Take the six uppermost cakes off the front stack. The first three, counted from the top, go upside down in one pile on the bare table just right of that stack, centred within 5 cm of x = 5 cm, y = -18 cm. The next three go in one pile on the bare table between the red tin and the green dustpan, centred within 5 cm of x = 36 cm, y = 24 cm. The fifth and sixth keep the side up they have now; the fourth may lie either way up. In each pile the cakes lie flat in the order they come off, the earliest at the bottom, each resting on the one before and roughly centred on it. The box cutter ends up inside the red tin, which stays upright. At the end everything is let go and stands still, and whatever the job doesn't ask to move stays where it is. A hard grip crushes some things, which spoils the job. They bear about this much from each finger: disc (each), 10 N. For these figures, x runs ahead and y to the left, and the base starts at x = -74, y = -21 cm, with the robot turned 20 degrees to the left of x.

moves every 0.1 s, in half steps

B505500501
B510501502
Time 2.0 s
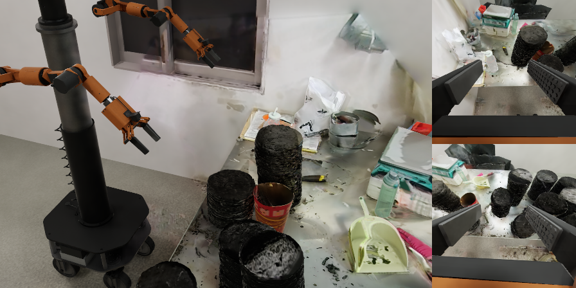C534 R452707541568569474466498406073e322663584 L503720731569567474465501407073e376666785 E500554

R497500497 B515501503
B519501503
B521502503
B522502504
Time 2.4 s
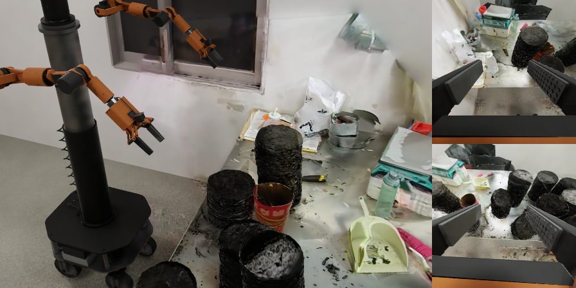C534 R456707540568569475467498406073e326663583 L507720731569567475465501406073e379666784 E500554

B522502504
B523502504
B523502504
B523502504
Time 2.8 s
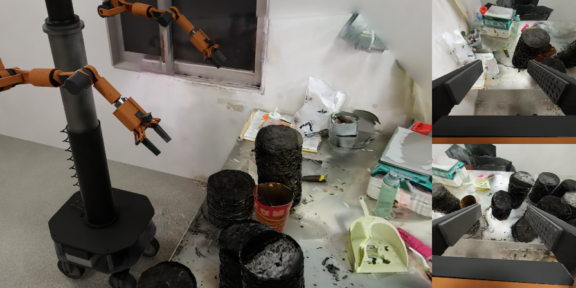C534 R461707540568569475467498406073e330663582 L511720731570567475465501406073e382666783 E500554

B523503504
B522503504
B522503504
B522502504
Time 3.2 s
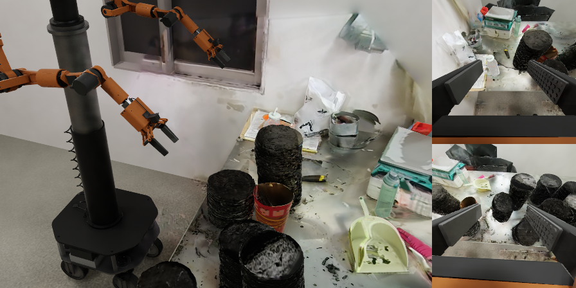C534 R468707539568569476468498405073e337663580 L516720731570567476466501406073e387666782 E500554

B522502504
B523502504
B523502504
B523502504
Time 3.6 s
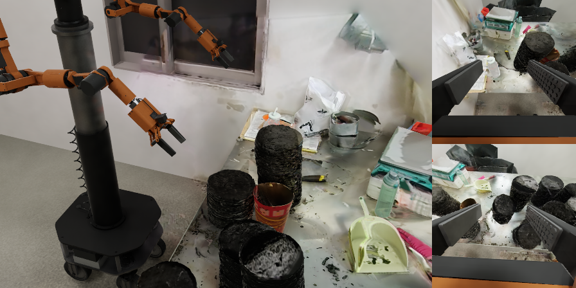C534 R473707539569569476469498405073e343663579 L520720730570567476467501406073e391666781 E500554

B523502504
B522502505
B522503504
B522503504
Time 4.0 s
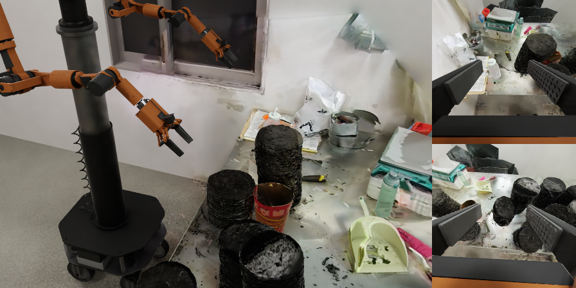C534 R480707538569569477470498405073e348663577 L525720730570567477468501405073e396666780 E500554

B522503504
B523502504
B523502504
B523502504
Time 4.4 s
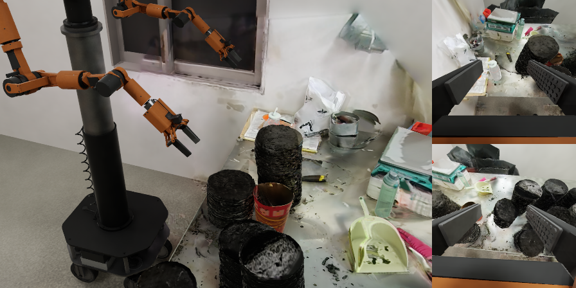C534 R485707538569569477470498405073e354663576 L530720730570567477468501405073e400666779 E500554

B523502504
B522502504
B522502504
B522502504
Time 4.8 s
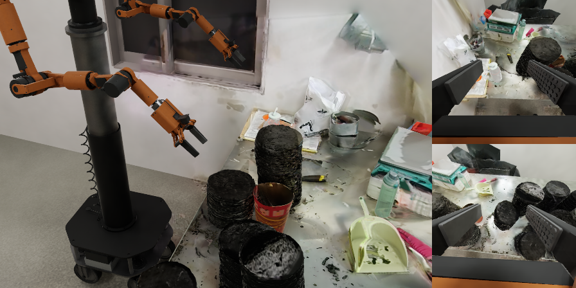C534 R491707538569569478471498404073e360663575 L534720730571567478469501405073e404666778 E500554

B522502504
B523502505
B523502504
B523502504
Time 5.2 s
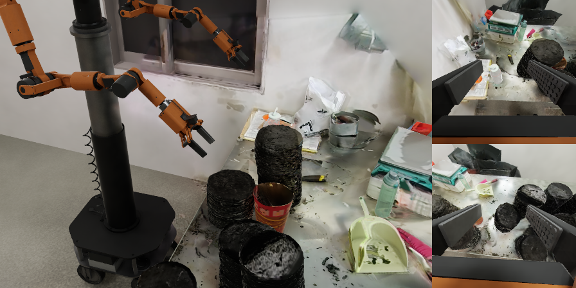C534 R497707538569569478472498404073e365663573 L539720730571567478470501405073e408666777 E500554

B523502504
B523502504
B522502504
B522502504
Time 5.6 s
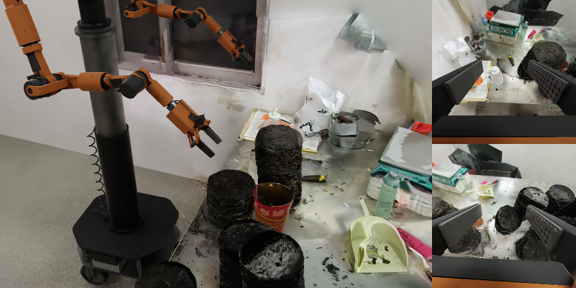C534 R504707537570569479472498404073e371663572 L543720730571567479470501404073e412666776 E500554

B522502504
B522502504
B523503504
B523503504
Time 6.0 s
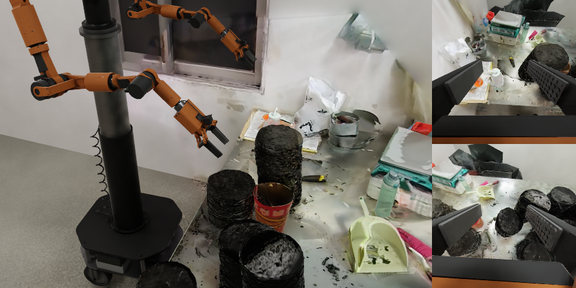C534 R509707537570569479473498404073e377663571 L548720731571567479471501404073e417666775 E500554

B523502504
B523502504
B523502504
B522502504
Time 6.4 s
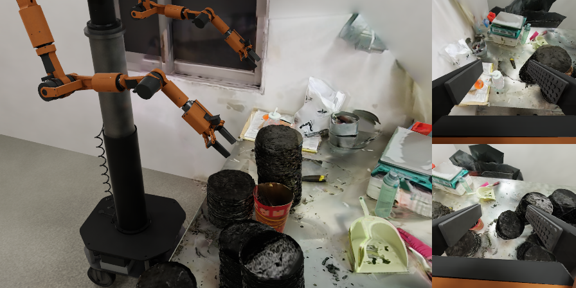C534 R516707537570569480474498404073e383663570 L552720731571567480472501404073e421666774 E500554

B522502504
B522502504
B522502504
B523502505
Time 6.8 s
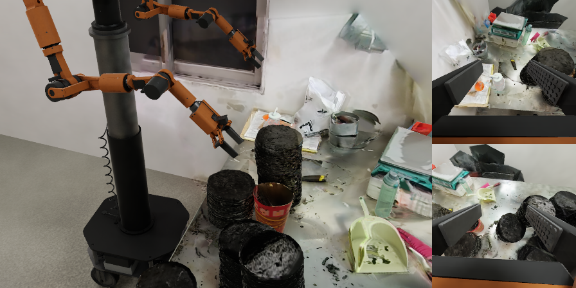C534 R521707537570569480475498403073e388663569 L557720731571567480473501404073e425666773 E500554

B523502504
B523502504
B523502504
B523502504
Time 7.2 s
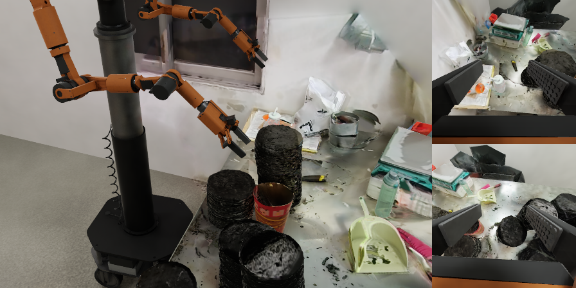C534 R528707537570569481475498403073e394663568 L561720731571567481473501404073e429666773 E500554

B522502504
B522502504
B522502504
B523502504
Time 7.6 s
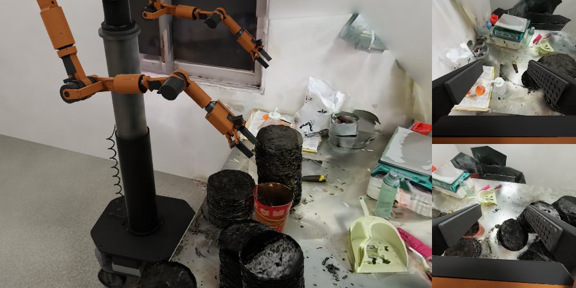C534 R533707537570569481476498403073e400663567 L566720732572567481474501403073e434666772 E500554

B523502504
B523502504
B523502505
B522502504
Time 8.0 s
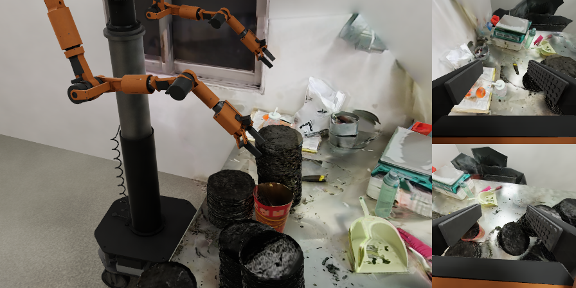C534 R540707537570569482477498403073e406663566 L571720732572567482475501403073e438666771 E500554

B522502504
B522502504
B523502504
B523502504
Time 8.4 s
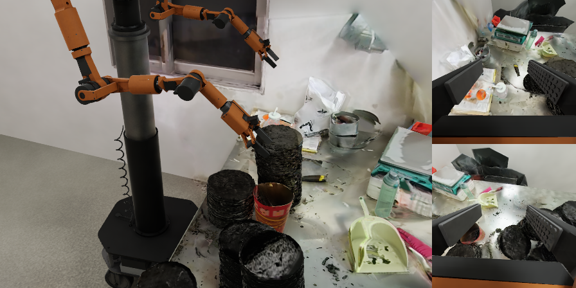C534 R546707537571569482477498403073e412663565 L575720732572567482475501403073e442666771 E500554

B523502504
B523502504
B523502504
B522502504
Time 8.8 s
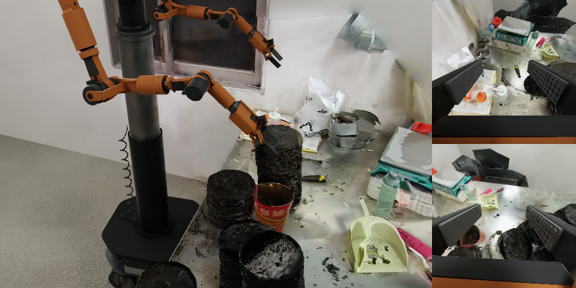C534 R552707537571569483478498402073e417663564 L580720733572567483476501403073e446666770 E500554

B522502504
B522502504
B522502504
B523502504
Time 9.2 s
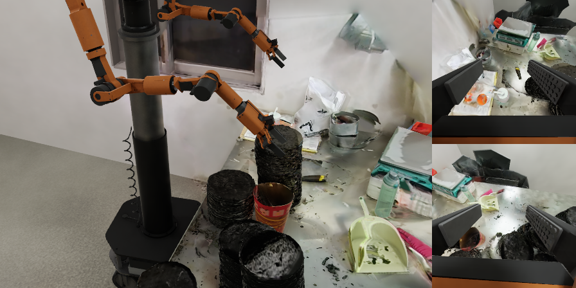C534 R558707538571569483479498402073e423663563 L584720733572567483477501403073e451666770 E500554

B523502504
B523501504
B523501504
B523501504
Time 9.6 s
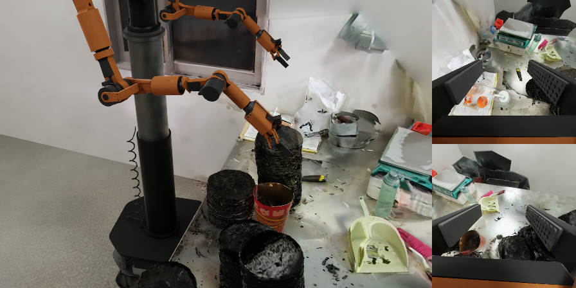C534 R564707538571569484480498402073e429663563 L589720733572567484478501403073e455666769 E500554

B523502504
B522502504
B522502504
B522502505
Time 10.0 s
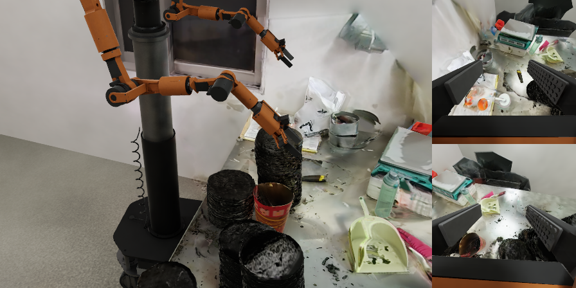C534 R570707538571569484480498402073e435663562 L593720734572567485478501402073e459666768 E500554

B522502505
B523502504
B523502504
B523502504
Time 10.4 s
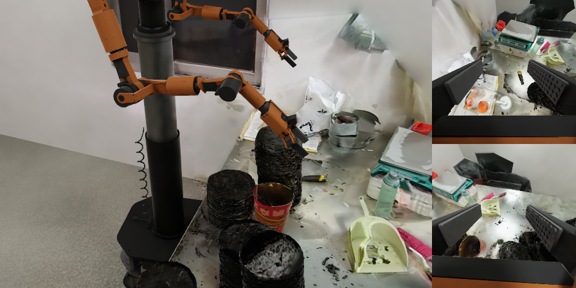C534 R576707538571569485481498402073e441663561 L598720734573567485479501402073e463666768 E500554

B523502504
B523502504
B523501504
B522501504
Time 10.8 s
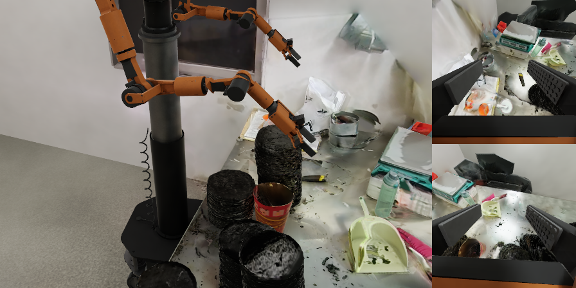C534 R582707539571569485482498402073e447663561 L602720735573567486480501402073e468666767 E500554

B522501504
B522502504
B522502504
B523502504
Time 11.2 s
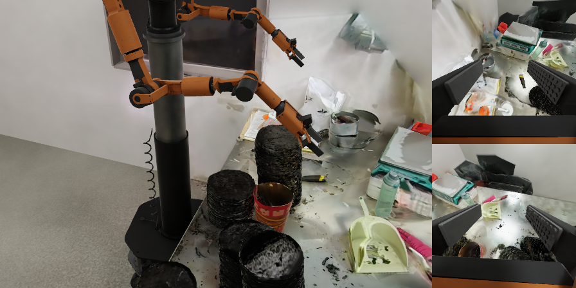C534 R587707539571569486483498402073e452663560 L607720736573567486481501402073e472666767 E500554

B523502504
B523502504
B523502504
B523501504
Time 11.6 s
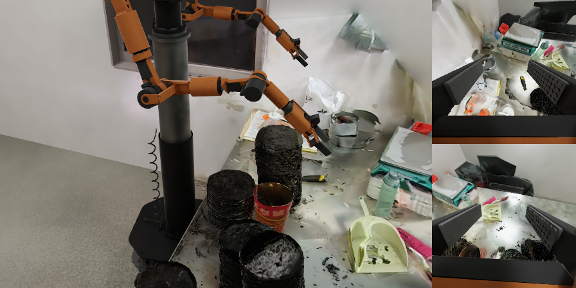C534 R594707540571569487483498401073e458663559 L611720736573567487481501402073e476666767 E500554

B523501504
B522501504
B522502504
B522502504
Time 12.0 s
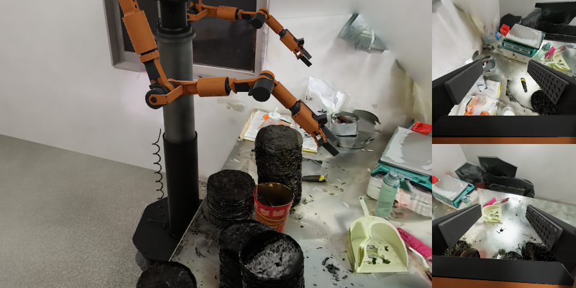C534 R599707540572569487484498401073e464663559 L616720737573567487482501402073e481666766 E500554

B523502504
B523502504
B523501504
B518501503
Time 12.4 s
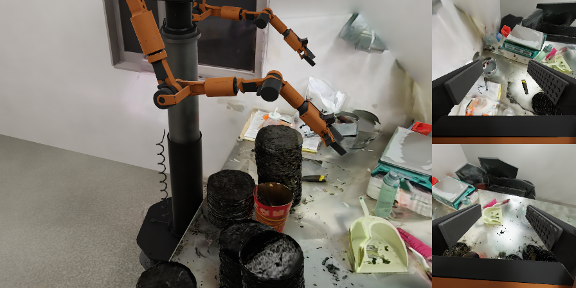C534 R605707541572569488485498401073e469663559 L620720737573567488483501401073e485666766 E500554

B513501502
B508500501
B505500501
hold
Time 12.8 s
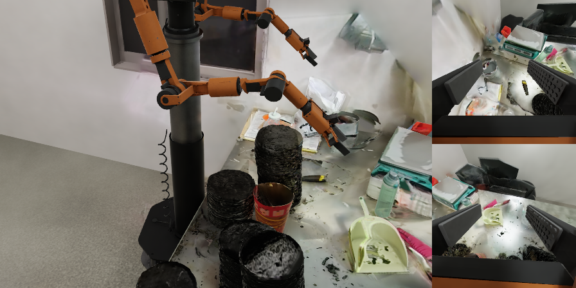C534 R607707541572569488485498401073e471663558 L622720737573567488483501401073e486666766 E500554

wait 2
R490498504504500499500 L493496493500504500500
R481498507506500499500 L486494488498506498500
R462498514514500500460 L472490474495512497460
R445496521522498499460 L459486460495520497460
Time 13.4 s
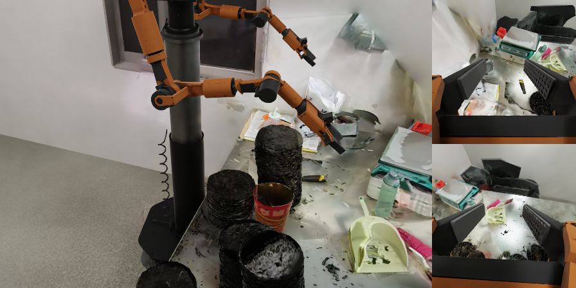C534 R602706543572569494485506401054e465663557 L618719733573566481476499403054e483665771 E500554

R421494527530498497466 L441482445493528495460
R404492533536500496485 L429476434491532493460
R385490540540498498500 L415474424489538492476
R375488544544498497500 L406470416486542490491
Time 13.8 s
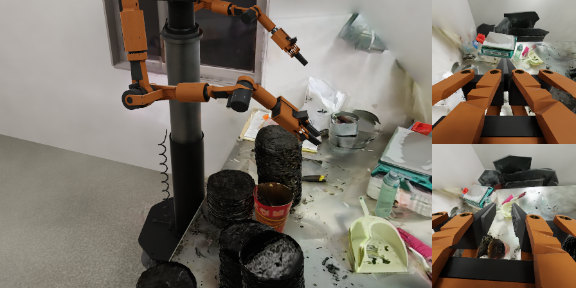C534 R581704551574566514487534407027e445663554 L602713718569559458452494413000e476661787 E500554

R371490542548498497500 L402470414487544492500
R371490544548498497500 L404470414489544492500
R371488544548498497500 L406468413489544492500
R371488544548498497500 L406466413489544492500
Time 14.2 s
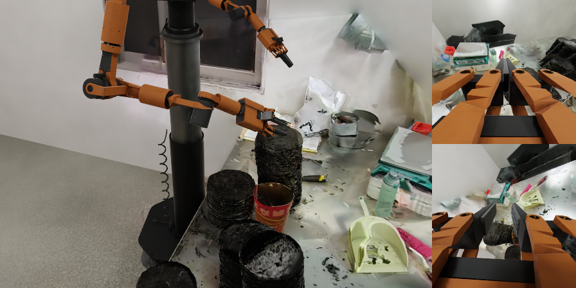C534 R555700561576554537491564424028e418656555 L581706699554550432425491434000e480653805 E500554

R371488542548500497500 L406468415488544490500
R371488544548500497500 L406466415486544490500
R372486546548498497500 L406466415489544492500
R374486546548498497500 L408466415488544490500
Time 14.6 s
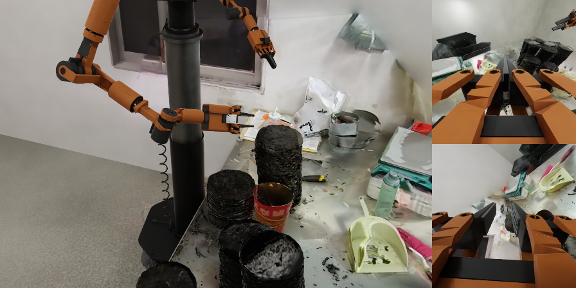C534 R528697571577535554495587451028e400648563 L561699680531539413407492463000e496645815 E500554

R375484544548500499500 L408466415486544490500
R375484544550500498500 L410466417488542490500
R383486540546498497500 L417468422490534489500
R437492522524500498500 L457480458495518493500
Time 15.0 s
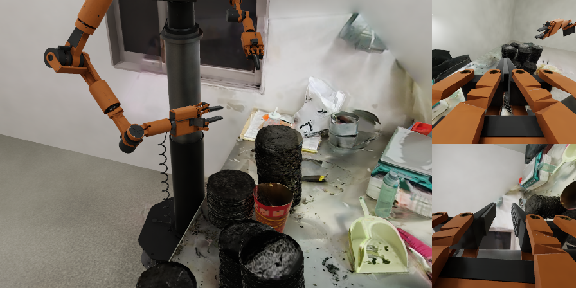C534 R503694580576515563497598481028e391642570 L543693664509531405401497489000e515641814 E500554

R486498504 L492494489498508498500
R458492515516500498500 L465492471496520499500
R458492515516498498500 L467488471494520499500
R456502515516498500500e499490504 L445472456490526503500e515508467
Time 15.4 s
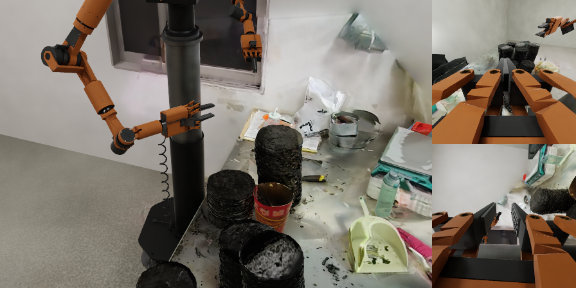C534 R497693582576507564498600491028e389642572 L540694661504531405400501496000e519644811 E500554

R446494518520500497500e501484508 L435460445488528502500e510508458
R454494515518500499500e503484508 L440462451488524502500e502510459
R471496510512500500500e507486503 L467474467492514503500e490508471
R488498504e508488499 L488492488498506502500e481502485
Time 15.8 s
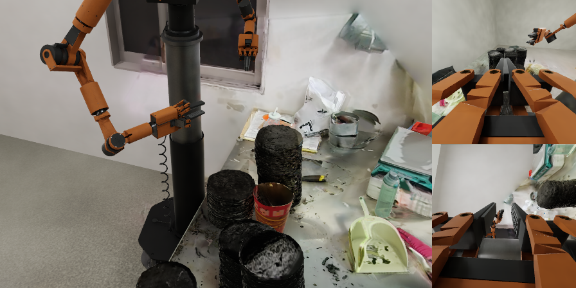C534 R489692585576500565499600501028e388641573 L531689653491525404401501510000e523645806 E500554

Re510490496 L497498496e479498493
Re510490496 Le479496495
Re510490498 Le479494495
R500514500e500514500 L500514500e498514500
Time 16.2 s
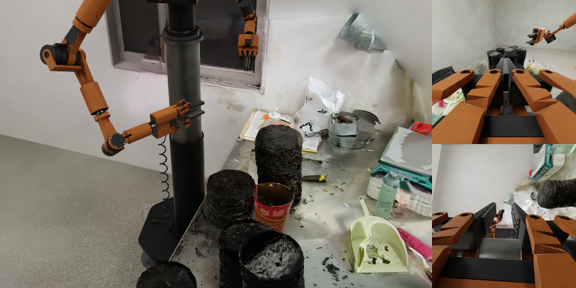C534 R488692585576500565499600501028e388642573 L531689653490525404401501511000e523646806 E500554

R500528500e500528500 L500528502e496530501
R500532502e494536501 L498532500e501540504
R500536500e494540501 L500536500e503544504
R500538500e498538500 L500538500e502540502
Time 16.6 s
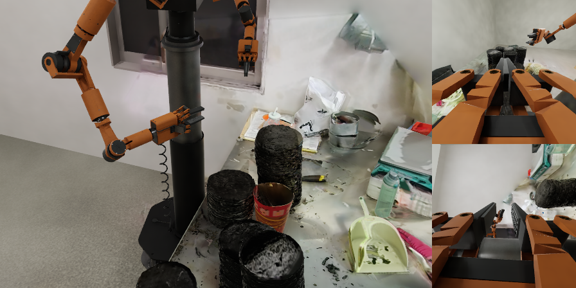C534 R488698585576500565499600501028e388648573 L531695653490525404401501511000e522653805 E500554

R500536500e500536500 L500538500e500536500
R500536500e500536500 L500536500e500534500
R500532500e496538501 L500532500e503538504
R500536500e494540501 L500536500e503542504
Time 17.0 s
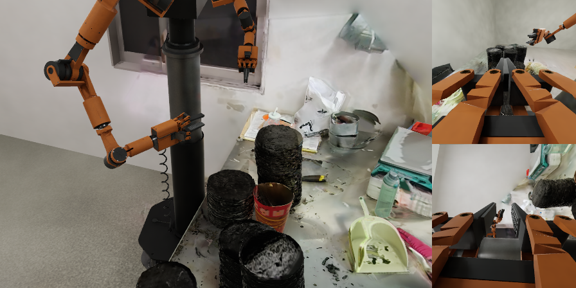C534 R488705585576500565499600501028e388654573 L531702653490525404401501511000e522660805 E500554

R500538500e498538500 L500538500e502538502
R500536500e500536500 L500536500e500536500
R500536500e500536500 L500536500e500536500
R500536500e500536500 L500536500e500536500
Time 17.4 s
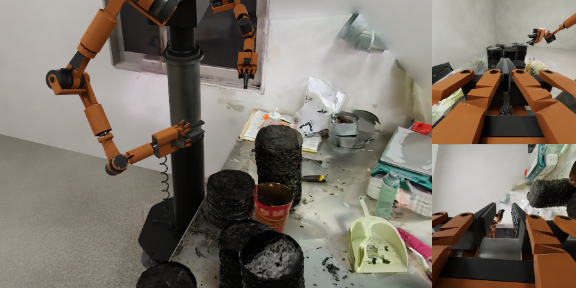C534 R488712585576500565499600501028e388662573 L531710653490525404401501511000e522667805 E500554

R500536500e500536500 L500536500e500536500
R500536500e500536500 L500536500e500536500
R500536500e500536500 L500536500e500536500
R500536500e500536500 L500536500e500536500
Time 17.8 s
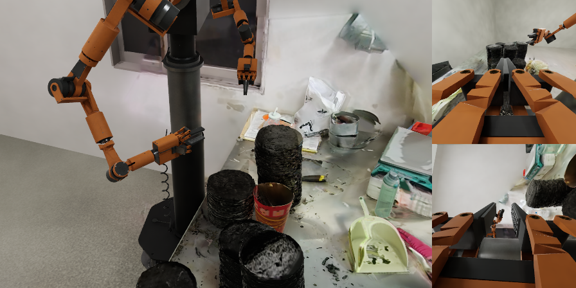C534 R488719585576500565499600501028e388669573 L531717653490525404401501511000e522674805 E500554

R500536500e500536500 L500536500e500534500
R500536500e500536500 L500536500e500534500
R502532500e496538501 L500532500e502538502
R500536500e496540499 L500536500e503542504
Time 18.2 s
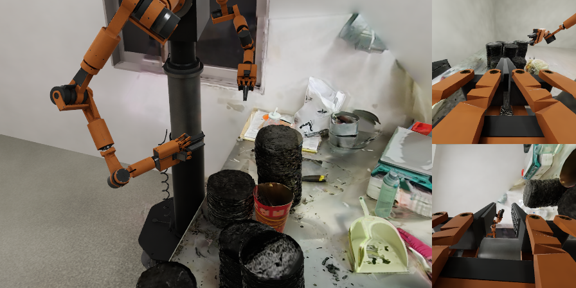C534 R488726585576500565499600501028e388676573 L531723653490525404401501511000e522681805 E500554

R500536500e498538498 L500536500e500538502
R500536500e500536500 L500536500e500536500
R500536500e500536500 L500536500e500536500
R500536500e500536500 L500536500e500536500
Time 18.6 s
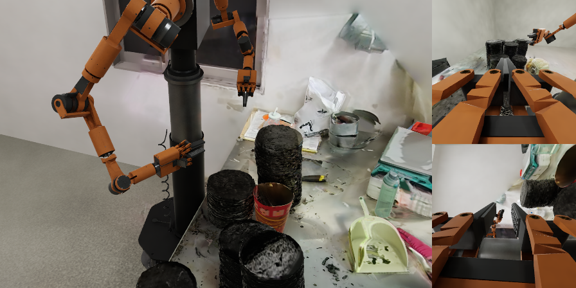C534 R488733585576500565499600501028e388683573 L531730653490525404401501511000e522688805 E500554

R500536500e500536500 L500536500e500536500
R500536500e500536500 L500536500e500536500
R500536500e500536500 L500536500e500536500
R500534500e500536500 L500536500e500536500
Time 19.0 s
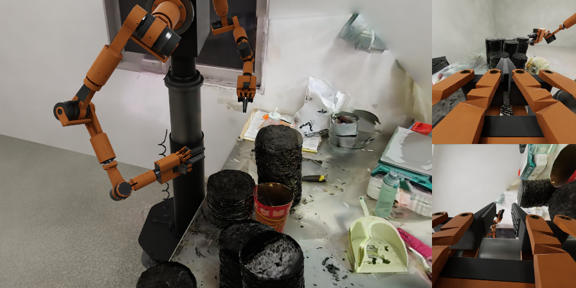C534 R488740585576500565499600501028e388690573 L531738653490525404401501511000e522695805 E500554

R500534500e500536500 L500536500e500534500
R500536500e502536500 L500536500e500534500
R502534500e496538501 L500532500e505538503
R500536500e496542501 L500536500e503542504
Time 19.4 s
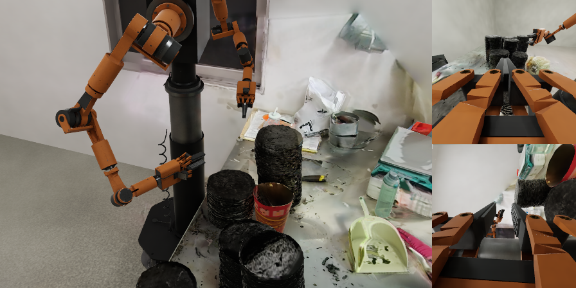C534 R488746585576500565499600501028e388696573 L531744653490525404401500511000e522701805 E500554

R500536500e498538500 L500536500e500538502
R500536500e500536498 L500536500e500536500
R500536500e500536500 L500536500e500536500
R500536500e500536500 L502536500e500536500
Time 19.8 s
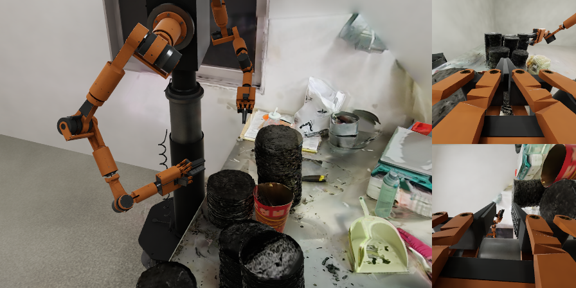C534 R488754585576500565499600501028e388704573 L531751653490525404401501511000e522709805 E500554

R500536500e500536500 L500536500e500536500
R500536500e500536500 L500536500e500536500
R500536500e500536500 L500536500e500536500
R500536500e500536500 L500536500e500536500
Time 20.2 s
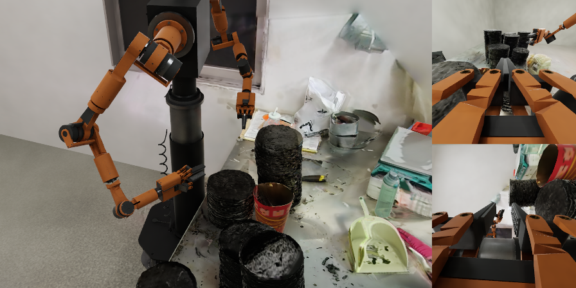C534 R488761585576500565499600501028e388710573 L531759653490525404401501511000e522716805 E500554

R500536500e500536500 L500536500e500536500
R500524500e500524500 L500524500e500524500
R500512500e500512500 L500512500e500510500
R500504500e500506500 L500504500e500506500
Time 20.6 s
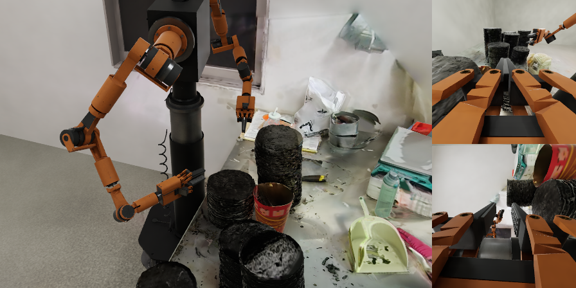C534 R488765585576500565499600501028e388714573 L531762653490525404401501511000e522720805 E500554

R500504500e498506500 L500504500e502506502
R500506502e498508500 L500506500e502508502
R500506500e498510500 L500506500e502510502
R500506500e496510501 L500506500e502512502
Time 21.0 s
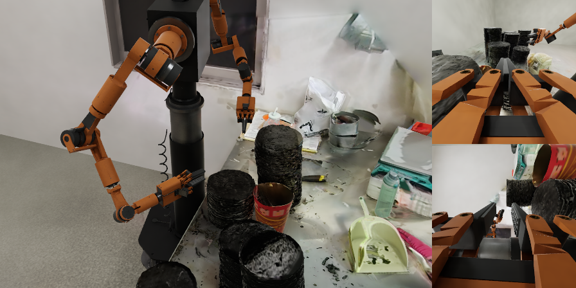C534 R488766585576500565499600501028e388715573 L531763653490525404401501510000e522720805 E500554

R500506502e494510501 L500506500e505512503
R500508500e498508500 L500508500e502510500
R500506500e500506500 L502504500e500506500
R500506500e498506500 L500504500e500508500
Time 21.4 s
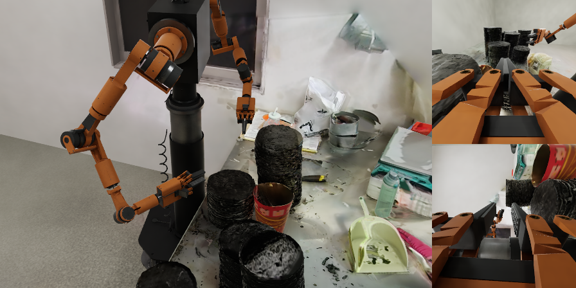C534 R488767585576500564499600501028e388716573 L531764653490525404401501510000e522721805 E500554

R500504500e498508498 L500506500e502508502
R500504500e496508501 L500506500e502510502
R500506500e496510501 L500506500e502512502
R500506500e494512501 L500506500e505512503
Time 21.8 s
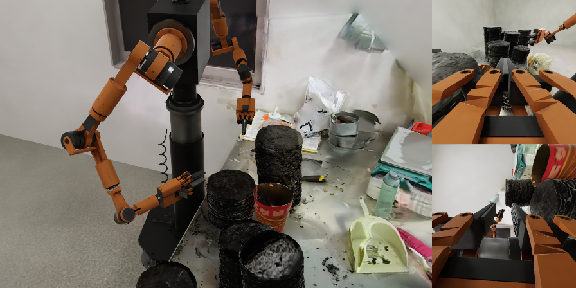C534 R488768585576500565499600501028e388717573 L531765653490525404401501511000e522722805 E500554

R500508500e498510500 L498508498e502510502
Re500504500 L500504500e502504500
Re498502500 Le502504502
Re498502500 Le502504502
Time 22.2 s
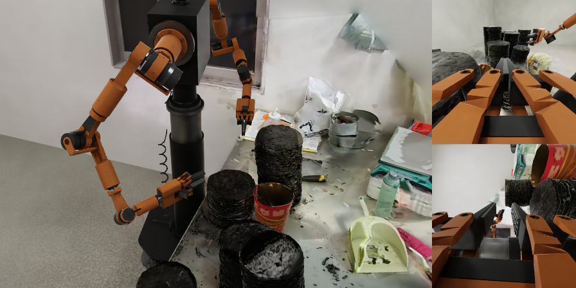C534 R488769585576500565499600501028e388718573 L531766653490525404401501511000e522724805 E500554

Re498502500 Le502504502
Re498502500 Le500504502
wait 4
R500514500e500514500 L500514500e500516500
R500528502e500528500 L500528500e500530500
R500536500e500536500 L500536500e500536500
R500536500e500536500 L500536500e500536500
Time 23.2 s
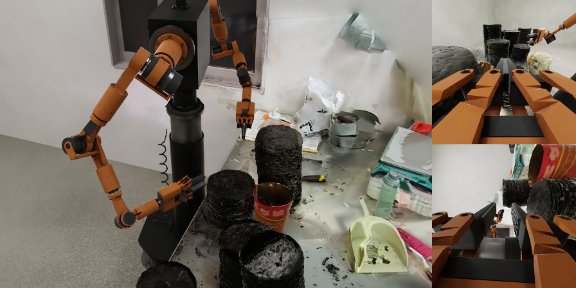C534 R488774585576500565499600501028e388723573 L531771653490525404401501511000e522728805 E500554

R500536500e500536500 L500536500e500536500
R500536500e500536500 L500536500e500536500
R500536500e500536500 L500534500e500536500
R500536500e500536500 L500534500e500536500
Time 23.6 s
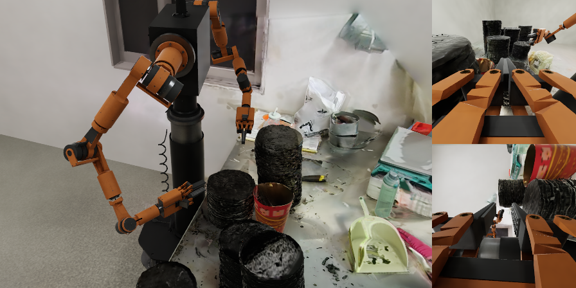C534 R488781585576500565499600501028e388730573 L531778653490525404401501511000e522735805 E500554

R500536500e500536500 L500536500e500536500
R500536500e500534500 L500536500e500536498
R500534500e500534500 L500536500e500536500
R500534500e500536500 L500536500e500536500
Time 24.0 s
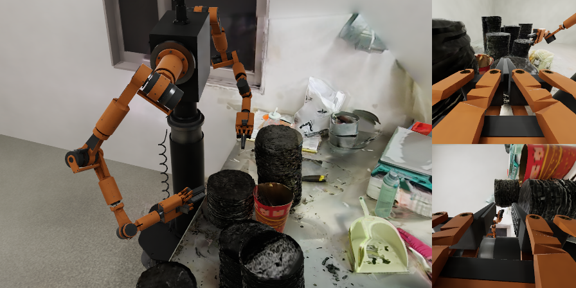C534 R488788585576500565499600501028e388737573 L531785653490525404401501511000e522742805 E500554

R500536500e500536500 L500536500e500536500
R500536500e500536500 L500536500e500536500
R500536500e500536500 L500534500e500536500
R500524500e500524500 L500522500e500524500
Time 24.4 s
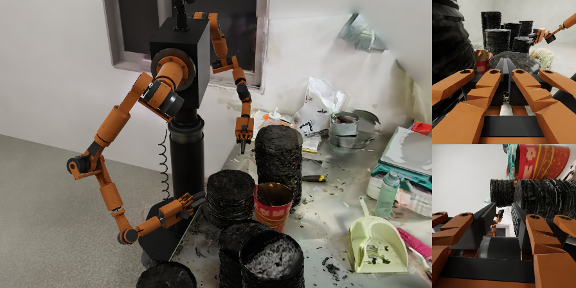C534 R488795585576500565499600501028e388743573 L531792653490525404401501511000e522749805 E500554

R500512500e500510500 L500512500e500512498
R500506500e500506500 L500506500e500506500
R500504500e500506500 L500506500e500508500
R500504500e498508500 L500506500e500508500
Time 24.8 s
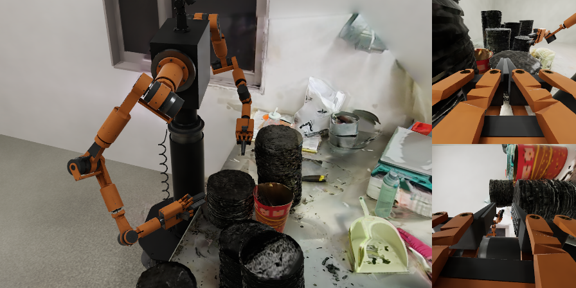C534 R488796585576500565499600501028e388745573 L531793653490525404401501510000e522750805 E500554

R500506500e498508500 L500506498e502510502
R500506500e496510501 L500506500e502510502
R500506500e494510501 L500504500e503512504
R502506500e494512501 L500504500e505512503
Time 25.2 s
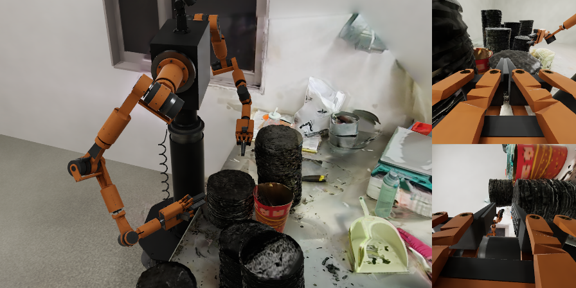C534 R488797585576500565499600501028e388746573 L531794653490525404401500511000e522751805 E500554

R500508500e498510500 L498508500e502510502
R500504500e498506500 L500506500e500506500
R500504500e498506500 L500506500e500508500
R500506500e498508500 L500506500e502508502
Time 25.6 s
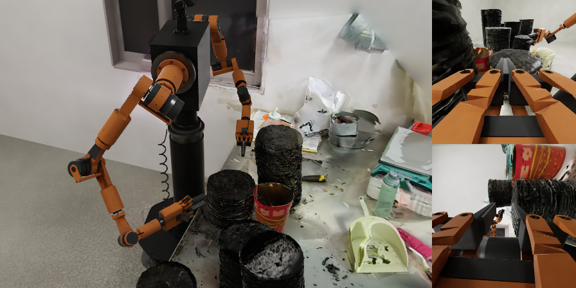C534 R488798585576500565499600501028e388747573 L531795653490525404401501510000e522752805 E500554

R500506500e496510501 L500506500e502510502
R500506500e496510501 L500506500e502512502
R500506500e494510499 L500506500e505512503
R500508500e498508498 L500508500e502510502
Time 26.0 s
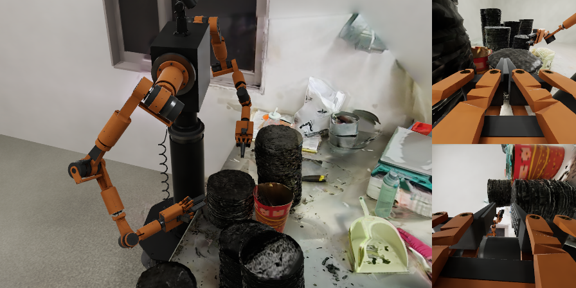C534 R488799585576500565499600501028e388748573 L531796653490525404401501511000e522753805 E500554

R500504500e500506500 L500504500e500506500
Re498504500 Le500506502
Re498504500 Le502504502
Re498504500 Le502504502
Re498504500 Le502504502
Re498504500 Le502504502
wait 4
R500504500 L497508496
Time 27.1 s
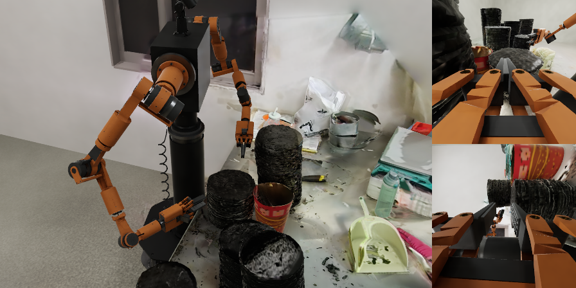C534 R488799585576500565499600501028e388748573 L531796653490525404401501511000e522753805 E500554

R500508500 L495516493
R500514502 L492528485e446540476
R501520504 L487540480e428552465
R501526504 L479540471
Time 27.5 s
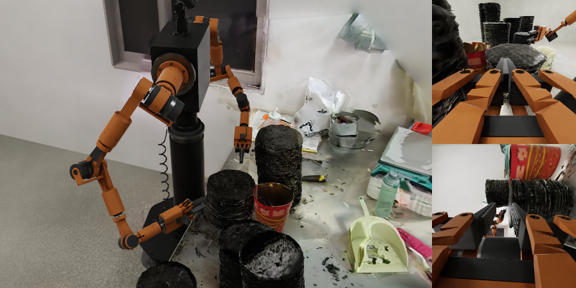C534 R488803585577500564499600501028e390750573 L529803649490525404401501511000e512761800 E500554

R503530504 L480534465
R503526504 L482520460e452536455
R500522502 L481508458e446538452
R500516502 L481502456
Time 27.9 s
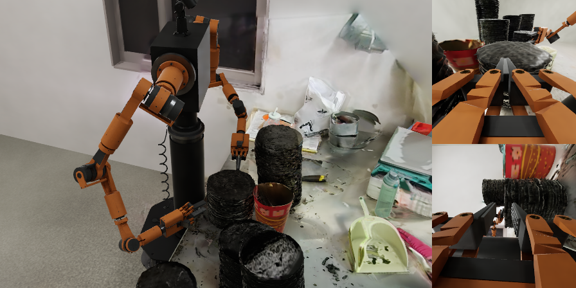C534 R489808586577500564499600501028e393752573 L525807641490525404401501511000e504768790 E500554

R502510502 L483498456
R500506500 L483498456e454528449
L485498456e440530442
L481500456
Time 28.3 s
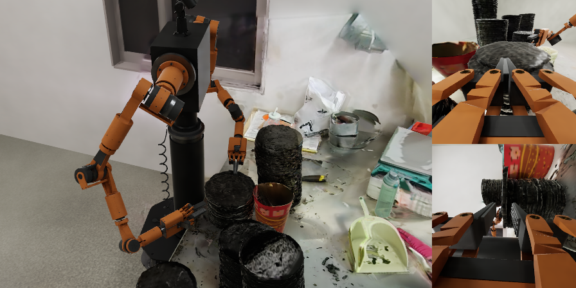C534 R489809586577500564499600502028e393753572 L522807632490525404401501511000e496772781 E500554

L484500460
L489498471e464514461
L493498481e460512466
L501496506
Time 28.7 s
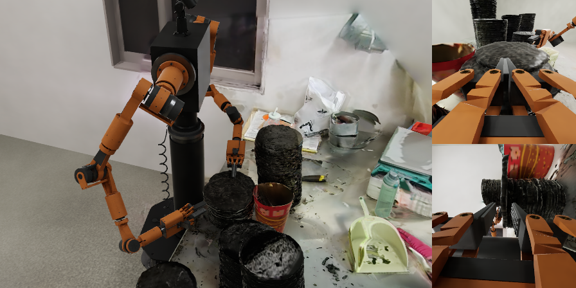C534 R489809586577500564499600501028e393753572 L520806627490525404401501510000e491774775 E500554

L509492529
L521488557
L530482576
L530484578e508480564
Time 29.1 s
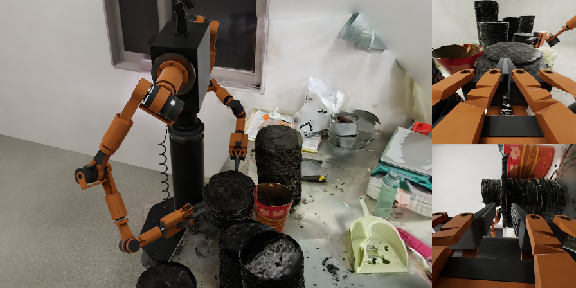C534 R489809586577500564499600501028e393753572 L525803639490525404401501510000e493772785 E500554

L528484573e505480558
L518490550
L511494531
L504498515
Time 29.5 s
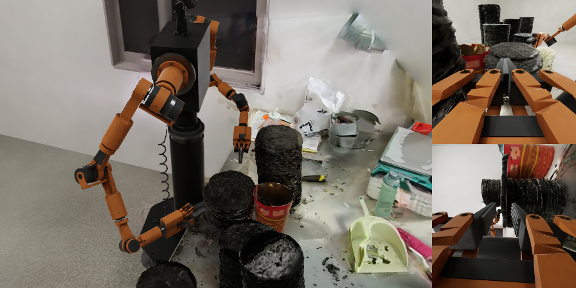C534 R489809586577500564499600501028e393753572 L529801649490525404401501510000e494769792 E500554

L501500506
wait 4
R505500505
R509500507
R516500512
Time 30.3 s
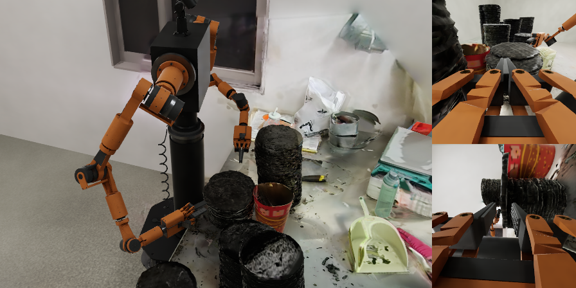C534 R489809587576500565499600501028e393753573 L529801649490525404401501510000e494768793 E500554

R525500518
R532500525
R537500529
R532500525
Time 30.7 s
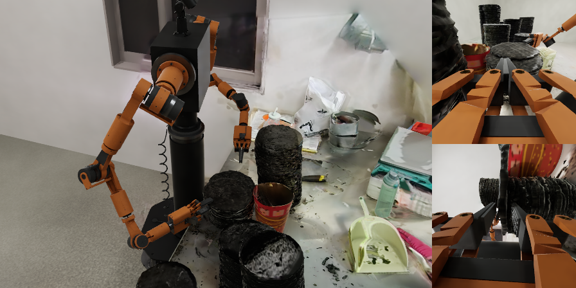C534 R496809592576500565499600501028e395755576 L529801649490525404401501510000e494768793 E500554

R528500522
R521500515
R514500510
R507500505500500500481
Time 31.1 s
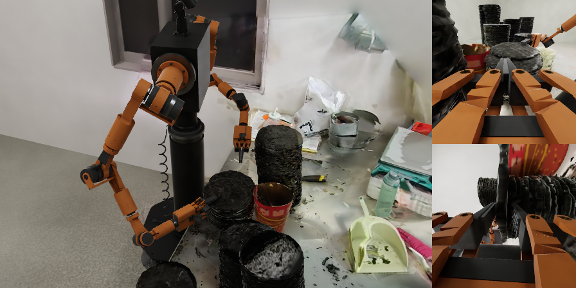C534 R500809595576500565499600501025e397755578 L529801649490525404401501510000e494768793 E500554

R502500502500500500481
R500500500500500500487
hold
hold
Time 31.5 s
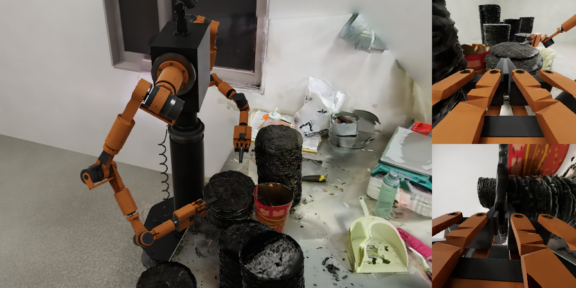C534 R500809595576500565499600501007e397756578 L529801649490525404401501510000e494768793 E500554

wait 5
R500496498
R497490496
R488476478508506513500
R478464461516512526500
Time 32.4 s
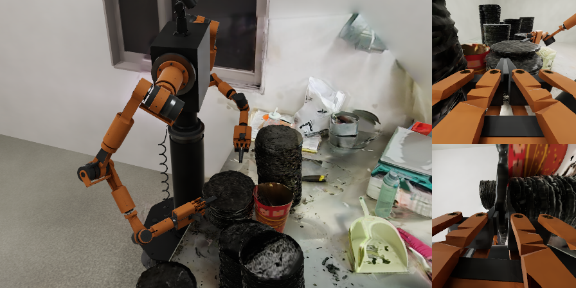C534 R499804592578502563492600506007e392751579 L529801649490525404401501510000e494768793 E500554

R459460444529522540500
R448460429541528554500
R443472434554532560500
R445484444564536563500
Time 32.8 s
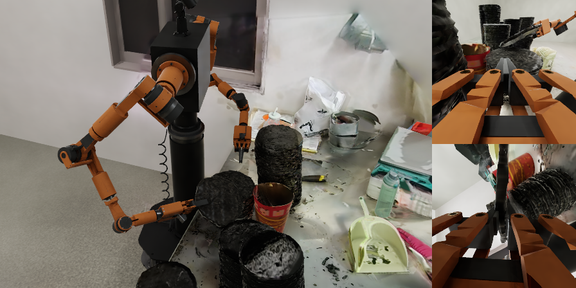C534 R490797578586516548460579546007e378735581 L529801649490525404401501510000e494768793 E500554

R447496458573540564500
R451504469576542561500
R453508473578542559500e463428508
R453510473580542558500e467428493
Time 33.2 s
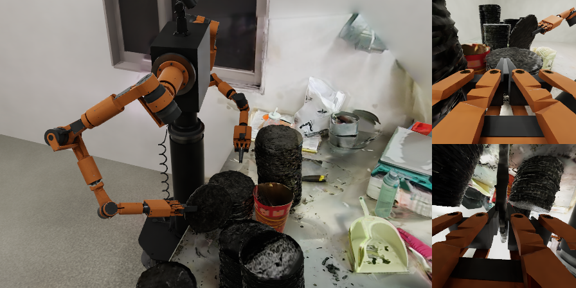C534 R480798570588533534459515590007e368719582 L529801649490525404401501510000e494768793 E500554

R464520479581544552500
R477530485582546548500
R495546493587550539500
R510558496588552531500
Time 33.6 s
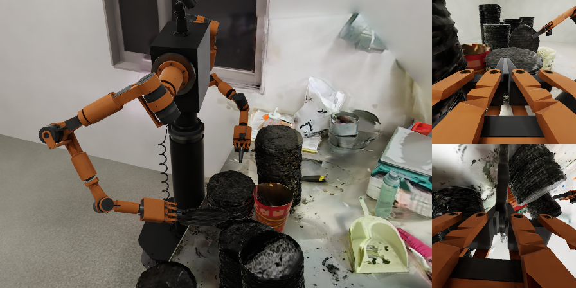C534 R476806567587542527500445584007e365714577 L529801649490525404401501510000e494768793 E500554

R520566501587554527500
R524568500587556527500
R523568503576550522500
R521566503566544520500e521546515
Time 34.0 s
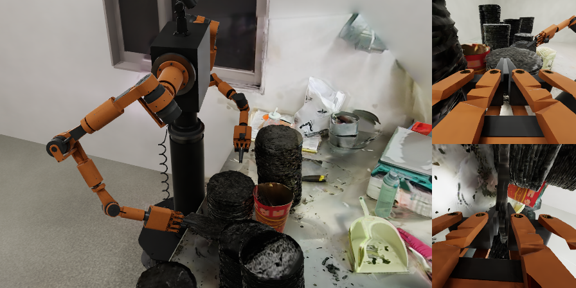C534 R480821567588544519538412529007e369722576 L529801649490525404401501510000e494768793 E500554

R514562502545530513500e523544519
R508558501526518508500
R506548501513508504500
R504540501
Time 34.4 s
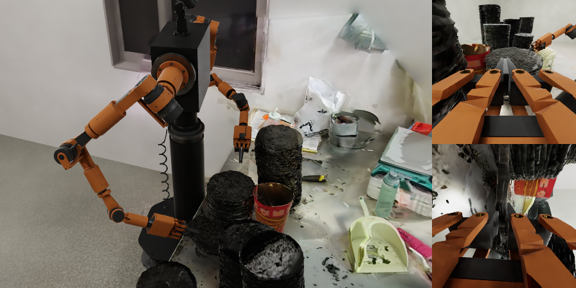C534 R482833567587547516546412508007e373730578 L529801649490525404401501510000e494768793 E500554

R502528500e517526518
R502516500e513518520
R500508500
hold
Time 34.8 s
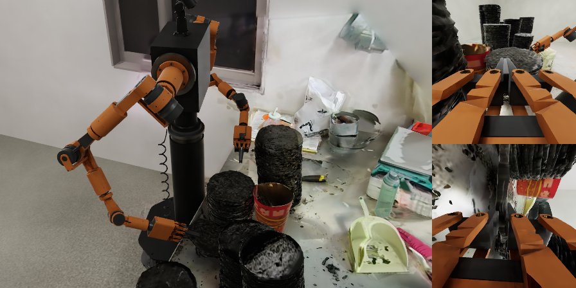C534 R482836567587546517546411508007e375733580 L529801649490525404401501510000e494768793 E500554

hold
hold
R500500500500500500507
R500500500500500500507
R500500500500500500505
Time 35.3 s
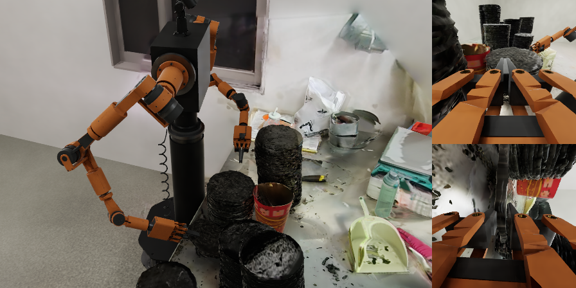C534 R482836567587546517546411508012e375733580 L529801649490525404401501510000e494768793 E500554

hold
hold
hold
R498506500500500500530
R498510500500500500530
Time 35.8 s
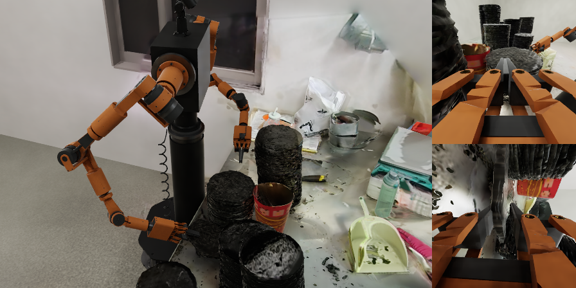C534 R482837567587546517546411508030e376734580 L529801649490525404401501510000e494768793 E500554

R494528499499500504524
R491544497499500506508
R487544496499500506500
R483540497
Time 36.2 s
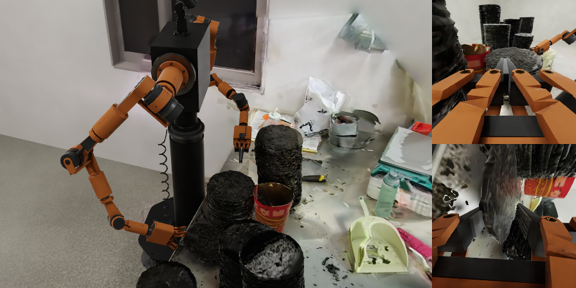C534 R479845566585550516549413508044e378737579 L529801649490525404401501510000e494768793 E500554

R469524495498500502500
R460510492
R456494491
R458482492
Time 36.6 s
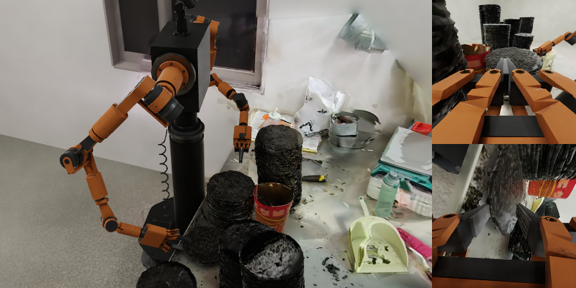C534 R471846565585551516550414509044e377735579 L529801649490525404401501510000e494768793 E500554

R467460495
R477440495
R485452496
R492468499e486474514
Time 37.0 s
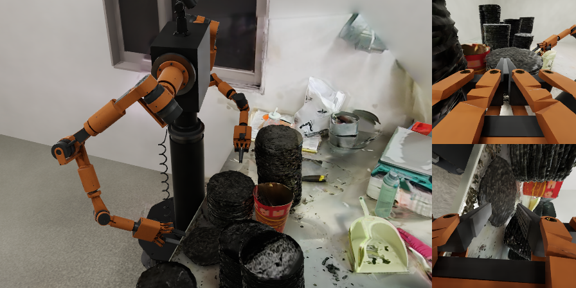C534 R467836564585551516550414509044e371727579 L529801649490525404401501510000e494768793 E500554

R496484501e494488513
R498496500
hold
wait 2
R500496500491496497500 L500510498
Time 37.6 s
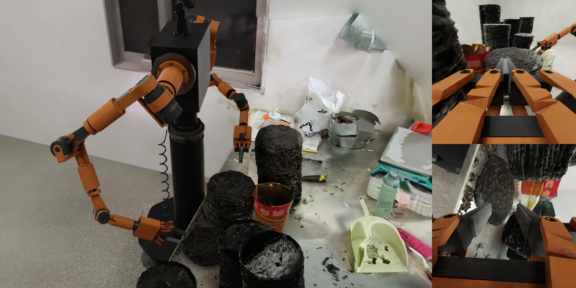C534 R467834564585550516549414511044e371726581 L529801649490525404401501510000e494769793 E500554

R502490502483490493500 L500518498
R505478505462476480485 L499528494
R507468507445466470485 L498534488
R509460507432458464489 L493532479
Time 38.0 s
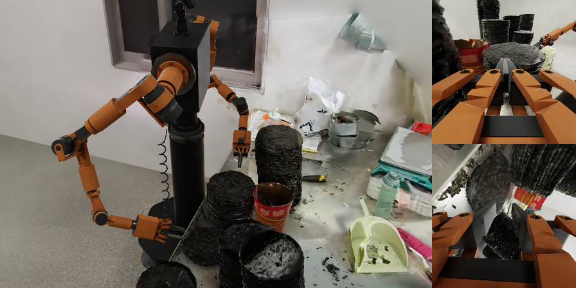C534 R468828565589541519528417549028e373728583 L528807648490526404401501511000e493770790 E500554

R509454509421450458500 L489526471
R510452511418448456500 L488512463
R510454511418450456500 L486502460
R514460514418456454500 L485498458
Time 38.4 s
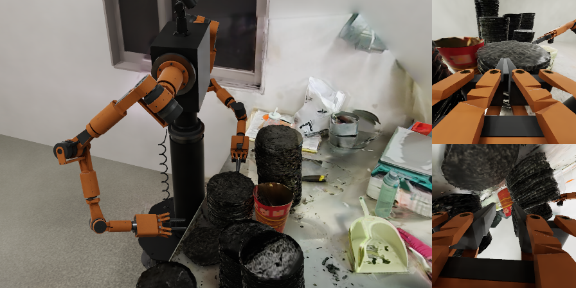C534 R471818568591527532478464591028e376733581 L525810640490525404401501511000e492772784 E500554

R521468517417460450500 L485498458
R530478524416466444500 L483500458
R537486529418470440500 L483500458
R543490532419472438500 L486498460
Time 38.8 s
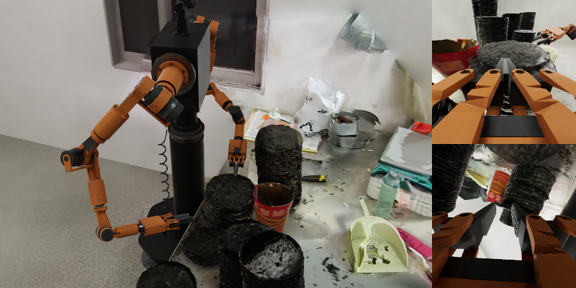C534 R477813574589512543456539581028e383742580 L522809631490525404401501511000e491774777 E500554

R544492534419474436500e557560499 L486498462
R544494534421474435500e558556495 L490498475e477508469
R544494534421474435500 L496498486e478506477
R539494530430478442500 L504496512
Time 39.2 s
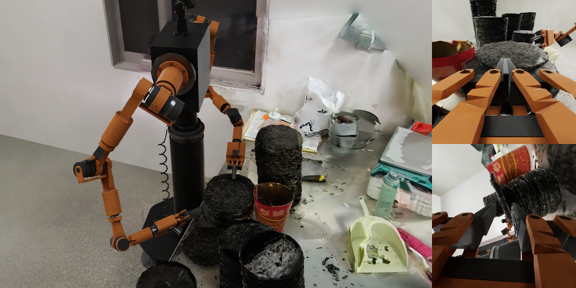C534 R485811582582500557478593531028e393752578 L520809627490525404401501510000e488775773 E500554

R535496527440480451500 L513490532
R523498519458486466500 L523486559
R514498510475490480500 L528482577
R507498505486496490500 L528484577
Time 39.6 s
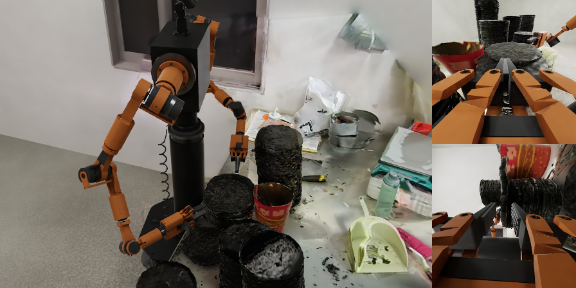C534 R489811586577500564499600502028e397756576 L525806640490525404401501510000e490773782 E500554

L525486569
L518490548
L511494531
L504496514
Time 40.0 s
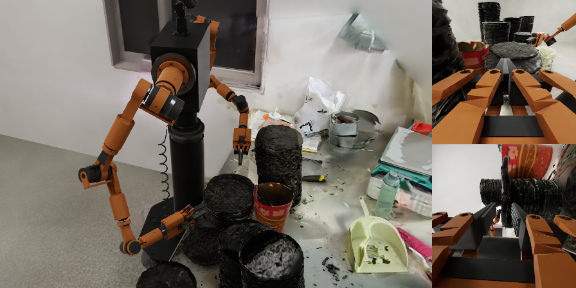C534 R489811586576500565499600501028e397756576 L529804649490525404401501510000e491770790 E500554

L501500504
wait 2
R503502504
R507500505
R518500513
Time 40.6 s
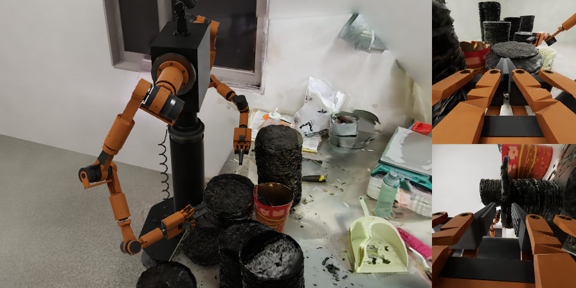C534 R490811587577500564500600501028e397756576 L529804649490525404401501510000e491770791 E500554

R527500518
R534500523
R537500527
R535498527
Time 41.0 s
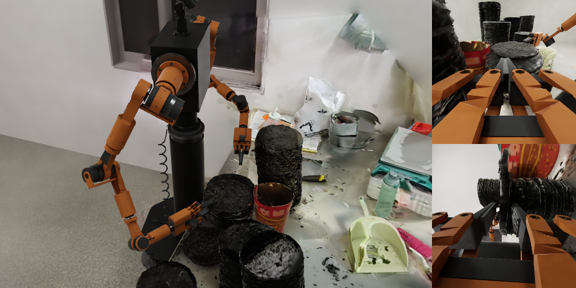C534 R497811592577500564500600501028e399757580 L529804649490525404401501510000e491770791 E500554

R530498524
R521500515
R514500510
R507500505502500500480
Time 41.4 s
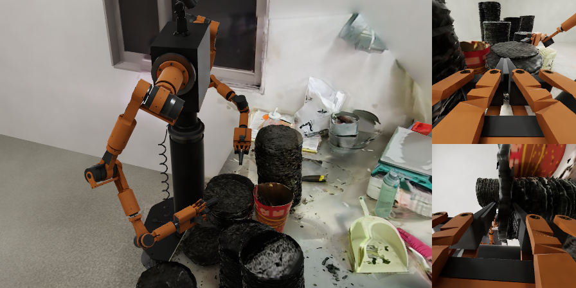C534 R501811595577500564500600501025e401758582 L529804649490525404401501510000e491770791 E500554

R500500502502500500481
R500500500500500500487
hold
hold
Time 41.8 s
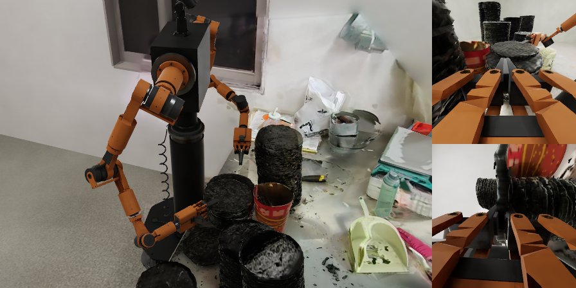C534 R501811595577500564500600501007e401758582 L529804649490525404401501510000e491770791 E500554

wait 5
R498494498
R497488496500500502500
R487476480508506513500
R474466464516512524500
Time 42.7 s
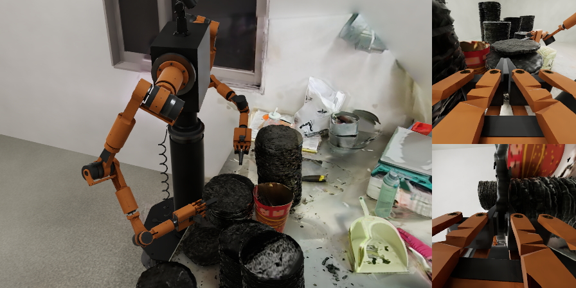C534 R500807592578502562493600506007e396754583 L529804649490525404401501510000e491770791 E500554

R455462446528520540500
R443460432539528555500
R440470437552532561500
R439482445564536563500
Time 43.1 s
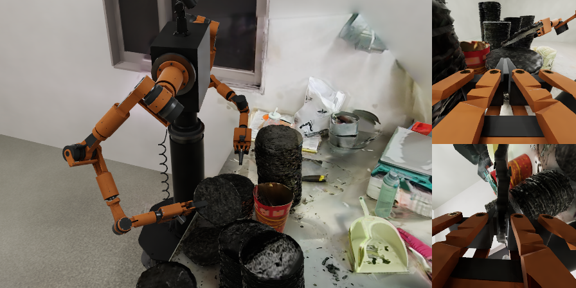C534 R489799578586517548459580545007e381739587 L529804649490525404401501510000e491770791 E500554

R445496458572540562500
R450504467578542561500
R454508475580544558500
R454510475580542558500e464432504
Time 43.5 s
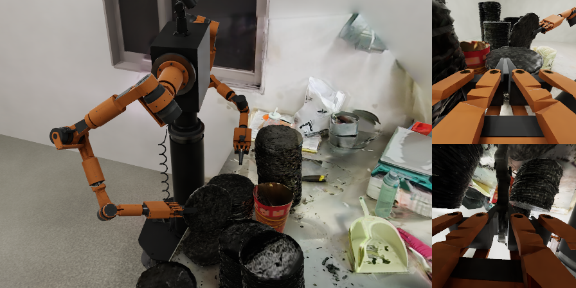C534 R479800571588533534460515590007e372724589 L529804649490525404401501510000e491770791 E500554

R464518479583544554500
R475524484582546548500
R495536493585548537500
R507546495586552531500
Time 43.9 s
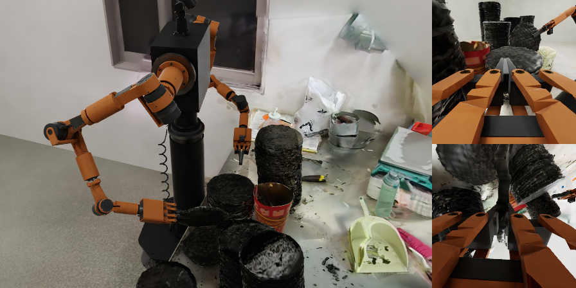C534 R476807567587542527500446584007e368718586 L529804649490525404401501510000e491770791 E500554

R520552499587556529500
R522556501587556527500
R520558501576550523500
R518556501566544520500
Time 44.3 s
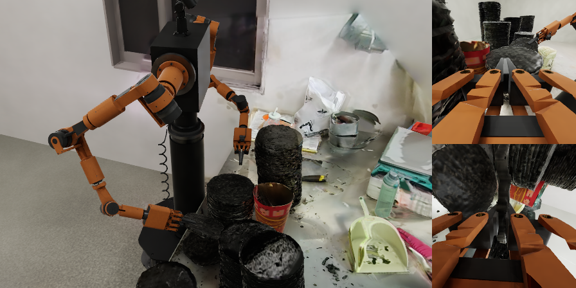C534 R479819567588545519539412529007e370723586 L529804649490525404401501510000e491770791 E500554

R514554502545530513500
R510554500528518508500
R506548499513508504500
R502540500
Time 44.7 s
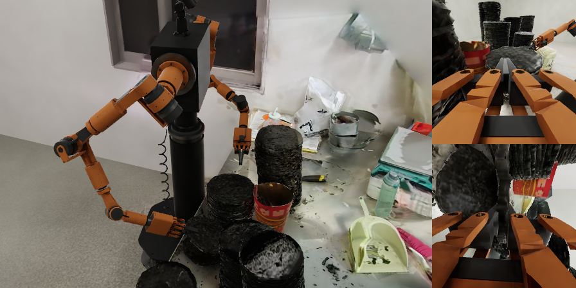C534 R481831567587547516546412508007e374730585 L529804649490525404401501510000e491770791 E500554

R502526500
R502516500
R500508502
hold
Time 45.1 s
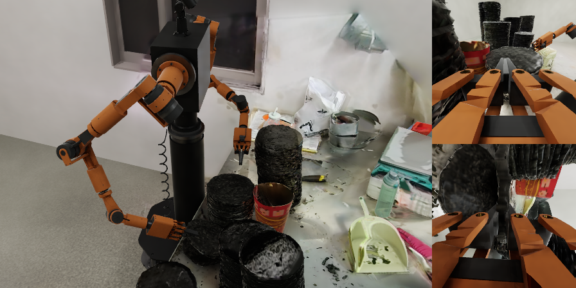C534 R481833567587547516546412508007e375732584 L529804649490525404401501510000e491770791 E500554

hold
hold
R500500500500500500507
R500500500500500500507
R500500500500500500505
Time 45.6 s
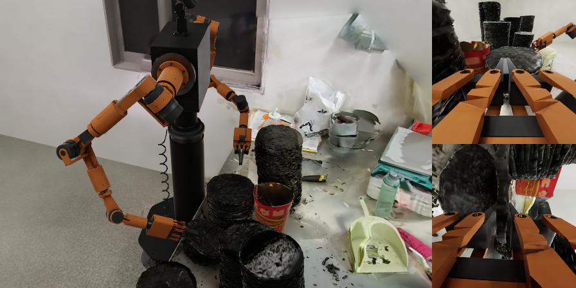C534 R481834567587547516546412508012e375732584 L529804649490525404401501510000e491770791 E500554

R500502500
hold
hold
R498504498500500500530
R498508498500500500530
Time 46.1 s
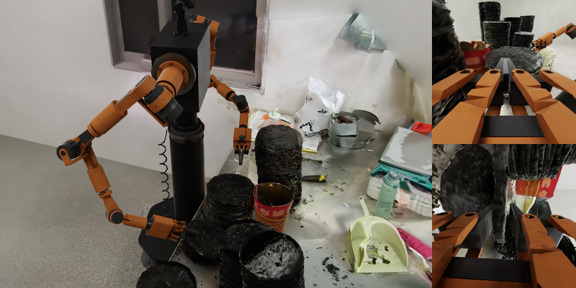C534 R481834567587547516546412508030e376733584 L529804649490525404401501510000e491770791 E500554

R494528499501500504524
R491546497499500506508
R488544498499500504500
R483540497499500504500
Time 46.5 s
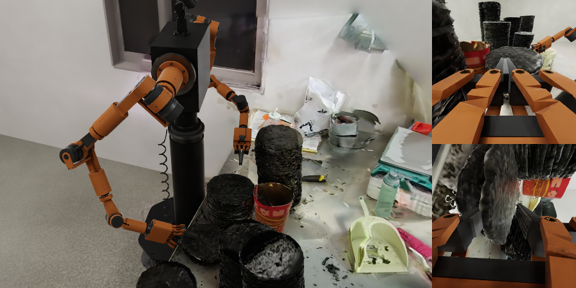C534 R478842566585550516549413508044e378736584 L529804649490525404401501510000e491770791 E500554

R471526494
R460510492
R456494491
R458482490
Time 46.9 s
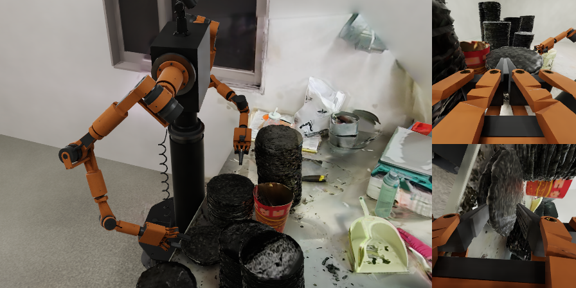C534 R470843565585550516549414509044e377734583 L529804649490525404401501510000e491770791 E500554

R469460493
R477442495
R486452498
R492468499
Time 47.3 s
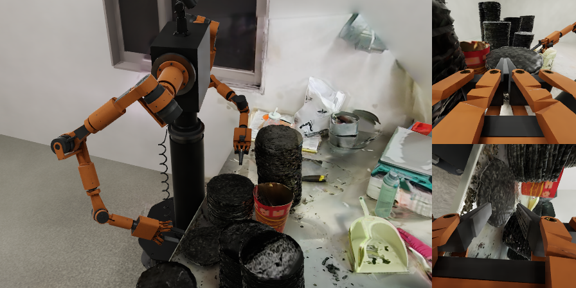C534 R466834564585550516549414509044e372726584 L529804649490525404401501510000e491770791 E500554

R496484501
R498496500
hold
hold
R500498500491496497500 L502508500
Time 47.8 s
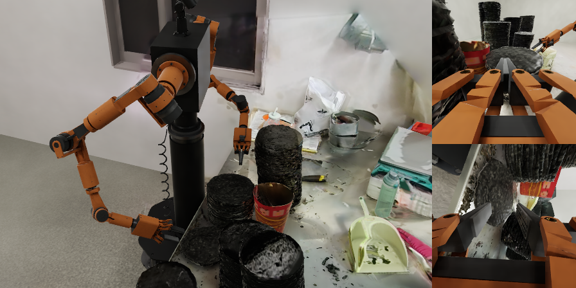C534 R466832564585550516549413511044e371725584 L529804649490525404401501510000e491770790 E500554

R502494502483490493500 L502516498
R507484505462476480485 L499528492
R507476507445466472485 L498536488
R511468508432458464489 L495532479
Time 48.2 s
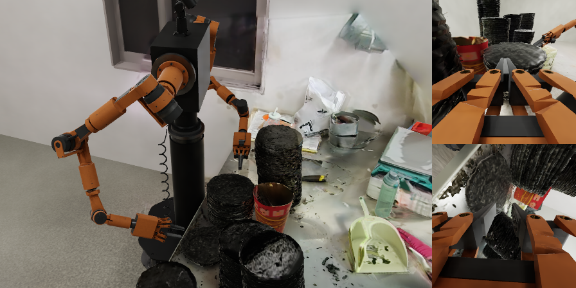C534 R467827565589541519528417549028e373728586 L528810647490525404401501511000e491771787 E500554

R512466510421450458500 L491526471
R514464510418448456500 L489512465
R514464510418450456500 L486502460
R519470515416454452500 L483498458
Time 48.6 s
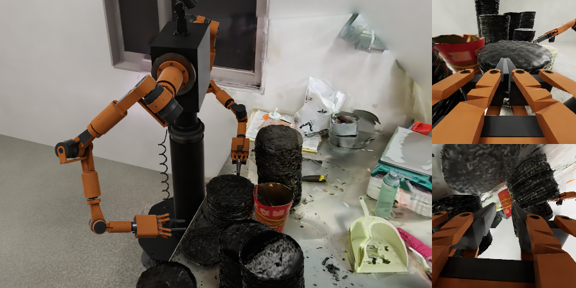C534 R470819568591527532478464591028e377735583 L525812640490525404401501511000e490773781 E500554

R523476519417458450500 L483500458
R532484523419466446500 L485500458
R539488528418472440500 L483498458
R543490532419474436500 L486498460
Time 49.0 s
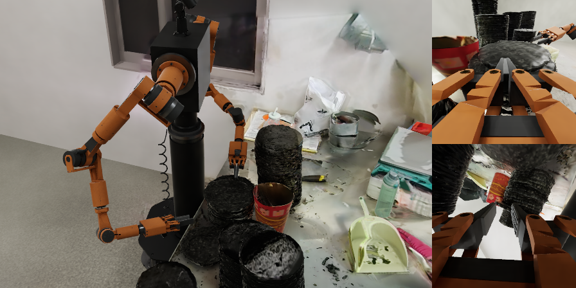C534 R477815574589512543456539581028e385744581 L522812631490525404401501511000e489774775 E500554

R544492534421474435500 L486500462
R546494533421474435500 L490500475
R546494533419474436500 L494498487
R539494528428476442500 L504494512
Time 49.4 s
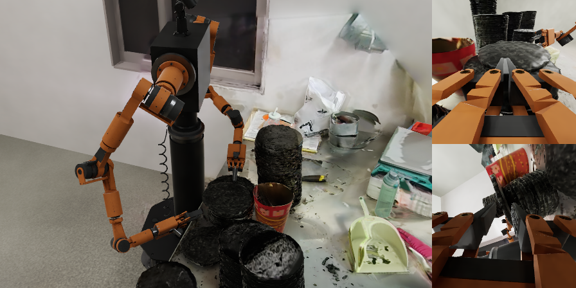C534 R485814582583501556478593531028e395754578 L521811627490525404401501511000e488775772 E500554

R534494525438478451500e537530488 L513490532
R523496519458486466500e526520496 L523488559
R514498512477492479500 L528484577e503486560
R507500505488496490500 L528484577e503484558
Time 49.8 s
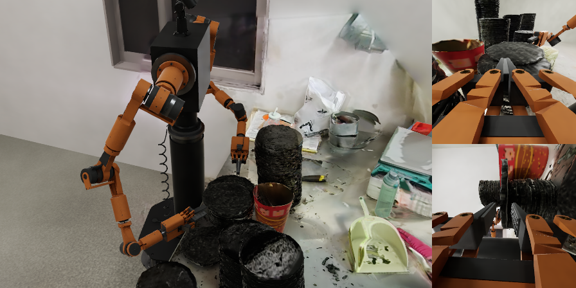C534 R489813586577500564499600502028e399757576 L526808639490525404401501510000e490773781 E500554

L525484569
L518490550
L511494531
L504498514
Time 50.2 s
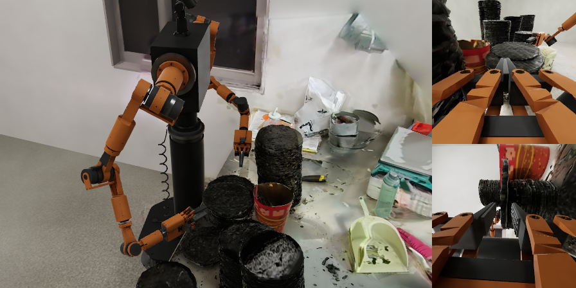C534 R490813586577500564499600501028e400757576 L529806648490525404401501510000e491770788 E500554

hold
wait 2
R505500505
R512500510
R523500521
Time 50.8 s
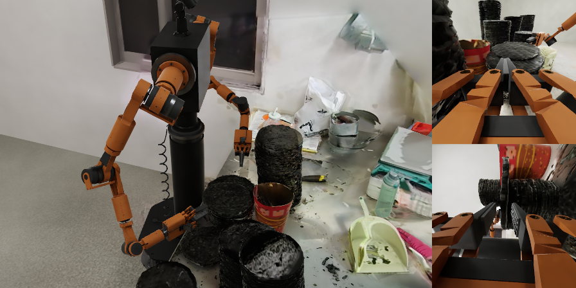C534 R491813587576500564500600501028e400758577 L530806649490525404401501510000e491770789 E500554

R533500529
R537498533
R537498533
R526498524
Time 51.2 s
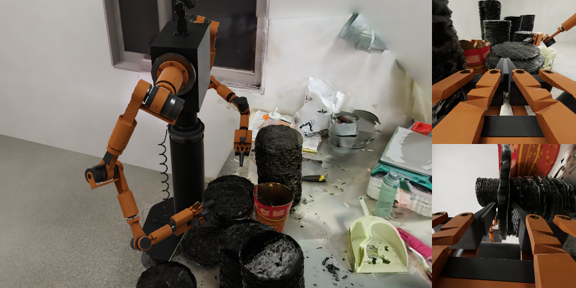C534 R498813594576499565500600501028e402759581 L529806649490525404401501510000e491770789 E500554

R517500516
R507500507500500502481
R502500502500500502481
R500500500500500500487
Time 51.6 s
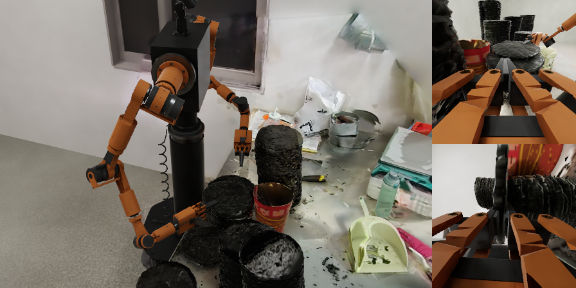C534 R500813595576500565499600501007e402759582 L529806649490525404401501510000e491770789 E500554

hold
hold
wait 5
R500496498
R499488496
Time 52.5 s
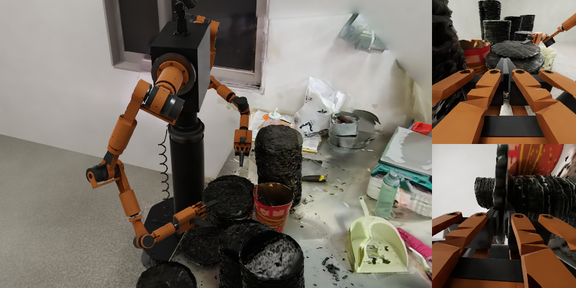C534 R500812595576500565499600501008e401758583 L529806649490525404401501510000e491770789 E500554

R487474480508506513500
R476464463516512524500
R459462444528520540500
R447460429541528554500
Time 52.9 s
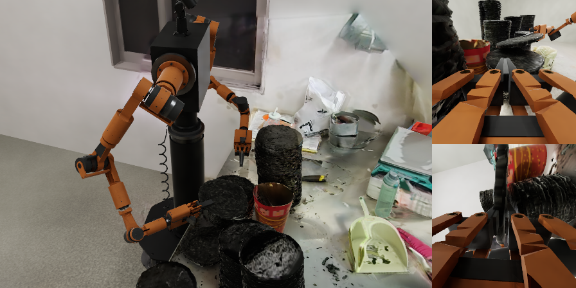C534 R494804585582508556476595521008e391749586 L529806649490525404401501510000e491770789 E500554

R442472436554534560500
R443482444564538563500
R447496458572540562500
R450504467578542561500
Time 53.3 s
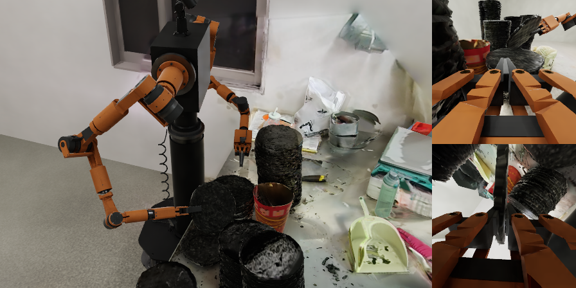C534 R484801573589525539454551572008e378733590 L530806649490525404401501510000e491770789 E500554

R454506475580542558500
R454508475580542558500
R464514479583542554500
R477520483582544548500e482468491
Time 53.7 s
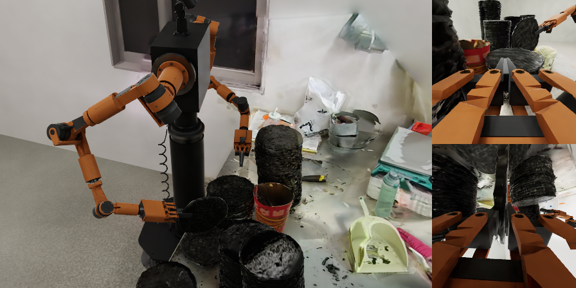C534 R476804568586540531477477594008e370721589 L529806649490525404401501510000e491770789 E500554

R496530490585550537500e496494501
R510536496586554531500
R516540502587554529500
R522542501587556527500
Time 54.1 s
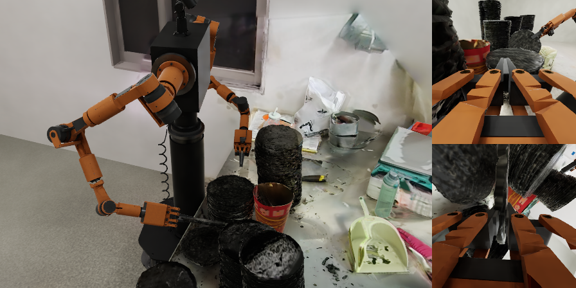C534 R478812567587543523523422558008e370721589 L529806649490525404401501510000e491770789 E500554

R522546501576552523500
R518546501566544520500
R512548500545530513500
R508550499526516508500
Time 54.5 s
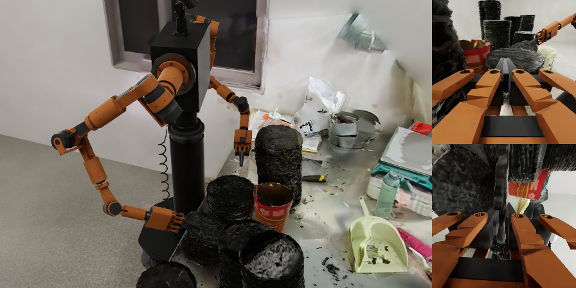C534 R480823567587546517545411512008e372726588 L529806649490525404401501510000e491770789 E500554

R506544501513508504500
R502538500e519532505
R500528500
R502516500
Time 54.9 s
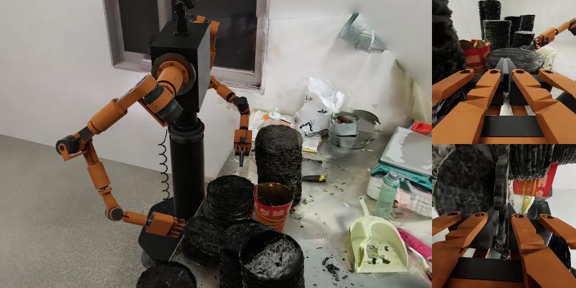C534 R481830567587547516546412508008e375731588 L529806649490525404401501510000e491770789 E500554

R502508500
hold
hold
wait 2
R500500500500500500507
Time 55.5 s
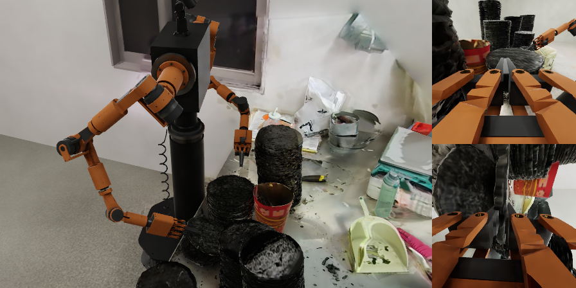C534 R481831567587546516546411508009e376732588 L529806649490525404401501510000e491770789 E500554

R500500500500500500507
R500500500500500500505
hold
hold
hold
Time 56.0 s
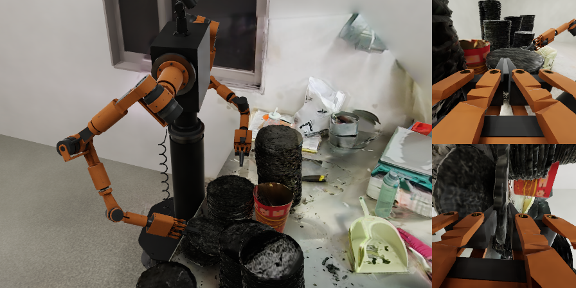C534 R481831567587546516546411508013e376732588 L529806649490525404401501510000e491770789 E500554

R498504500500500500529
R498510498500500500529
R493528497498500502524
R491544497499500506508
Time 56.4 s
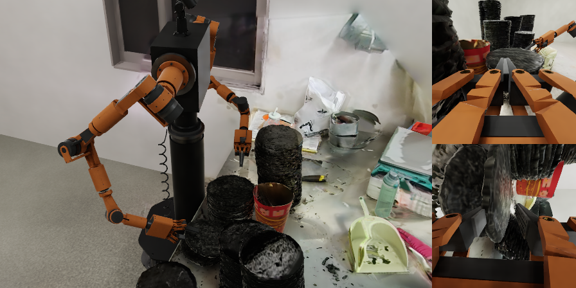C534 R480835567586548516547412508043e377733588 L529806649490525404401501510000e491770789 E500554

R488544498499500506500
R483540497499500504500
R471524494
R460510492
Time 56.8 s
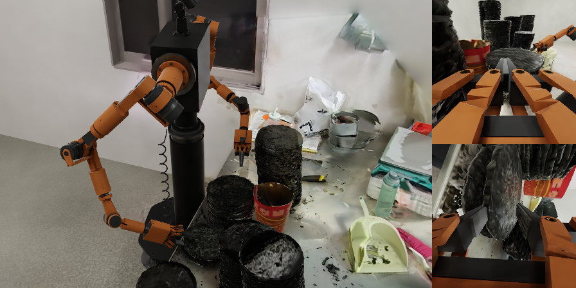C534 R475842566585550516549413509044e378736587 L529806649490525404401501510000e491770789 E500554

R456494491
R456480491
R467460493
R479442497
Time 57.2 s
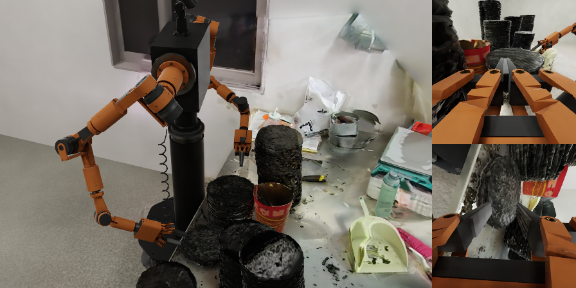C534 R467836564585550516549413509044e375730587 L529806649490525404401501510000e491770789 E500554

R486450498
R490466498
R496484501
hold
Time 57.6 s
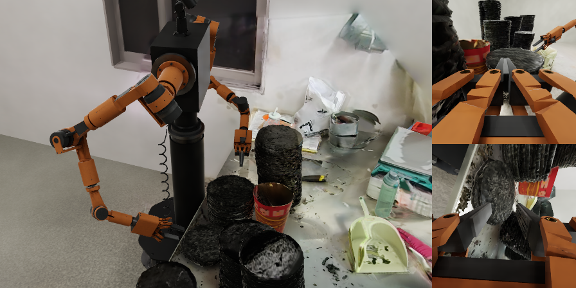C534 R466830564585550516549413509044e371724588 L529806649490525404401501510000e491770789 E500554

hold
hold
R500498500491494497500 L500508500
R502496502483490493500 L500516498
R507490505462476480485 L497528494
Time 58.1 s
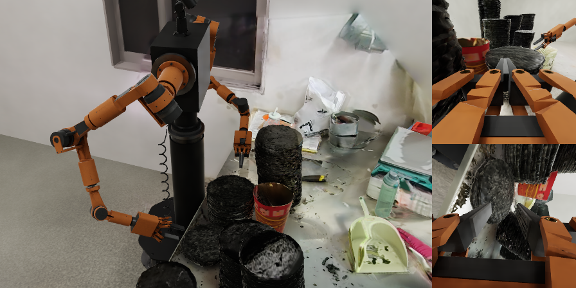C534 R466828564586548516544413522042e372726588 L529808649490525404401501510000e490771788 E500554

R509484507445466470485 L494536489
R511480508432458464489 L491532479
R512476510421450460500 L488524474
R514476510418450456500 L487512466
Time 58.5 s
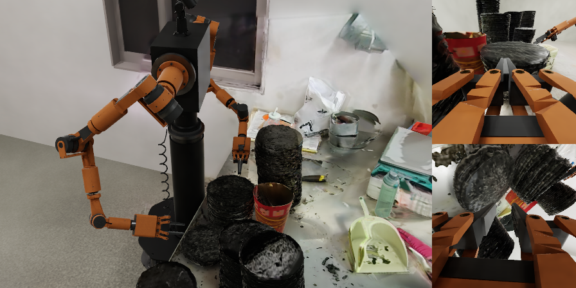C534 R469823567591533525503435576028e377733588 L527814644490525404401501511000e489772783 E500554

R514476510418450456500 L486504460
R521480515416454454500 L485500458
R523482517415458450500 L483498458
R532486523418466444500 L483498456
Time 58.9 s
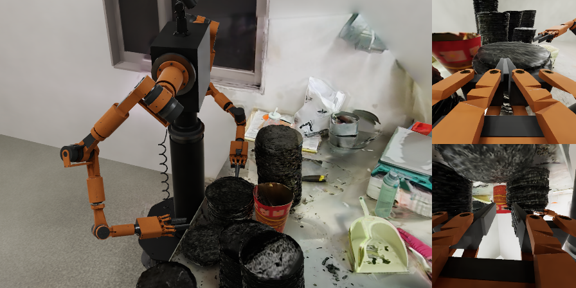C534 R473818571590521538461501592028e382741583 L524815635490525404401501511000e488774777 E500554

R539490528420470440500 L485500456
R543492532419472438500 L486500462
R543494532419474436500 L486498464
R544494534421474433500e558552483 L490498475
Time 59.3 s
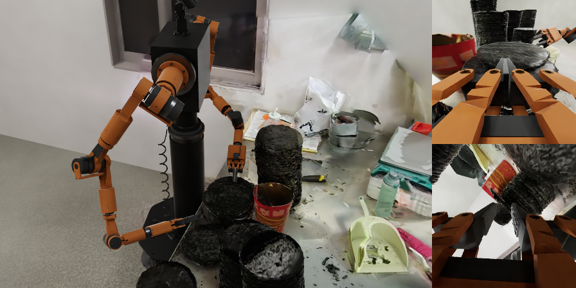C534 R481816579587505549463572558028e392751580 L521814628490525404401501511000e487775771 E500554

R544492534421474433500 L496498486
R539494528430476442500 L506496511
R534496525438480451500 L513492534e496496525
R523496519458486466500 L522486561e499492547
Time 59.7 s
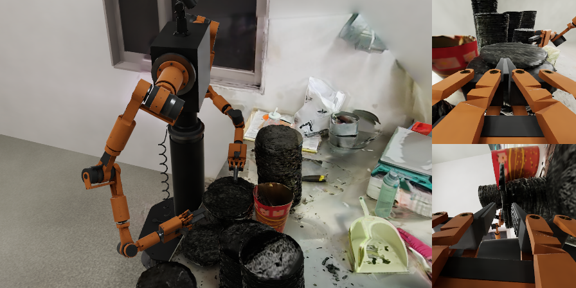C534 R488816585578499562493599510028e400758576 L523813632490525404401501510000e487775774 E500554

R514498512475490482500 L526482577
R507500505489496492500 L528484577
L527486569
L518490548
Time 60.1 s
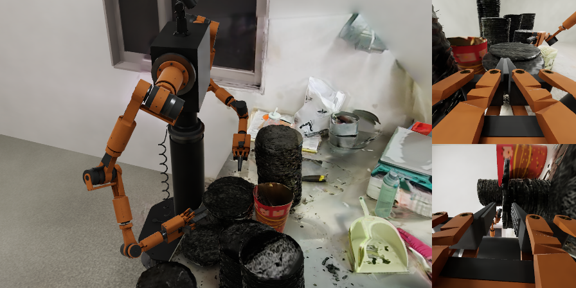C534 R489816586576500565499600502028e401758576 L528809646490525404401501510000e489772785 E500554

L511494531
L504498514
L501500504
hold
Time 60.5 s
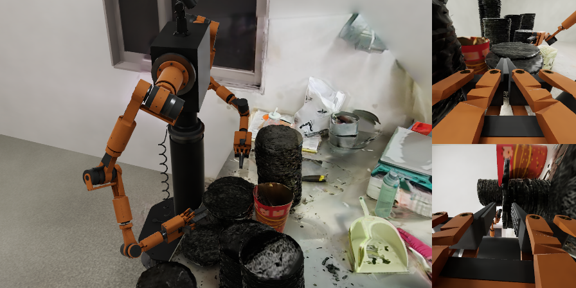C534 R489816586576500565499600502028e402759576 L529809649490525404401501510000e489771788 E500554

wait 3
R505500505
R511500508
R523500521
R535502529
R538502535
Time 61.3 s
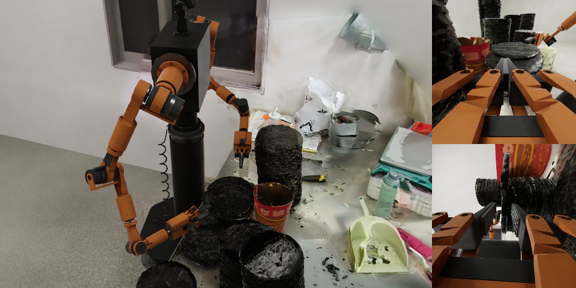C534 R495816591576500565499600501028e403759579 L529808649490525404401501510000e489771788 E500554

R540500534
R528500524
R516500514
R507500507500500500481
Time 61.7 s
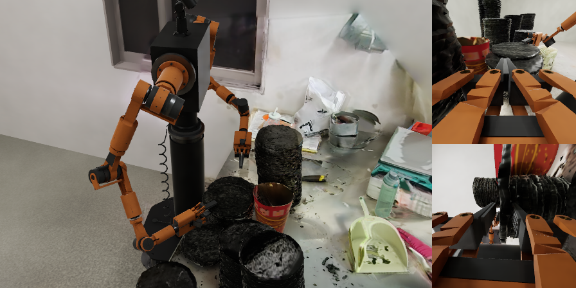C534 R500816595576500565499600502025e405760582 L529808649490525404401501510000e489771788 E500554

R503500504500500500481
R500500500500500500487
hold
hold
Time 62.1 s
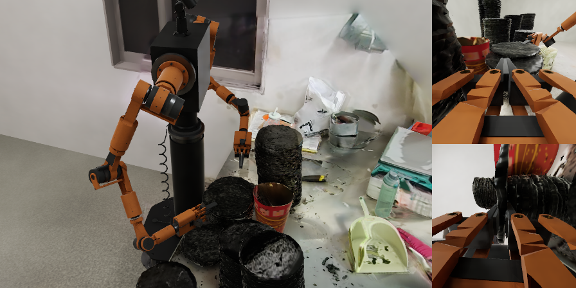C534 R500816595576500565499600501008e405760583 L529808649490525404401501510000e489771788 E500554

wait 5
R500494498
R500488498
R497464492496502503500
R494442487495504505500
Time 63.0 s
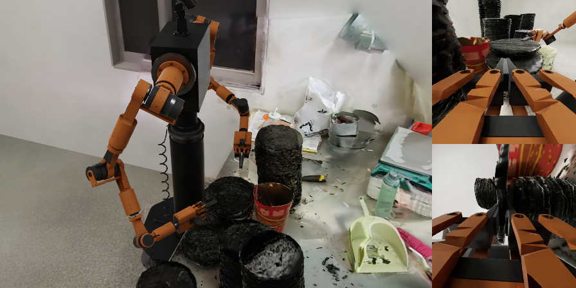C534 R500810594577502564498600500008e401757584 L529808649490525404401501510000e489771788 E500554

R503424479493508507500
R514414474492510511500
R543420475488510514500
R569432475486510516500
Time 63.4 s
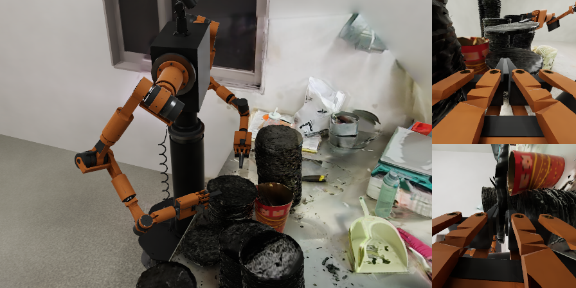C534 R507793588580513558488599494008e393750589 L529808649490525404401501510000e489771788 E500554

R595444475486508516500
R612452477486506516500
R618458478484504515500
R618462479484504515500
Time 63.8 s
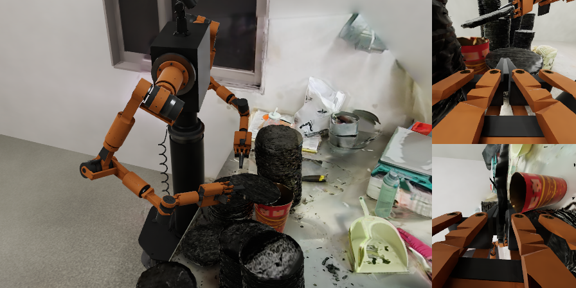C534 R530784584580529552473596487008e400757581 L529808649490525404401501510000e489771788 E500554

R623476483486498512500
R626486488485492510500
R628496492485486510500
R629504496485482510500
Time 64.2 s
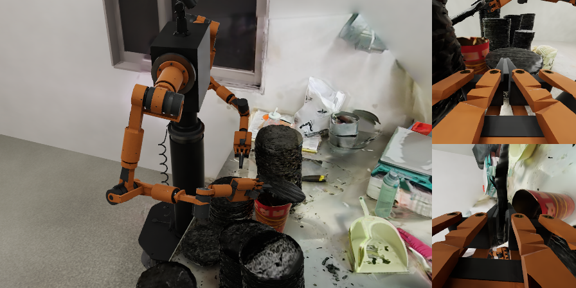C534 R556782582573541554466591477008e427769563 L529808649490525404401501510000e489771788 E500554

R631508498485482510500
R633508497485482510500
R632508500488482512500
R632506500488482512500
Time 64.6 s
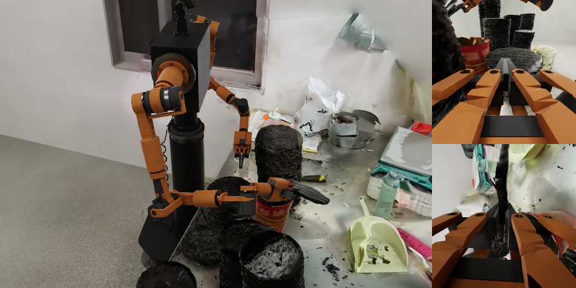C534 R583785582561553559461585464008e463771551 L529808649490525404401501510000e489771788 E500554

R618522504489484510500
R609536509489486510500
R586564521491492509500
R573580525491496507500
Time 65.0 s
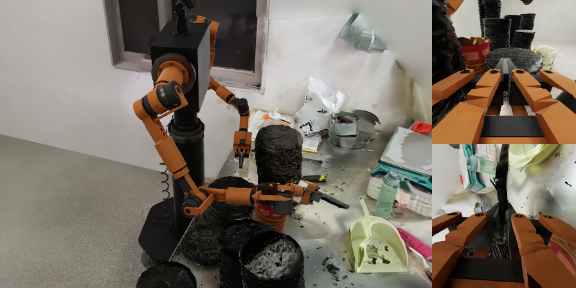C534 R604797585552562559458578454008e489765551 L529808649491525404401501510000e489771788 E500554

R554600532491498509500
R548602533493498507500
R535594527495500505500
R525580520
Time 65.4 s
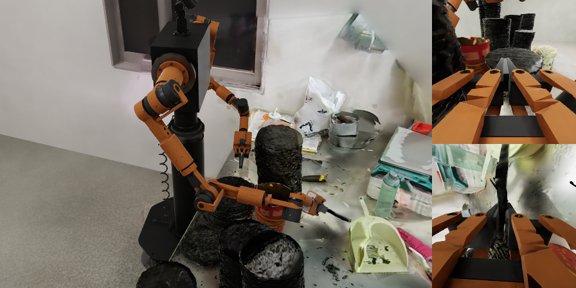C534 R613818590548568556455574450008e497763556 L529808649491525404401501510000e489771788 E500554

R514560512498500502500
R505544505
R502526502
R500516500
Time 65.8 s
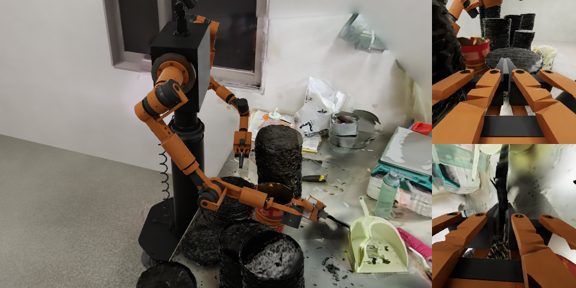C534 R614826592547568556454573449008e499762558 L529808649491525404401501510000e489771788 E500554

R500508500
hold
hold
hold
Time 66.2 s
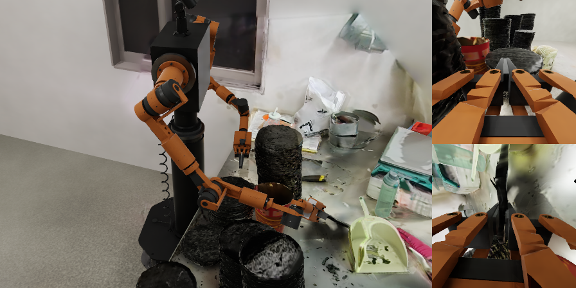C534 R614826592547568556454573449008e499762558 L529808649491525404401501510000e489771788 E500554

R500500500500500500511
R500500500500500500511
R500500500500500500508
hold
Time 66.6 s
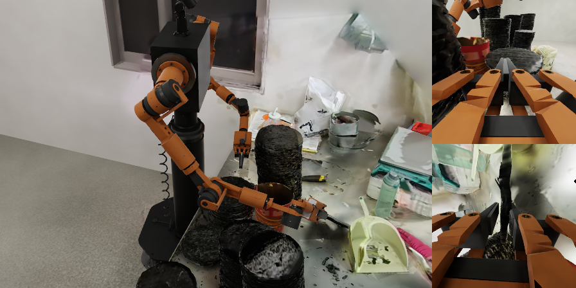C534 R614826592547568556454573449017e499762558 L529808649491525404401501510000e489771788 E500554

hold
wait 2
R497508496498500500540
R495514495496500503540
R488536486491500507533
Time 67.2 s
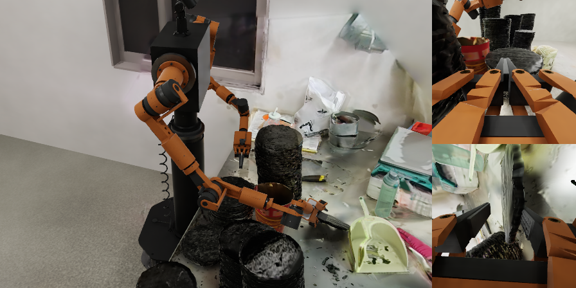C534 R613829591546570554453571448052e499762558 L529808649491525404401501510000e489771788 E500554

R483554478486500512514
R483564480482500517505
R487566484480500517500
R492560487482500515500
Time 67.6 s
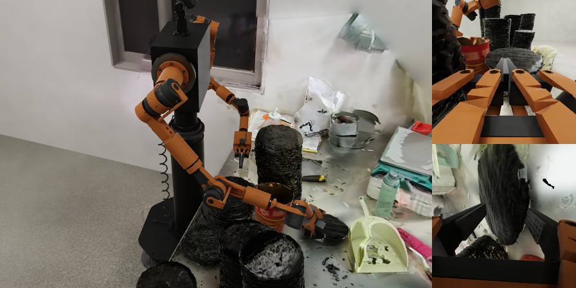C534 R610843587537581544446558439060e503760558 L529808649490525404401501510000e489771788 E500554

R495552491484498513500
R487524484489498508500
R480500477495500505500
R483470478
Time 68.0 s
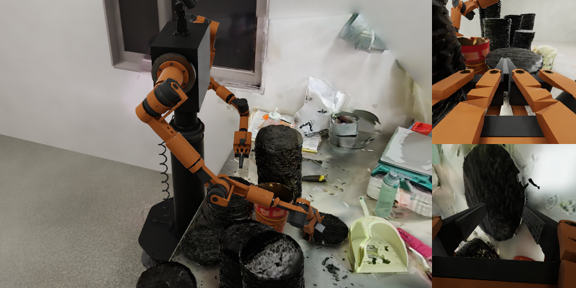C534 R607846584532586539443551435060e505759558 L529808649491525404401501510000e489771788 E500554

R490444485
R495450493
R498464498
R498484500
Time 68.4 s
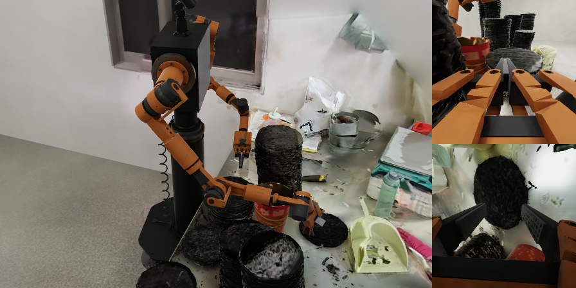C534 R606837583532586539443551435060e503760556 L529808649491525404401501510000e489771788 E500554

hold
hold
hold
R495488497502500498500 L500508500
R491474495503500495500 L500516498
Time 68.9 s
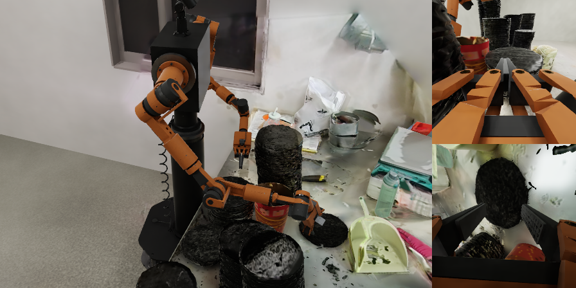C534 R606835582533586539444552435060e501761555 L529810649490525404401501510000e489771787 E500554

R478446489509500493469 L497528492
R469422484514500488469 L496536488
R460402478518500485478 L493532481
R454386477520500485500 L490526473
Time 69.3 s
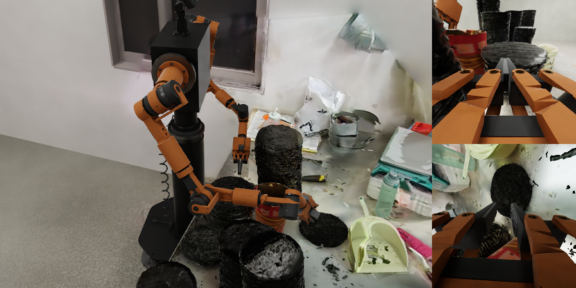C534 R599816579541577549449564442027e490765550 L527816646490525404401501510000e488772783 E500554

R442390478520502483500 L486512464
R434402480518504483500 L486502460
R413428489516508485500 L483500458
R398448495514510486500 L483500458
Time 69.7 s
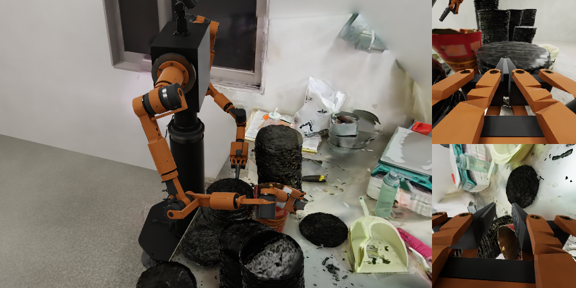C534 R584796576552564556456577453028e470769547 L524817638490525404401501510000e487774777 E500554

R377472504512512488500 L485498456
R370480508511514490500 L485498458
R364486508511514490500 L484498460
R366486508510514488500 L486498464e485506466
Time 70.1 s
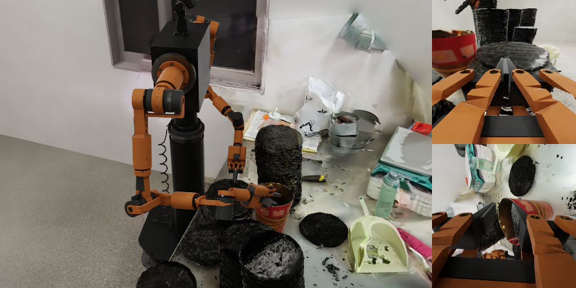C534 R557791577563554555459584464028e436770554 L521817629490525404401501510000e486775771 E500554

R366488508513516490500 L490500475e488504475
R364488510513516490500 L494500485
R366500510514512488500 L504496512
R370512510516508485500 L513490534
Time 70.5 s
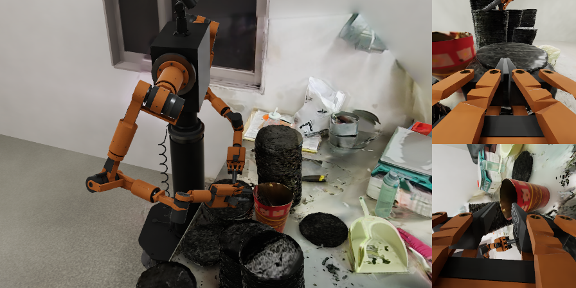C534 R530789579573542554467591474028e403759570 L521816629490525404401501510000e485775770 E500554

R374530507520504483500 L523486561
R376542507521500481500 L528482577
R380550506523498476500 L528484577
R384556506522496474500 L525486569
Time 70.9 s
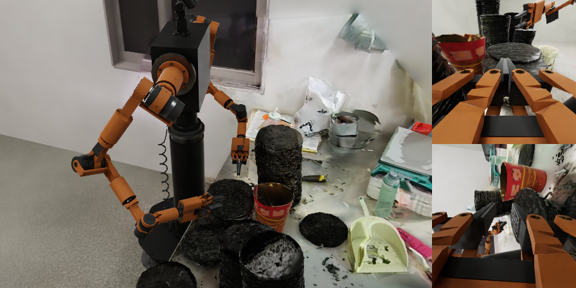C534 R503798581578521559483598487028e392750581 L527812643491525404401501510000e487773781 E500554

R404562510521496479500 L518490550
R425570515519496481500 L511494531
R458568518516494485500 L504498514
R483564519513494490500
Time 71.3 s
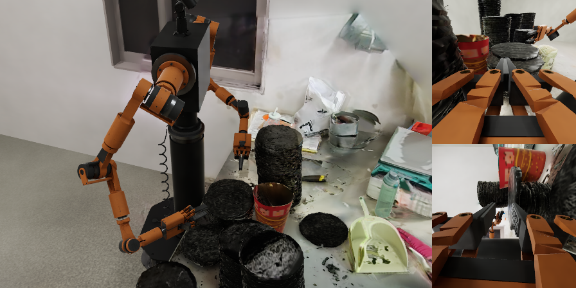C534 R489813585577503564496600499028e397755578 L529811649491525404401501510000e488771786 E500554

R498546512505496493500
R503530510503498495500
R503514504
R502504502
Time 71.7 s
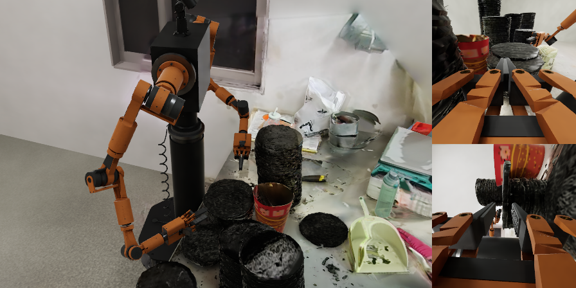C534 R490818586576500565499600501028e404760575 L529811649491525404401501510000e488771786 E500554

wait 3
R505500503
R511500508
R523500521
R535502531
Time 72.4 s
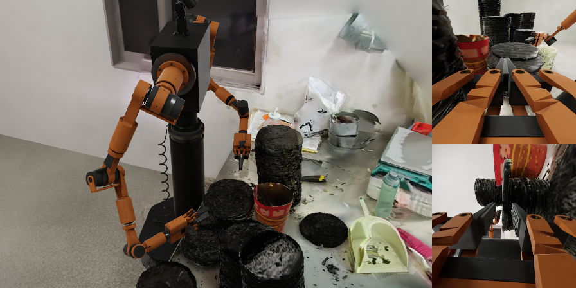C534 R493818589576500565500600501028e404760576 L529811649491525404401501510000e488771786 E500554

R539500532
R541500532
R530500524
R519500515
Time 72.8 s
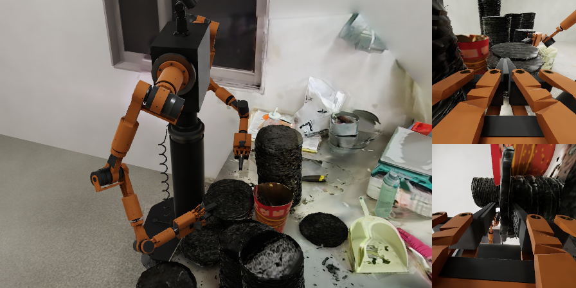C534 R500818595576499565500600501028e407761581 L529811649491525404401501510000e488771786 E500554

R507500507500500500480
R503500504500500500480
R500500500500500500487
hold
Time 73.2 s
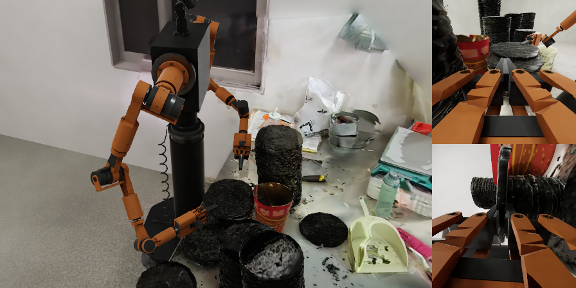C534 R501818595576499565500600501008e407761581 L529811649490525404401501510000e488771786 E500554

hold
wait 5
R500494500
R500488498
R497464492498502502500
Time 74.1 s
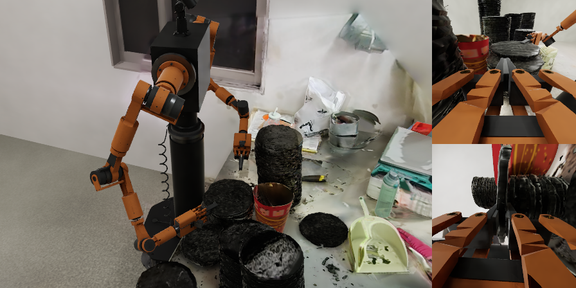C534 R501816595576500565499600501008e405760582 L529811649491525404401501510000e488771786 E500554

R494442487497504505500
R499422482493506507500
R507406479491508509500
R531412477490510514500
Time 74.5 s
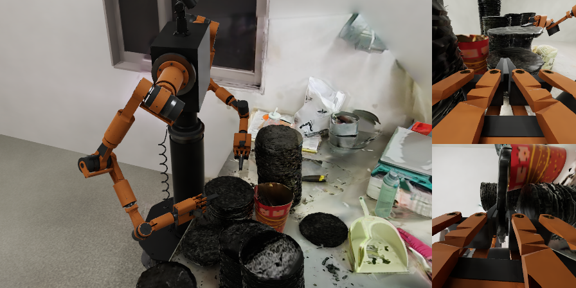C534 R502799591579508561492600497008e395752588 L529811649491525404401501510000e488771786 E500554

R557424475488510516500
R587438477486508514500
R606452478486508514500
R616456478486506516500
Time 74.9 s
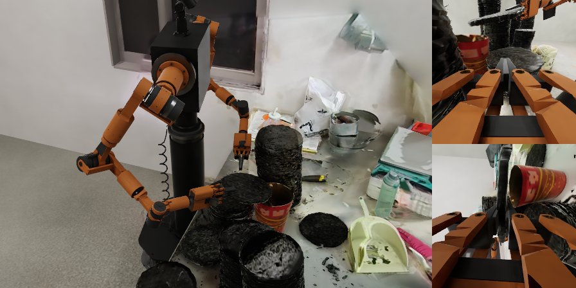C534 R522786585581523554479597490009e396753586 L529811649490525404401501510000e488771786 E500554

R618460478486504516500
R623470481484498513500
R623480485484494513500
R628494490483488511500
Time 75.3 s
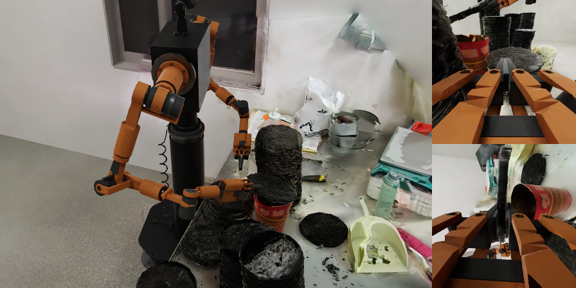C534 R547782582576538552467593481009e416765569 L529811649490525404401501510000e488771786 E500554

R629504494485484510500
R631506496488482512500
R631506498485480510500
R633506498487482510500
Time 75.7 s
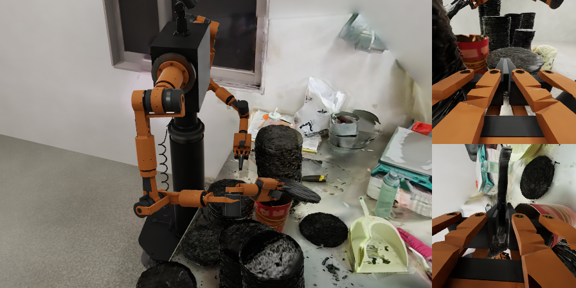C534 R574784582565549558463587468009e451772553 L529811649490525404401501510000e488771786 E500554

R631508498488482512500
R622518501488484512500
R614528507489486510500
R596552518489490510500
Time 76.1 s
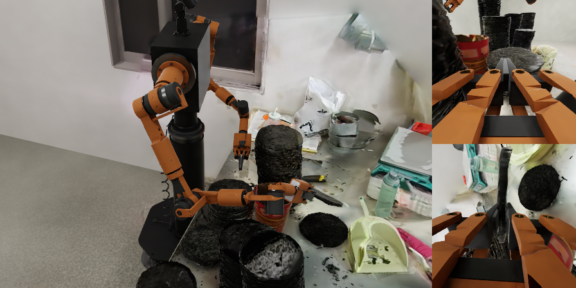C534 R599791583553560560459580456009e483767549 L529811649490525404401501510000e488771786 E500554

R581572524491494507500
R563590531491496507500
R550600535493500507500
R537590529495500505500
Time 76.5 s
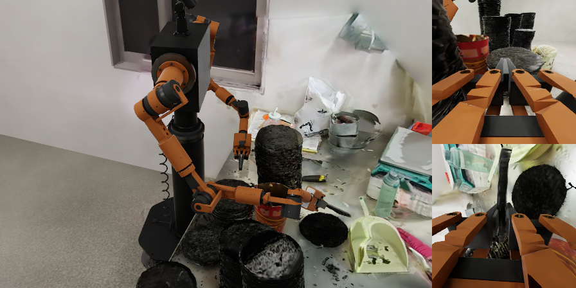C534 R611810589548566557456575451009e495764554 L529811649490525404401501510000e488771786 E500554

R527580520497500505500
R516560510
R505542505
R502528502
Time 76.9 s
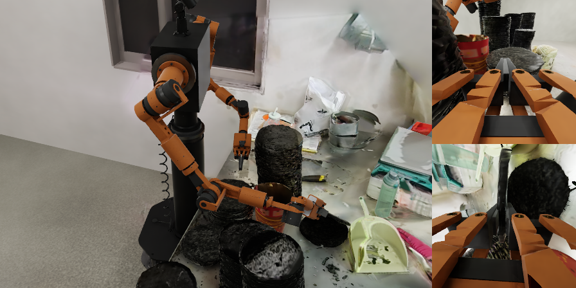C534 R613823591547568556455573449009e498763557 L529811649490525404401501510000e488771786 E500554

R502516500
R500506500
hold
hold
hold
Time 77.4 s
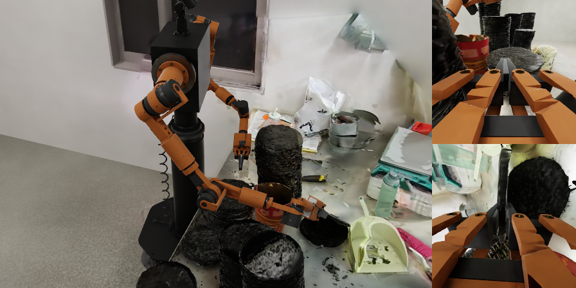C534 R614824591547568556455573449009e498763557 L529811649490525404401501510000e488771786 E500554

R500500500498500500510
R500500500498500500510
R500502500500500500508
hold
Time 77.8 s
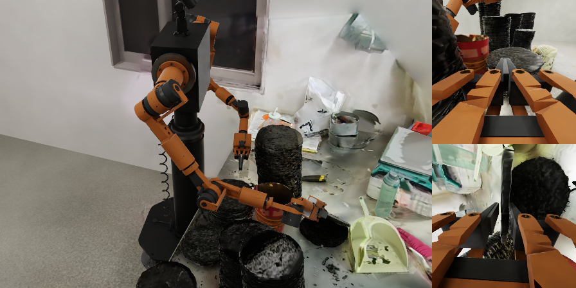C534 R614824591547568556455573449017e498763557 L529811649490525404401501510000e488771786 E500554

hold
hold
hold
R497506496498500502540
R495514495496500503540
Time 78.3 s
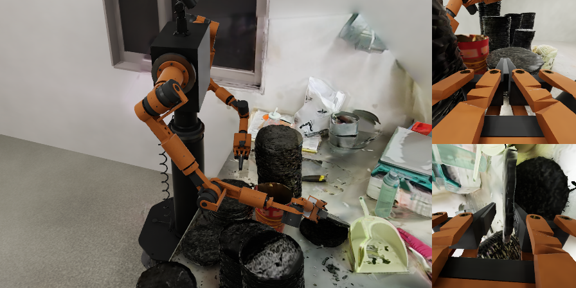C534 R613825591547569555454573449038e499762557 L529811649490525404401501510000e488771786 E500554

R490536485491500507533
R483556478486500512514
R483564480482500515505
R488566486480500517500
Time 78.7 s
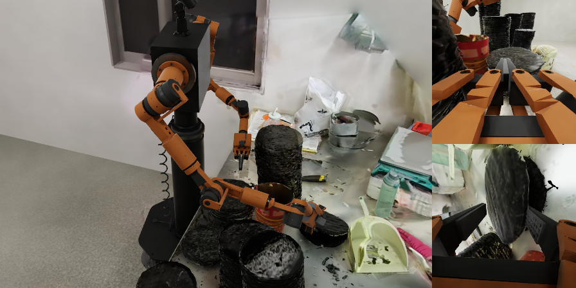C534 R610837587540579547448562441060e501761557 L529811649490525404401501510000e488771786 E500554

R492558489482500515500
R495552491484500513500
R485528484489500510500
R480500477495498505500
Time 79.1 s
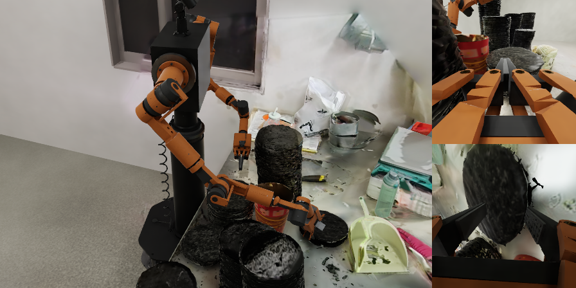C534 R608845585533586539443551435060e505759558 L529811649490525404401501510000e488771786 E500554

R483468478
R488444486
R495450493
R498464498
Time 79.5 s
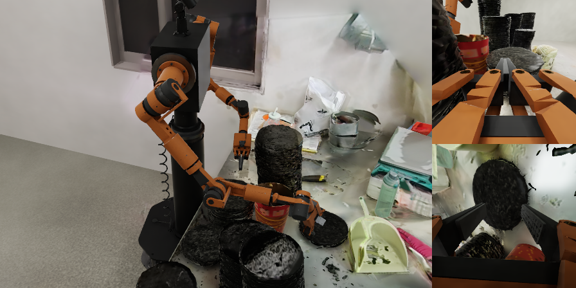C534 R606835582533586539443551435060e502760555 L529811649490525404401501510000e488771786 E500554

R500482500
hold
hold
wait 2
R494490499502500498500 L500508500
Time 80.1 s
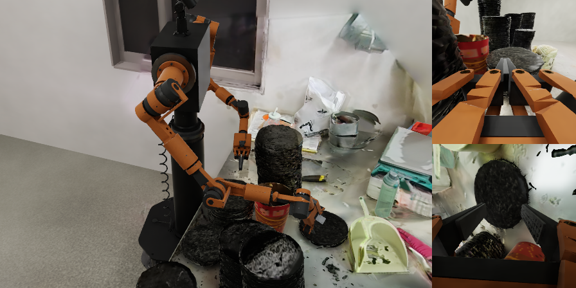C534 R606833582533586539444551435060e501761555 L529811649490525404401501510000e488772786 E500554

R489476496503500495500 L500516498
R478448489511502492470 L499528494
R469424484514500488470 L496536488
R458404476518500485478 L493532479
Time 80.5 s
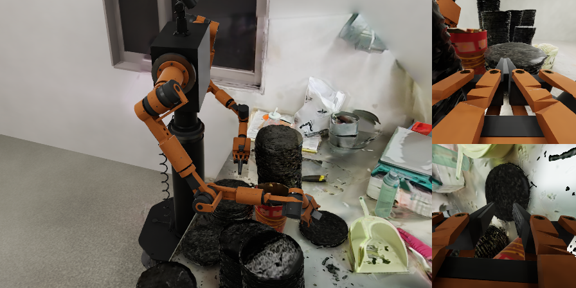C534 R601820580539580546448560440030e493764551 L528818648490525404401501510000e487772783 E500554

R452388475522500483500 L490524471
R440396477520502483500 L486512464
R429408483518504483500 L486504460
R408434492516508485500 L485500458
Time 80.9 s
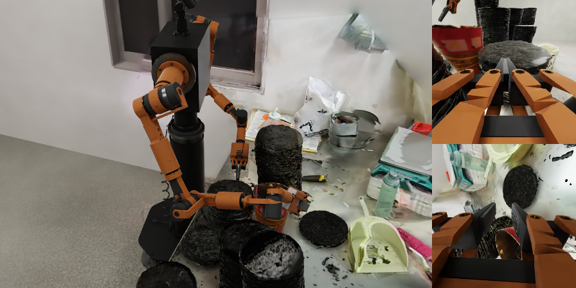C534 R588798576550567556455575451028e475768546 L525820640490525404401501510000e486774777 E500554

R392456498514512486500 L484498458
R377474504512514488500 L484498458
R368482508511514490500 L486500458
R366486510511514490500 L486500460e486506464
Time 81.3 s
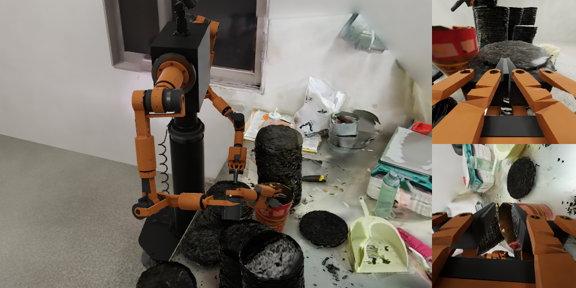C534 R562791577561556555458583462028e442770552 L522820631491525404401501510000e485775771 E500554

R366486510511516490500 L486498462e485506466
R366488510513516490500 L490498475
R368490510512514488500 L494498487
R370504510514510486500 L504496512
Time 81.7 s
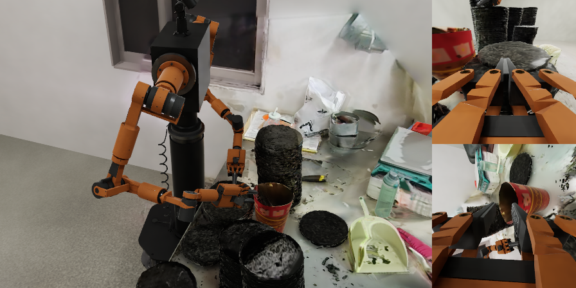C534 R535789579572545553465589472028e408762567 L521819627490525404401501510000e484776767 E500554

R372518509516508485500 L513492534
R378538508520504483500 L523486559
R382552508523500478500 L528482577
R385558505523498478500 L528484577
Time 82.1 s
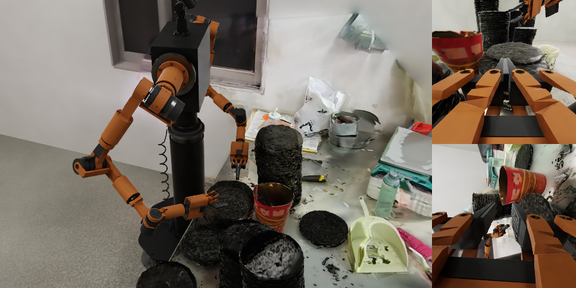C534 R509797581577526558479597484028e392751581 L526816640491525404401501510000e485774776 E500554

R387560505523496478500 L525486569
R410566510521496479500 L518490550
R431572514517494479500 L511494531
R460570518514494484500 L504498514
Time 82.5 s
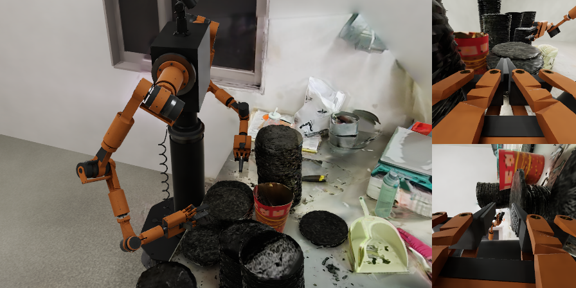C534 R491810583578508563494600496028e395754579 L529814648491525404401501510000e487772784 E500554

R484566517511496490500
R498548514507496495500
R503530510
R505514503
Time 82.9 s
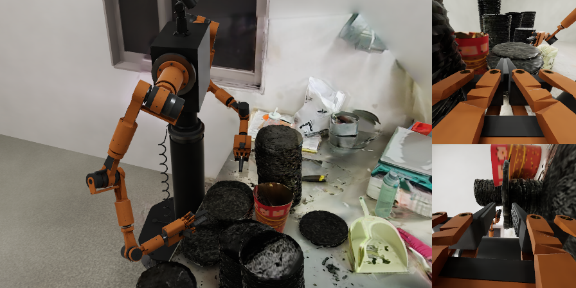C534 R490821586576500565499600501028e405760574 L529814649490525404401501510000e487772784 E500554

R500504502
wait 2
R507500505
R511500508
R523500521
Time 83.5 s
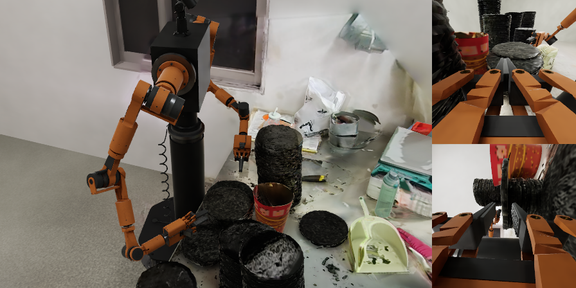C534 R491821588576500565499600501028e405761574 L529814649490525404401501510000e487772784 E500554

R533500531
R538500535
R537500533
R526500524
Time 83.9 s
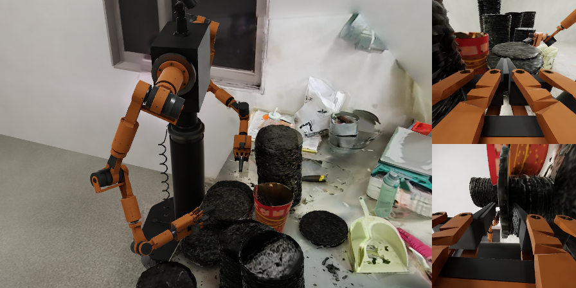C534 R498821594576500565499600501028e407762579 L529814649490525404401501510000e487772784 E500554

R517500516
R507500507500500498480
R502500502500500498480
R502500500500500500486
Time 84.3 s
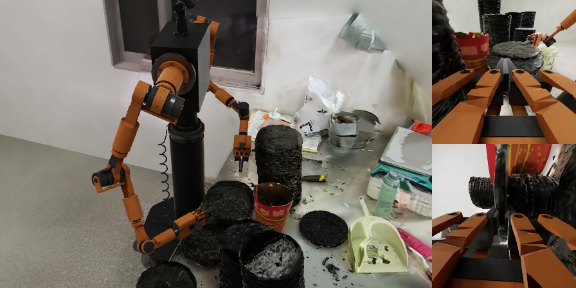C534 R500821595576500565499600501007e408762580 L529814649490525404401501510000e487772784 E500554

hold
hold
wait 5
R500494500
R500488498
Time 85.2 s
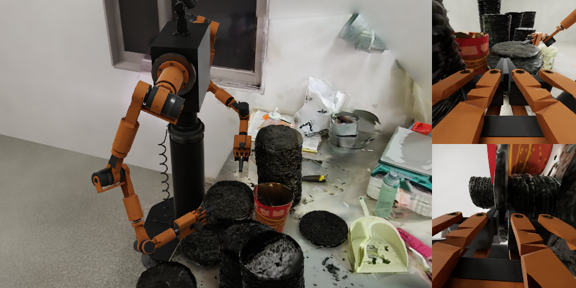C534 R500820596576500565499600501007e407761581 L529814649490525404401501510000e487772784 E500554

R497464492498502502500
R496442488
R498418484495506505500
R503400477491510509500
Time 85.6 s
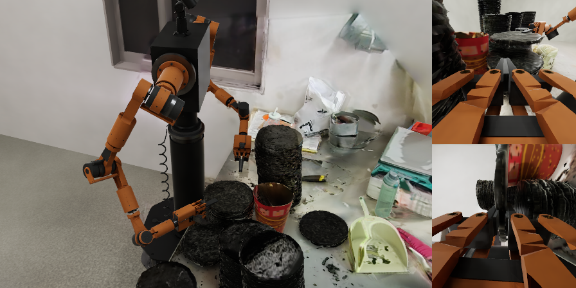C534 R500806592578504562496600498007e399755585 L529814649491525404401501510000e486772784 E500554

R525406476490510512500 L497496507498498500500
R549418476490508514500 L496490511
R580434478488508516500 L490474524492496501500
R602448476486508516500 L483462537488494500500
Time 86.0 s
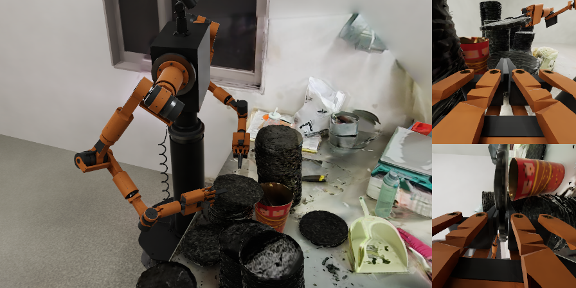C534 R513790587581518556483598493007e393751588 L528809652493521402400502508000e482771788 E500554

R614454476486506514500 L475452550486490502500
R618456478484506515500 L472442557484490500500
R623466481484500515500 L471440559482490501500
R623476485484496513500 L471440561482488503500
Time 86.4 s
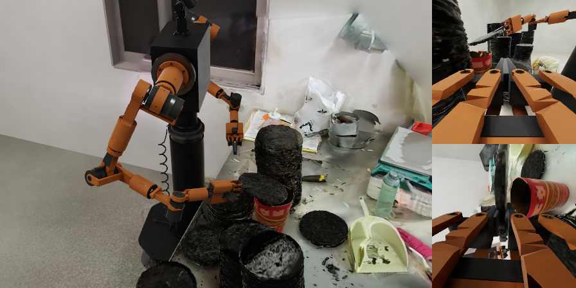C534 R538782583579533551470594485007e406761576 L522797664500508400400503500000e468766796 E500554

R628490488484490513500e637570408 L474446555485490504500
R629500494486484512500 L475454546486492502500
R631506494485482510500 L483468533490494502500
R631508496487482510500 L489482520494496503500
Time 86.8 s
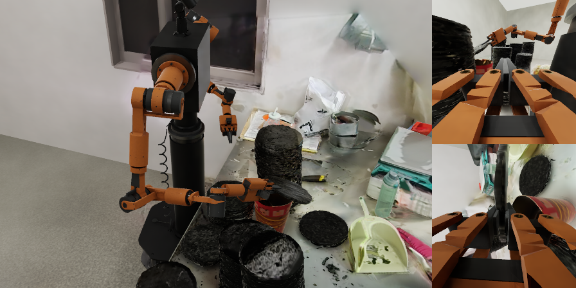C534 R565783582569546556464589472007e439771558 L518788673505500400400501495000e457761800 E500554

R631508498487482510500 L497490509
R631506498487482510500
R626514501488484512500
R620520503488484512500
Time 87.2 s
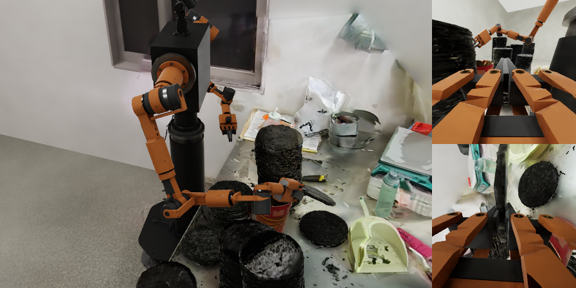C534 R591787582557557560460582460007e474769549 L518787673506499400400501494000e456761800 E500554

R603544514489488510500
R589564523491492509500
R568586532491496509500
R558592533491500507500
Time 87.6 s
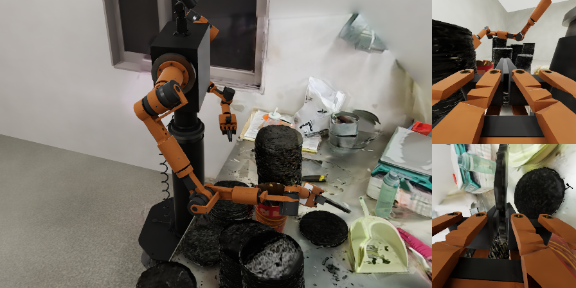C534 R609803587550565558457576452007e493764552 L518787673506499400400501494000e456761801 E500554

R541588528493500505500
R530578522496500503500 Le510498511
R516558512 Le512498512
R505544507
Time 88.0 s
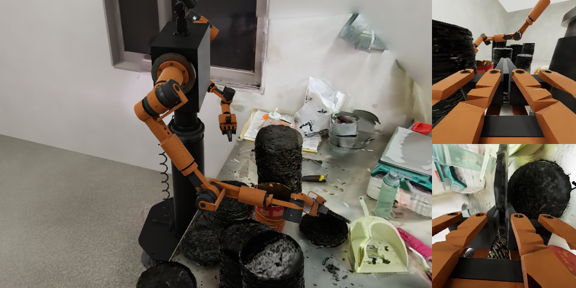C534 R613819591548568556455574449007e497763556 L518787673506499400400501494000e456760802 E500554

R502528502
R500516500
R500508500
hold
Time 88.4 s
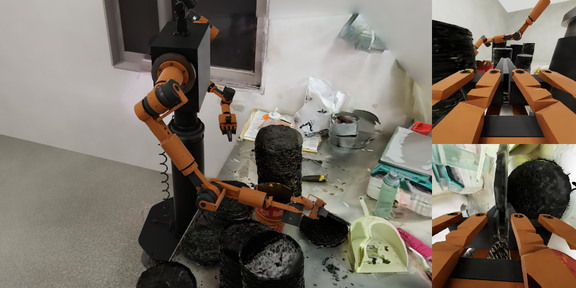C534 R613821591548568556455574450007e498763557 L518787673506499400400501494000e457760802 E500554

hold
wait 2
R500500500498500500511
R500500500498500500511
R500500500500500500508
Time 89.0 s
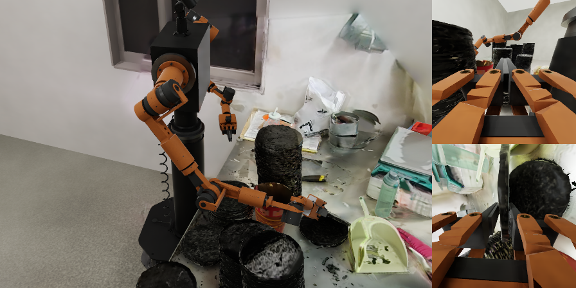C534 R613822591548568556455573449016e498763557 L518787673506499400400501494000e457760802 E500554

hold
hold
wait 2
R497508496498500502540
R495514493497500505540
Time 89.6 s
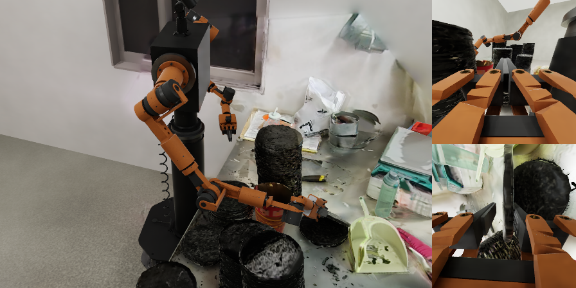C534 R613822591547569555454573449037e498763557 L518787673506499400400501494000e457760802 E500554

R488534486491500509534
R482554478486500512515
R485564480482500515505
R487568484480500517500
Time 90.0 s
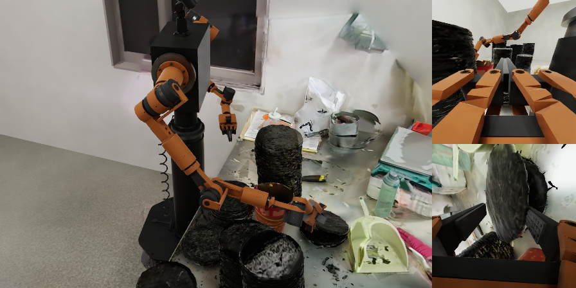C534 R610834587540579547447562441060e500761557 L518787673506499400400501494000e457760802 E500554

R492560487482500515500
R493552491484500513500
R487524484489500508500
R480502477495498505500
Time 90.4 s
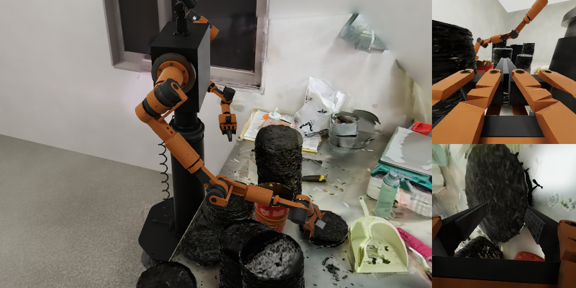C534 R608842584533586539443551436060e504760557 L518787673506499400400501494000e457760802 E500554

R482470478
R488444488
R493450493
R499464496
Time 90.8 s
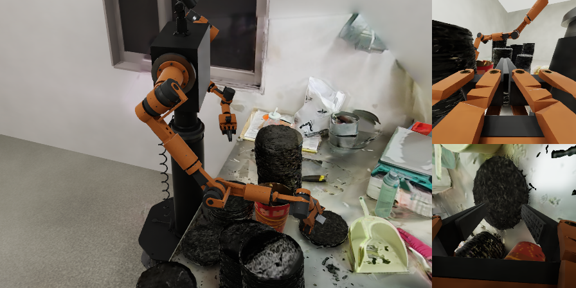C534 R606833582533586539443551435060e502760555 L518787673506499400400501494000e457760802 E500554

R500482498
R500494500
hold
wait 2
R493488497
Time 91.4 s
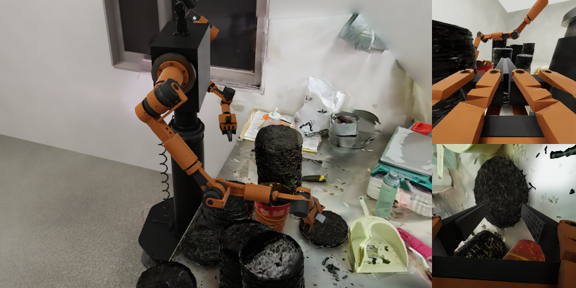C534 R605831582532586539443551435060e501760554 L518787673506499400400501494000e457760802 E500554

R489476494
R477448485502498498500
R469424481505496495500
R462404480513492490500
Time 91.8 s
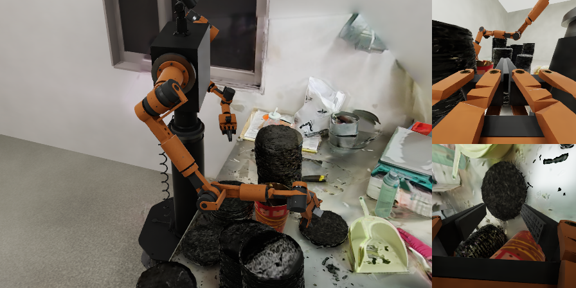C534 R600818579534584543446554436060e497761550 L518787673506499400400501494000e457760802 E500554

R460390480520488485500
R465398481520488485500
R469410485520488485500
R480438489515490490500
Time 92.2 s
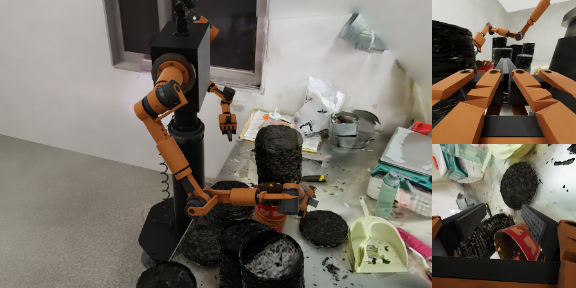C534 R594797575538573557458569440060e491762543 L518787673506499400400501494000e457760802 E500554

R489462492509494495500
R493482497
R498494500
hold
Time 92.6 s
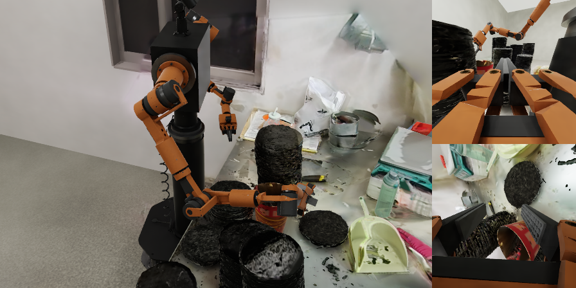C534 R592794575538570560461571442060e491761541 L518787673506499400400501494000e457760802 E500554

hold
R500486500e498488500 L500488500e500486500
R500472500e498474500 L500472500e500472500
R500464500e498466500 L500464500e500464500
R500464500e498464500 L500464500e500464500
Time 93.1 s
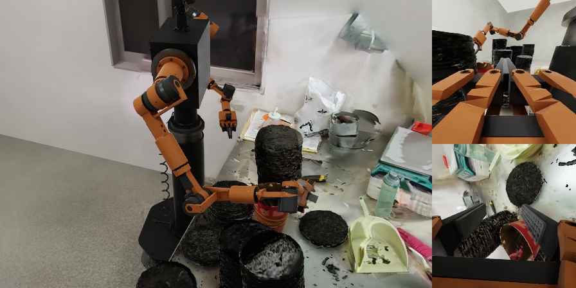C534 R592789575538570560460571442060e491756541 L518782673506499400400501494000e457755802 E500554

R500464500e498464500 L498464500e500464500
R500466500e498466500 L500464500e500464500
R500466500e498466500 L500464500e500464500
R500464500e498464500 L500464500e500464500
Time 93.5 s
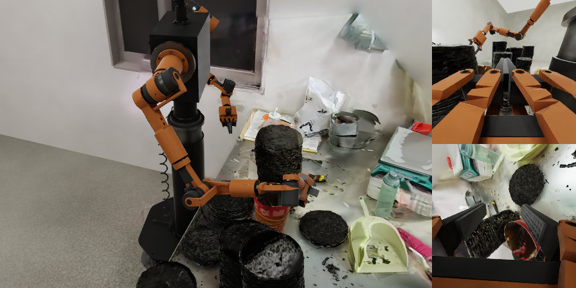C534 R592782575538570560460571442060e491749541 L518775673506499400400501494000e457748802 E500554

R500464500e498464500 L500464500e500464500
R500464500e498466500 L500464500e500464500
R500464500e498466500 L500466500e500464500
R500464500e498466500 L500464500e500464500
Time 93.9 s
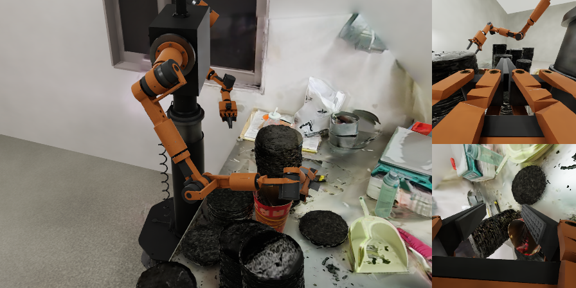C534 R592775575538570560460571442060e491742541 L518768673506499400400501494000e457741802 E500554

R500464500e498466500 L500464500e500464500
R500464500e498466500 L500464500e500464500
R500464500e498466500 L500464500e500464500
R500464500e498464500 L500464500e500464500
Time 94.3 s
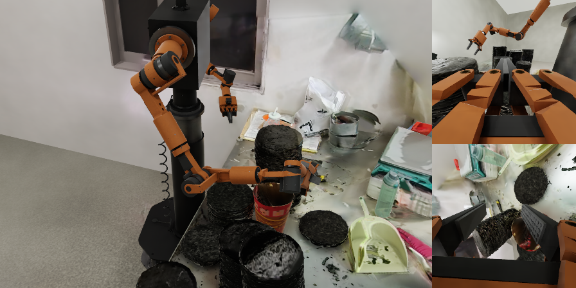C534 R592768575538570560460571442060e491735541 L518761673506499400400501494000e457734802 E500554

R500464502e498464502 L500464500e500464500
R500464500e498466500 L500464500e500464500
R500464500e498466500 L500464500e500464500
R500472500e498472500 L500472500e500470500
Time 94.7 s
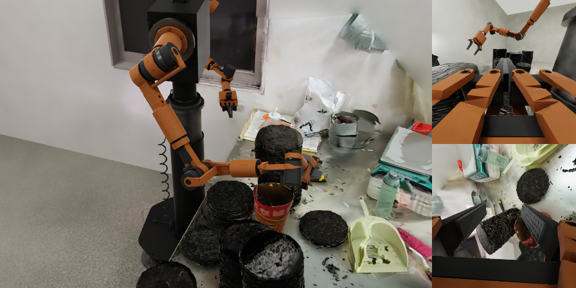C534 R592762575538570560460571442060e491729541 L518755673506499400400501494000e457728802 E500554

R500486500e498486500 L500484500e500484500
Re496494503 Le500492498
Re496494503 Le502494498
Re496494503 Le502494498
Re496494503 Le500494498
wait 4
B503499494
B503498489
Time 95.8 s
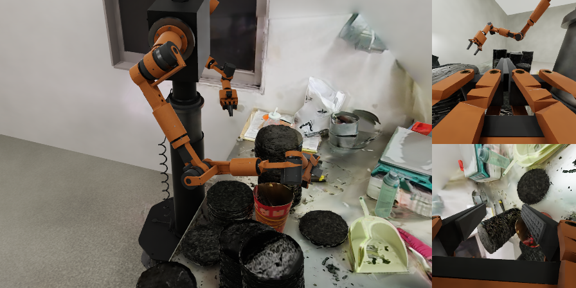C534 R592760575538570560461571442060e490728541 L518753673506499400400501494000e457727802 E500554

B503497483
B503496481
B504496480
B504496479
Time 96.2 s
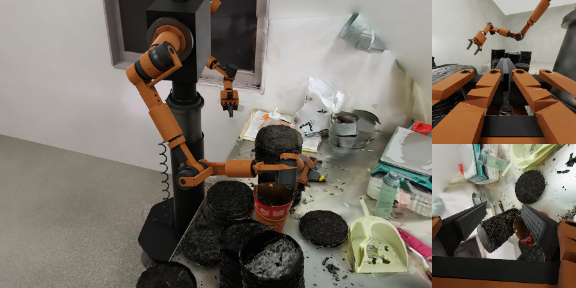C534 R589760570540570559459571443060e487728540 L518753671502499400400501498000e461727802 E500554

B504495480
B504495480
B504495479
B504495479
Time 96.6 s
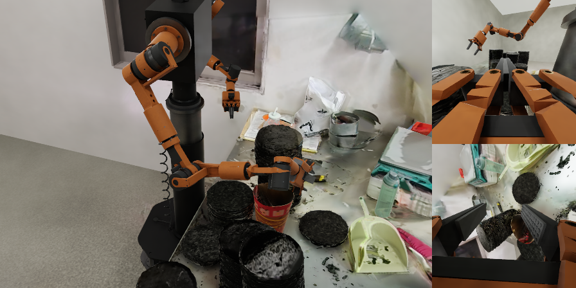C534 R585760565542570557457571445060e482728538 L518753668499499400400501501000e467727801 E500554

B504495479
B504495479
B504495480
B504496479
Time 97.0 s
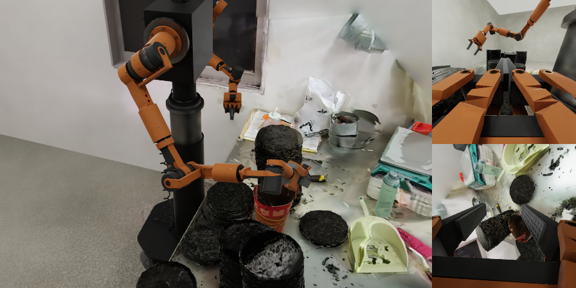C534 R581760559544570556455571446060e477728537 L518753665495499400400501505000e472727800 E500554

B504496479
B504496479
B504495479
B504495480
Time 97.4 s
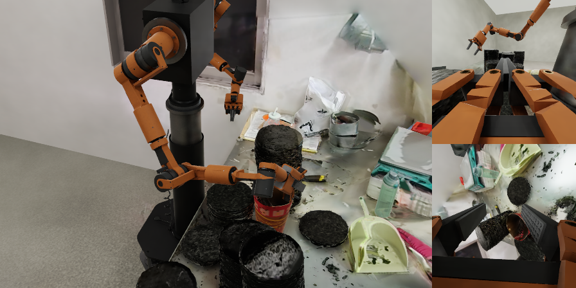C534 R577760554547570554452571448060e472728536 L518753663491499400400501509000e478727799 E500554

B504495480
B504496479
B504496479
B504496479
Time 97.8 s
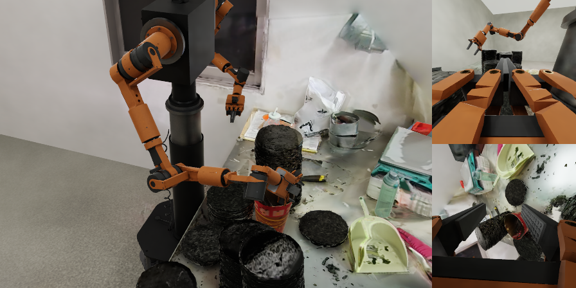C534 R573760549549570552451571450060e467728535 L518753660487499401401501513000e483727798 E500554

B504496479
B504495480
B504495480
B504495480
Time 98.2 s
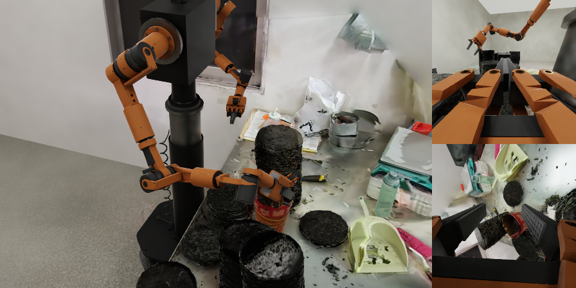C534 R568760544551570550449571452060e462728534 L518753657483499401401501517000e488727796 E500554

B504496479
B504496479
B504496479
B504496479
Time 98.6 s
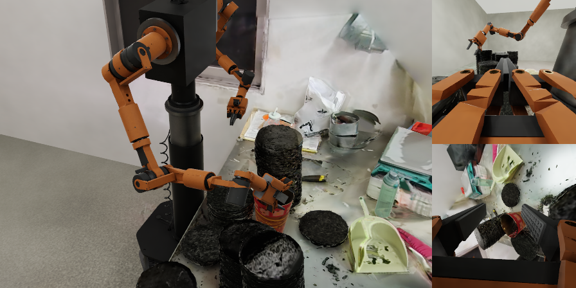C534 R563760539552570548447571454060e457728534 L518753654479499402402501521000e493727795 E500554

B504496479
B504496479
B504496480
B504496480
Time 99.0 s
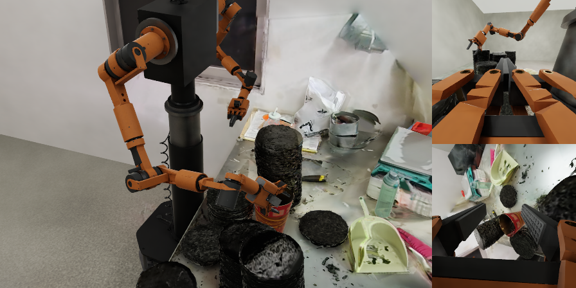C534 R559760535554570546445571456060e452728533 L517753652476499403403501524000e497727793 E500554

B504496479
B504496479
B504496479
B504496479
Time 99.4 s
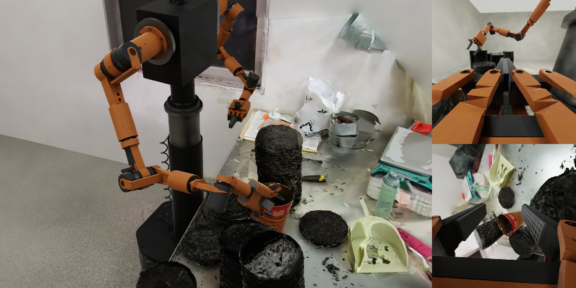C534 R553760530556570544443571458060e446728533 L516753648472499404404501528000e503727790 E500554

B504497480
B504497480
B504497480
B505496479
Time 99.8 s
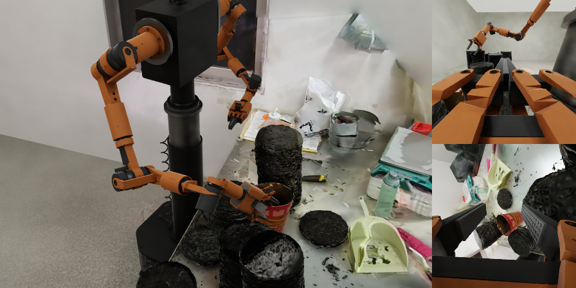C534 R548760527558570542442571461060e441728533 L516753646468499405405501532000e508727788 E500554

B505496479
B504496479
B504496479
B504496480
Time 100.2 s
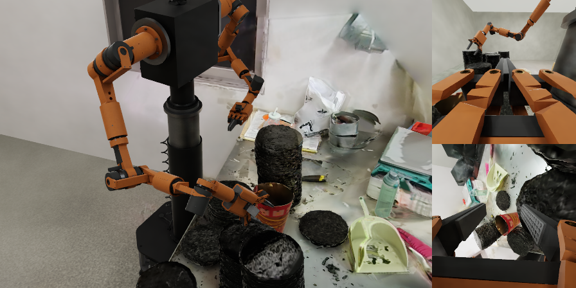C534 R542760522559570539440571463060e436728533 L515753643464499407407501536000e513727785 E500554

B504497480
B504497479
B504497479
B504496479
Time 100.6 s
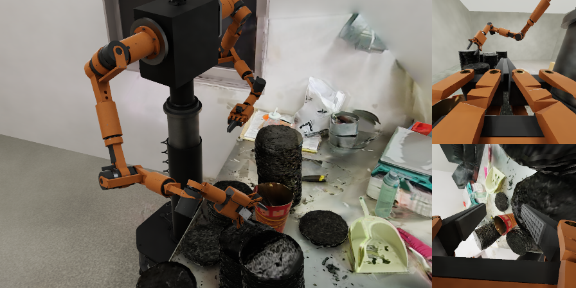C534 R537760519561570537439571465060e431728534 L514753640461499408408501539000e517727783 E500554

B504496479
B504496479
B503497480
B503497480
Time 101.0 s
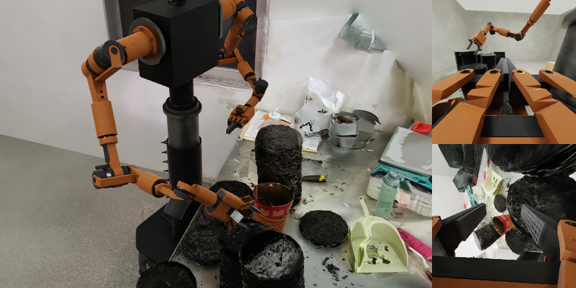C534 R531760515562570534438571468060e426728534 L513753637457499410410501543000e522727780 E500554

B503497480
B503496479
B503496479
B503496479
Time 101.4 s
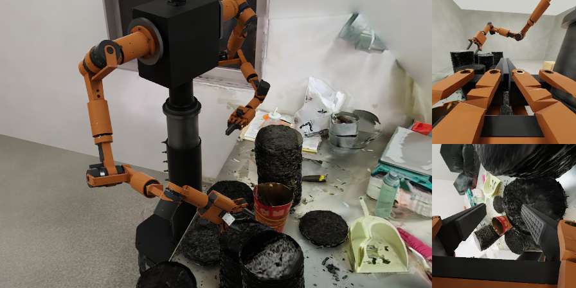C534 R525760512563570532436571470060e421728535 L512753635453499411411501547000e527727777 E500554

B502496479
B502496479
B502496480
B502496479
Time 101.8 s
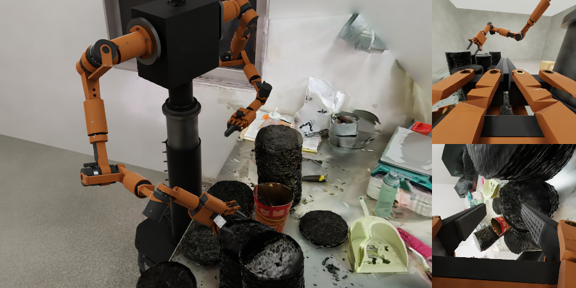C534 R519760509565570530435571473060e416728536 L511753632450499413413501550000e531727773 E500554

B502496479
B501496479
B501496479
B501496480
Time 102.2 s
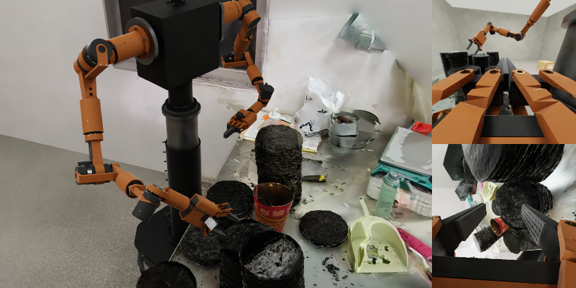C534 R513760506566570527434571475060e411728537 L510753629447499415415501553000e535727770 E500554

B501496480
B501496479
B500496479
B500496479
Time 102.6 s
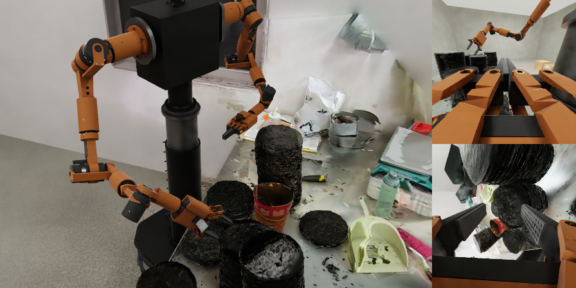C534 R508760503567570524433571478060e407728539 L509753627443499418418501557000e540727766 E500554

B500495480
B500495480
B500495479
B499495479
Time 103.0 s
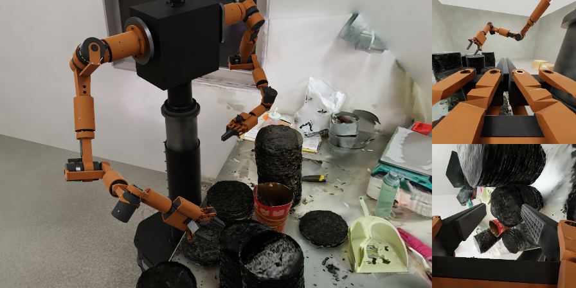C534 R502760501568570522432571480060e402728540 L508753624440499420420501560000e544727762 E500554

B499496485
B498496491
hold
hold
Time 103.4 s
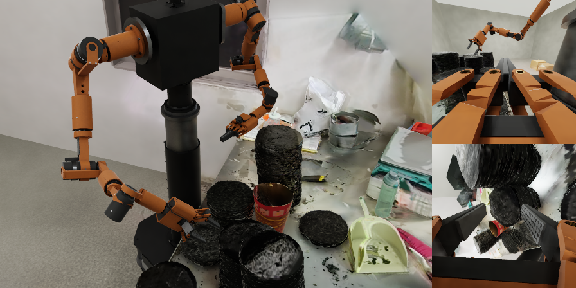C534 R498760500568570520432571482060e400728541 L507753623439499421421501561000e546727760 E500554

hold
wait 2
L513500500500502494500
L526502501499504492500
L554502501500510484500
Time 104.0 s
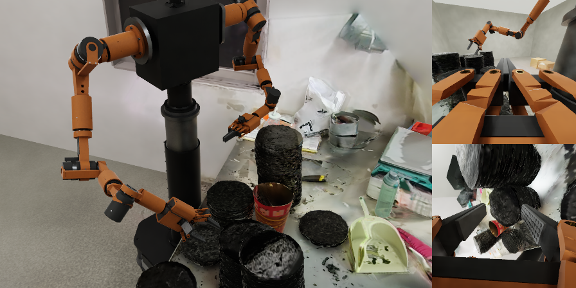C534 R498760500568570520432571482060e400728541 L510754623438501422422504562000e549727760 E500554

L576502503501514477500
L605504505503516469500
L625504506504518464500
L640502508508518460500
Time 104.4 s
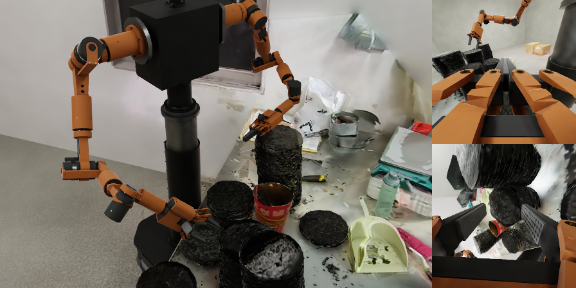C534 R498760500568570520432571482060e400728541 L534755624430519431434519572000e574720755 E500554

L643500510511514459500
L645498514513510459500e594440482
L642500517518506460500e578440485
L642502520521498463500
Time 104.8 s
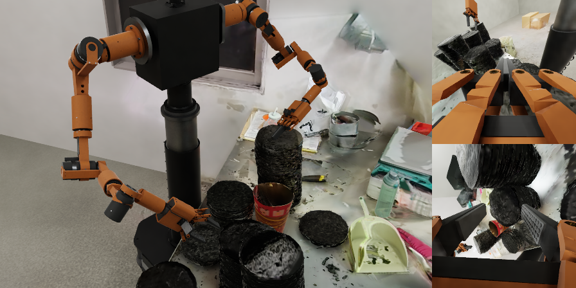C534 R498760500568570520432571482060e400728541 L564755628436547439445527579000e595707752 E500554

L643502523524494465500
L642510527527486468514
L640516532530478470508
L633530538532470477518e524454509
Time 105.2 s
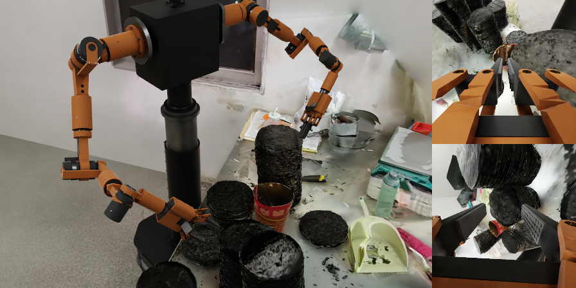C534 R498760500568570520432571482060e400728541 L595758634457572445439522576009e606692753 E500554

L627542541533462483510e512470507
L612562547535452490520
L603576552534446494515
L586592556533436504522
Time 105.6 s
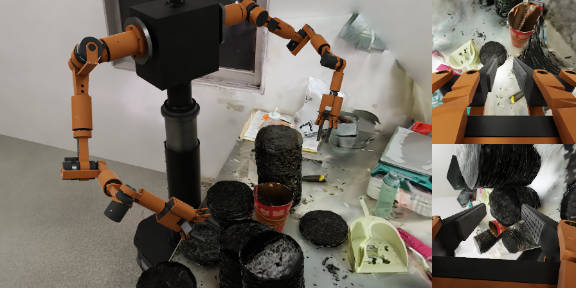C534 R498760500568570520432571482060e400728541 L618772645481587454414508551031e607690754 E500554

L575602557532428511515
L561610559531422516522
L552614559531416519515
L539614559529412522518
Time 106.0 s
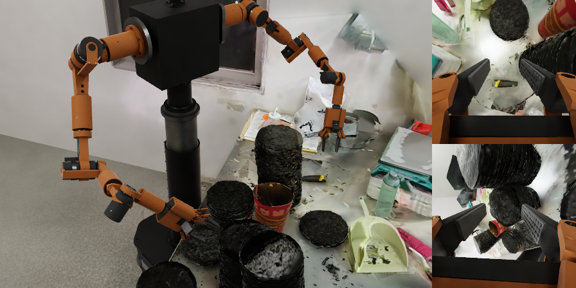C534 R498760500568570520432571482060e400728541 L631796658493595468401490490054e602700750 E500554

L531612557528408523511e461576459
L519608558532406524510e463574448
L513602556532404524505
L506592552530408520500
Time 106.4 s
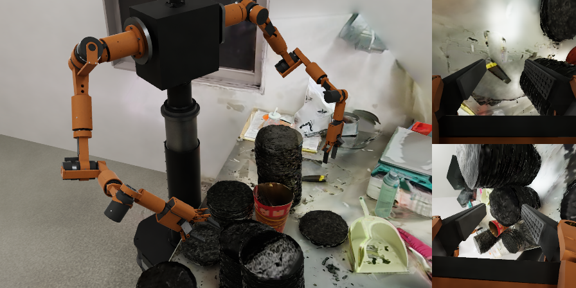C534 R498760500568570520432571482060e400728541 L634819671493599487437485424064e596713739 E500554

L499586551530410520500
L497568541526424516500
L496552533521440512500
L498534522515460507500
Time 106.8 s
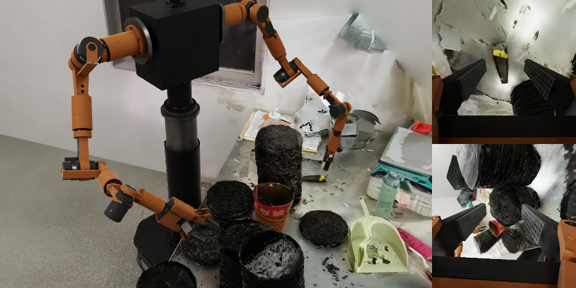C534 R498760500568570520432571482060e400728541 L634831680486599498483496402064e593720728 E500554

L498520512509476505500
L499508504505490504500
hold
hold
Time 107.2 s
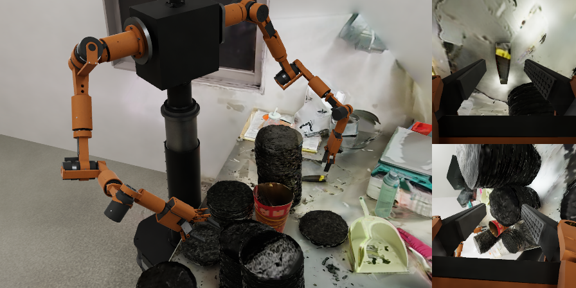C534 R498760500568570520432571482060e400728541 L634834681484599501493500400064e594720724 E500554

hold
hold
L499508502500498500500
L499516502
L496534502500496500500
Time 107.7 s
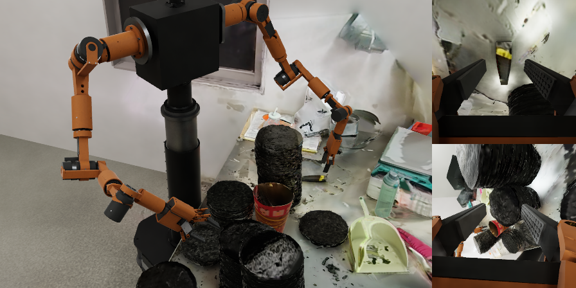C534 R498760500568570520432571482060e400728541 L633837682483599501495500400064e593721723 E500554

L493548502
L490554502500496500500
L490556499
L491546498
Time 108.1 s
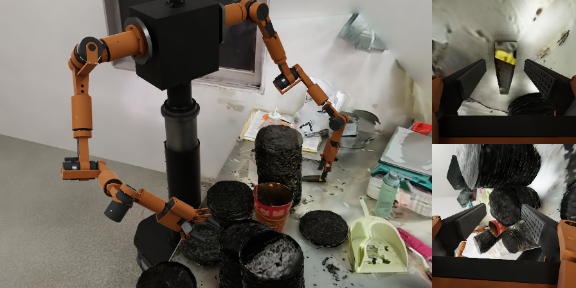C534 R498760500568570520432571482060e400728541 L631848682483599501497500400064e592723716 E500554

L494536498
L497524497
L498514496
L500506497
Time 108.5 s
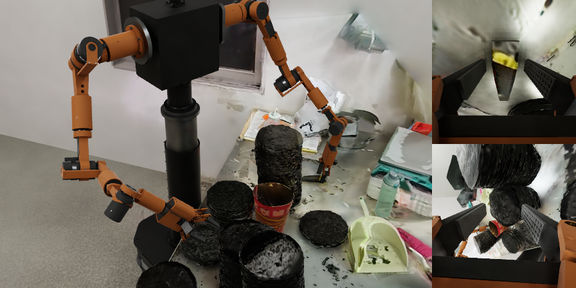C534 R498760500568570520432571482060e400728541 L631853682483599501497500400064e593723711 E500554

hold
hold
hold
L500506497500500500495
L500512494500500500495
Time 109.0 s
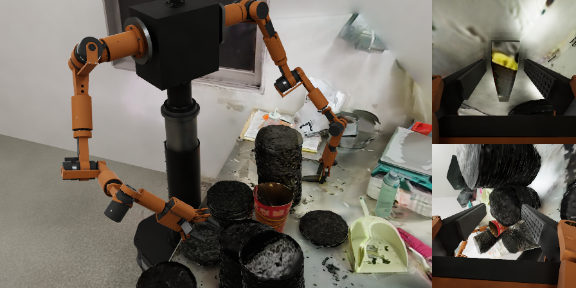C534 R498760500568570520432571482060e400728541 L631854682483599501497500400062e593723709 E500554

L500508494500500500467
L500500497500500500470
L500500500500498500481
L499500502500500500486
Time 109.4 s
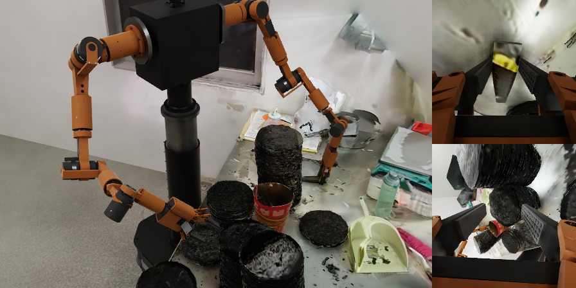C534 R498760500568570520432571482060e400728541 L631854680484599500497500400045e593722708 E500554

L499498502500500500486
L500500503500500500486
L499488502
L499476502
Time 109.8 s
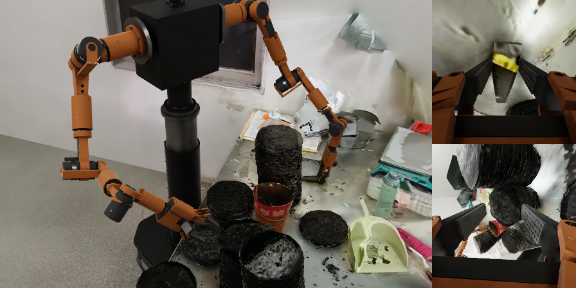C534 R498760500568570520432571482060e400728541 L630853680484599500497499400045e592723710 E500554

L499472504
L500484503
L500484503
L499476502
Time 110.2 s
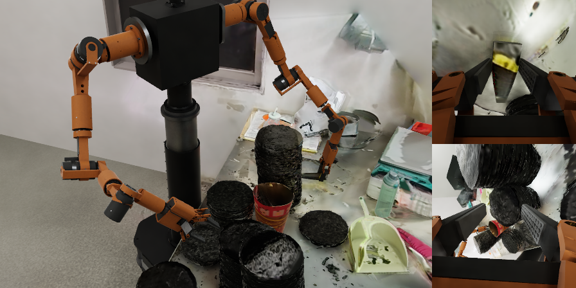C534 R498760500568570520432571482060e399728541 L630848680484599500497500400045e592723716 E500554

L500472503
L500472503
L500478503
L500490503
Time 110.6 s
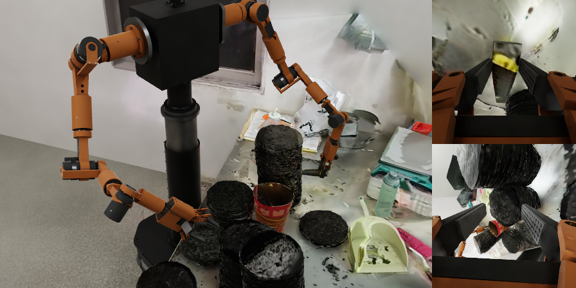C534 R498760500568570520432571482060e399728541 L630843680484599500497500400045e591723720 E500554

hold
hold
hold
L500492494500502497490
L499482489500506497490
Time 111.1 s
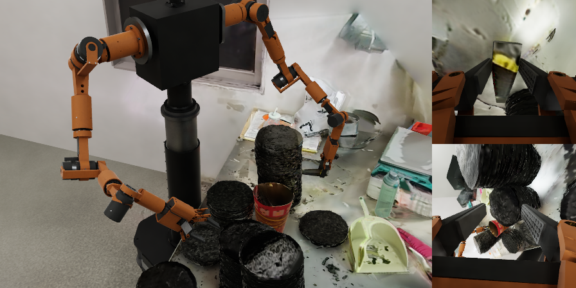C534 R498760500568570520432571482060e399728541 L630842679485599500496499400045e591723721 E500554

L500468472499516492490
L504458451497524487490
L501444428495534481490
L501434409495540475490
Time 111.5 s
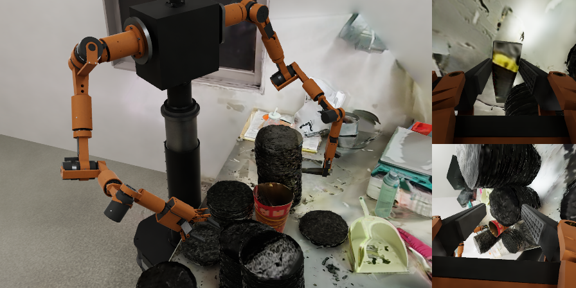C534 R498760500568570520432571482060e399728541 L631831667497600500476499403045e590723724 E500554

L497430401493542471490
L495426394490540468490
L488422396487536468490
L482420396487532468490
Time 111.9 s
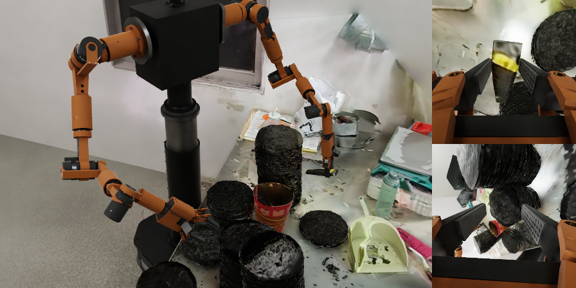C534 R498760500568570520432571482060e399728541 L630815645519598490449501414045e588725724 E500554

L476420401484526469490e469522490
L469418401483522470490e463526488
L455420407482516472490
L448418409481512473490
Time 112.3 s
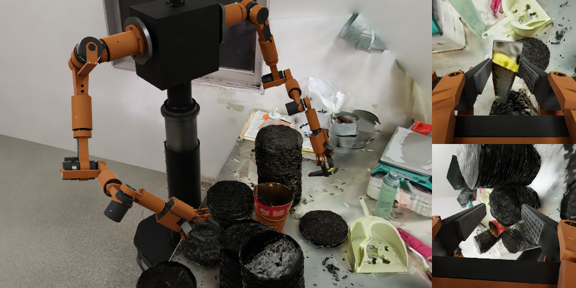C534 R498760500568570520432571482060e399728541 L623798625538589474438504422046e580730721 E500554

L437424416481508476490
L429426420480504478490
L415432427480502480490
L409436431480498483490
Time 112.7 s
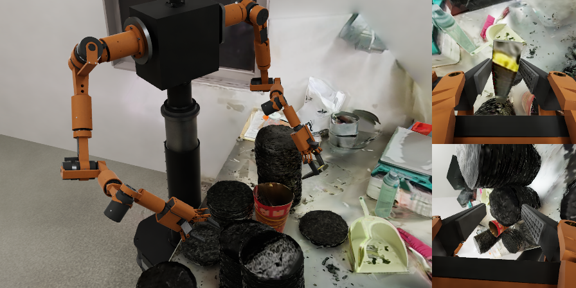C534 R498760500568570520432571482060e399728541 L607783608550577461436502423046e566737715 E500554

L397448442483496489490
L389456449486494491490
L384468458491494492490e380522457
L383478465492494494490e367516462
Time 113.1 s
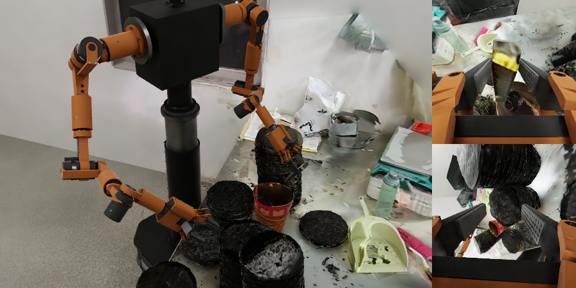C534 R498760500568570520432571482060e399728541 L584774598557569456440499420046e545743706 E500554

L397490476497494495490
L415494483500496494490
L442496491
L464498496e444496498
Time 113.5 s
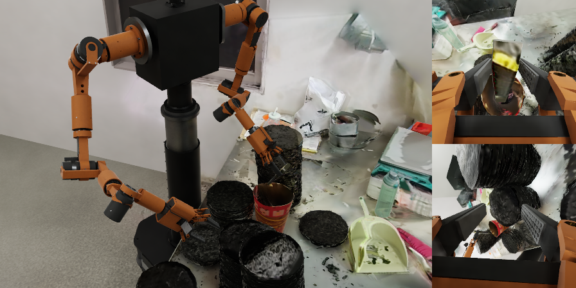C534 R498760500568570520432571482060e399728541 L568774595560567457442501419046e530743701 E500554

L484500500e457496501
L494502500
hold
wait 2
L503508500
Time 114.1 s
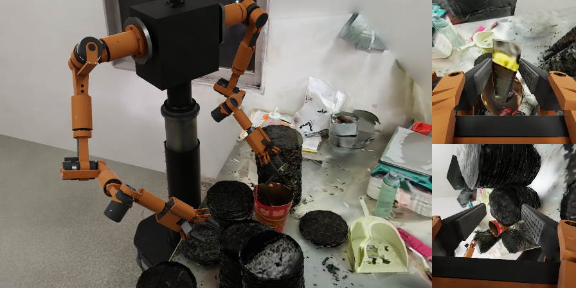C534 R498760500568570520432571482060e399728541 L566774595560567457442501419046e525743702 E500554

L505518504
L506540505
L508558506e496500520
L506576505e495500522
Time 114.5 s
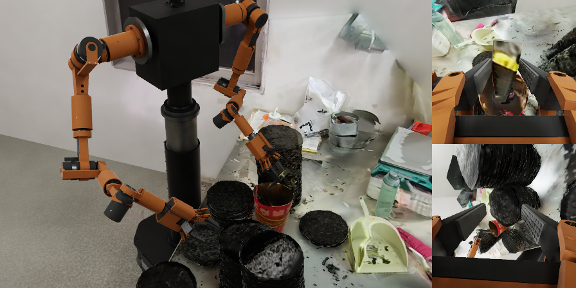C534 R498760500568570520432571482060e399728541 L568784596560567457442500419046e526743706 E500554

L503586505
L503588503
L502586501
L502580501
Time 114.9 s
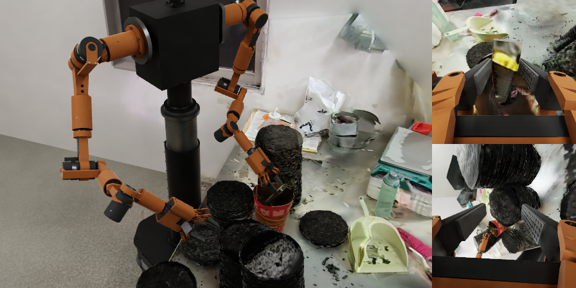C534 R498760500568570520432571482060e399728541 L568803596560568457442500418046e528743708 E500554

L500572500
L500554500
L501542498
L501526498
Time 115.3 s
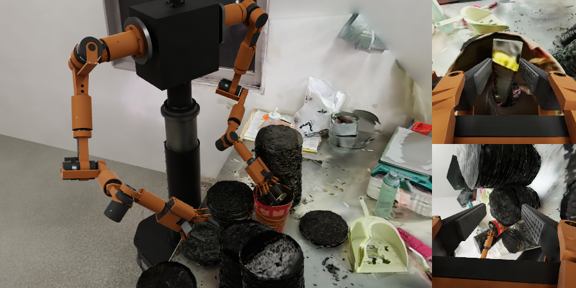C534 R498760500568570520432571482060e399728541 L568814597560567458442501419046e529743707 E500554

L500514500
L501504498
hold
hold
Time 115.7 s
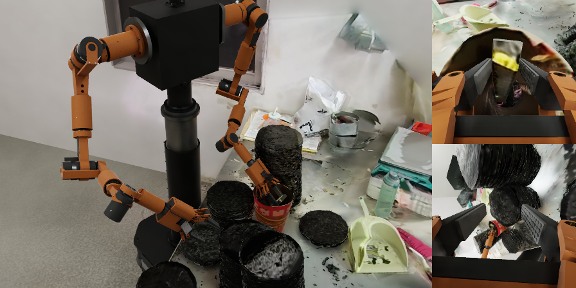C534 R498760500568570520432571482060e399728541 L568815597560567458442501419046e530743707 E500554

hold
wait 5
L500500500500498500514
L500500500500498500512
L500500500500500500510
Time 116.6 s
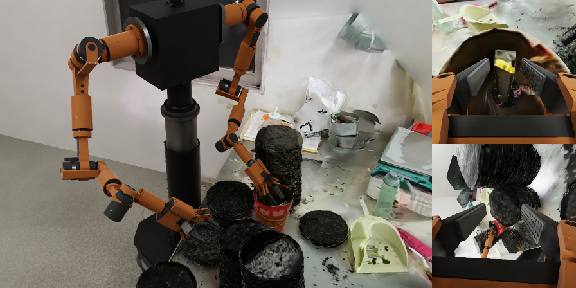C534 R498760500568570520432571482060e399728541 L568815596560567457442500418055e529743706 E500554

hold
hold
hold
hold
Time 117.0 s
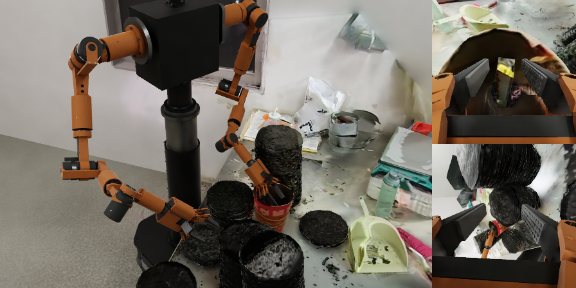C534 R498760500568570520432571482060e399728541 L568815596560567457442500418055e529743706 E500554

hold
hold
L500488500
L500478500
L500458500
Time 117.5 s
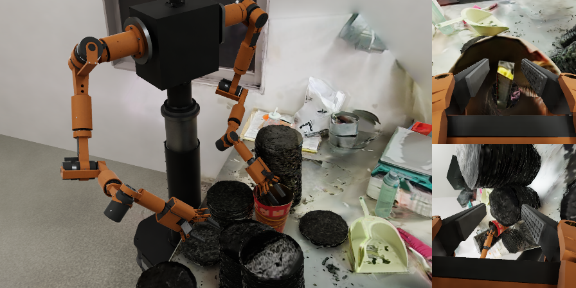C534 R498760500568570520432571482060e399728541 L569811596561567457442501418055e529743707 E500554

L499442502
L493428505
L489418507
L481410513
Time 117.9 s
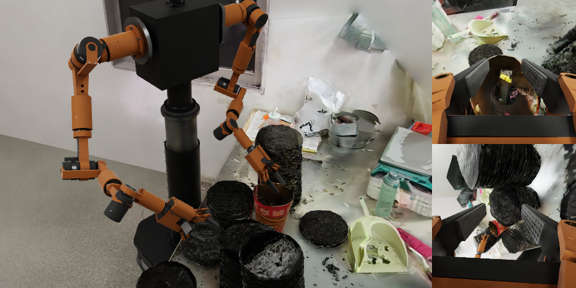C534 R498760500568570520432571482060e399728541 L567795597561567458442501419055e526743708 E500554

L475402518
L478428513500500500505
L485454508500500500505
L493478505e477496502
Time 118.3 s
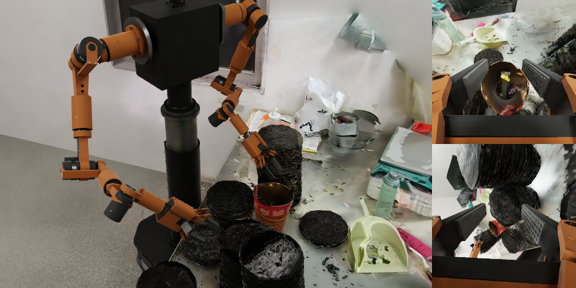C534 R498760500568570520432571482060e399728541 L564782600561567458442501419058e522743709 E500554

L499494502e482496503
hold
hold
hold
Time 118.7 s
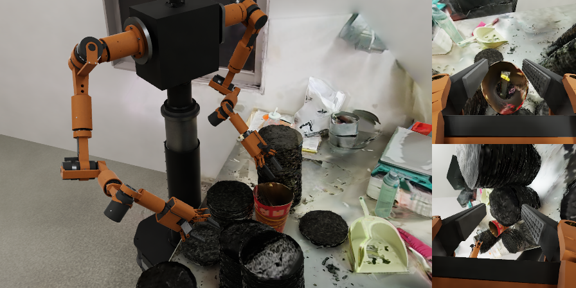C534 R498760500568570520432571482060e399728541 L563781600561567458442501419059e520742709 E500554

hold
hold
hold
hold
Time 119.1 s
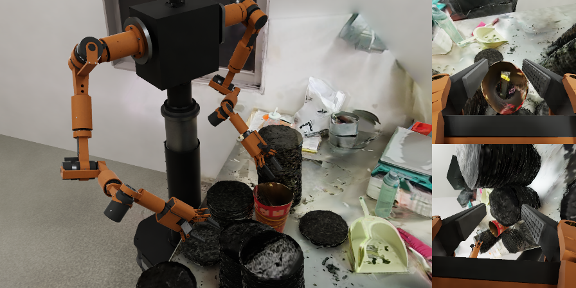C534 R498760500568570520432571482060e399728541 L563781600561567458442501419059e520742709 E500554

hold
hold
hold
hold
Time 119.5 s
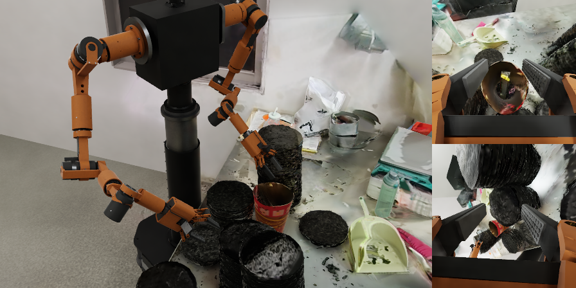C534 R498760500568570520432571482060e399728541 L563781600561567458442501419059e520742709 E500554

hold
hold
hold
hold
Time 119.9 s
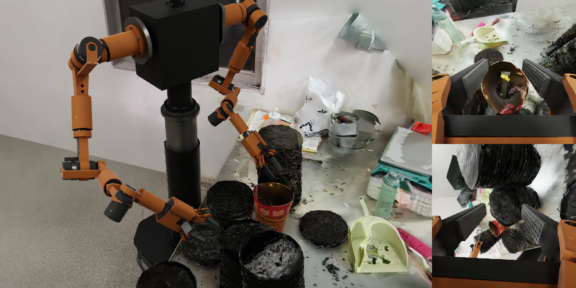C534 R498760500568570520432571482060e399728541 L563781600561567458442501419059e520742709 E500554

done
